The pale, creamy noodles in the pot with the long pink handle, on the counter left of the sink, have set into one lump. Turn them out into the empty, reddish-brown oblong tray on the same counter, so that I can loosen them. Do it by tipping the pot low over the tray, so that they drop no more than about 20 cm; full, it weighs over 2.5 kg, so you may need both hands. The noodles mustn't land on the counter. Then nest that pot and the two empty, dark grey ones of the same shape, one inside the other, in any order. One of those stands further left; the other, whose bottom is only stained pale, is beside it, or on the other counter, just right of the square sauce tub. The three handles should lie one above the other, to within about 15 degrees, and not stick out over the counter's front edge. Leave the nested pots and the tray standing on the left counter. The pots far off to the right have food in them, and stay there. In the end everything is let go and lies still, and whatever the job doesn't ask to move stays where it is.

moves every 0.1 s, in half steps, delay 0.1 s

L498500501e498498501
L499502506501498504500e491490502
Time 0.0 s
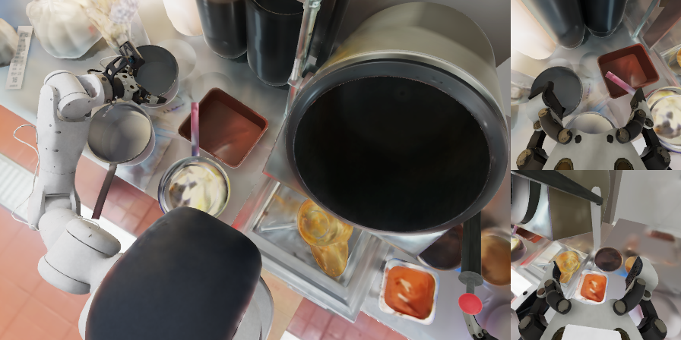C575 R629687225504529596600506494121e561711146 L426717375563561548560501420121e365715279

L497506512503498508500e482480503
L495512516504496512500e474468505
L491516525505494516500e469458509
L488520530507496520500e466446511
L484522535510496523500e464436512
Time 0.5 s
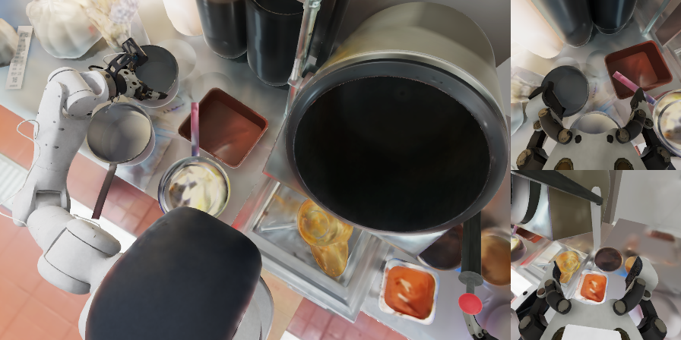C575 R629687225504529596600506494121e561711146 L425718380556564554563510423121e360708281

L481528537512494529500e464424515
L478528540517496532500e466414518
L473530541520502535500e472406519
L470530540522504539500e480398523
L469528542527508542500e490390526
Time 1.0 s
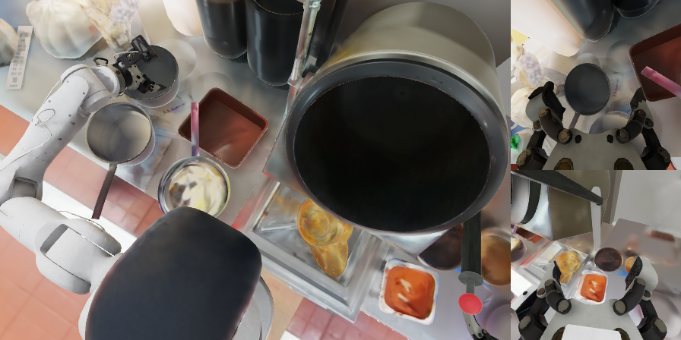C575 R629687225504529596600506494121e561711146 L419722392537565566559538429121e352687285

L472524536528516546500e502386529
L476524531528524546500e516384531
L482518526529532548500e529386531
L487520515527538552500e543390533
L497522502523546550500e558392533
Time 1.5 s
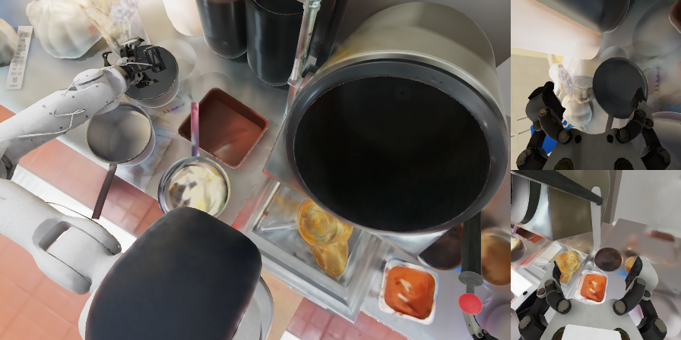C575 R629687225504529596600506494121e561711146 L415724401529556578523575438121e355659292

L501524489519554551500e571398534
L502530476513560553500e583408532
L504534462506564554500e592418530
L501538449500564553500e600430529
L492540438495566552500e607440524
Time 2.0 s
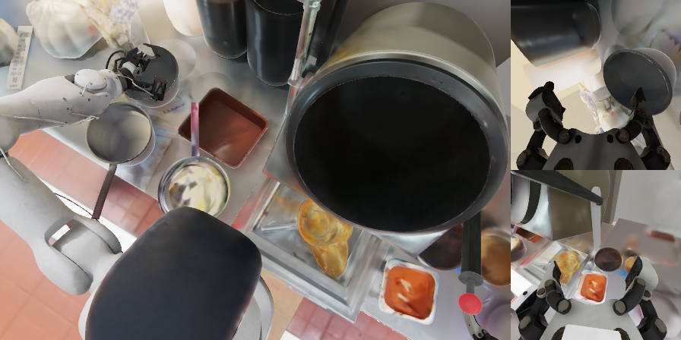C575 R629687225504529596600506494121e561711146 L419729396544560567458579456121e375635300

L482540428486564551500e609452520
L470534422482560552500e608464515
L462526421478558550500e606474510
L453518423477552548500e602484508
L445508429475546547500e594490504
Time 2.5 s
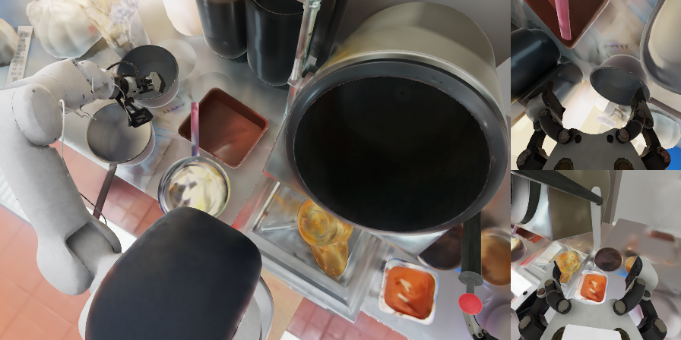C575 R629687225504529596600506494121e561711146 L415737376541586530412546486121e401625304

L446498433475540542500e586496500
L447490445478534537500e574500498
L453486455480528533500e563504497
L462486464482520526500e550504497
L473486475487514520500e536504498
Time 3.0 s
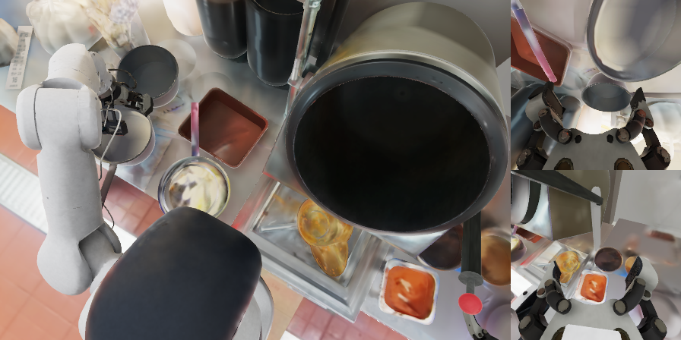C575 R629687225504529596600506494121e561711146 L403735361515599501402515510121e420623304

L481492485494508512500e520502497
L491498495498504504500e509502498
L495502496
hold
hold
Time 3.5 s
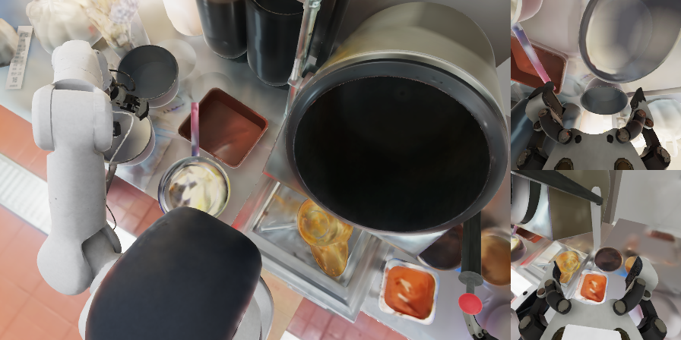C575 R629687225504529596600506494121e562710146 L400734358508600497402509515121e424624303

hold
R500500503e500498500
R500500510501498502500e503496500
R500502523e507490500
R501502534501496504500e512484499
R500506546500496507500e514478499
R501510554502496509500e516474498
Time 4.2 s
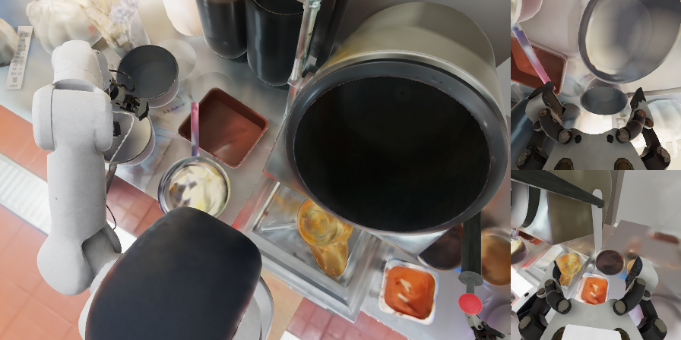C575 R629687231502527596600508496121e563708146 L400734358508600497402509515121e424624304

R501516560500496510500e520470500
R503524563499496511500e521466501
R504530568497496510500e524462502
R504540568496498511500e525458503
R506550566496500511500e524456505
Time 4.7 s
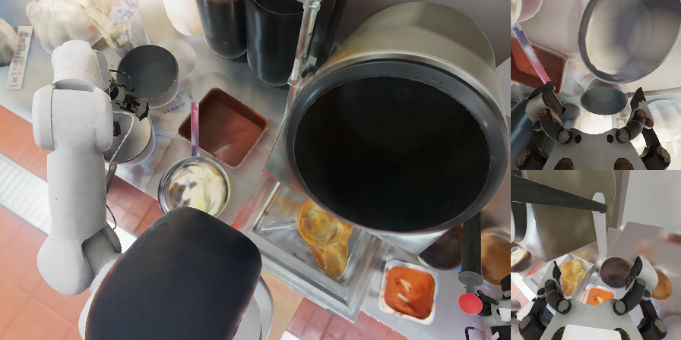C575 R630692247497525597599517499121e568701146 L400734358508600497402509515121e424624304

R509562564495502509500e525456509
R511572557492504509500e526454510
R512578549492506506500e525452513
R515584539491508505500e524450515
R518592527488508501500e525450519
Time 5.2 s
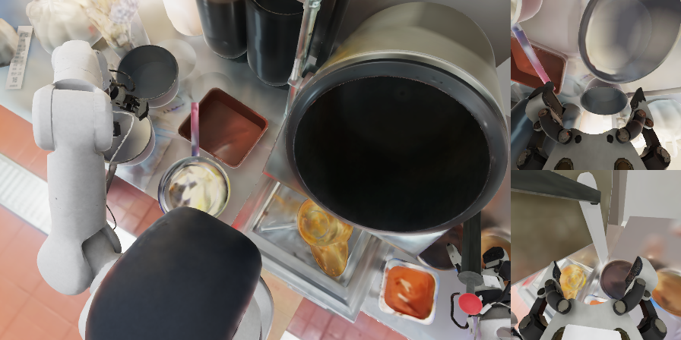C575 R633707261499527596597524494121e574690149 L400734358508600497402509515121e424624304

R521592514488508497500e523450523
R521592501488508494500e522450526
R523588490488508491500e521452527
R523588480487506490500e519454531
R522580470487504487500e518454534
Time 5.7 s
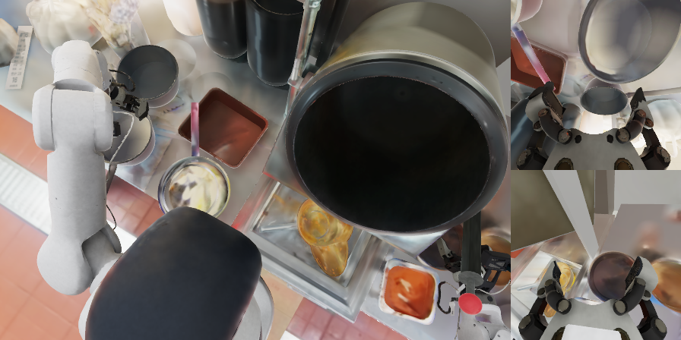C575 R639727263508533594597519485121e579678154 L400734358508600497402509515121e424624304

R527564459487504483500e516454533
R528546458488502481500e513456533
R525538453488498481500e511462534
R522532453490496480500e510464535
R519524453490496480500e508468534
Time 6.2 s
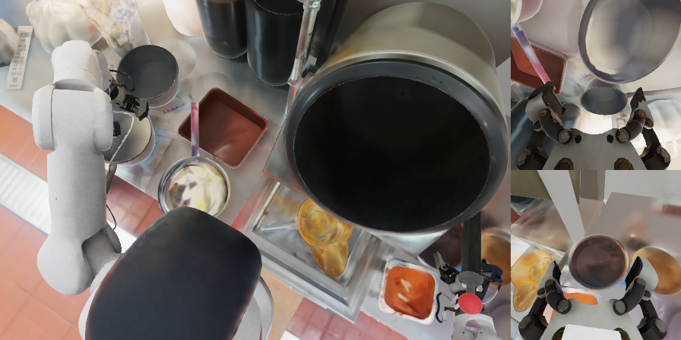C575 R645740254515539591598503482121e582668162 L400734358508600497402509515121e424624304

R515516453489494483500e507470532
R513506457492492483500e506474531
R512502463493492485500e504478528
R508500468493492488500e504480525
R506496472493494488500e501482522
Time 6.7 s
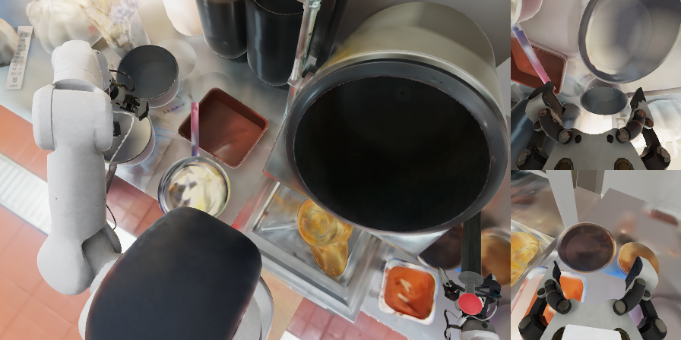C575 R648742243516541590599488488121e584661170 L400734358508600497402509515121e424624304

R504496479494494489500e501486517
R500496487498494494500e501492512
R501496492e500496507
R501500494e501496504
hold
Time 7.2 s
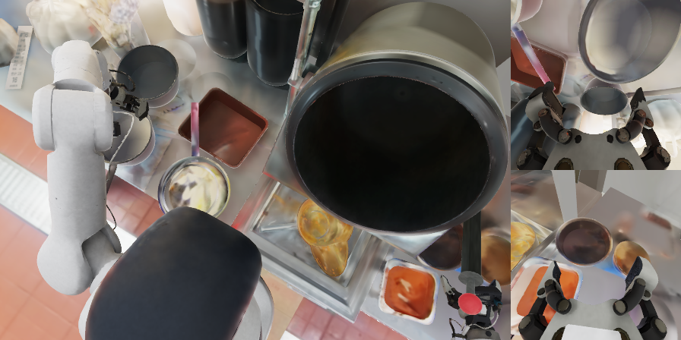C575 R649741239515542589598482492121e584659173 L400734358508600497402509515121e424624303

hold
hold
hold
L514518482497508510480
L526536465496518521480
L536548455493522523467
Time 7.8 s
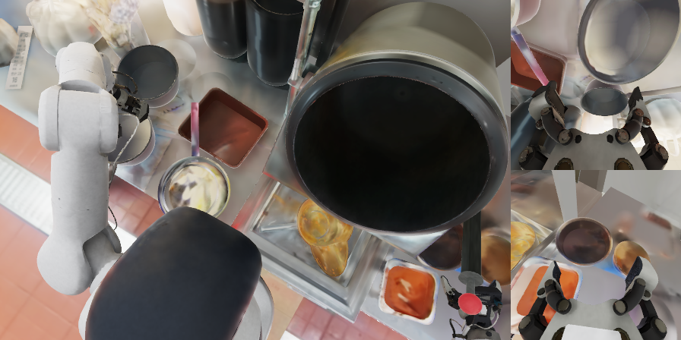C575 R649741239515542589598482492121e584659173 L402737356501600496402502521103e430626302

L535548453493522523477
L532548453493522523467
L532550453493522523478
L518560464495516516476
L505568474496510508486
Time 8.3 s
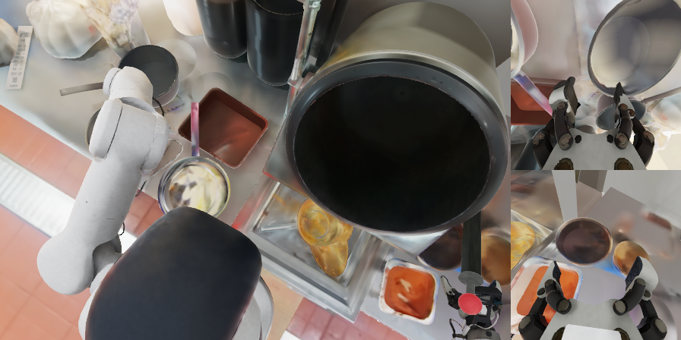C575 R649741239515542589598482492121e584659173 L410750346481598493409485538058e446632300

L495548481496504505492
L495540486497502502492
L494540495500500500494
L491542495
L494534495
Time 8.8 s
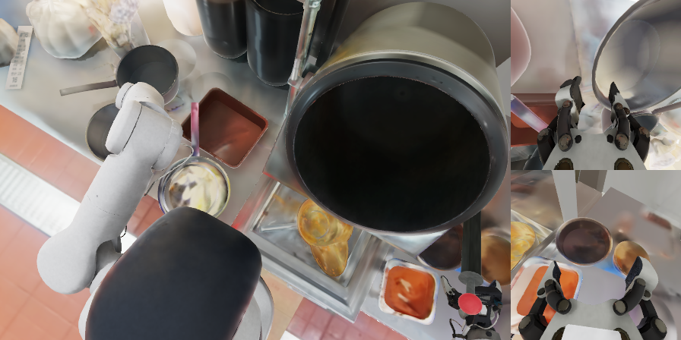C575 R649741239515542589598482492121e584659173 L408760343479597492410484540045e449639302

L495526496
L496522498
L496518498
L498516497
L499514498
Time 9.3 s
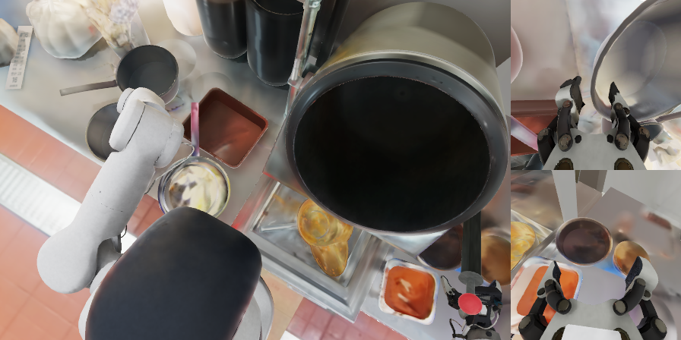C575 R649741239515542589598482492121e584659173 L407766343479597492410484539045e448643305

L499514498
L499516498
L499510498
L502506499500500500460
L501502502500500500460
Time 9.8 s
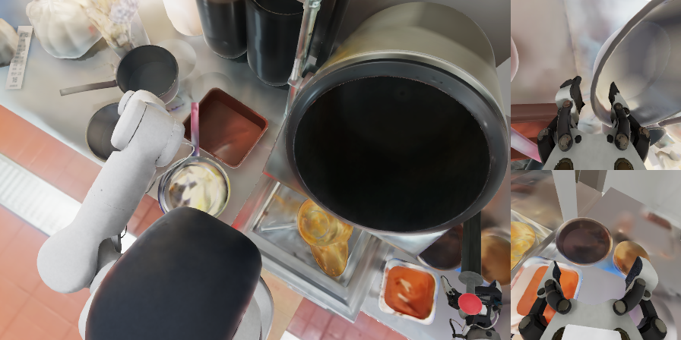C575 R649741239515542589598482492121e584659173 L406768342479597492410483539038e448645306

L502502499500500500469
L502502499500500500488
L500500500500500500492
L500500500500500500492
L500500500500500500492
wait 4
L500480500502500503492
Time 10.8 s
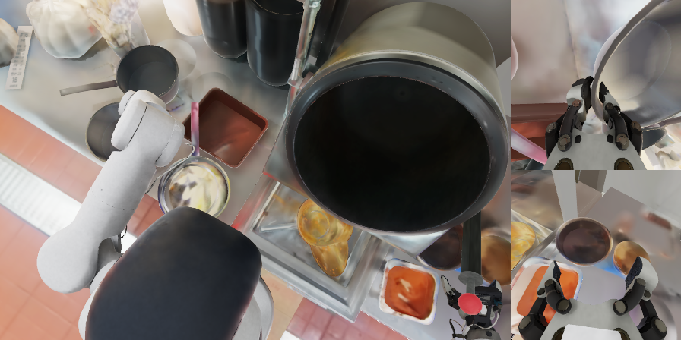C575 R649741239515542589598482492121e584659173 L407768342479597492410483539009e449645305

L500458500505500509492
L504444505507502515492
L503440510510502520493
L500436510513502523492
L497434510514502525490e519460455
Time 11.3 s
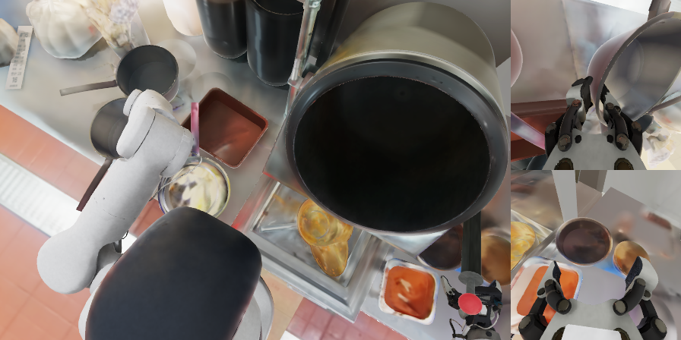C575 R649741239515542589598482492121e584659173 L407759341467594496412472539012e454639299

L498426514513506520488e504448459
L500420513509510515486
L499414518507514510485
L498412524505516506485e474436462
L494420532505520504490e459436476
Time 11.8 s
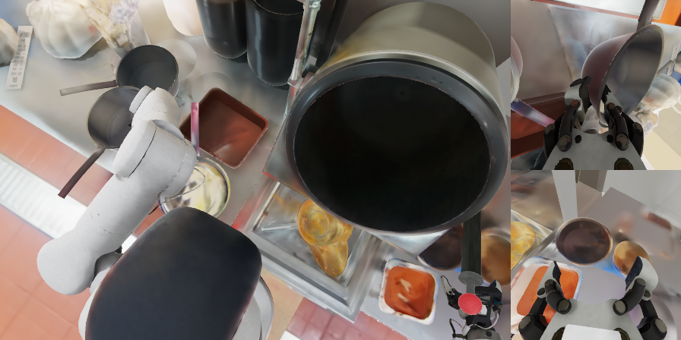C575 R649741239515542589598482492121e584659173 L407743342455589504421458544016e456630288

L500436536504522499490
L500456540504526499490
L494464545504528502490
L495468552507530502490e463472501
L495470556508532501490e456470506
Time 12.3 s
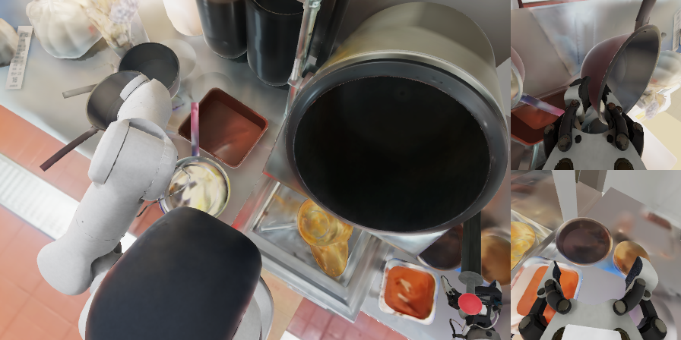C575 R649741239515542589598482492121e584659173 L407733349457589514433458562017e451621285

L501474554506532498490
L499478551504532499490
L493478556504530499490
L487478558506530501490
L485480562506530501490
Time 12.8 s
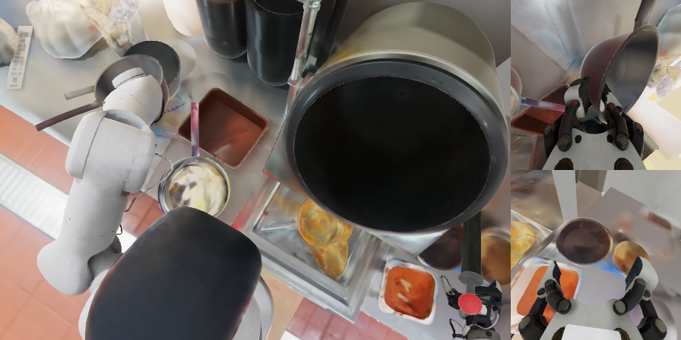C575 R649741239515542589598482492121e584659173 L407730360465590527454459579016e444618288

L485484559504530502490e471500522
L485486562504530502490
L486486564506530501490
L489486544506516501490
L486486538506514501490
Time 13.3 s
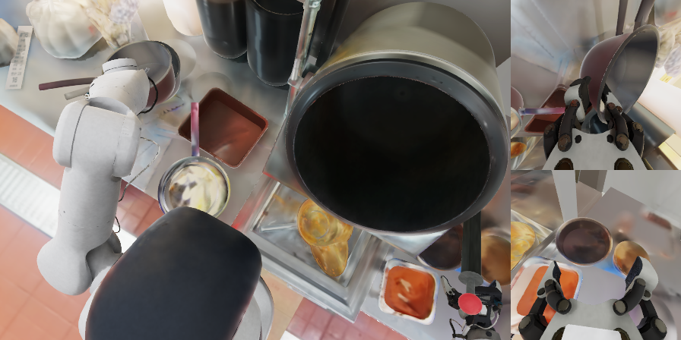C575 R649741239515542589598482492121e584659173 L405729372474590535477459588016e438619293

L487486543504518502490
L490484546506518501490
L491482535507510502490
L492484529506508501490e512510503
L492484532506510501490e516514505
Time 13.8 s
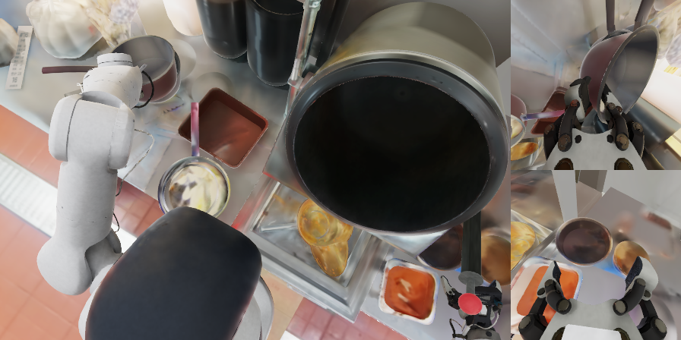C575 R649741239515542589598482492121e584659173 L404730377479590538488459590016e435621296

L492482532505510504490
L492482529505508504490
L494484528506508501490
L494484528506508501490e518514504
L492482529507508502490e526520505
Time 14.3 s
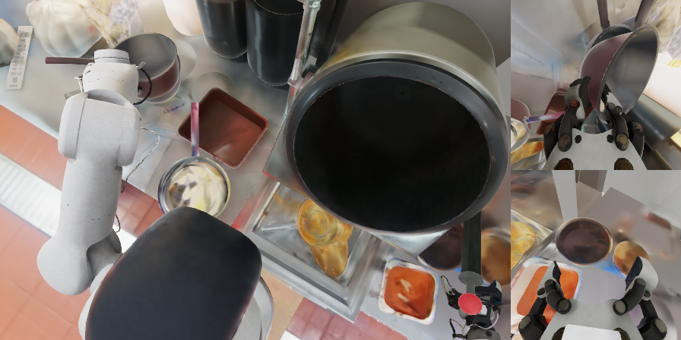C575 R649741239515542589598482492121e584659173 L403730381483590539495459591016e437623298

L493480523505506504490
L495482519507502502490
L497482515506500501490
L497482515
L497482515
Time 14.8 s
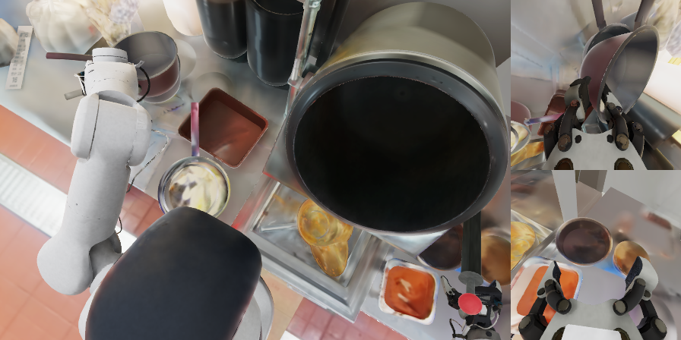C575 R649741239515542589598482492121e584659173 L402730382483590540498459591016e439626299

L498482517507500502490
L499486511
L499490506
L500494503
L500496503
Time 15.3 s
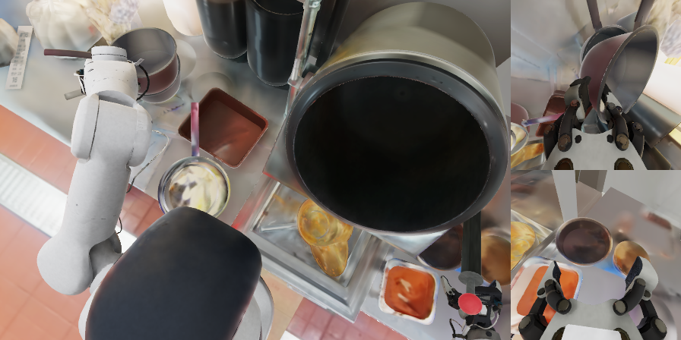C575 R649741239515542589598482492121e584659173 L402728384483589542498457590016e440626299

hold
hold
L505504506506492501490
L507508510510484503490
L512516506509482505490
L512522503508482507490e534526499
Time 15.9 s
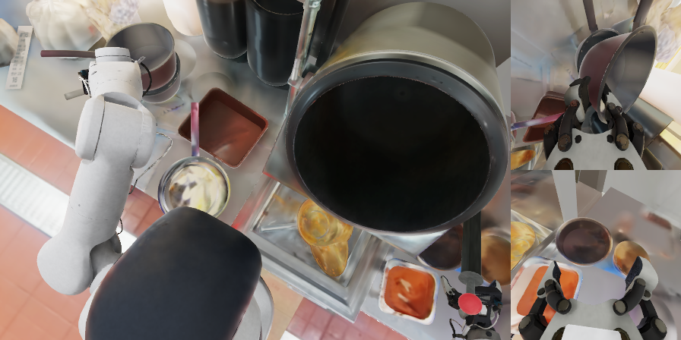C575 R649741239515542589598482492121e584659173 L402728386478586545491452587017e442627298

L512520506509482505490e533526500
L512518506509482505490
L507514502505490504490
L507514502502492503490
L505514504505488504490
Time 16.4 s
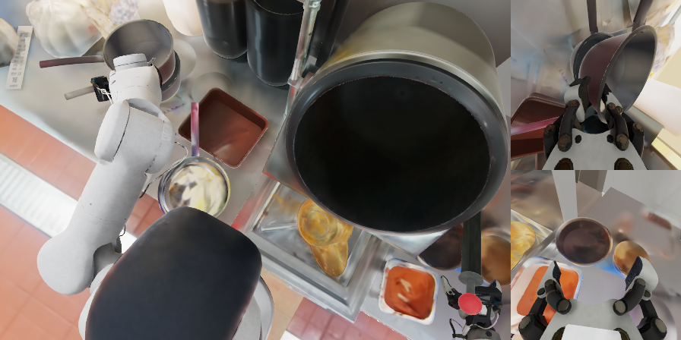C575 R649741239515542589598482492121e584659173 L405731388468582548480445581017e448631298

L506512505506490505490
L508512504505490504490
L508514504506488505490e500510507
L505512504506488505490
L506512501
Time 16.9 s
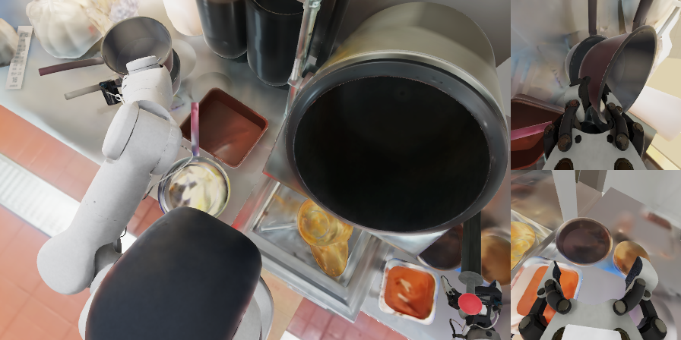C575 R649741239515542589598482492121e584659173 L406732389459577549473439574017e450634299

L499508498
L496504498
L496504498
L496504498
L496504498
L496504498
L497504500
L499502498
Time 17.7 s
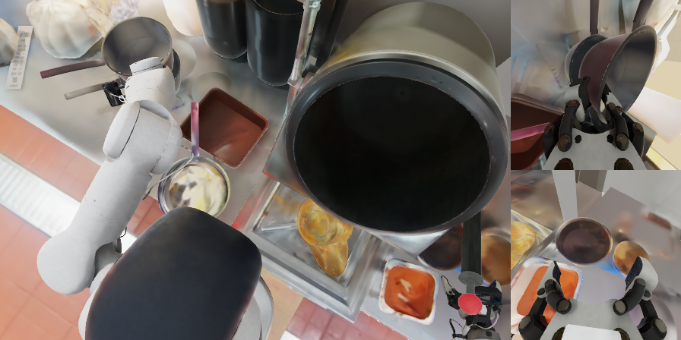C575 R649741239515542589598482492121e584659173 L407733389458577549472438574017e450635299

hold
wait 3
L502524503503498500490
L502550506
L502570499500498500490
L499574496
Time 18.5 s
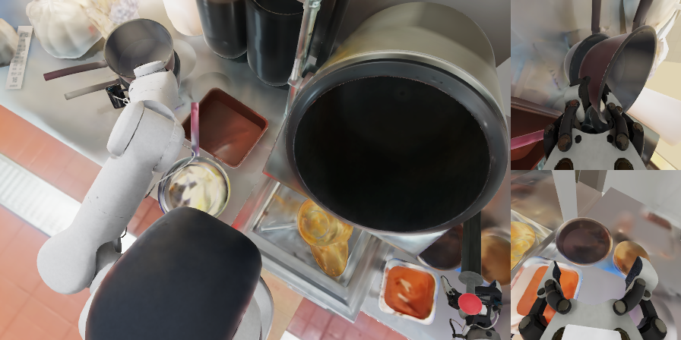C575 R649741239515542589598482492121e584659173 L407739390457576550472437572017e450639301

L499566498
L500560500
L499536498
L499530498
L498530501
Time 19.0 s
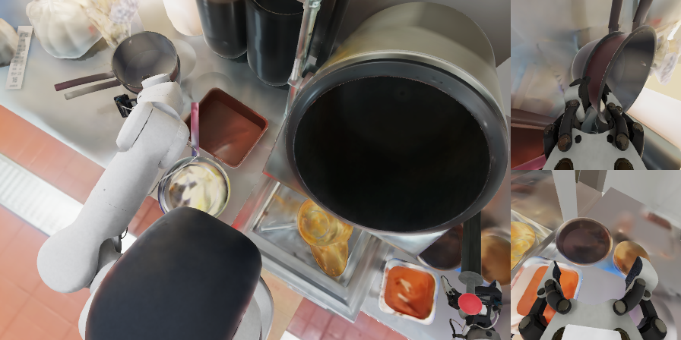C575 R649741239515542589598482492121e584659173 L407753390457575550472437572017e450647306

L499528498
L498516497500500500529
L499506498502500499529
L500510493498498497523
L500514487495498496506
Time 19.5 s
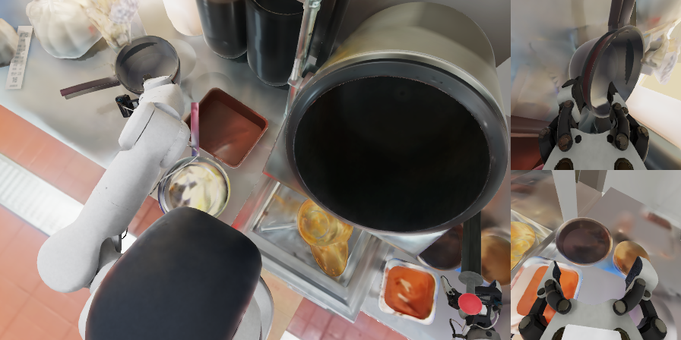C575 R649741239515542589598482492121e584659173 L407754392457574552473434570042e450650307

L499516486493498498500
L499516486493498498500
L500514490
L501510492
L501506494
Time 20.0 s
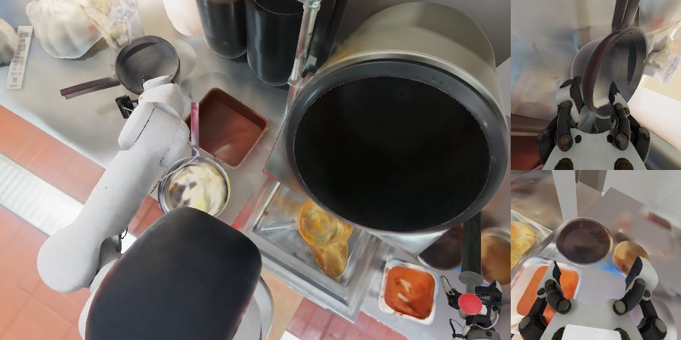C575 R649741239515542589598482492121e584659173 L407755391457575550472436571045e449650307

L500508497490508493500
L500514497479514486500
L495506504477516483500
L498502507478516481500
L496502508479516483500
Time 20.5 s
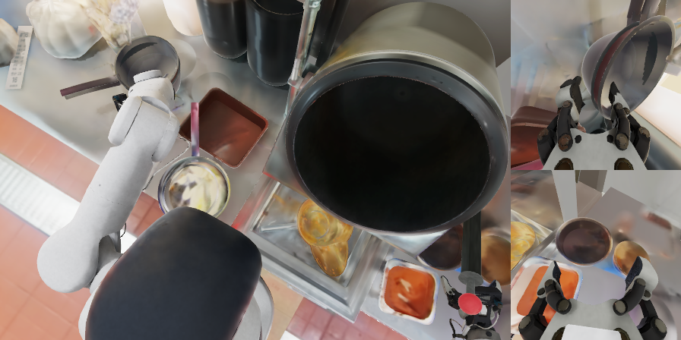C575 R649741239515542589598482492121e584659173 L407759389472588539474454585045e442649310

L498504507479518483500
L496506505477518483500
L495510504477516483500
L494510505478516484505
L495510504478516484505
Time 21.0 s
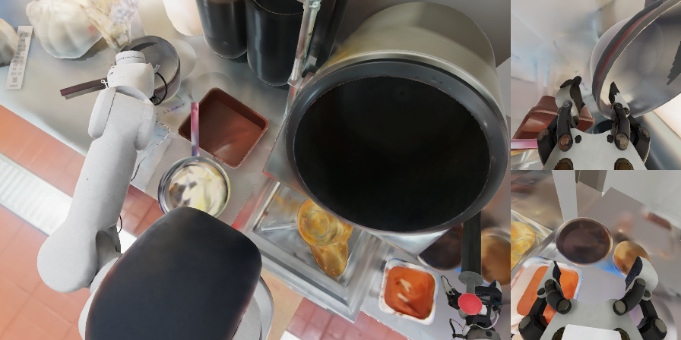C575 R649741239515542589598482492121e584659173 L408761389491597523482476595046e433650315

L496506505487510490500
L496502505
hold
hold
hold
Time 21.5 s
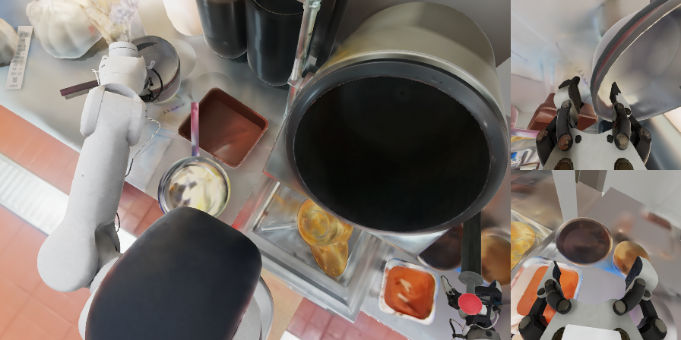C575 R649741239515542589598482492121e584659173 L407762389498599516487484598050e427653318

L500508500500500500487
L500516500500500500487
L499518498500500500491
L499516498
L500514500
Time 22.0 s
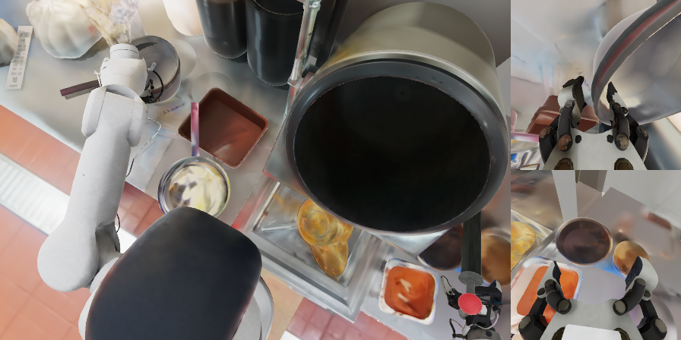C575 R649741239515542589598482492121e584659173 L407765389498599516487484598037e427655318

L500514500
L500512500
L500508500500498500464
L500502500500500500464
L498500501500500500477
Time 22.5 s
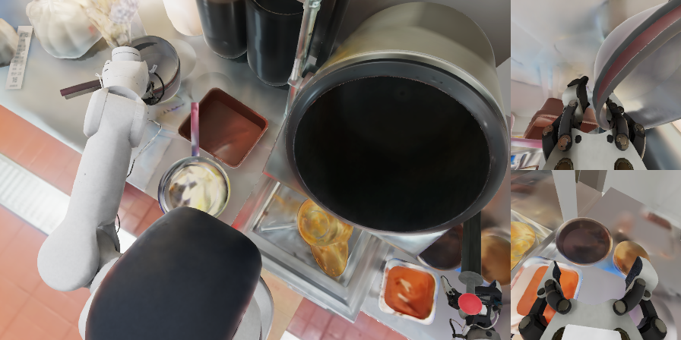C575 R649741239515542589598482492121e584659173 L407767390498599516487484598013e426657318

L499502496500500500488
L500502497500500500488
L500502497498500501488
hold
hold
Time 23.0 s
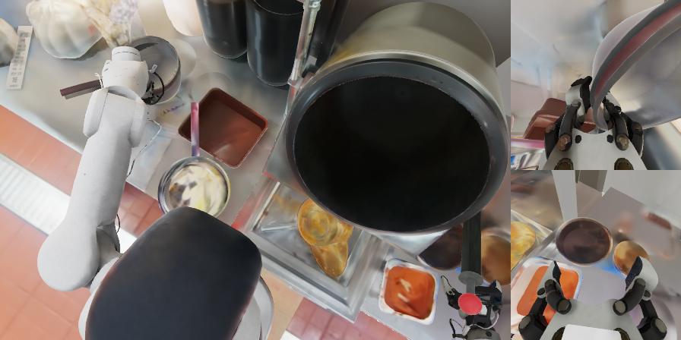C575 R649741239515542589598482492121e584659173 L407767390498599516486484598013e426657318

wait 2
L505502494500494500490
L510502490500488500490
L515502486499486498490
L516502488499488498490
L517502489499488498490
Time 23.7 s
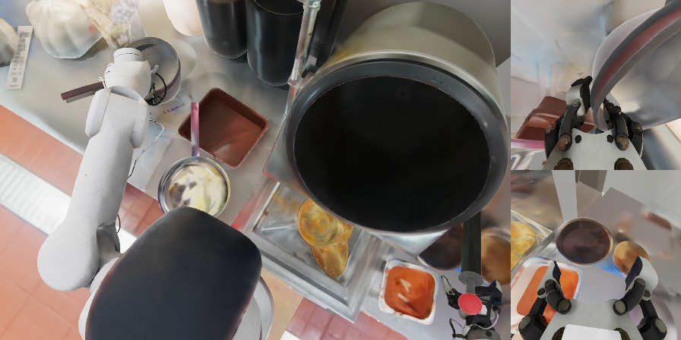C575 R649741239515542589598482492121e584659173 L408767388495599516479483596012e428656318

L519502488499486498490
L519502488500486497490e496484498
L519502488500486497490e493484498
L520502487499486496490
L519502488498486497490
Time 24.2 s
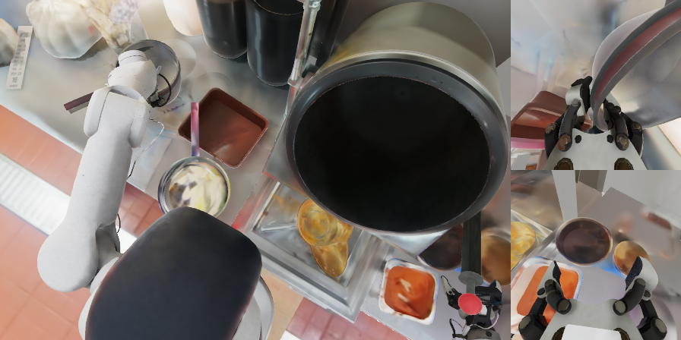C575 R649741239515542589598482492121e584659173 L411767386493598516468482593012e429653317

L517502489499486498490
L517502489499488498490
L514502492499492498490
L514502492499492498490
L517502492499488498490
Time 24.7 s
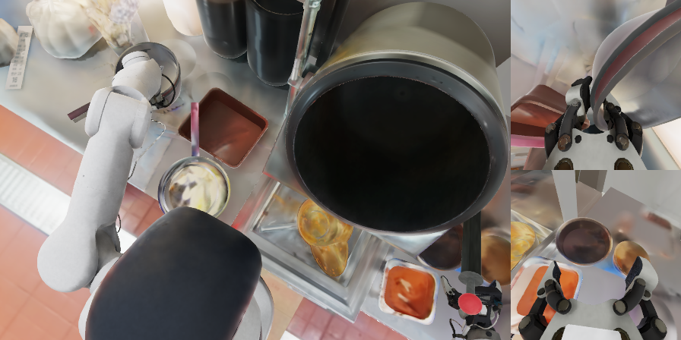C575 R649741239515542589598482492121e584659173 L413767385492598515459483589012e430652317

L512502493500492497490
L509502495500498497534
L508502497498500497534
L504500499499500498527
L499494508503498500508
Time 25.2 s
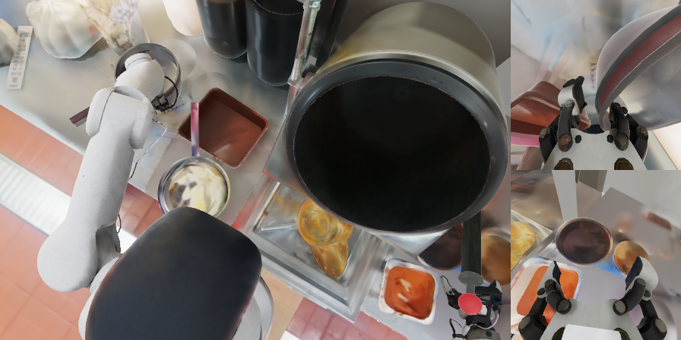C575 R649741239515542589598482492121e584659173 L416768383492599513455485588040e431652316

L498494507
L499494506
L501496504
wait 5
L504462495
L506424488
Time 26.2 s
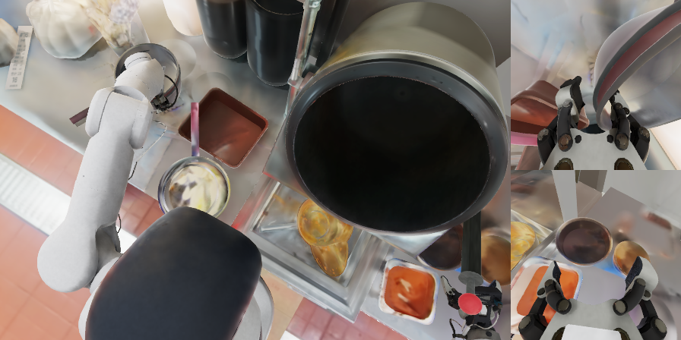C575 R649741239515542589598482492121e584659173 L415766383492599514454484587045e431650316

L511406491
L511412489500498500500
L516430488499490498500
L521444489498482497500
L529466488496476498500
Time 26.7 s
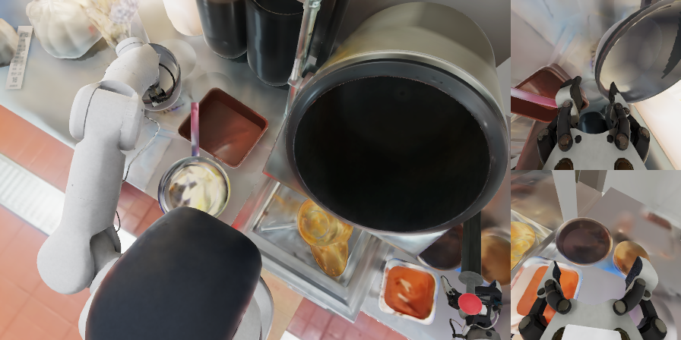C575 R649741239515542589598482492121e584659173 L418747380492599513449485585045e432637310

L534480489494472499500
L538490491493470498507
L540494492495468496507
L538498491493468498506
L536500488492468496500
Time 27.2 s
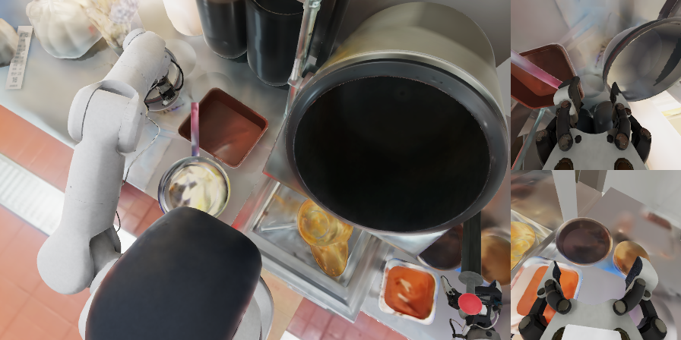C575 R649741239515542589598482492121e584659173 L427742378491599504424490565052e433635309

L537502489492466496500
L536504488492466496500
L539508488493468498500
L536510488493466498500
L536510488492468496505
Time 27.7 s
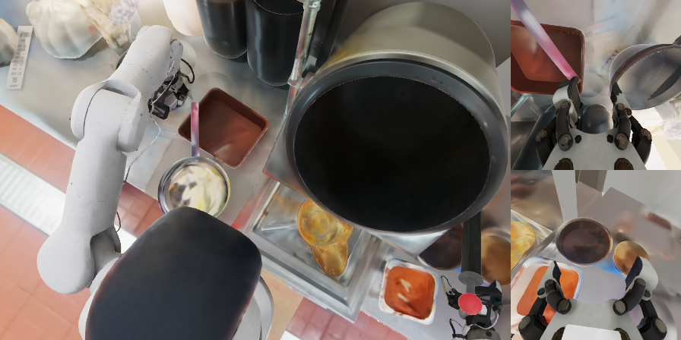C575 R649741239515542589598482492121e584659173 L435742375493600497409495540053e433638310

L536510488492468496505
L533510490493470498505
L528510491494476499500
L522510493496480498500
L514508495496490498500
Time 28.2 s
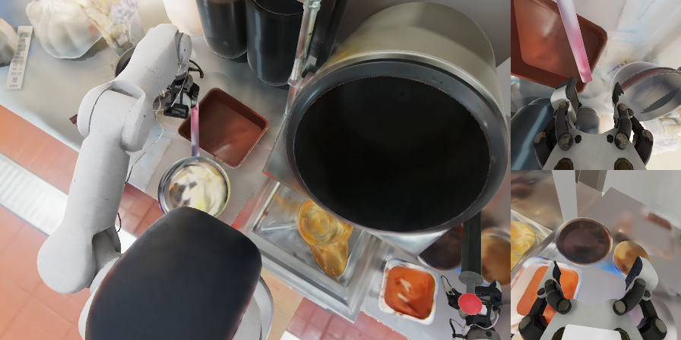C575 R649741239515542589598482492121e584659173 L442743373497599490401498514059e434641311

L511506494497492500500
L511506494497488500500
L515506493497488500500
L515508493497488500500
L515508493496488498500
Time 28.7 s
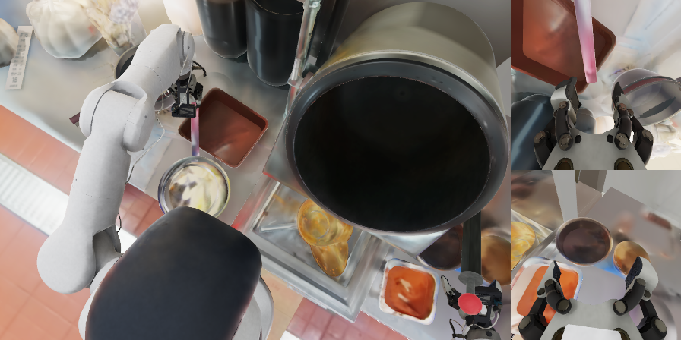C575 R649741239515542589598482492121e584659173 L445744373499599488400499502059e434643312

L511506494497492500500
L505504496
L503504498
L503504498
L503504498
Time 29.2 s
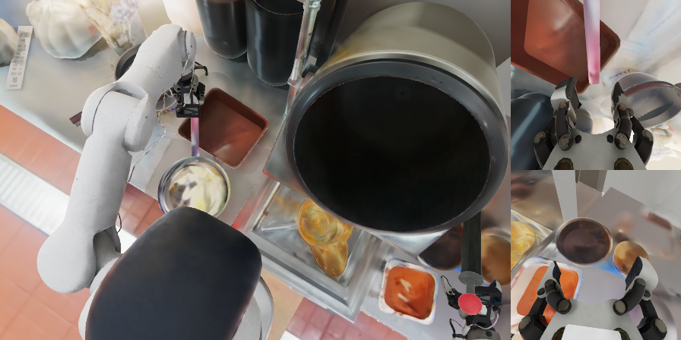C575 R649741239515542589598482492121e584659173 L447744372500599486400500498059e434644312

L502504496
hold
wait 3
L500530497
L501556494
L499556488
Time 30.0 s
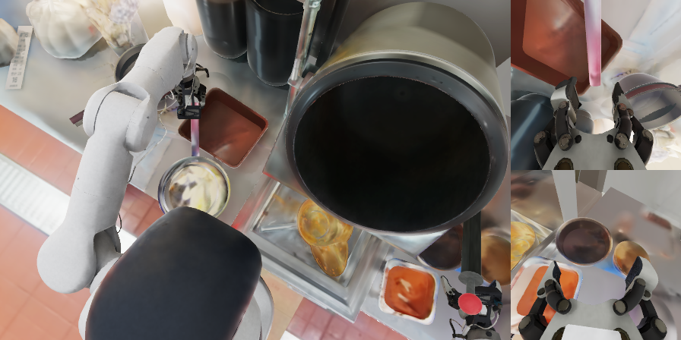C575 R649741239515542589598482492121e584659173 L447748372500599487400500498059e435645313

L498544491499500498493
L498538494499500498493
L496536495500500500495
L498528497
L499520496500500500493
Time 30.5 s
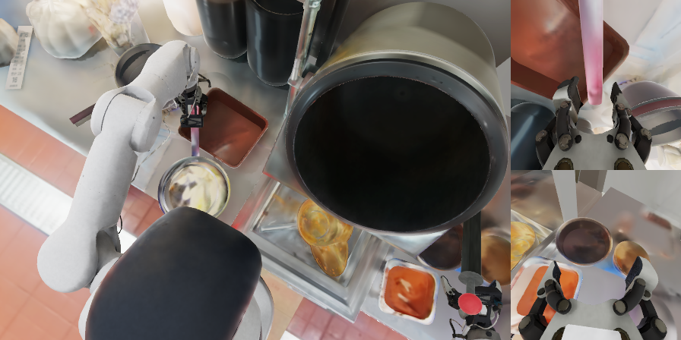C575 R649741239515542589598482492121e584659173 L447759370500599487400500498052e435651315

L499518496498500501493
L499516498
L499514498
L500514497
L499514498
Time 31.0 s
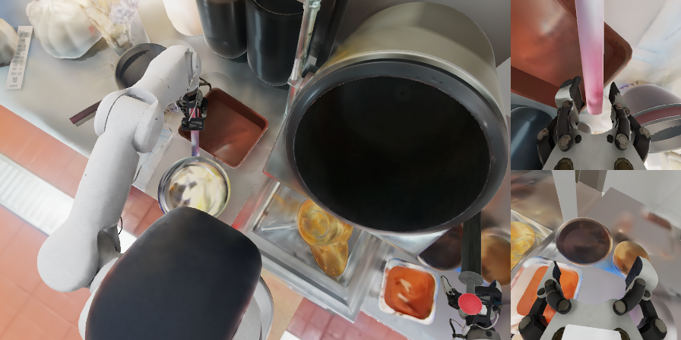C575 R649741239515542589598482492121e584659173 L447763369500599486400500498046e435653315

L499512498
L500506500499500498460
L500500500499500498460
L498500501500500500468
L496500501501500502479
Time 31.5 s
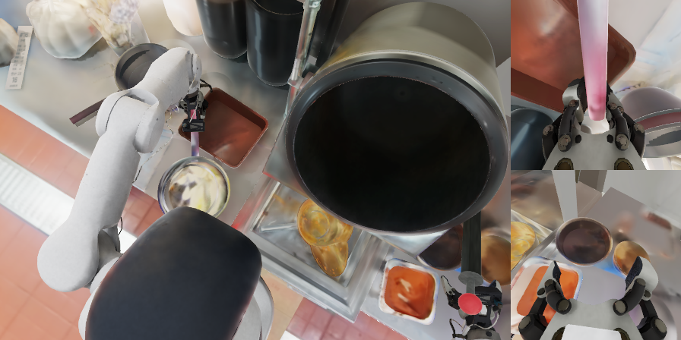C575 R649741239515542589598482492121e584659173 L448764369501599486400500498022e435655315

L496500501501500502479
L496500501500500500479
L496500501
L496500501
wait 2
R470498500498494501487 L482500499498494501490
R438494502498488501488 L466498496497488500490
R432490504501488502492 L461498492497484500490
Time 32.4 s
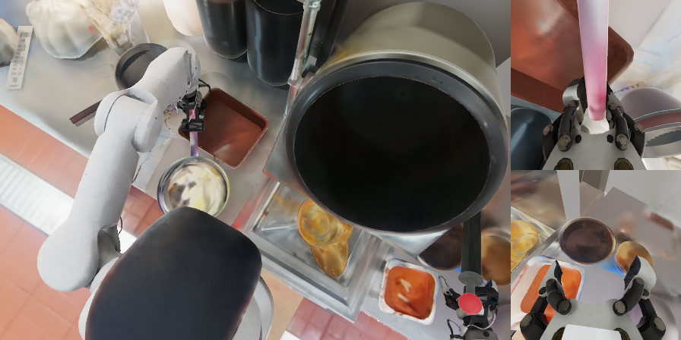C575 R645741239513543589598482495113e584657173 L446764369501599486400500496022e434654316

R432488504501488502487 L464498492497484500490
R428490502500486503488 L467498493496484498490
R432490504500486503493 L468498494496484498490
R434490503500486503487 L468498492496484498490
R428490502501486502488 L469498489496484498490
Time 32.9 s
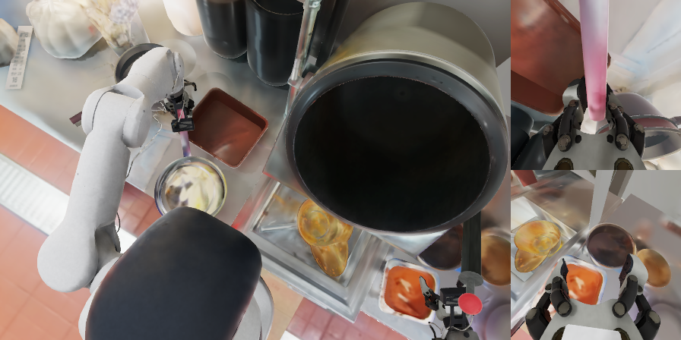C575 R628739240501543590599484506096e581648174 L435764368502599483401500483022e429652317

R433490501501488502493 L469498489496484498490
R431490502500488503487 L469498489496484498490
R430490504498486501488 L469498489496482498490
R432490504498486501493 L470498488498484497490
R432490504498486501488 L472498486498484497490
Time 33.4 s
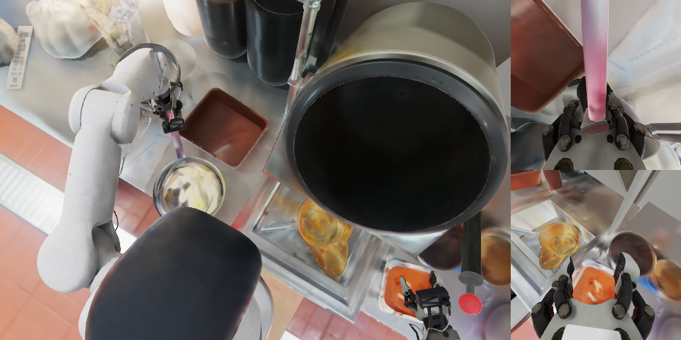C575 R610737240490543590597485518076e578641176 L426764365505598481404499471023e423650318

R429490506498486501489 L471498485495482496490
R433490508497488502493 L472498486496484498490
R433490511496486501500 L472498484498484497490
R430490514494484499500 L473498481498484497490
R435490514493484500500 L474498482496484495490
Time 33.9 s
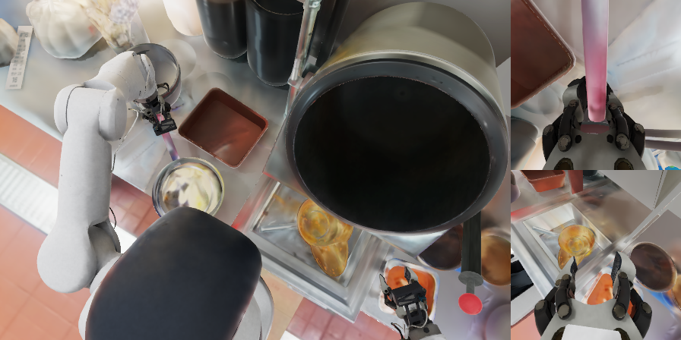C575 R591735243477546586594487532065e574634180 L417764361509597480409500458023e417648318

R435490517493484500500 L475496484496484495490
R432490520492482499500 L473496485498482497490
R433490518492484499500 L476494485498484497490
R435488520492484499500 L478490491498486497490
R430490521492482499500 L478486497499488498490
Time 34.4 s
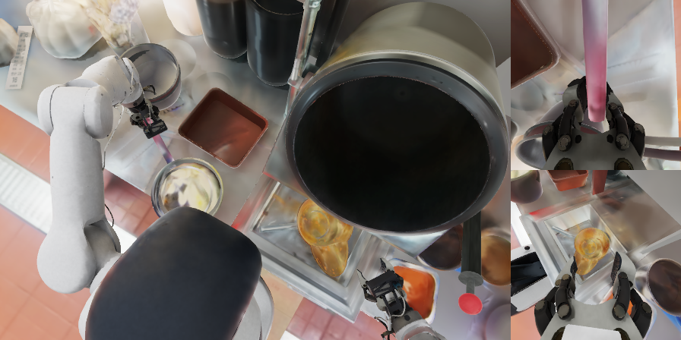C575 R576733247467551579589490544065e570628185 L410764357513597478415499448023e412646317

R435490520492482499500 L481482502500488497490
R433490518493482500500 L480474510500490497490
R430490521493482500500 L482470516500492497490
R433492518493484500500 L483468521503494498490
R433490518496482501500 L483466523504494499490
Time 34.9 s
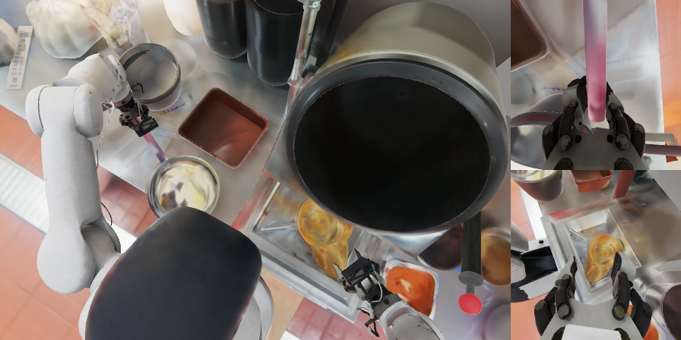C575 R559731252455557569581494558065e565622190 L403760356515596477419499442023e408644316

R429490519497482502500 L481464525504494499490e496488495
R433492518497482502500 L482464526504496499490
R433494518497482502500 L484464525504496499490
R431494518498482504500 L484462525503494498490
R432494517499482506500 L483464523503494498490
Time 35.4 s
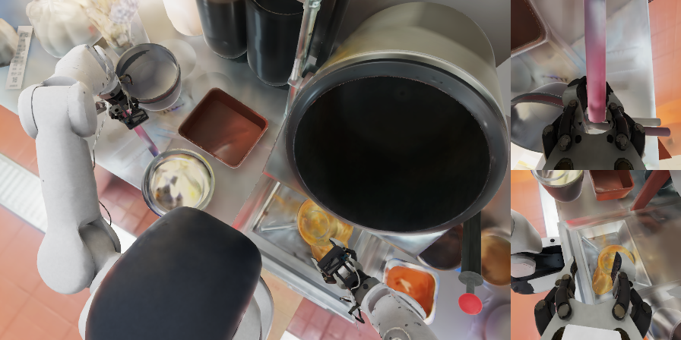C575 R542729257444557560572497570065e561619195 L397753359515596478421499439023e406642315

R432496517499482506500 L483462523504496499490
R432496517498482504500 L484460522504496499490
R435496514498482504500 L486464521504496499490
R460498508500490503500 L493474518
R468498507500492503500 L498478514503496498490
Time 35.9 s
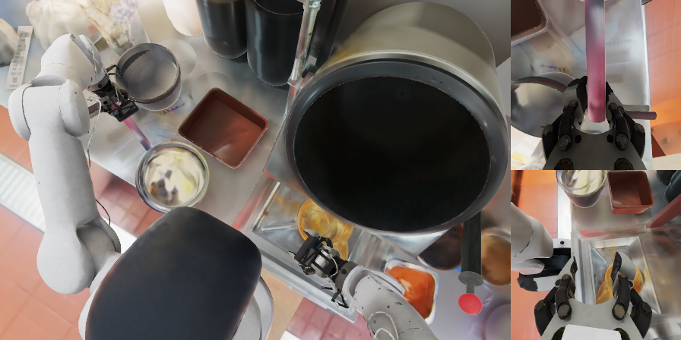C575 R527728261434555551561500579065e560619200 L392746362516596479422499437023e403640314

R468498507498492501500 L497476512
R468498507498490501500 L497476515
R472500504500492503500 L499478516
R479500506 L500482513
R484500505498496501500 L500484513502496499490
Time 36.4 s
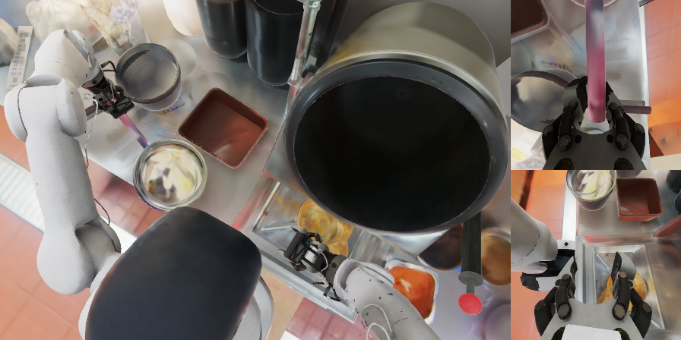C575 R520727263430554546556501583065e560620203 L390743363516596479423499436023e402639314

R484500502 L501484512
R487500503500496500500 L503486513
R487500503 L503488510
R487500503498496501500 L501486512
R490500500 L503488510
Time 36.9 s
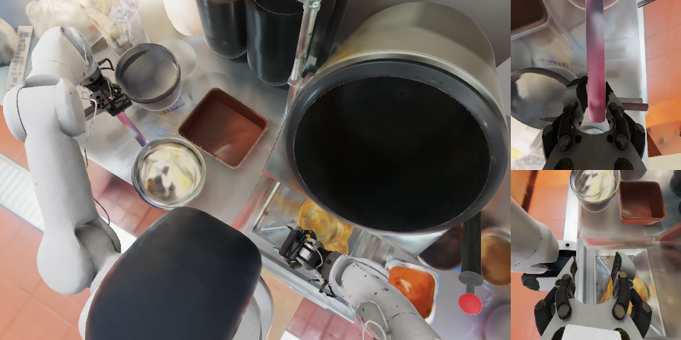C575 R516727264428554544553502585065e559620205 L389741364516596479424498435024e402639314

L506490511e489492496
L506492511e489492496
L509492511
L507492510
L507492510
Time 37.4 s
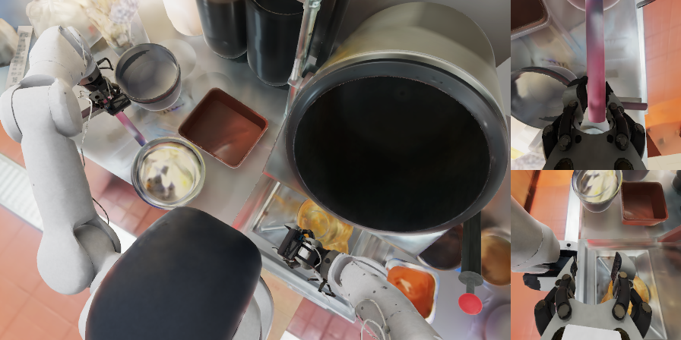C575 R515727264427554543552502585065e559620205 L388741364516596479424498435024e400639313

L507494510
L506496508
L505498506
L505498504
L504500502
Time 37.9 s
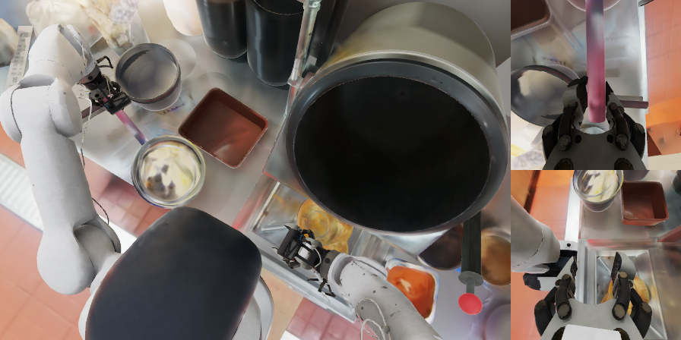C575 R515727264427554543552502585065e559620205 L388740365517596480424499435024e400638313

L504500502
hold
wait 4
L496484478499492498490
L491470456496486495490
L490462445495484494490
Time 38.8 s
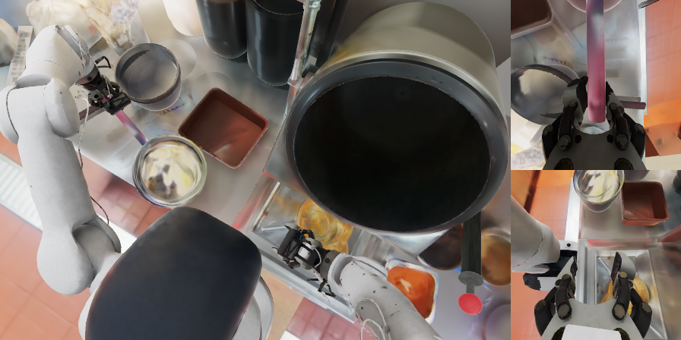C575 R515727264428554543552502585065e559620205 L388737362519596481428501431024e399635311

L490462442494484495490
L493462442492484493490
L495462441492484493490
L496462440494482495490
L499462440494482495490
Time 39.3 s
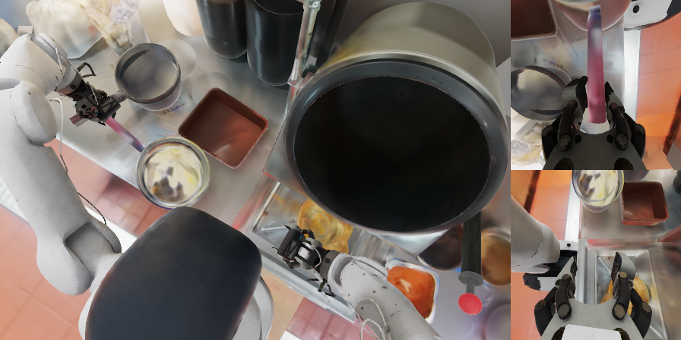C575 R515727264427554543552502585065e559620205 L387727348527594480439501421026e396623302

L502464440494482495490e485458454
L505464441495484494490e486460453
L509466443495484491490
L513468442494482492490
L516468442494482492490
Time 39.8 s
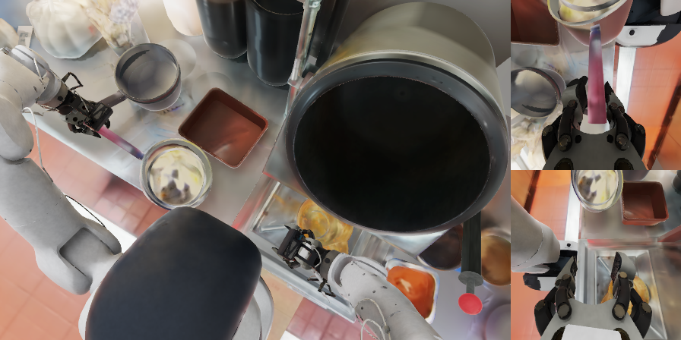C575 R515727264427554543552502585065e559620205 L389719336536592482451502413026e395614291

L519468440494482492490
L520468441494482492490
L522470443494484492490
L527470446494486492490e500474447
L531470451494488492490e500478447
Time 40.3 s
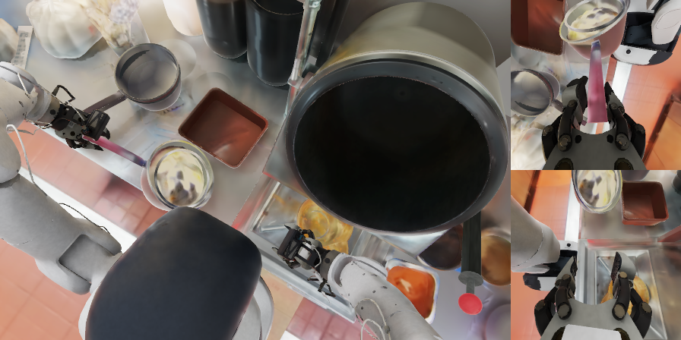C575 R515727264427554543552502585065e559620205 L397710323546587485468501405026e397606279

L540472460495494491490
L544474466495496491490
L548474471494498489490
L552474473494500489490
L556476475494502489490e497492467
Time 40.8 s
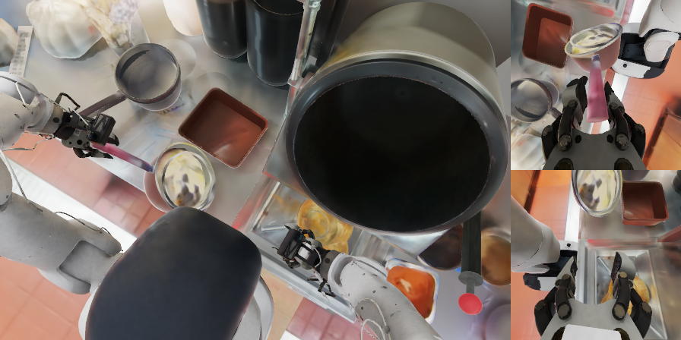C575 R515727264427554543552502585065e559620205 L409703316555582485472501404026e399602269

L556476475495502491490e493492468
L557478476495502491490
L557480476495502491490
L559482475496502488490
L559484475496502488490
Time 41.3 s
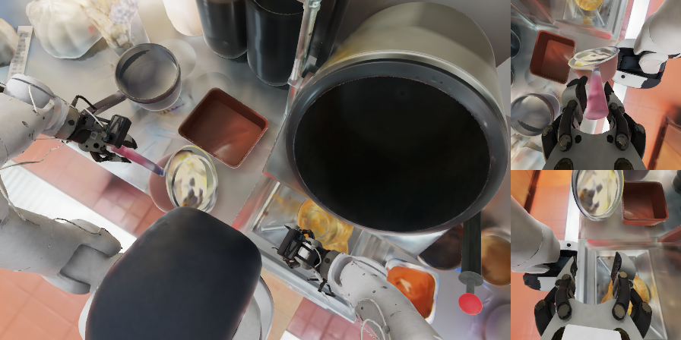C575 R515727264427554543552502585065e559620205 L422698312561578483472501404026e401600263

L560486476494502489490
L560488476495502491490
L560490476497502490490
L560492476496500488490e510498490
L557494479495500491490
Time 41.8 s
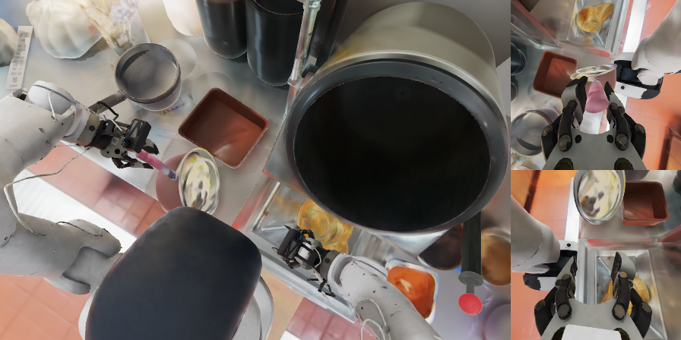C575 R515727264427554543552502585065e559620205 L439695307568570481472501404026e405599260

L548496481497502492490
L538498484497502492490
L521498489496500495490
L518498491496500495490
L521498491
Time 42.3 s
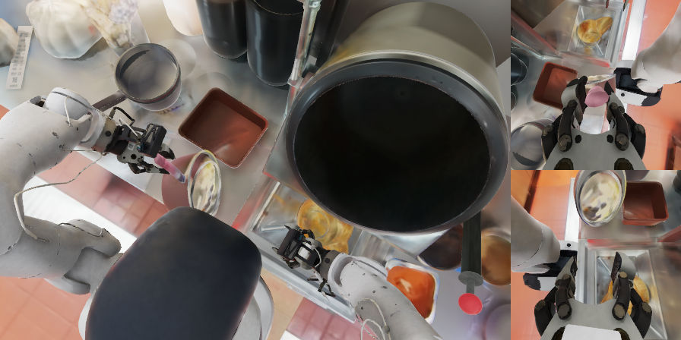C575 R515727264427554543552502585065e559620205 L447694304571567479471501404026e408598259

L521498491
L517496492499500496490e494500499
L515496493498500494490e490500500
L515496493498500494490
L515496493498500494490
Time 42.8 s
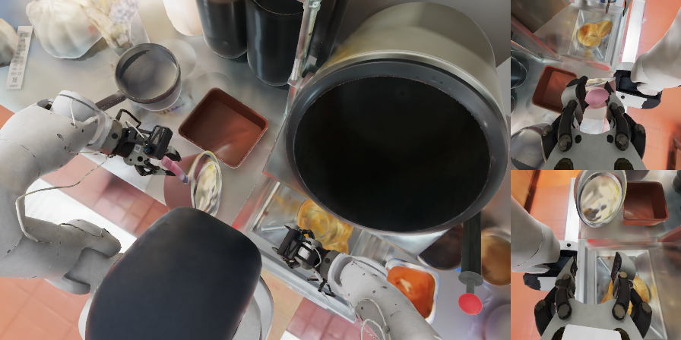C575 R515727264427554543552502585065e559620205 L451694303572566479471500404026e408598259

L516496495
L512496496
L508496497
L503496498
L503496498
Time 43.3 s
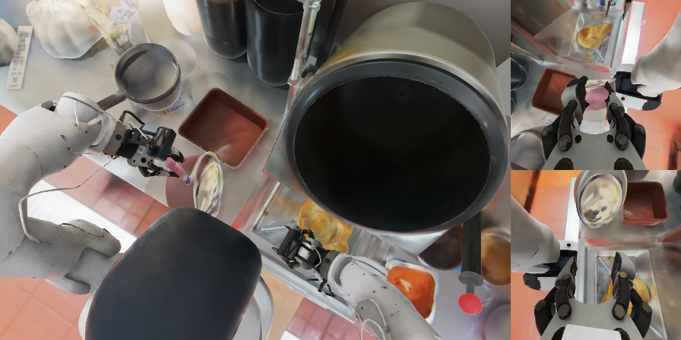C575 R515727264427554543552502585065e559620205 L453694302573565479471500404026e409598259

L503496498
L503496498
L503496500
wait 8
L501498502499500498517
L501498502499500498517
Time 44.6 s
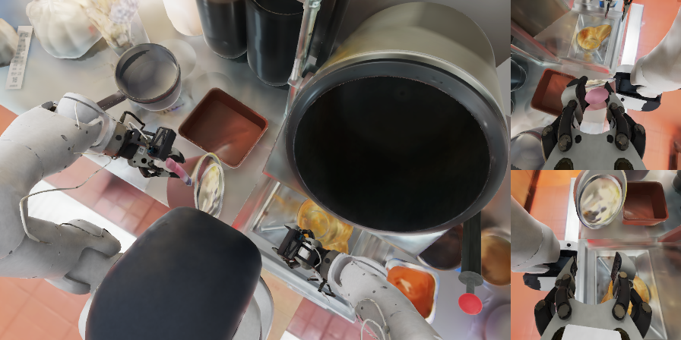C575 R515727264427554543552502585065e559620205 L454694302574564478471500404027e409598259

L496504501501500502514
L490514493500502507500
L491510495
L496506498
L497504500
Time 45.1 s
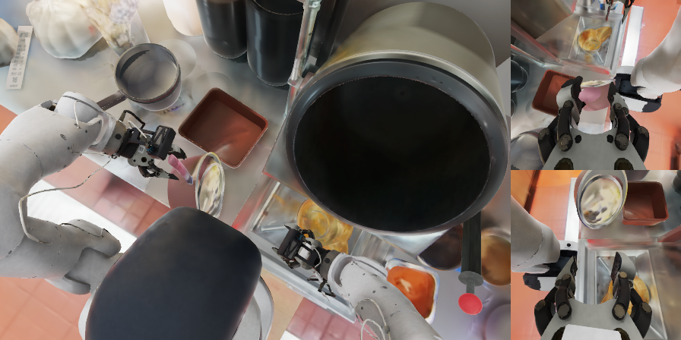C575 R515727264427554543552502585065e559620205 L454693302574564478471500404042e407599260

L502500499496498485500
L506498498494494469500
L508496494489492463500
L508496494488492464500e411528548
L506496495489492463500e403538547
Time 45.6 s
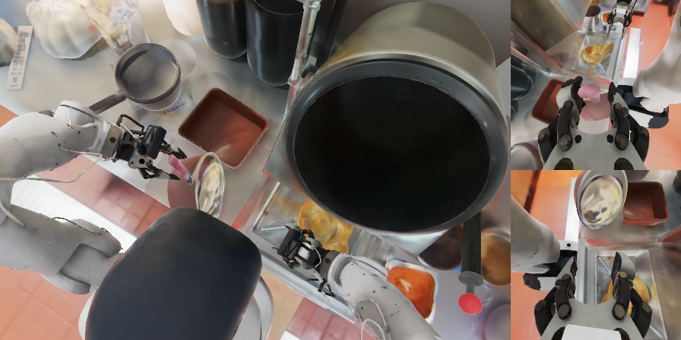C575 R515727264427554543552502585065e559620205 L455693302586547479475502403042e398601266

L508494497491492462500
L508494497489492463500
L506496495489494463500
L506496495489494463500e410572541
L506496498489492463500e408582535
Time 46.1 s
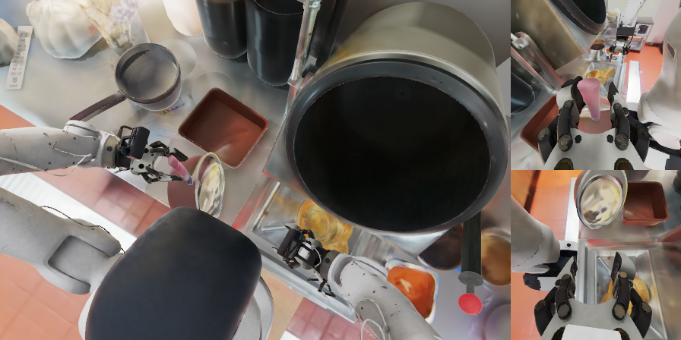C575 R515727264427554543552502585065e559620205 L457691301597514482482502402042e379612278

L504494499495494476460
L502498499497500492460
L500498500500502500472
L500498500500500500479
L499500498499500498479
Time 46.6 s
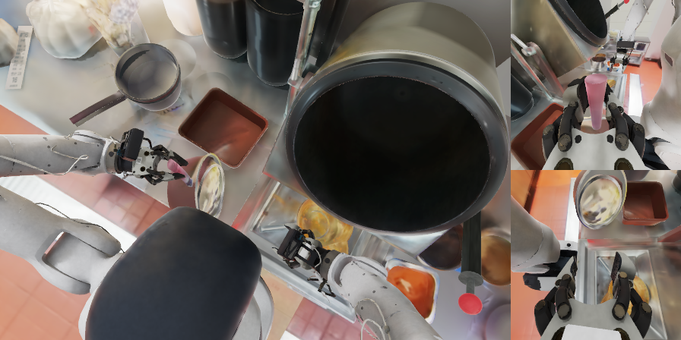C575 R515727264427554543552502585065e559620205 L457691301599501485485501401022e369621282

L500498500499500498479
L500498500
hold
L502496499
L502494499
L502488499
L502484499e483502478
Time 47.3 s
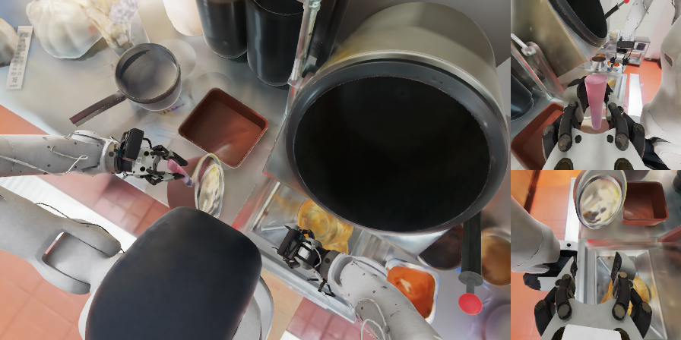C575 R515727264427554543552502585065e559620205 L457691301599501485485500401022e369621282

L503478500e478504474
L503472500
L504466502
L504462502
L504456505502498493490e490494470
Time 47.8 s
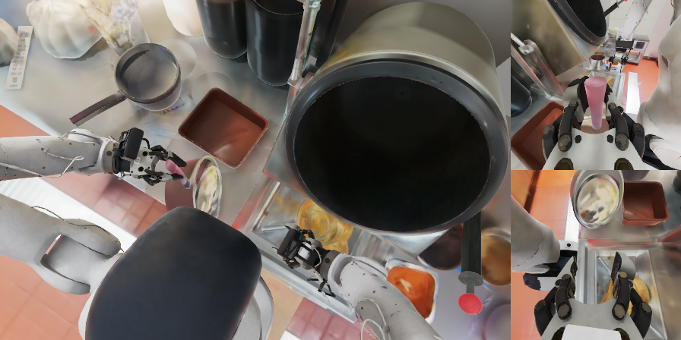C575 R515727264427554543552502585065e559620205 L457689300599504484484499401021e367620277

L505454506501498492490e486496468
L508444507502498493490
L507436510502498493490
L508432507505500494490
L509430508504498492490e497486454
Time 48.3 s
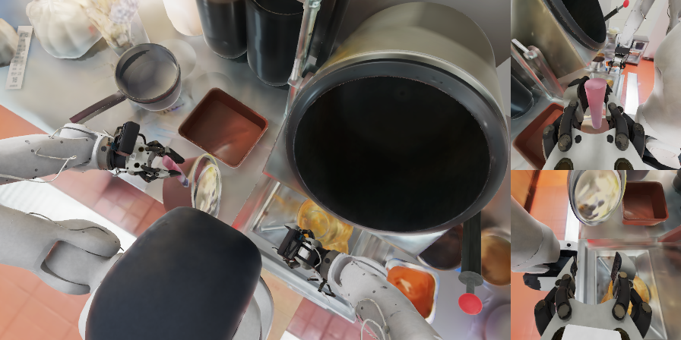C575 R515727264427554543552502585065e559620205 L457681300599505484484498401021e368616270

L507432512504496492490e493492455
L505438514504494492490
L503448523505490494490
L500454530504488492490
L495462536504486492490
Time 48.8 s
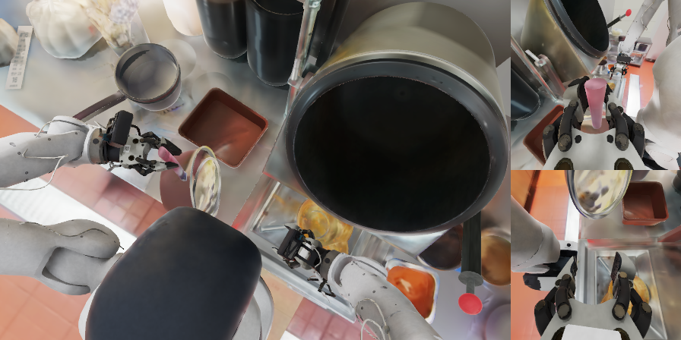C575 R515727264427554543552502585065e559620206 L458672303599505488488499401021e369612261

L492466542504482492490
R477494520505502504500 L490470543504480492490
R454490538509502508500 L490474540504482492490
R444488538507502510500 L492476536502484493490e495502491
R444490538507502510500 L492476536502484493490
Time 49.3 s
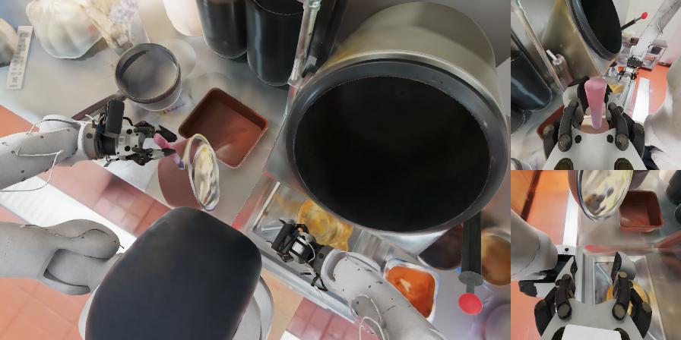C575 R510725269427549547554501584065e560622208 L455669310600504501501499400021e371611258

R442488540509502508500 L491474537504484492490
R444490538509502508500 L491474537505484491490
R441488538509502508500 L491476537505484494490
R440488541509502511500 L489478539504484495490
R444488538507500510500 L491478537504484492490
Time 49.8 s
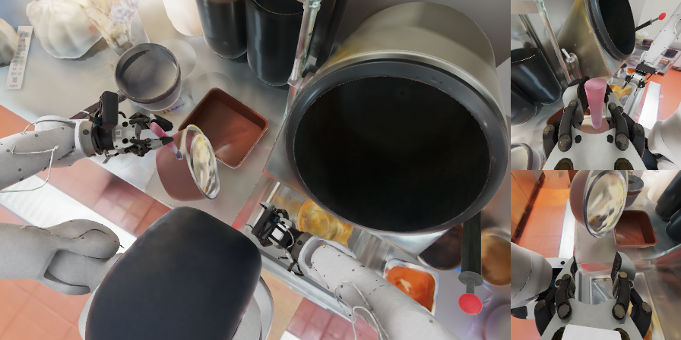C575 R496722280425540553557498582065e561626216 L453669317599504513513499401021e372610257

R444490538509502508500 L489478539504484492490
R442488542510502510500 L489476539505484494490
R442490540507502510500 L490478536504486495490
R443488541509504508500 L489478539505484494490
R440486541510504510500 L489476539505484494490
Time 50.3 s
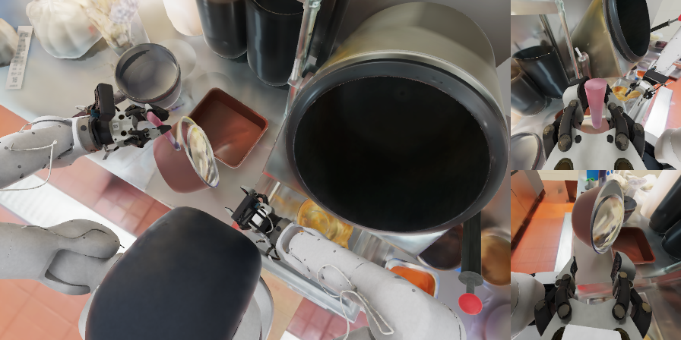C575 R481718292424528559560495580065e560633227 L451668325597503525525499403021e374609258

R444488538509502511500 L490476536505484494490
R448486540509506508500 L490478536505484494490
R447482546509510508500 L489476539505482494490
R448480537509508508500 L490476536505484494490
R452478539510512510500 L490476536506486495490
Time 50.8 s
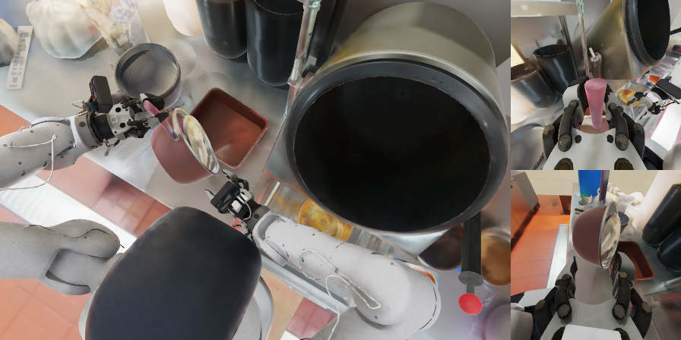C575 R470714302427518566566494575065e556640236 L448668332593502537537499407021e375608258

R451474545511518511500 L491476537505484494490
R454478538507514510500 L491474535506486495490
R452476537507514510500 L491472535506486495490
R455472547510520510500 L491474537506486495490
R455474537510516510500 L491474535508486494490
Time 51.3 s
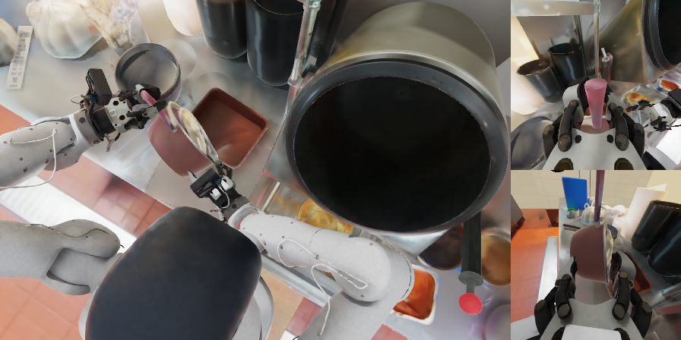C575 R460708313437507578577493563065e551648244 L446668339588502548548498412021e377607259

R455476537509518511500 L494468522508492494490
R458474540507520510500 L499464511506498495490
R457476536507516510500 L500462507506500495490
R473486521505508506500 L499462508509498495490
R479490516504506505500 L499464511511496494490
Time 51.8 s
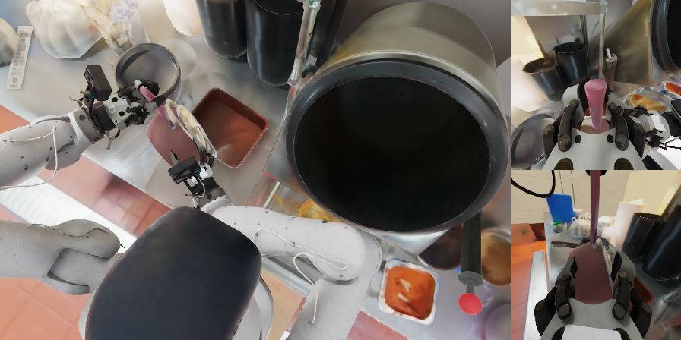C575 R450702323450497587587495549065e543658252 L445667341586503551551498414021e378606259

R483488521505510504500e464502515 L499468511509498495490
R479486519505510504500e460498513 L500470507508500494490
R480488513504506502500 L500470507508498494490
R484490512504504502500 L499470508508498494490
R490492510504504502500 L499468508508498494490
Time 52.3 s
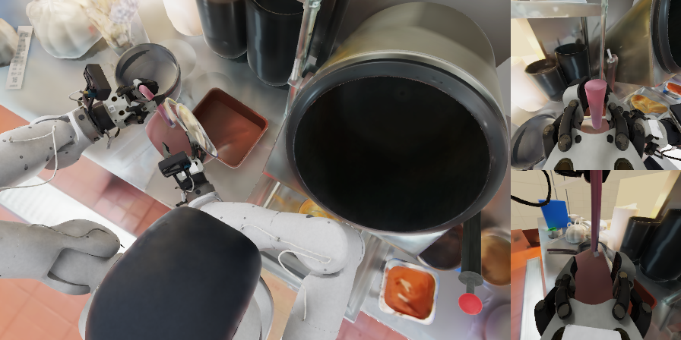C575 R446699327457492590590496543065e536659255 L445667341586502551551499414021e379606258

R492494509502504503500 L499470508508498494490
R492494509502504503500e474490505 L499470508509498495490
R490494510502504503500e471486505 L499468508508498494490
R489492509503504500500 L499468508508498494490
R496496505 L499470508508498494490
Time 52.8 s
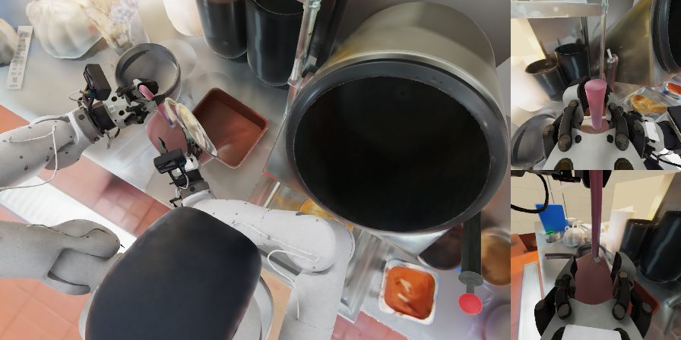C575 R444698329461490591592497539065e531659256 L445667341586502551551499414021e379606258

L499470508509500495490
L499470508508500494490
L499468508508498494490
L499468508508498494490
L499470508508498494490
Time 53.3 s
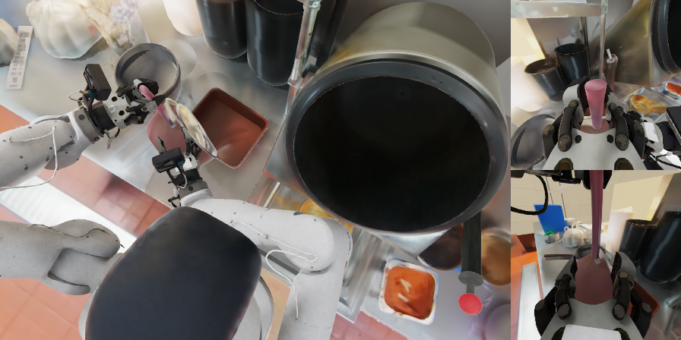C575 R444698330461489592592497539065e530660256 L445667341586502551551498414021e379606258

L499470508509498495490
L499470508509498495490
L499470508508498494490
L499470508508498494490
L499470508508498494490
L499468508508498494490
L499468508508498494490
R489496529500500500486 L499470508508500494490
R477494555500500500486 L499470508508500494490
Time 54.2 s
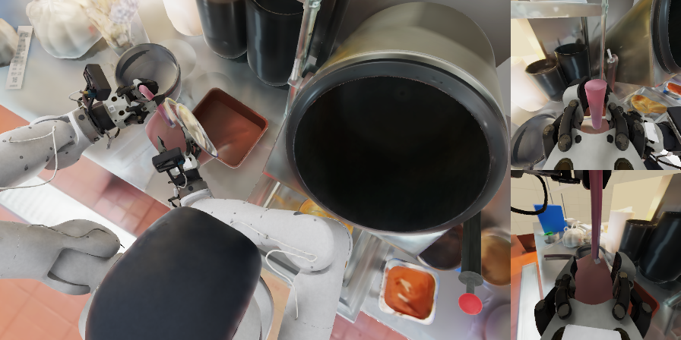C575 R443698331461490592592498539062e530660256 L445667341586502551551499414021e379606258

R479492549502500499491 L499470508508498494490
R480494543502500499487 L497468510509498495490
R479494549500500500488 L497468510509498495490
R486494531500500500460 L499470508508498494490
R493498508502500499460 L499470508508498494490
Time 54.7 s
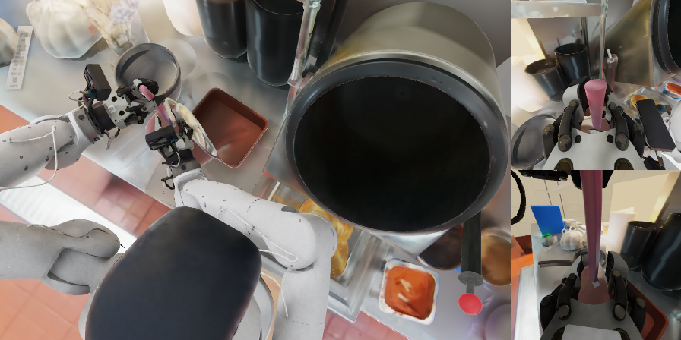C575 R439696343462489592592498538035e523660257 L445667341586502551551499414021e379606258

R496502498500498500472 L499470508508498494490
R500502500500500500486 L497470510508498494490
R500502500500500500486 L497470510508498494490
R500502500500500500486 L497470510508498494490
L497470510508498494490
L497470510508498494490
L497470510508498494490
L497470510508498494490
R506500505497502502490 L508470517506500498490
R514498512496502505490 L518472524504502499490
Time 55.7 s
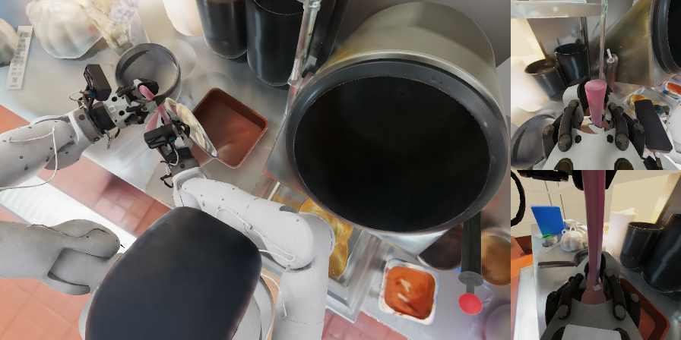C575 R438696344462489592592498538014e522660258 L446667342586503551551498414021e379606259

R521496517495504506490 L529472531504502502490
R523494520493506508490 L533474533502504503490
R526490520493506510490 L538478534501504504490
R528488524493506513490 L542478535501504504490
R530486525494506515490 L546478537500506507490
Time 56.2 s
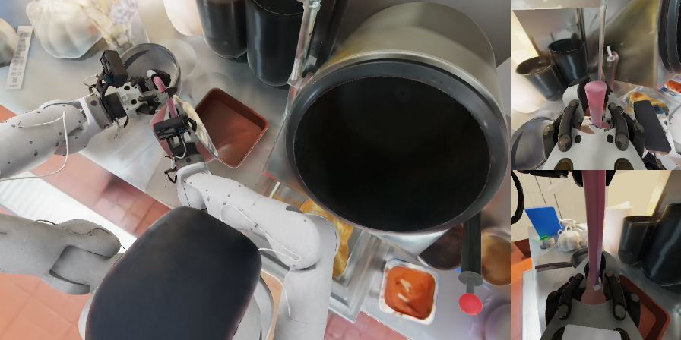C575 R444697348466493594594506534013e525661257 L453667347587510547548497412021e384605263

R532484528494508515490 L549478541500506507490
R535484529495508516490 L552478541500506507490
R535484529495508516490 L553480543499508508490
R536484530495508516490 L554480544499508508490
R537482532495508516490 L556478543499506508490
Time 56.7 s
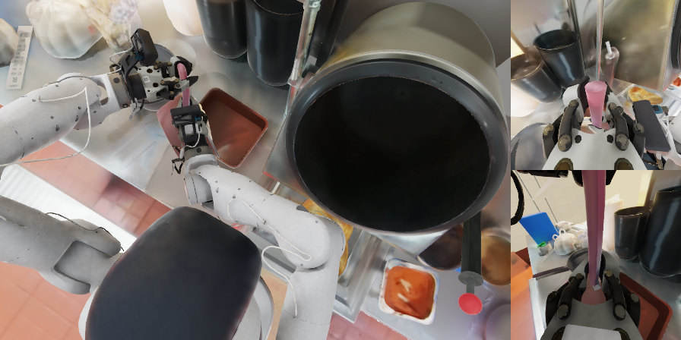C575 R452697354473497596594519527013e529663257 L465669355589523540542496409021e394603271

R537482532496508518490 L556478543499506508490
R537482532495508519490 L557480542499506508490
R537482532495508519490 L557480542500506507490
R537482532496508518490 L557480542500506507490e522512531
R525482523498506517490e502490499 L546480533500504507490e505510524
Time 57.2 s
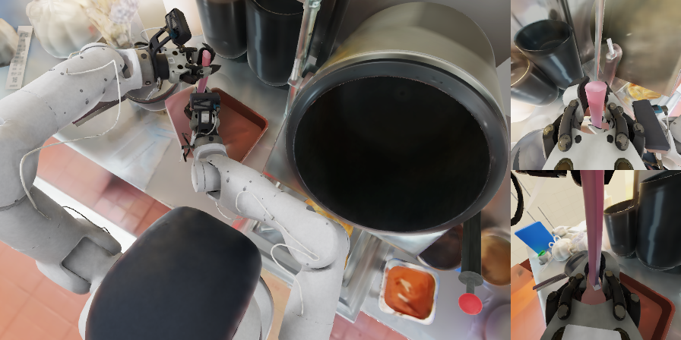C575 R463698363481501598592534518013e532665257 L479671364587538531536495407021e406604279

R513480513498504517490e499484498 L534478524499502506490
R502476506500500513486 L525478519499500506490
R494474502500498513485 L521480517502500506490
R493474500500498513485 L517480515501498504490e486504505
R492474499501498514490 L517482515501498504490e476506508
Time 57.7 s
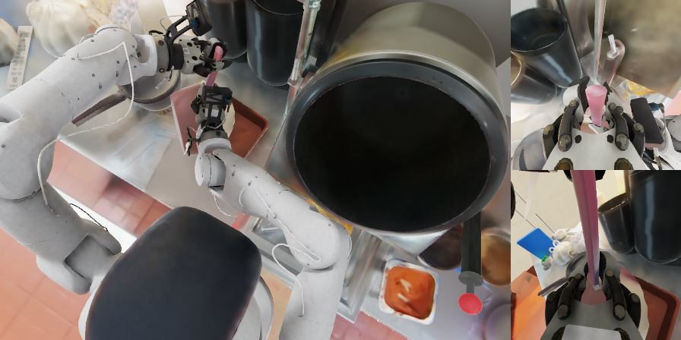C575 R465698364483505598589543513015e532665257 L483672366584547528535494406020e409605282

R493474500501500512490e494484499 L514480515501498502490
R493480500500500510490e492480499 L511484514502498503490
R492486499 L506486511
R497484500504498502487 L506482511e487502503
R497488500504498502487 L503484510e485504504
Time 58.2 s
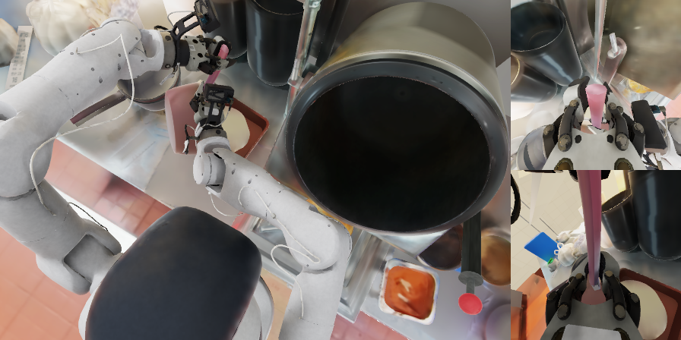C575 R465697364482505598586549513013e532663256 L485672367582551528535495406020e408606283

R494486499502500503488 L502482509
R487478493504498499490 L488474501505496494490
R477474487506496495490 L476468495505494491490
R462474476510492490490 L457466483509492488490
R454476470510490487490 L445468474510492487490e419496457
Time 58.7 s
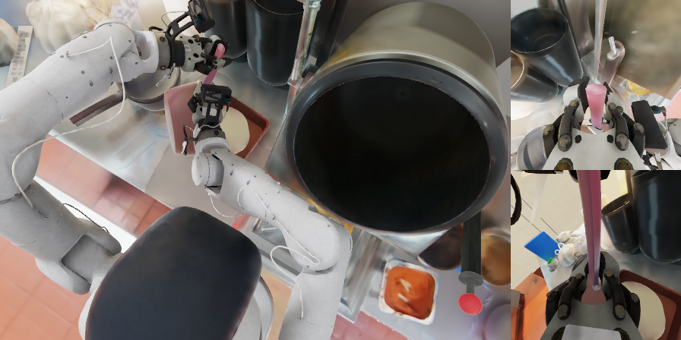C575 R463694363481503598587546515013e531661256 L483669365583547530536496407020e402605280

R456482473509492488490 L450474478509492488490e425502465
R459482473510492487490 L449476476507492487490
R457482470512492486490 L444476473509492485490
R452482467512490483490 L437476468509490485490
R466486478509492488490 L457482480507492490490
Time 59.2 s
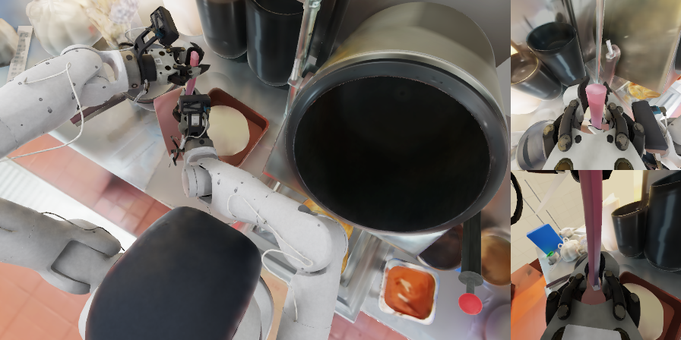C575 R453691356475498597591534524012e528658256 L469663357586535538542497409020e387605269

R469486479510494490490 L457484477508494491490
R462484474512494486490e491500502 L447482470509492488490
R456484469512492483490e491500502 L438482465509490485490
R471488479508494491490 L457488477507494492490
R473488481507494492490 L461490479505494494490
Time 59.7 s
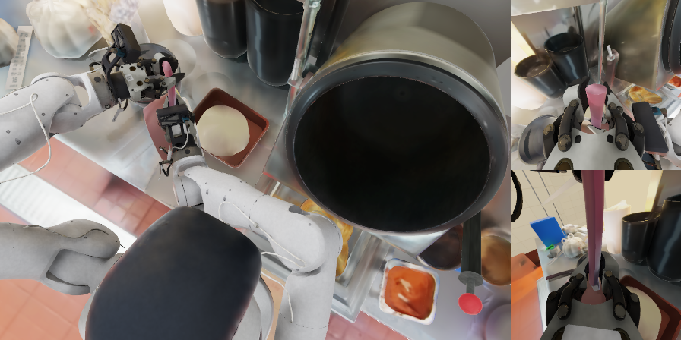C575 R443689349468494595593520532012e525656256 L457660350586523545547498412020e376607257

R471484479509494488490 L457486477508494491490
R473486481509494488490 L457488477508494491490
R479488486508496491490e500508503 L467492483505496494490
R484488489507498492514e504512502 L475492487504496495490
R487488490505498496509 L479494489503496498490
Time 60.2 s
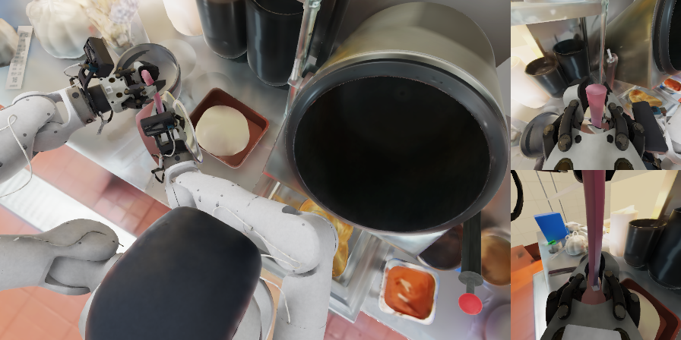C575 R437686345464492593592510537012e523655256 L448657344586515549550499413020e371610247

R490492493503498498506 L483494491503496498490
R494502495 L491486495505498496490
R501494489500500497529 L496482498
R508488481500500497530 L500478500
R510490490500500497519 L500480503
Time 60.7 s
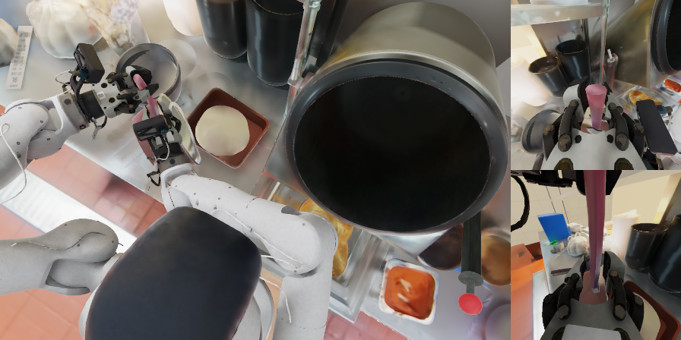C575 R435684342462490592592508539038e523655256 L445656342585513551552498414020e370611243

R509498498 L502486503
R507504502e507508502 L502490503
R505506504e507510502 L502492503
R505508504 L502492503
R505506504 L502492503
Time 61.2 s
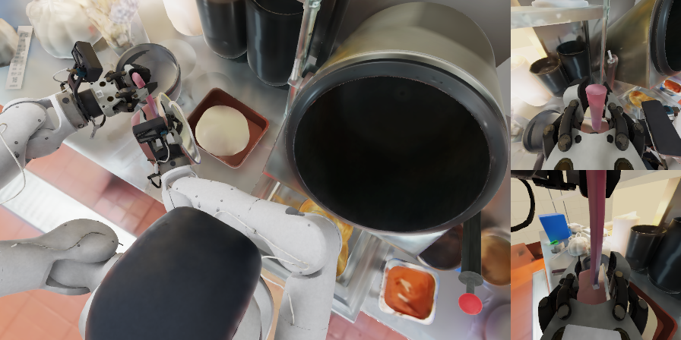C575 R435682341461490592592507539049e525654256 L444655342585513551552499414020e370611243

R505504504 L501494502
R504502502 L500496500
hold
hold
hold
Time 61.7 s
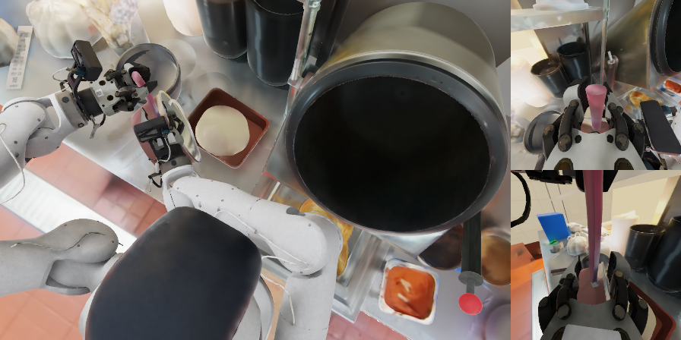C575 R436683341462490592592507539049e527654255 L445654343585512551552499414020e370611243

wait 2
R516506475 L487488520
R529512450497496500500 L476474541
R531514446496496498500 L471472548
R541514451498496497500 L471480548502498499490
R547520449495492496500 L469486552
R547520456494492495500e545466473 L468486550502498499490
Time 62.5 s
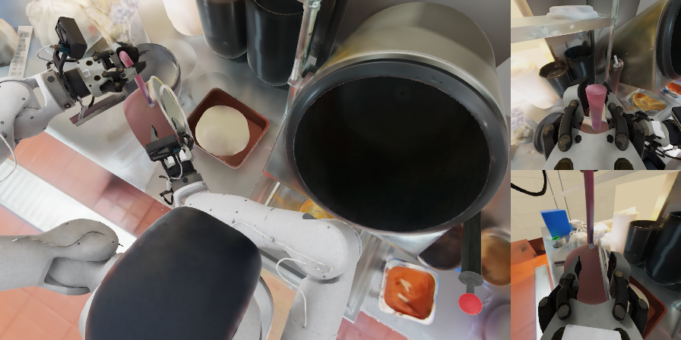C575 R443686329458493591590506542049e535652253 L439649352585511552552499415020e369612248

R550518459495492494500e540460470 L465492552503496498490
R551518458497490492500 L461496558502496496490e472524539
R554520461495490494500 L460496559502494496490e472528539
R555522463494490492500 L460498556504494495490
R555524463494490492500 L461498558504496495490
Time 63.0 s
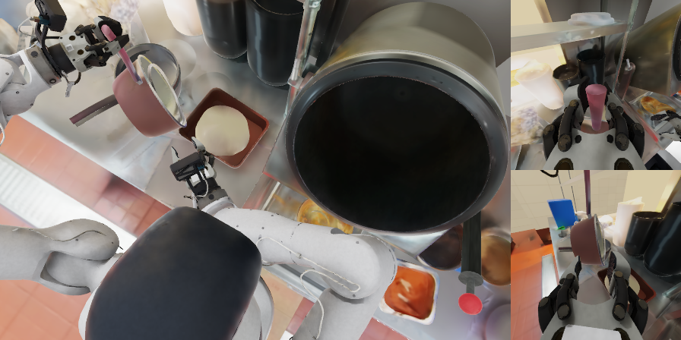C575 R454692318449500586586504551049e546645245 L429646366583508555555500417020e364616258

R555524463494490492500 L460500559504496495490
R555524460494492492500 L458498560505496496490
R555522460494492492500 L461496560505496496490
R554522461494490492500 L461496560505494494490
R556522462494490492500 L462496559505494494490e479544541
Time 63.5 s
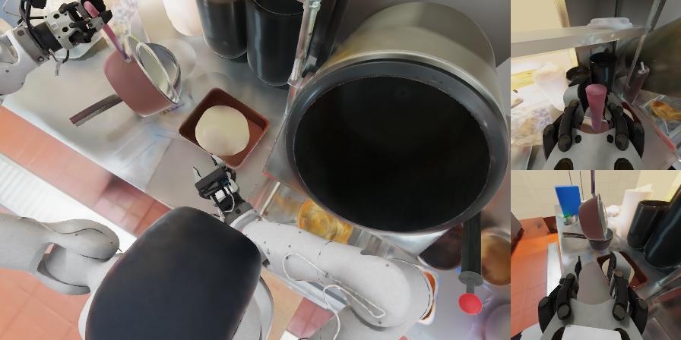C575 R467698308441509580581502559049e555638235 L418646381581502559559501419020e360623269

R556524462494490492500 L461496558504496495490e479548541
R558524463494492492500 L461492558504496495490
R558524463494492492500 L461494555506496495490
R558524460492490493500 L463502551506496495490
R555522463494492495500 L467506546504496495490
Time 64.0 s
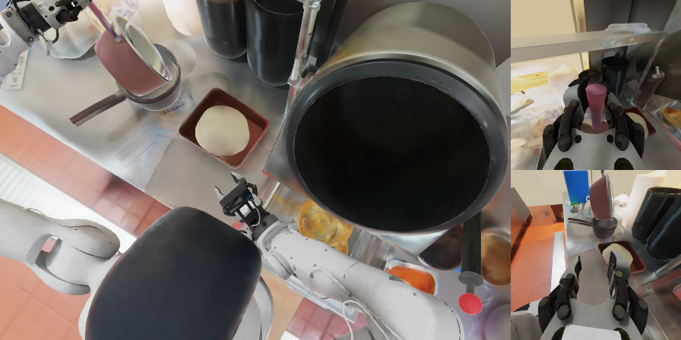C575 R479705297433517573574501568049e561632224 L407646396578497562562501422020e356634279

R556522465495492494500 L473512534504498495490
R555524460494490492500 L477522523e487546520
R556522465494492492500 L479526519503498498490e485544514
R555522463494492492500 L485528507
R556524462494492492500 L489526499
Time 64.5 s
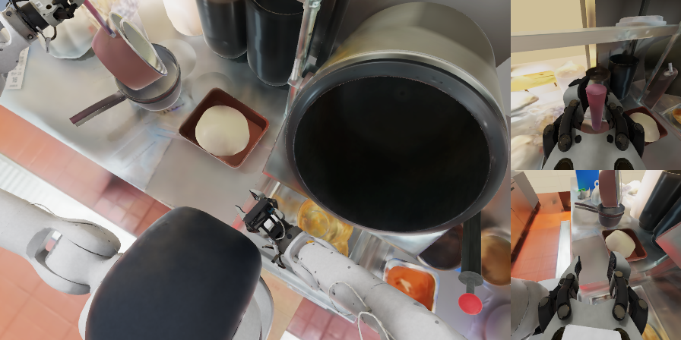C575 R492712286428526564566501575049e564628214 L400654403576495564564501424020e354644285

R556522467495492494500 L491534495
R554520466495492494500 L494538495
R556522465495492494500 L496532495
R551520468495492494500 L500526493
R535512483496496495500 L501514494
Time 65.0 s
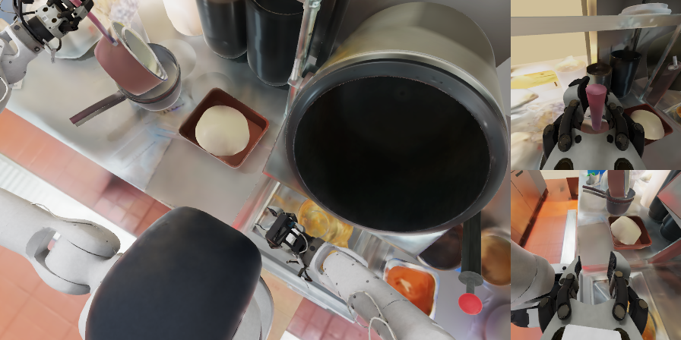C575 R505719275423534554558502581049e565626207 L397664402576494564565501424020e353649285

R527508486498498497500 L502510499
R525508483498496497500 L502512499
R526510485498496497500 L500514500
R521506489 L500514500
R517504489499498498500 L500514500
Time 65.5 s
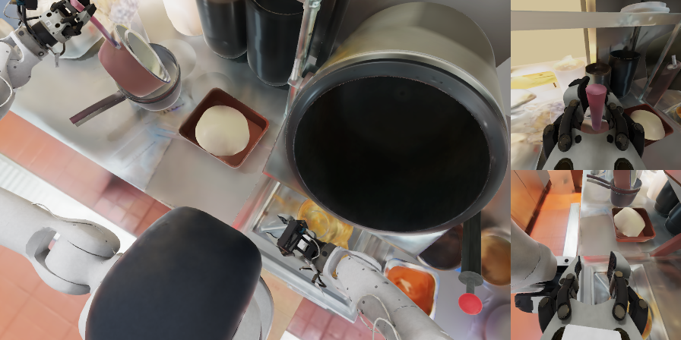C575 R511721271422538551555502583049e566626205 L398667402577492564564500423020e352651286

R514504492 L498514501
R514502495499498498500 L498514501
R511502494 L497514500
R511502494500498497500e505504491 L497514500
R511504494 L498516501
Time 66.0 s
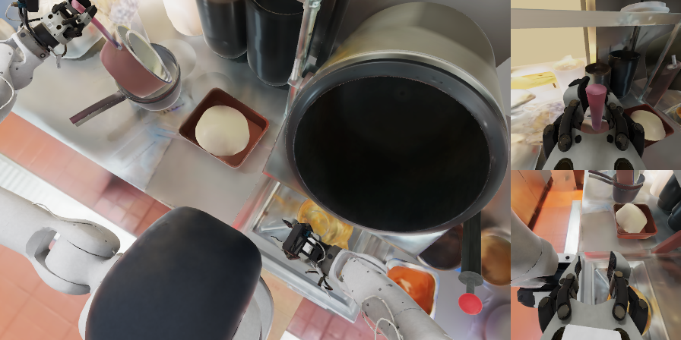C575 R514722269422539549554503584049e566626205 L397667402577491564564500423020e352651286

R509500498 L498516501
R504500499 L498516501
L498514501
L498514501
L497514500
L499514498
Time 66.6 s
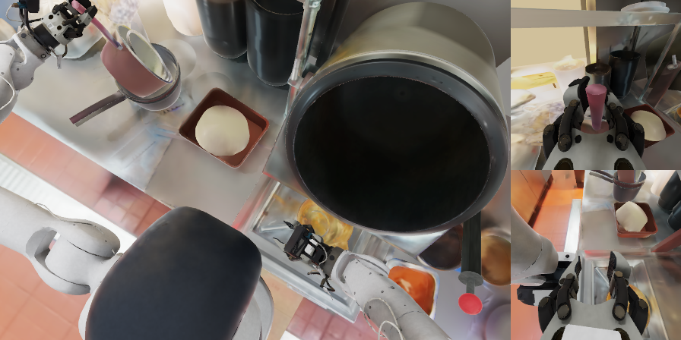C575 R515723268422540548553502584049e567626203 L397668402577491564564500423020e352652286

L500512500
L500508500
L500506500
L500504500
hold
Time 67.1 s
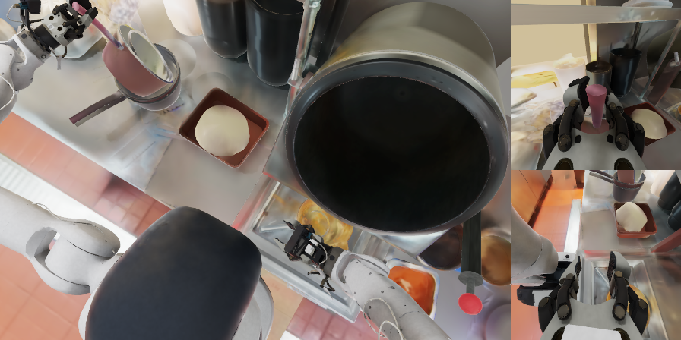C575 R515723268422540548554502584049e567626203 L397670402576493564564501423021e352651286

L500496500
L500492500
L500492500
L500492500
L500492500
L500492500
L480504480499498498507
L458514462500496500500
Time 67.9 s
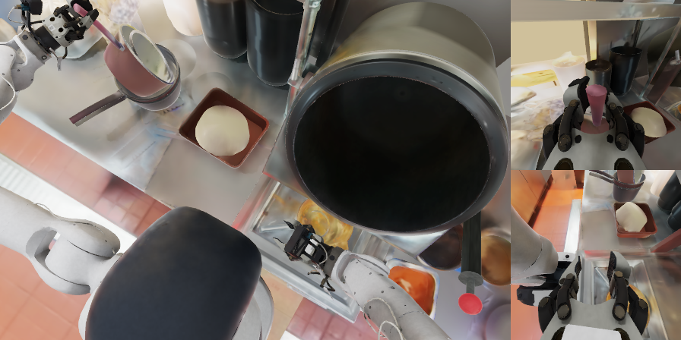C575 R515723268422540548554502584049e567626203 L395670401576493565565501424021e352650285

L467518467
L467528467
L460532458497498502500
L467534467495498504500
L472546466492500503500
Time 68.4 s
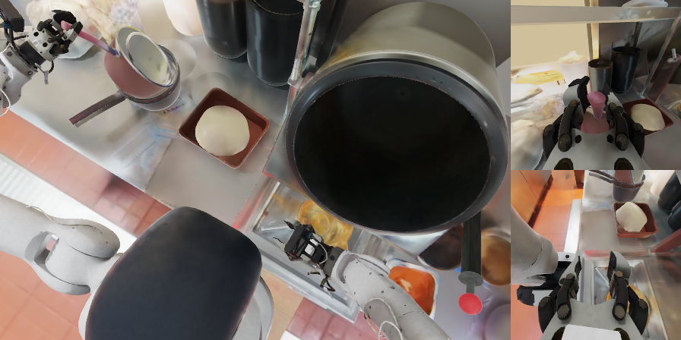C575 R515723268422540548554502584049e567626203 L386672393574491567567502426021e352644281

L465558458491500505500
L473556465489500506500
L476566465489502506500
L471576459489502506500
L477570467489500506500
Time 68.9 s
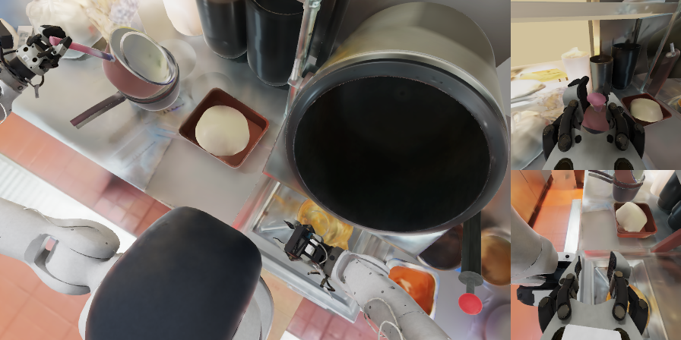C575 R515723268422540548554502584049e567626203 L378677386573491568568503427022e352642279

L479578466486502508507
L475592461485504509500
L481584469486502508500
L484580472488502507500
L479596466485502509500
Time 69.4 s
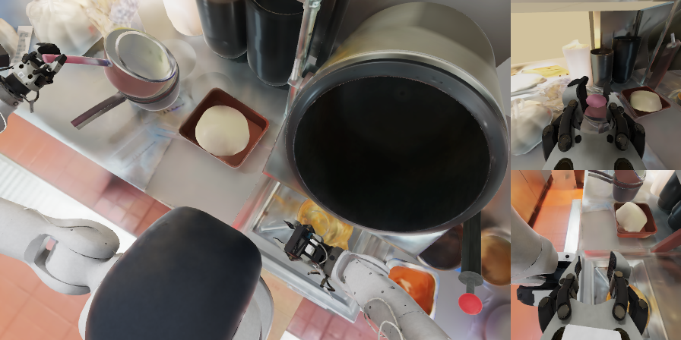C575 R515723268422540548554502584049e567626203 L371687380573494568568503427024e351644279

L484582472486502508500
L483578475486502508507
L478592471484502512500
L482586473484502512500
L482578476486502508500
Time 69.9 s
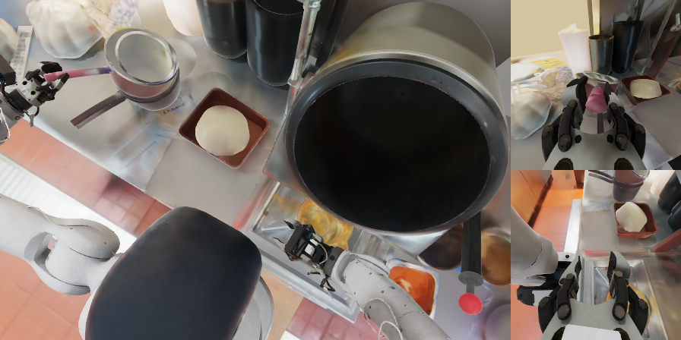C575 R515723268422540548554502584049e567626203 L366701375573501568568503427026e350649281

L478586474486502511500e491534505
L482578476486502511507e493528500
L485570481487502510500
L483580481486502511500
L486576478486502511500
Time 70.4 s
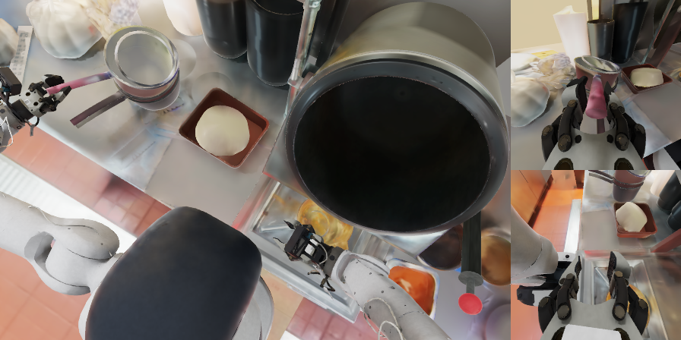C575 R515723268422540548554502584049e567626203 L361713371573509567567503426026e349655282

L488574481486502508500
L485584481486502511500
L493572480485502509500
L494562482486502508500
L492566483489504509500
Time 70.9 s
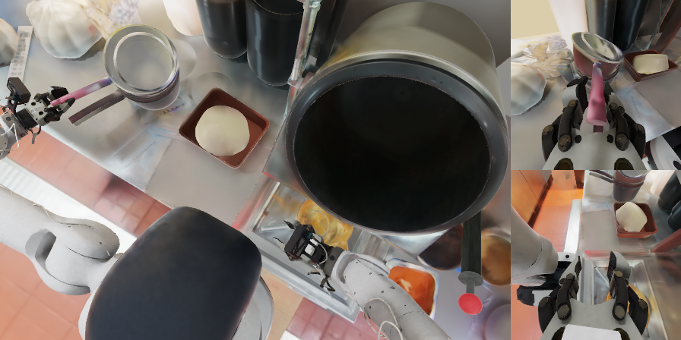C575 R515723268422540548554502584049e567626203 L358725370573517566567503426025e349661284

L493570480486504508500
L497552482489502506500
L496544485491500505500
L496546485489502506500
L496544485489502506500
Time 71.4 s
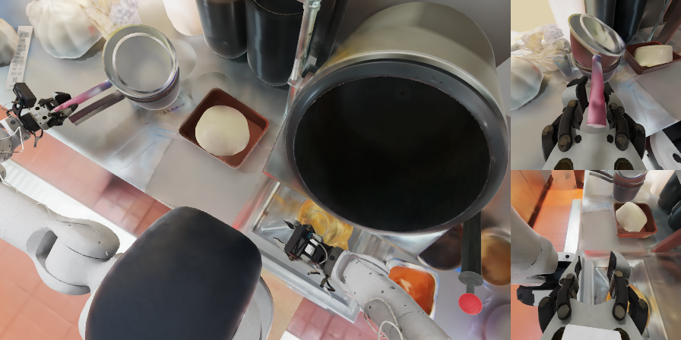C575 R515723268422540548554502584049e567626203 L356733369573521565566503425025e349666286

L496540485491502505500
L496540485491502505500
L496540485489502506500
L499536486491500505507
L501536484491500505500
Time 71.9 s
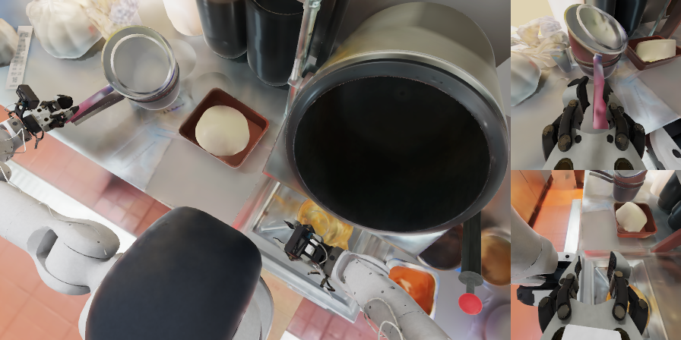C575 R515723268422540548554502584049e567626203 L355737368573524564566503425023e350669286

L501532484492502503507
L502528486492502503500
L502526486491502502507
L502522486491502502500
L502522486494502502507
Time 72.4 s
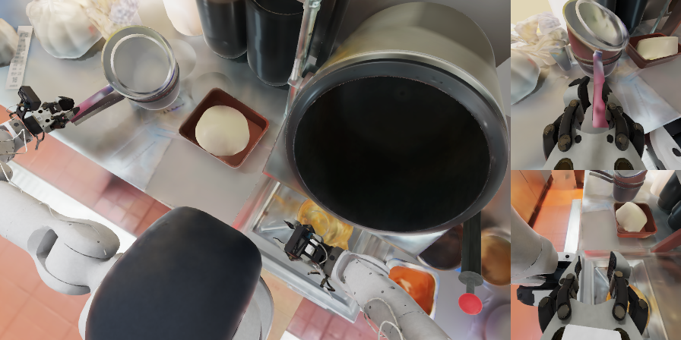C575 R515723268422540548554502584049e567626203 L355739368572525564566503425019e350669287

L502522486494502502500
L503516490494500502507
L501510494
L499504496
L499502498500500500507
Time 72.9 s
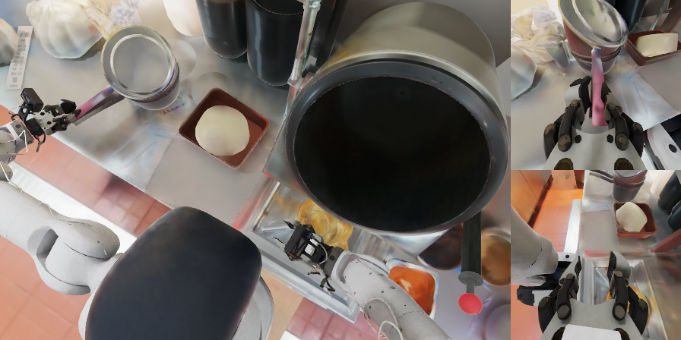C575 R515723268422540548554502584049e567626203 L355741367572528563566501424016e350669287

hold
hold
L500502500500500500507
hold
hold
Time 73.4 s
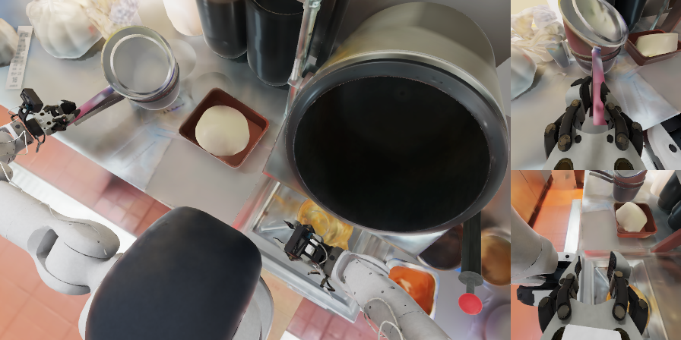C575 R515723268422540548554502584049e567626203 L355742367572528563566501424013e350670287

L500500500500500500507
hold
hold
L500500500500500500507
hold
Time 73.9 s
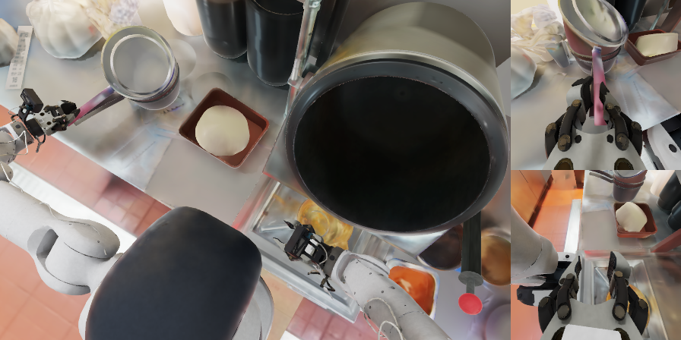C575 R515723268422540548554502584049e567626203 L355742367572528563566501424010e350670287

hold
L500500500500500500507
hold
hold
L500500500500500500507
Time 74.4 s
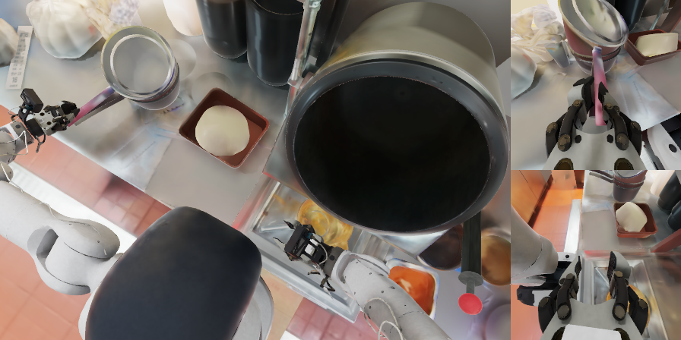C575 R515723268422540548554502584049e567626203 L355742367572528563566501424006e350670287

hold
hold
L500500500500500500507
hold
L500500500500500500540
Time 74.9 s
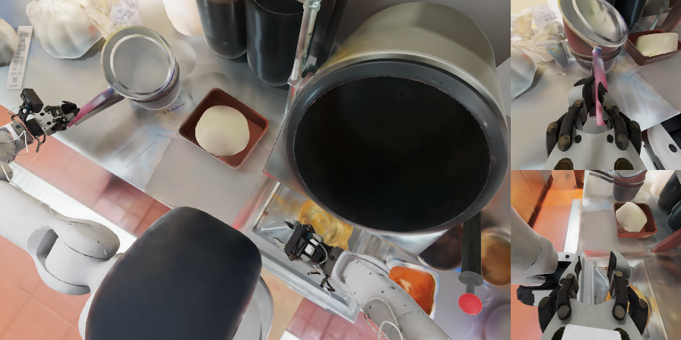C575 R515723268422540548554502584049e567626203 L355742367572528563566501424003e350670287

L500500500500500500540
L500500500500500500530
L500500500500500500511
hold
hold
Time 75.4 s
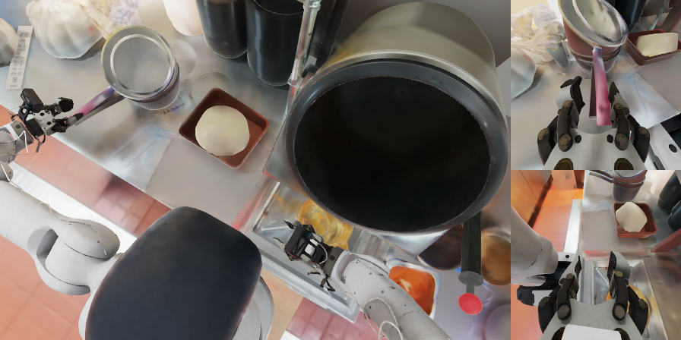C575 R515723268422540548554502584049e567626203 L355742367572528563566501424044e350668286

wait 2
L498456497
L492412493
L488382497
L492384496
L497430500
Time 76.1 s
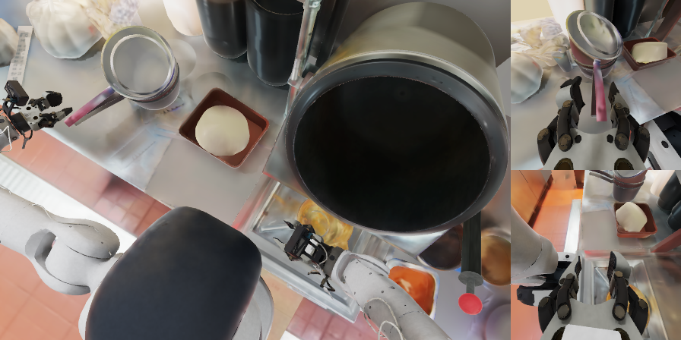C575 R515723268422540548554502584049e567626203 L354726365572528563566501425044e349657283

L500474503
L506498501
L501498502
L501496502
L501496502
L501496502
L500496503
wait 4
L529504505501500512500
L559508510501500524500
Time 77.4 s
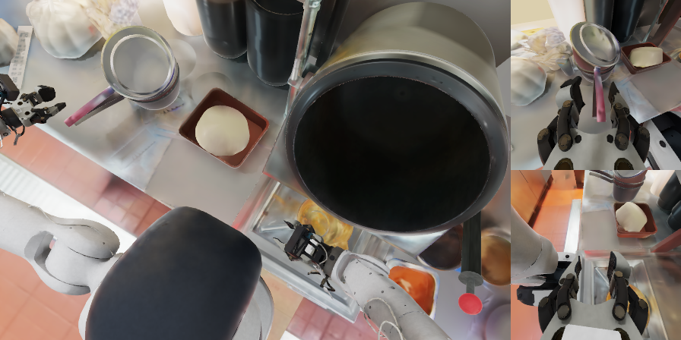C575 R515723268422540548554502584049e567626203 L354720365572529563566503425044e349651281

L557500509502500519500
L558502506502500519500
L563512507501500524500
L558504506501500517500
L558506506500500520500
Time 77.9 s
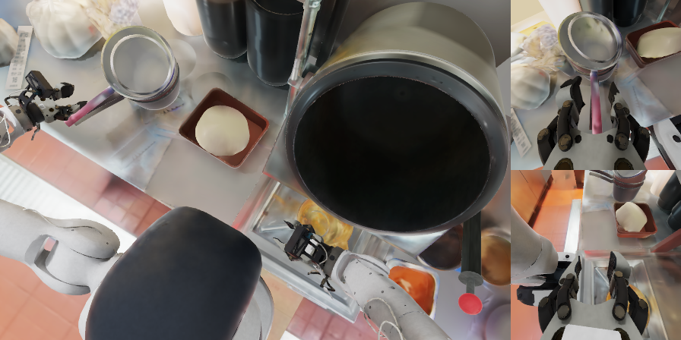C575 R515723268422540548554502584049e567626203 L369722368564542565564518425044e352639277

L565514508502500526500
L560508506502502519500
L558514503499500518500
L562522508501498524500
L561518504500500520500
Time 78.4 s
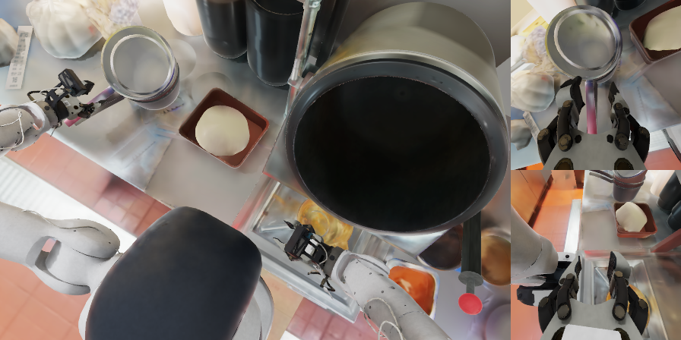C575 R515723268422540548554502584049e567626203 L382725371553553567560533427044e355634275

L558522503500502520500
L560530506501500524500
L564530504500502520500e510504525
L565532503499502518500e510510530
L558536503500500523500
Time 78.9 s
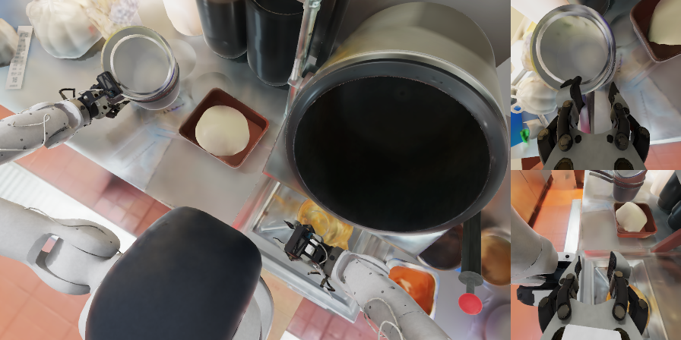C575 R515723268422540548554502584049e567626203 L396730373540561568552546428044e356633279

L558534500500502520500
L537522499500502510500
L530518500499500508496
L527520502499500511500
L533518500499502508500
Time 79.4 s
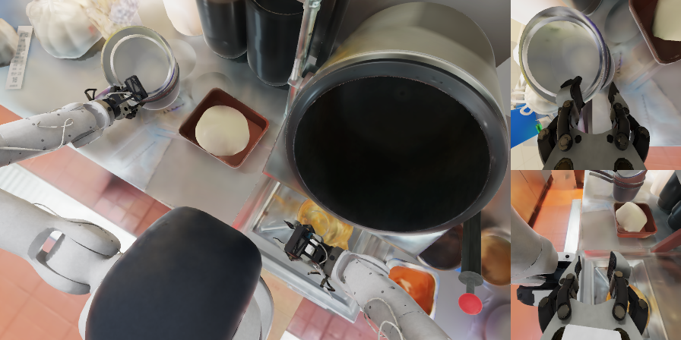C575 R515723268422540548554502584049e567626203 L406736375531566569545553429042e357638284

L523516500500500507500
L519514498499500506500
L516514498499500506500
L514510499
L513512497498500504500
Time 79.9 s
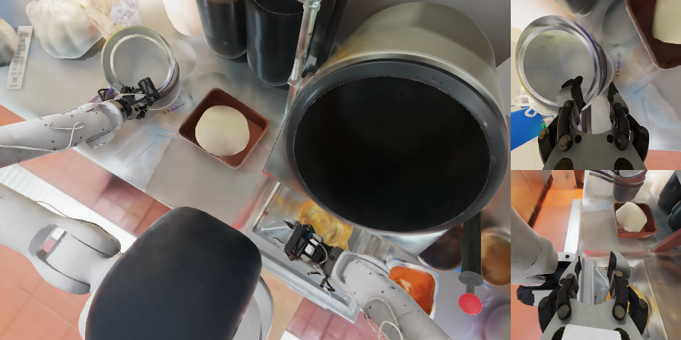C575 R515723268422540548554502584049e567626203 L412738376527567569542557429041e356642287

L512512499499500506500
L512510499
L508508497
L502506496
L499506496
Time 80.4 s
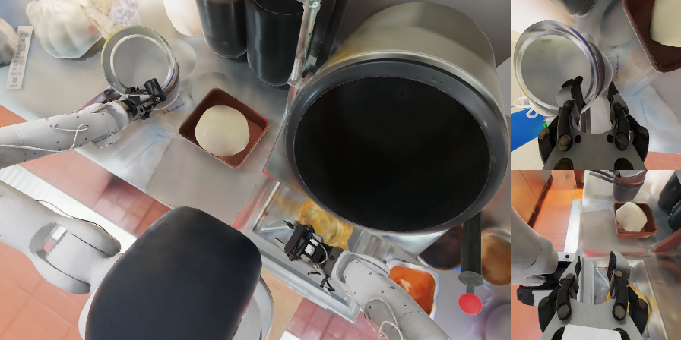C575 R515723268422540548554502584049e567626203 L414739376526567569540558429041e356645289

L498506497
L498506497
L498506497
L499504498
hold
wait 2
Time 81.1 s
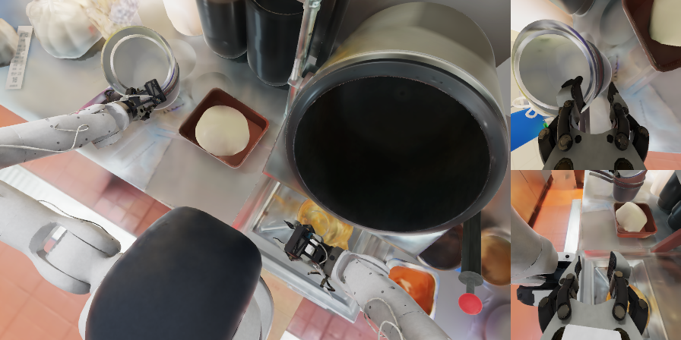C575 R515723268422540549554502584049e567626203 L414740376526568569540557429041e356646289

hold
L500514510501500502500
L500526520
L501530522500500500494
L501524522500500500494
L501520517
L500510510
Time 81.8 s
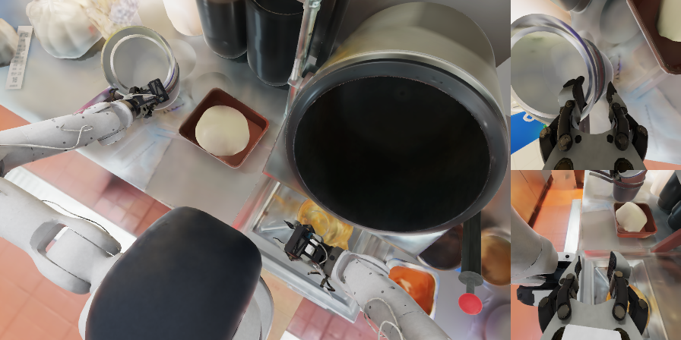C575 R515723268422540549554502584049e567626203 L414746380525568569539558429036e354655291

L500508507
L502508509503500500500
L502510509
L502510509
L500508510
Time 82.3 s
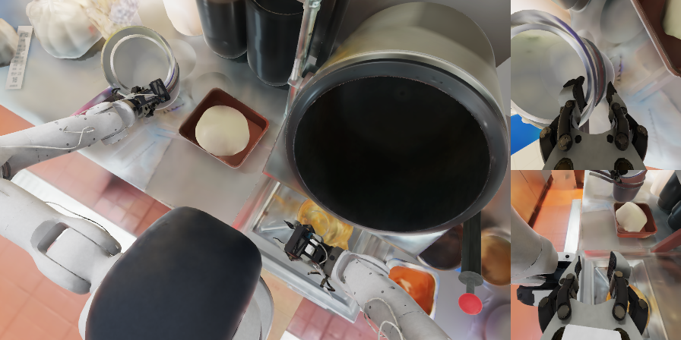C575 R515723268422540549554502584049e567626203 L414749382525567570539559429036e353662291

L500508510
L500504507500500500465
L501500502500498500465
L503500498500500500478
L504504495499500498485
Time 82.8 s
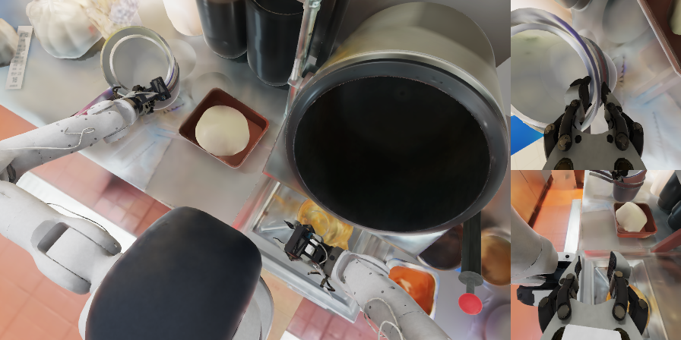C575 R515723268422540549554502584049e567626203 L414749384524567571539560430016e352666290

L504504495499500498485
L504504495499500498485
L502504496
L502504496
L502504496
L502504496
L502504496
L502504496
L502504496
L502504496
L502504496
L502504496
L502504496
L502504496
L502504496
L502496493496500498490
L503486490493500498490
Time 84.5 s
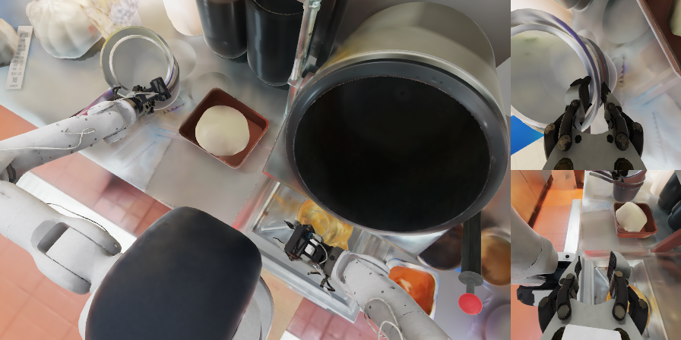C575 R515723268422540549554502584049e567626203 L414749384524567571540559430015e352666290

L503484490493502500490
L501486492493502500487
L499484496494500499488
L500484497494500499488
L500484500492502499489
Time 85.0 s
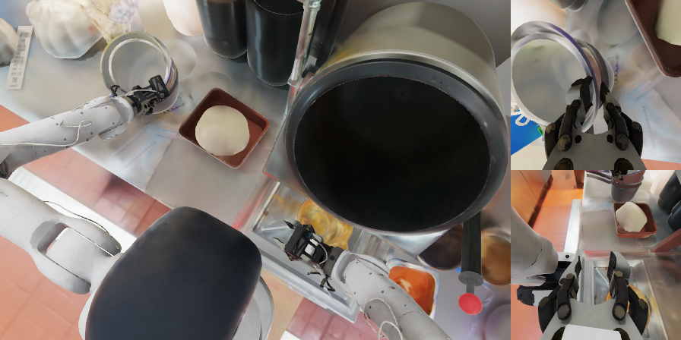C575 R515723268422540549554502584049e567626203 L415747381526572565541553425012e354658291

L501480502492502499490
L502478509493500498490
L501480514493500498490
L502480519490500497490
L503482520489500496490
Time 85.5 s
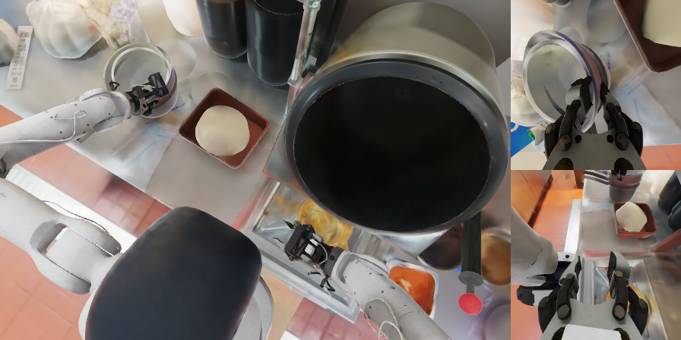C575 R515723268422540549554502584049e567626203 L415747378528579554540542418012e354657291

L504484522490500493490
L503486523490500493490
L501490524491500495490
L497496525492500499490e539440538
L493496520
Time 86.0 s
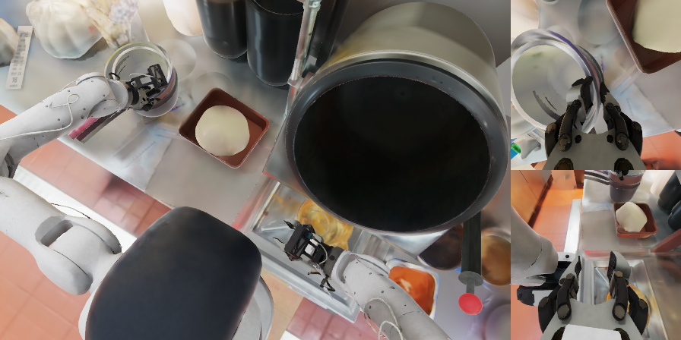C575 R515723268422540549554502584049e567626203 L417747380534584542541527413010e355661293

L490500520497500502491
L490502520493500500491
L488502517
L487502513
L487500510
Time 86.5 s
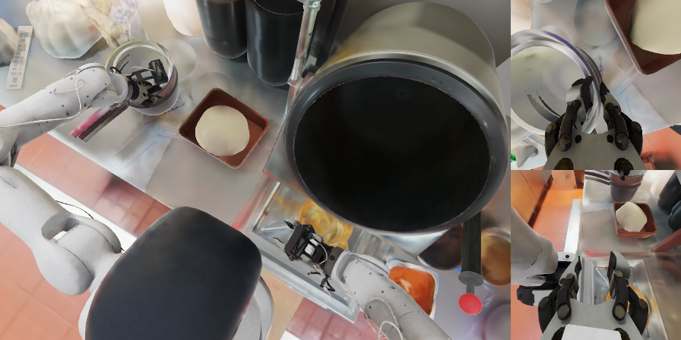C575 R515723268422540549554502584049e567626203 L417747381536586536540521411011e361655298

L487500510
L487500510
L487500510
L487500510
L487500510
L487500510
L487500510
L487500510
L487500510
L487500510
L489500509
L489500509501498502530
L489500509501498502530
L493498508501500502524
L502496503500502500507
L504496502
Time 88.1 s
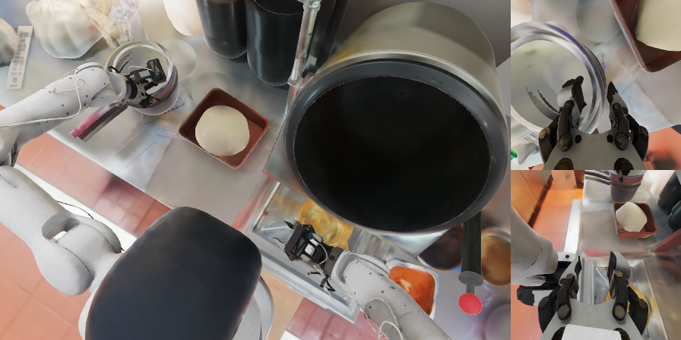C575 R515723268422540549554502584049e567626203 L415748382534587537541522411039e361655298

L504496502
L503498500
hold
L500468497
L496438495
L498418497
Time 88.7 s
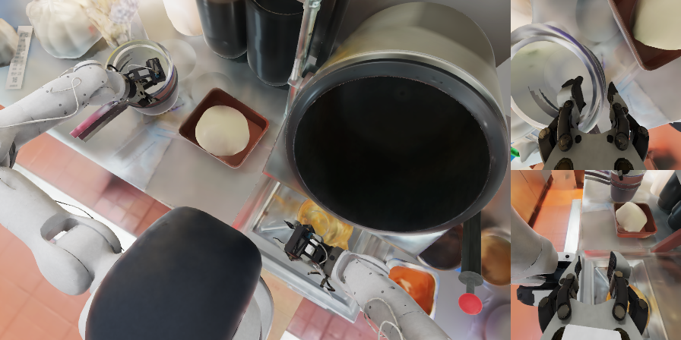C575 R515723268422540549554502584049e567626203 L415744382534587536540521411040e359655297

L495416494
L493414490503500498506
L499438496505500496506e487490480
L494430492
L481414482500500500505
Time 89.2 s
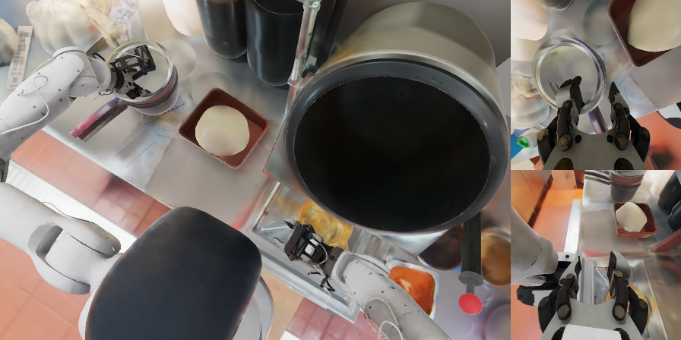C575 R515723268422540549554502584049e567626203 L413727379535586537540521411045e353658289

L473400481501498502505
L481440489
L493482498
L499504496
hold
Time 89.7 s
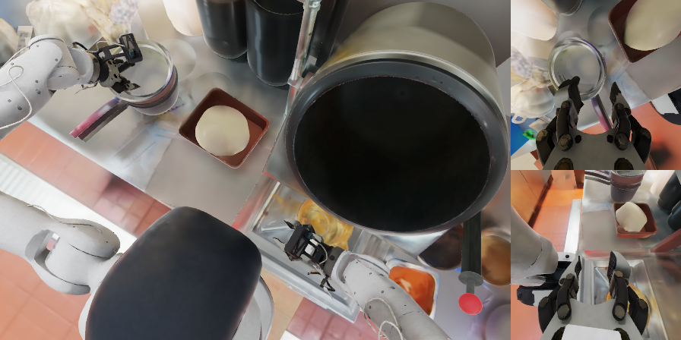C575 R515723268422540549554502584049e567626203 L410712376534586538541522412050e353644283

hold
hold
hold
hold
hold
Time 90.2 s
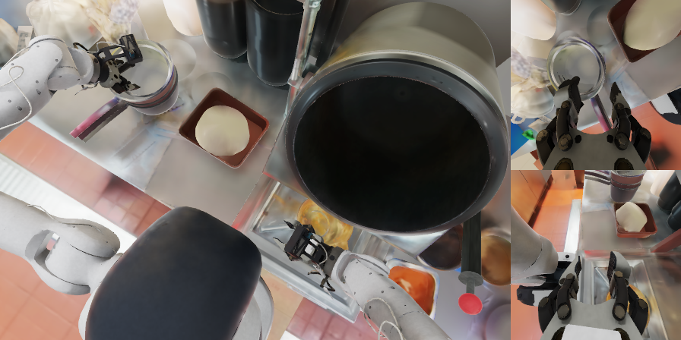C575 R515723268422540549554502584049e567626203 L410712376534586537541522411050e353644283

hold
hold
hold
hold
hold
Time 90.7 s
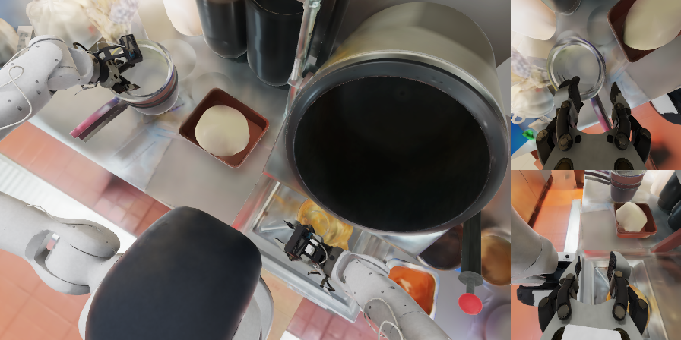C575 R515723268422540549554502584049e567626203 L410712376534586537541522411050e353644283

hold
hold
hold
hold
hold
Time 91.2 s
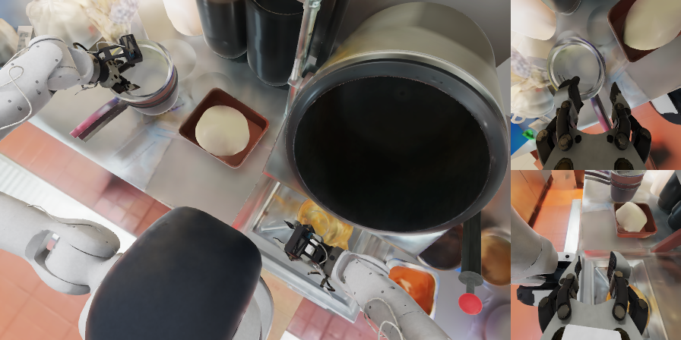C575 R515723268422540549554502584049e567626203 L410712376534586537541522411050e353644283

done
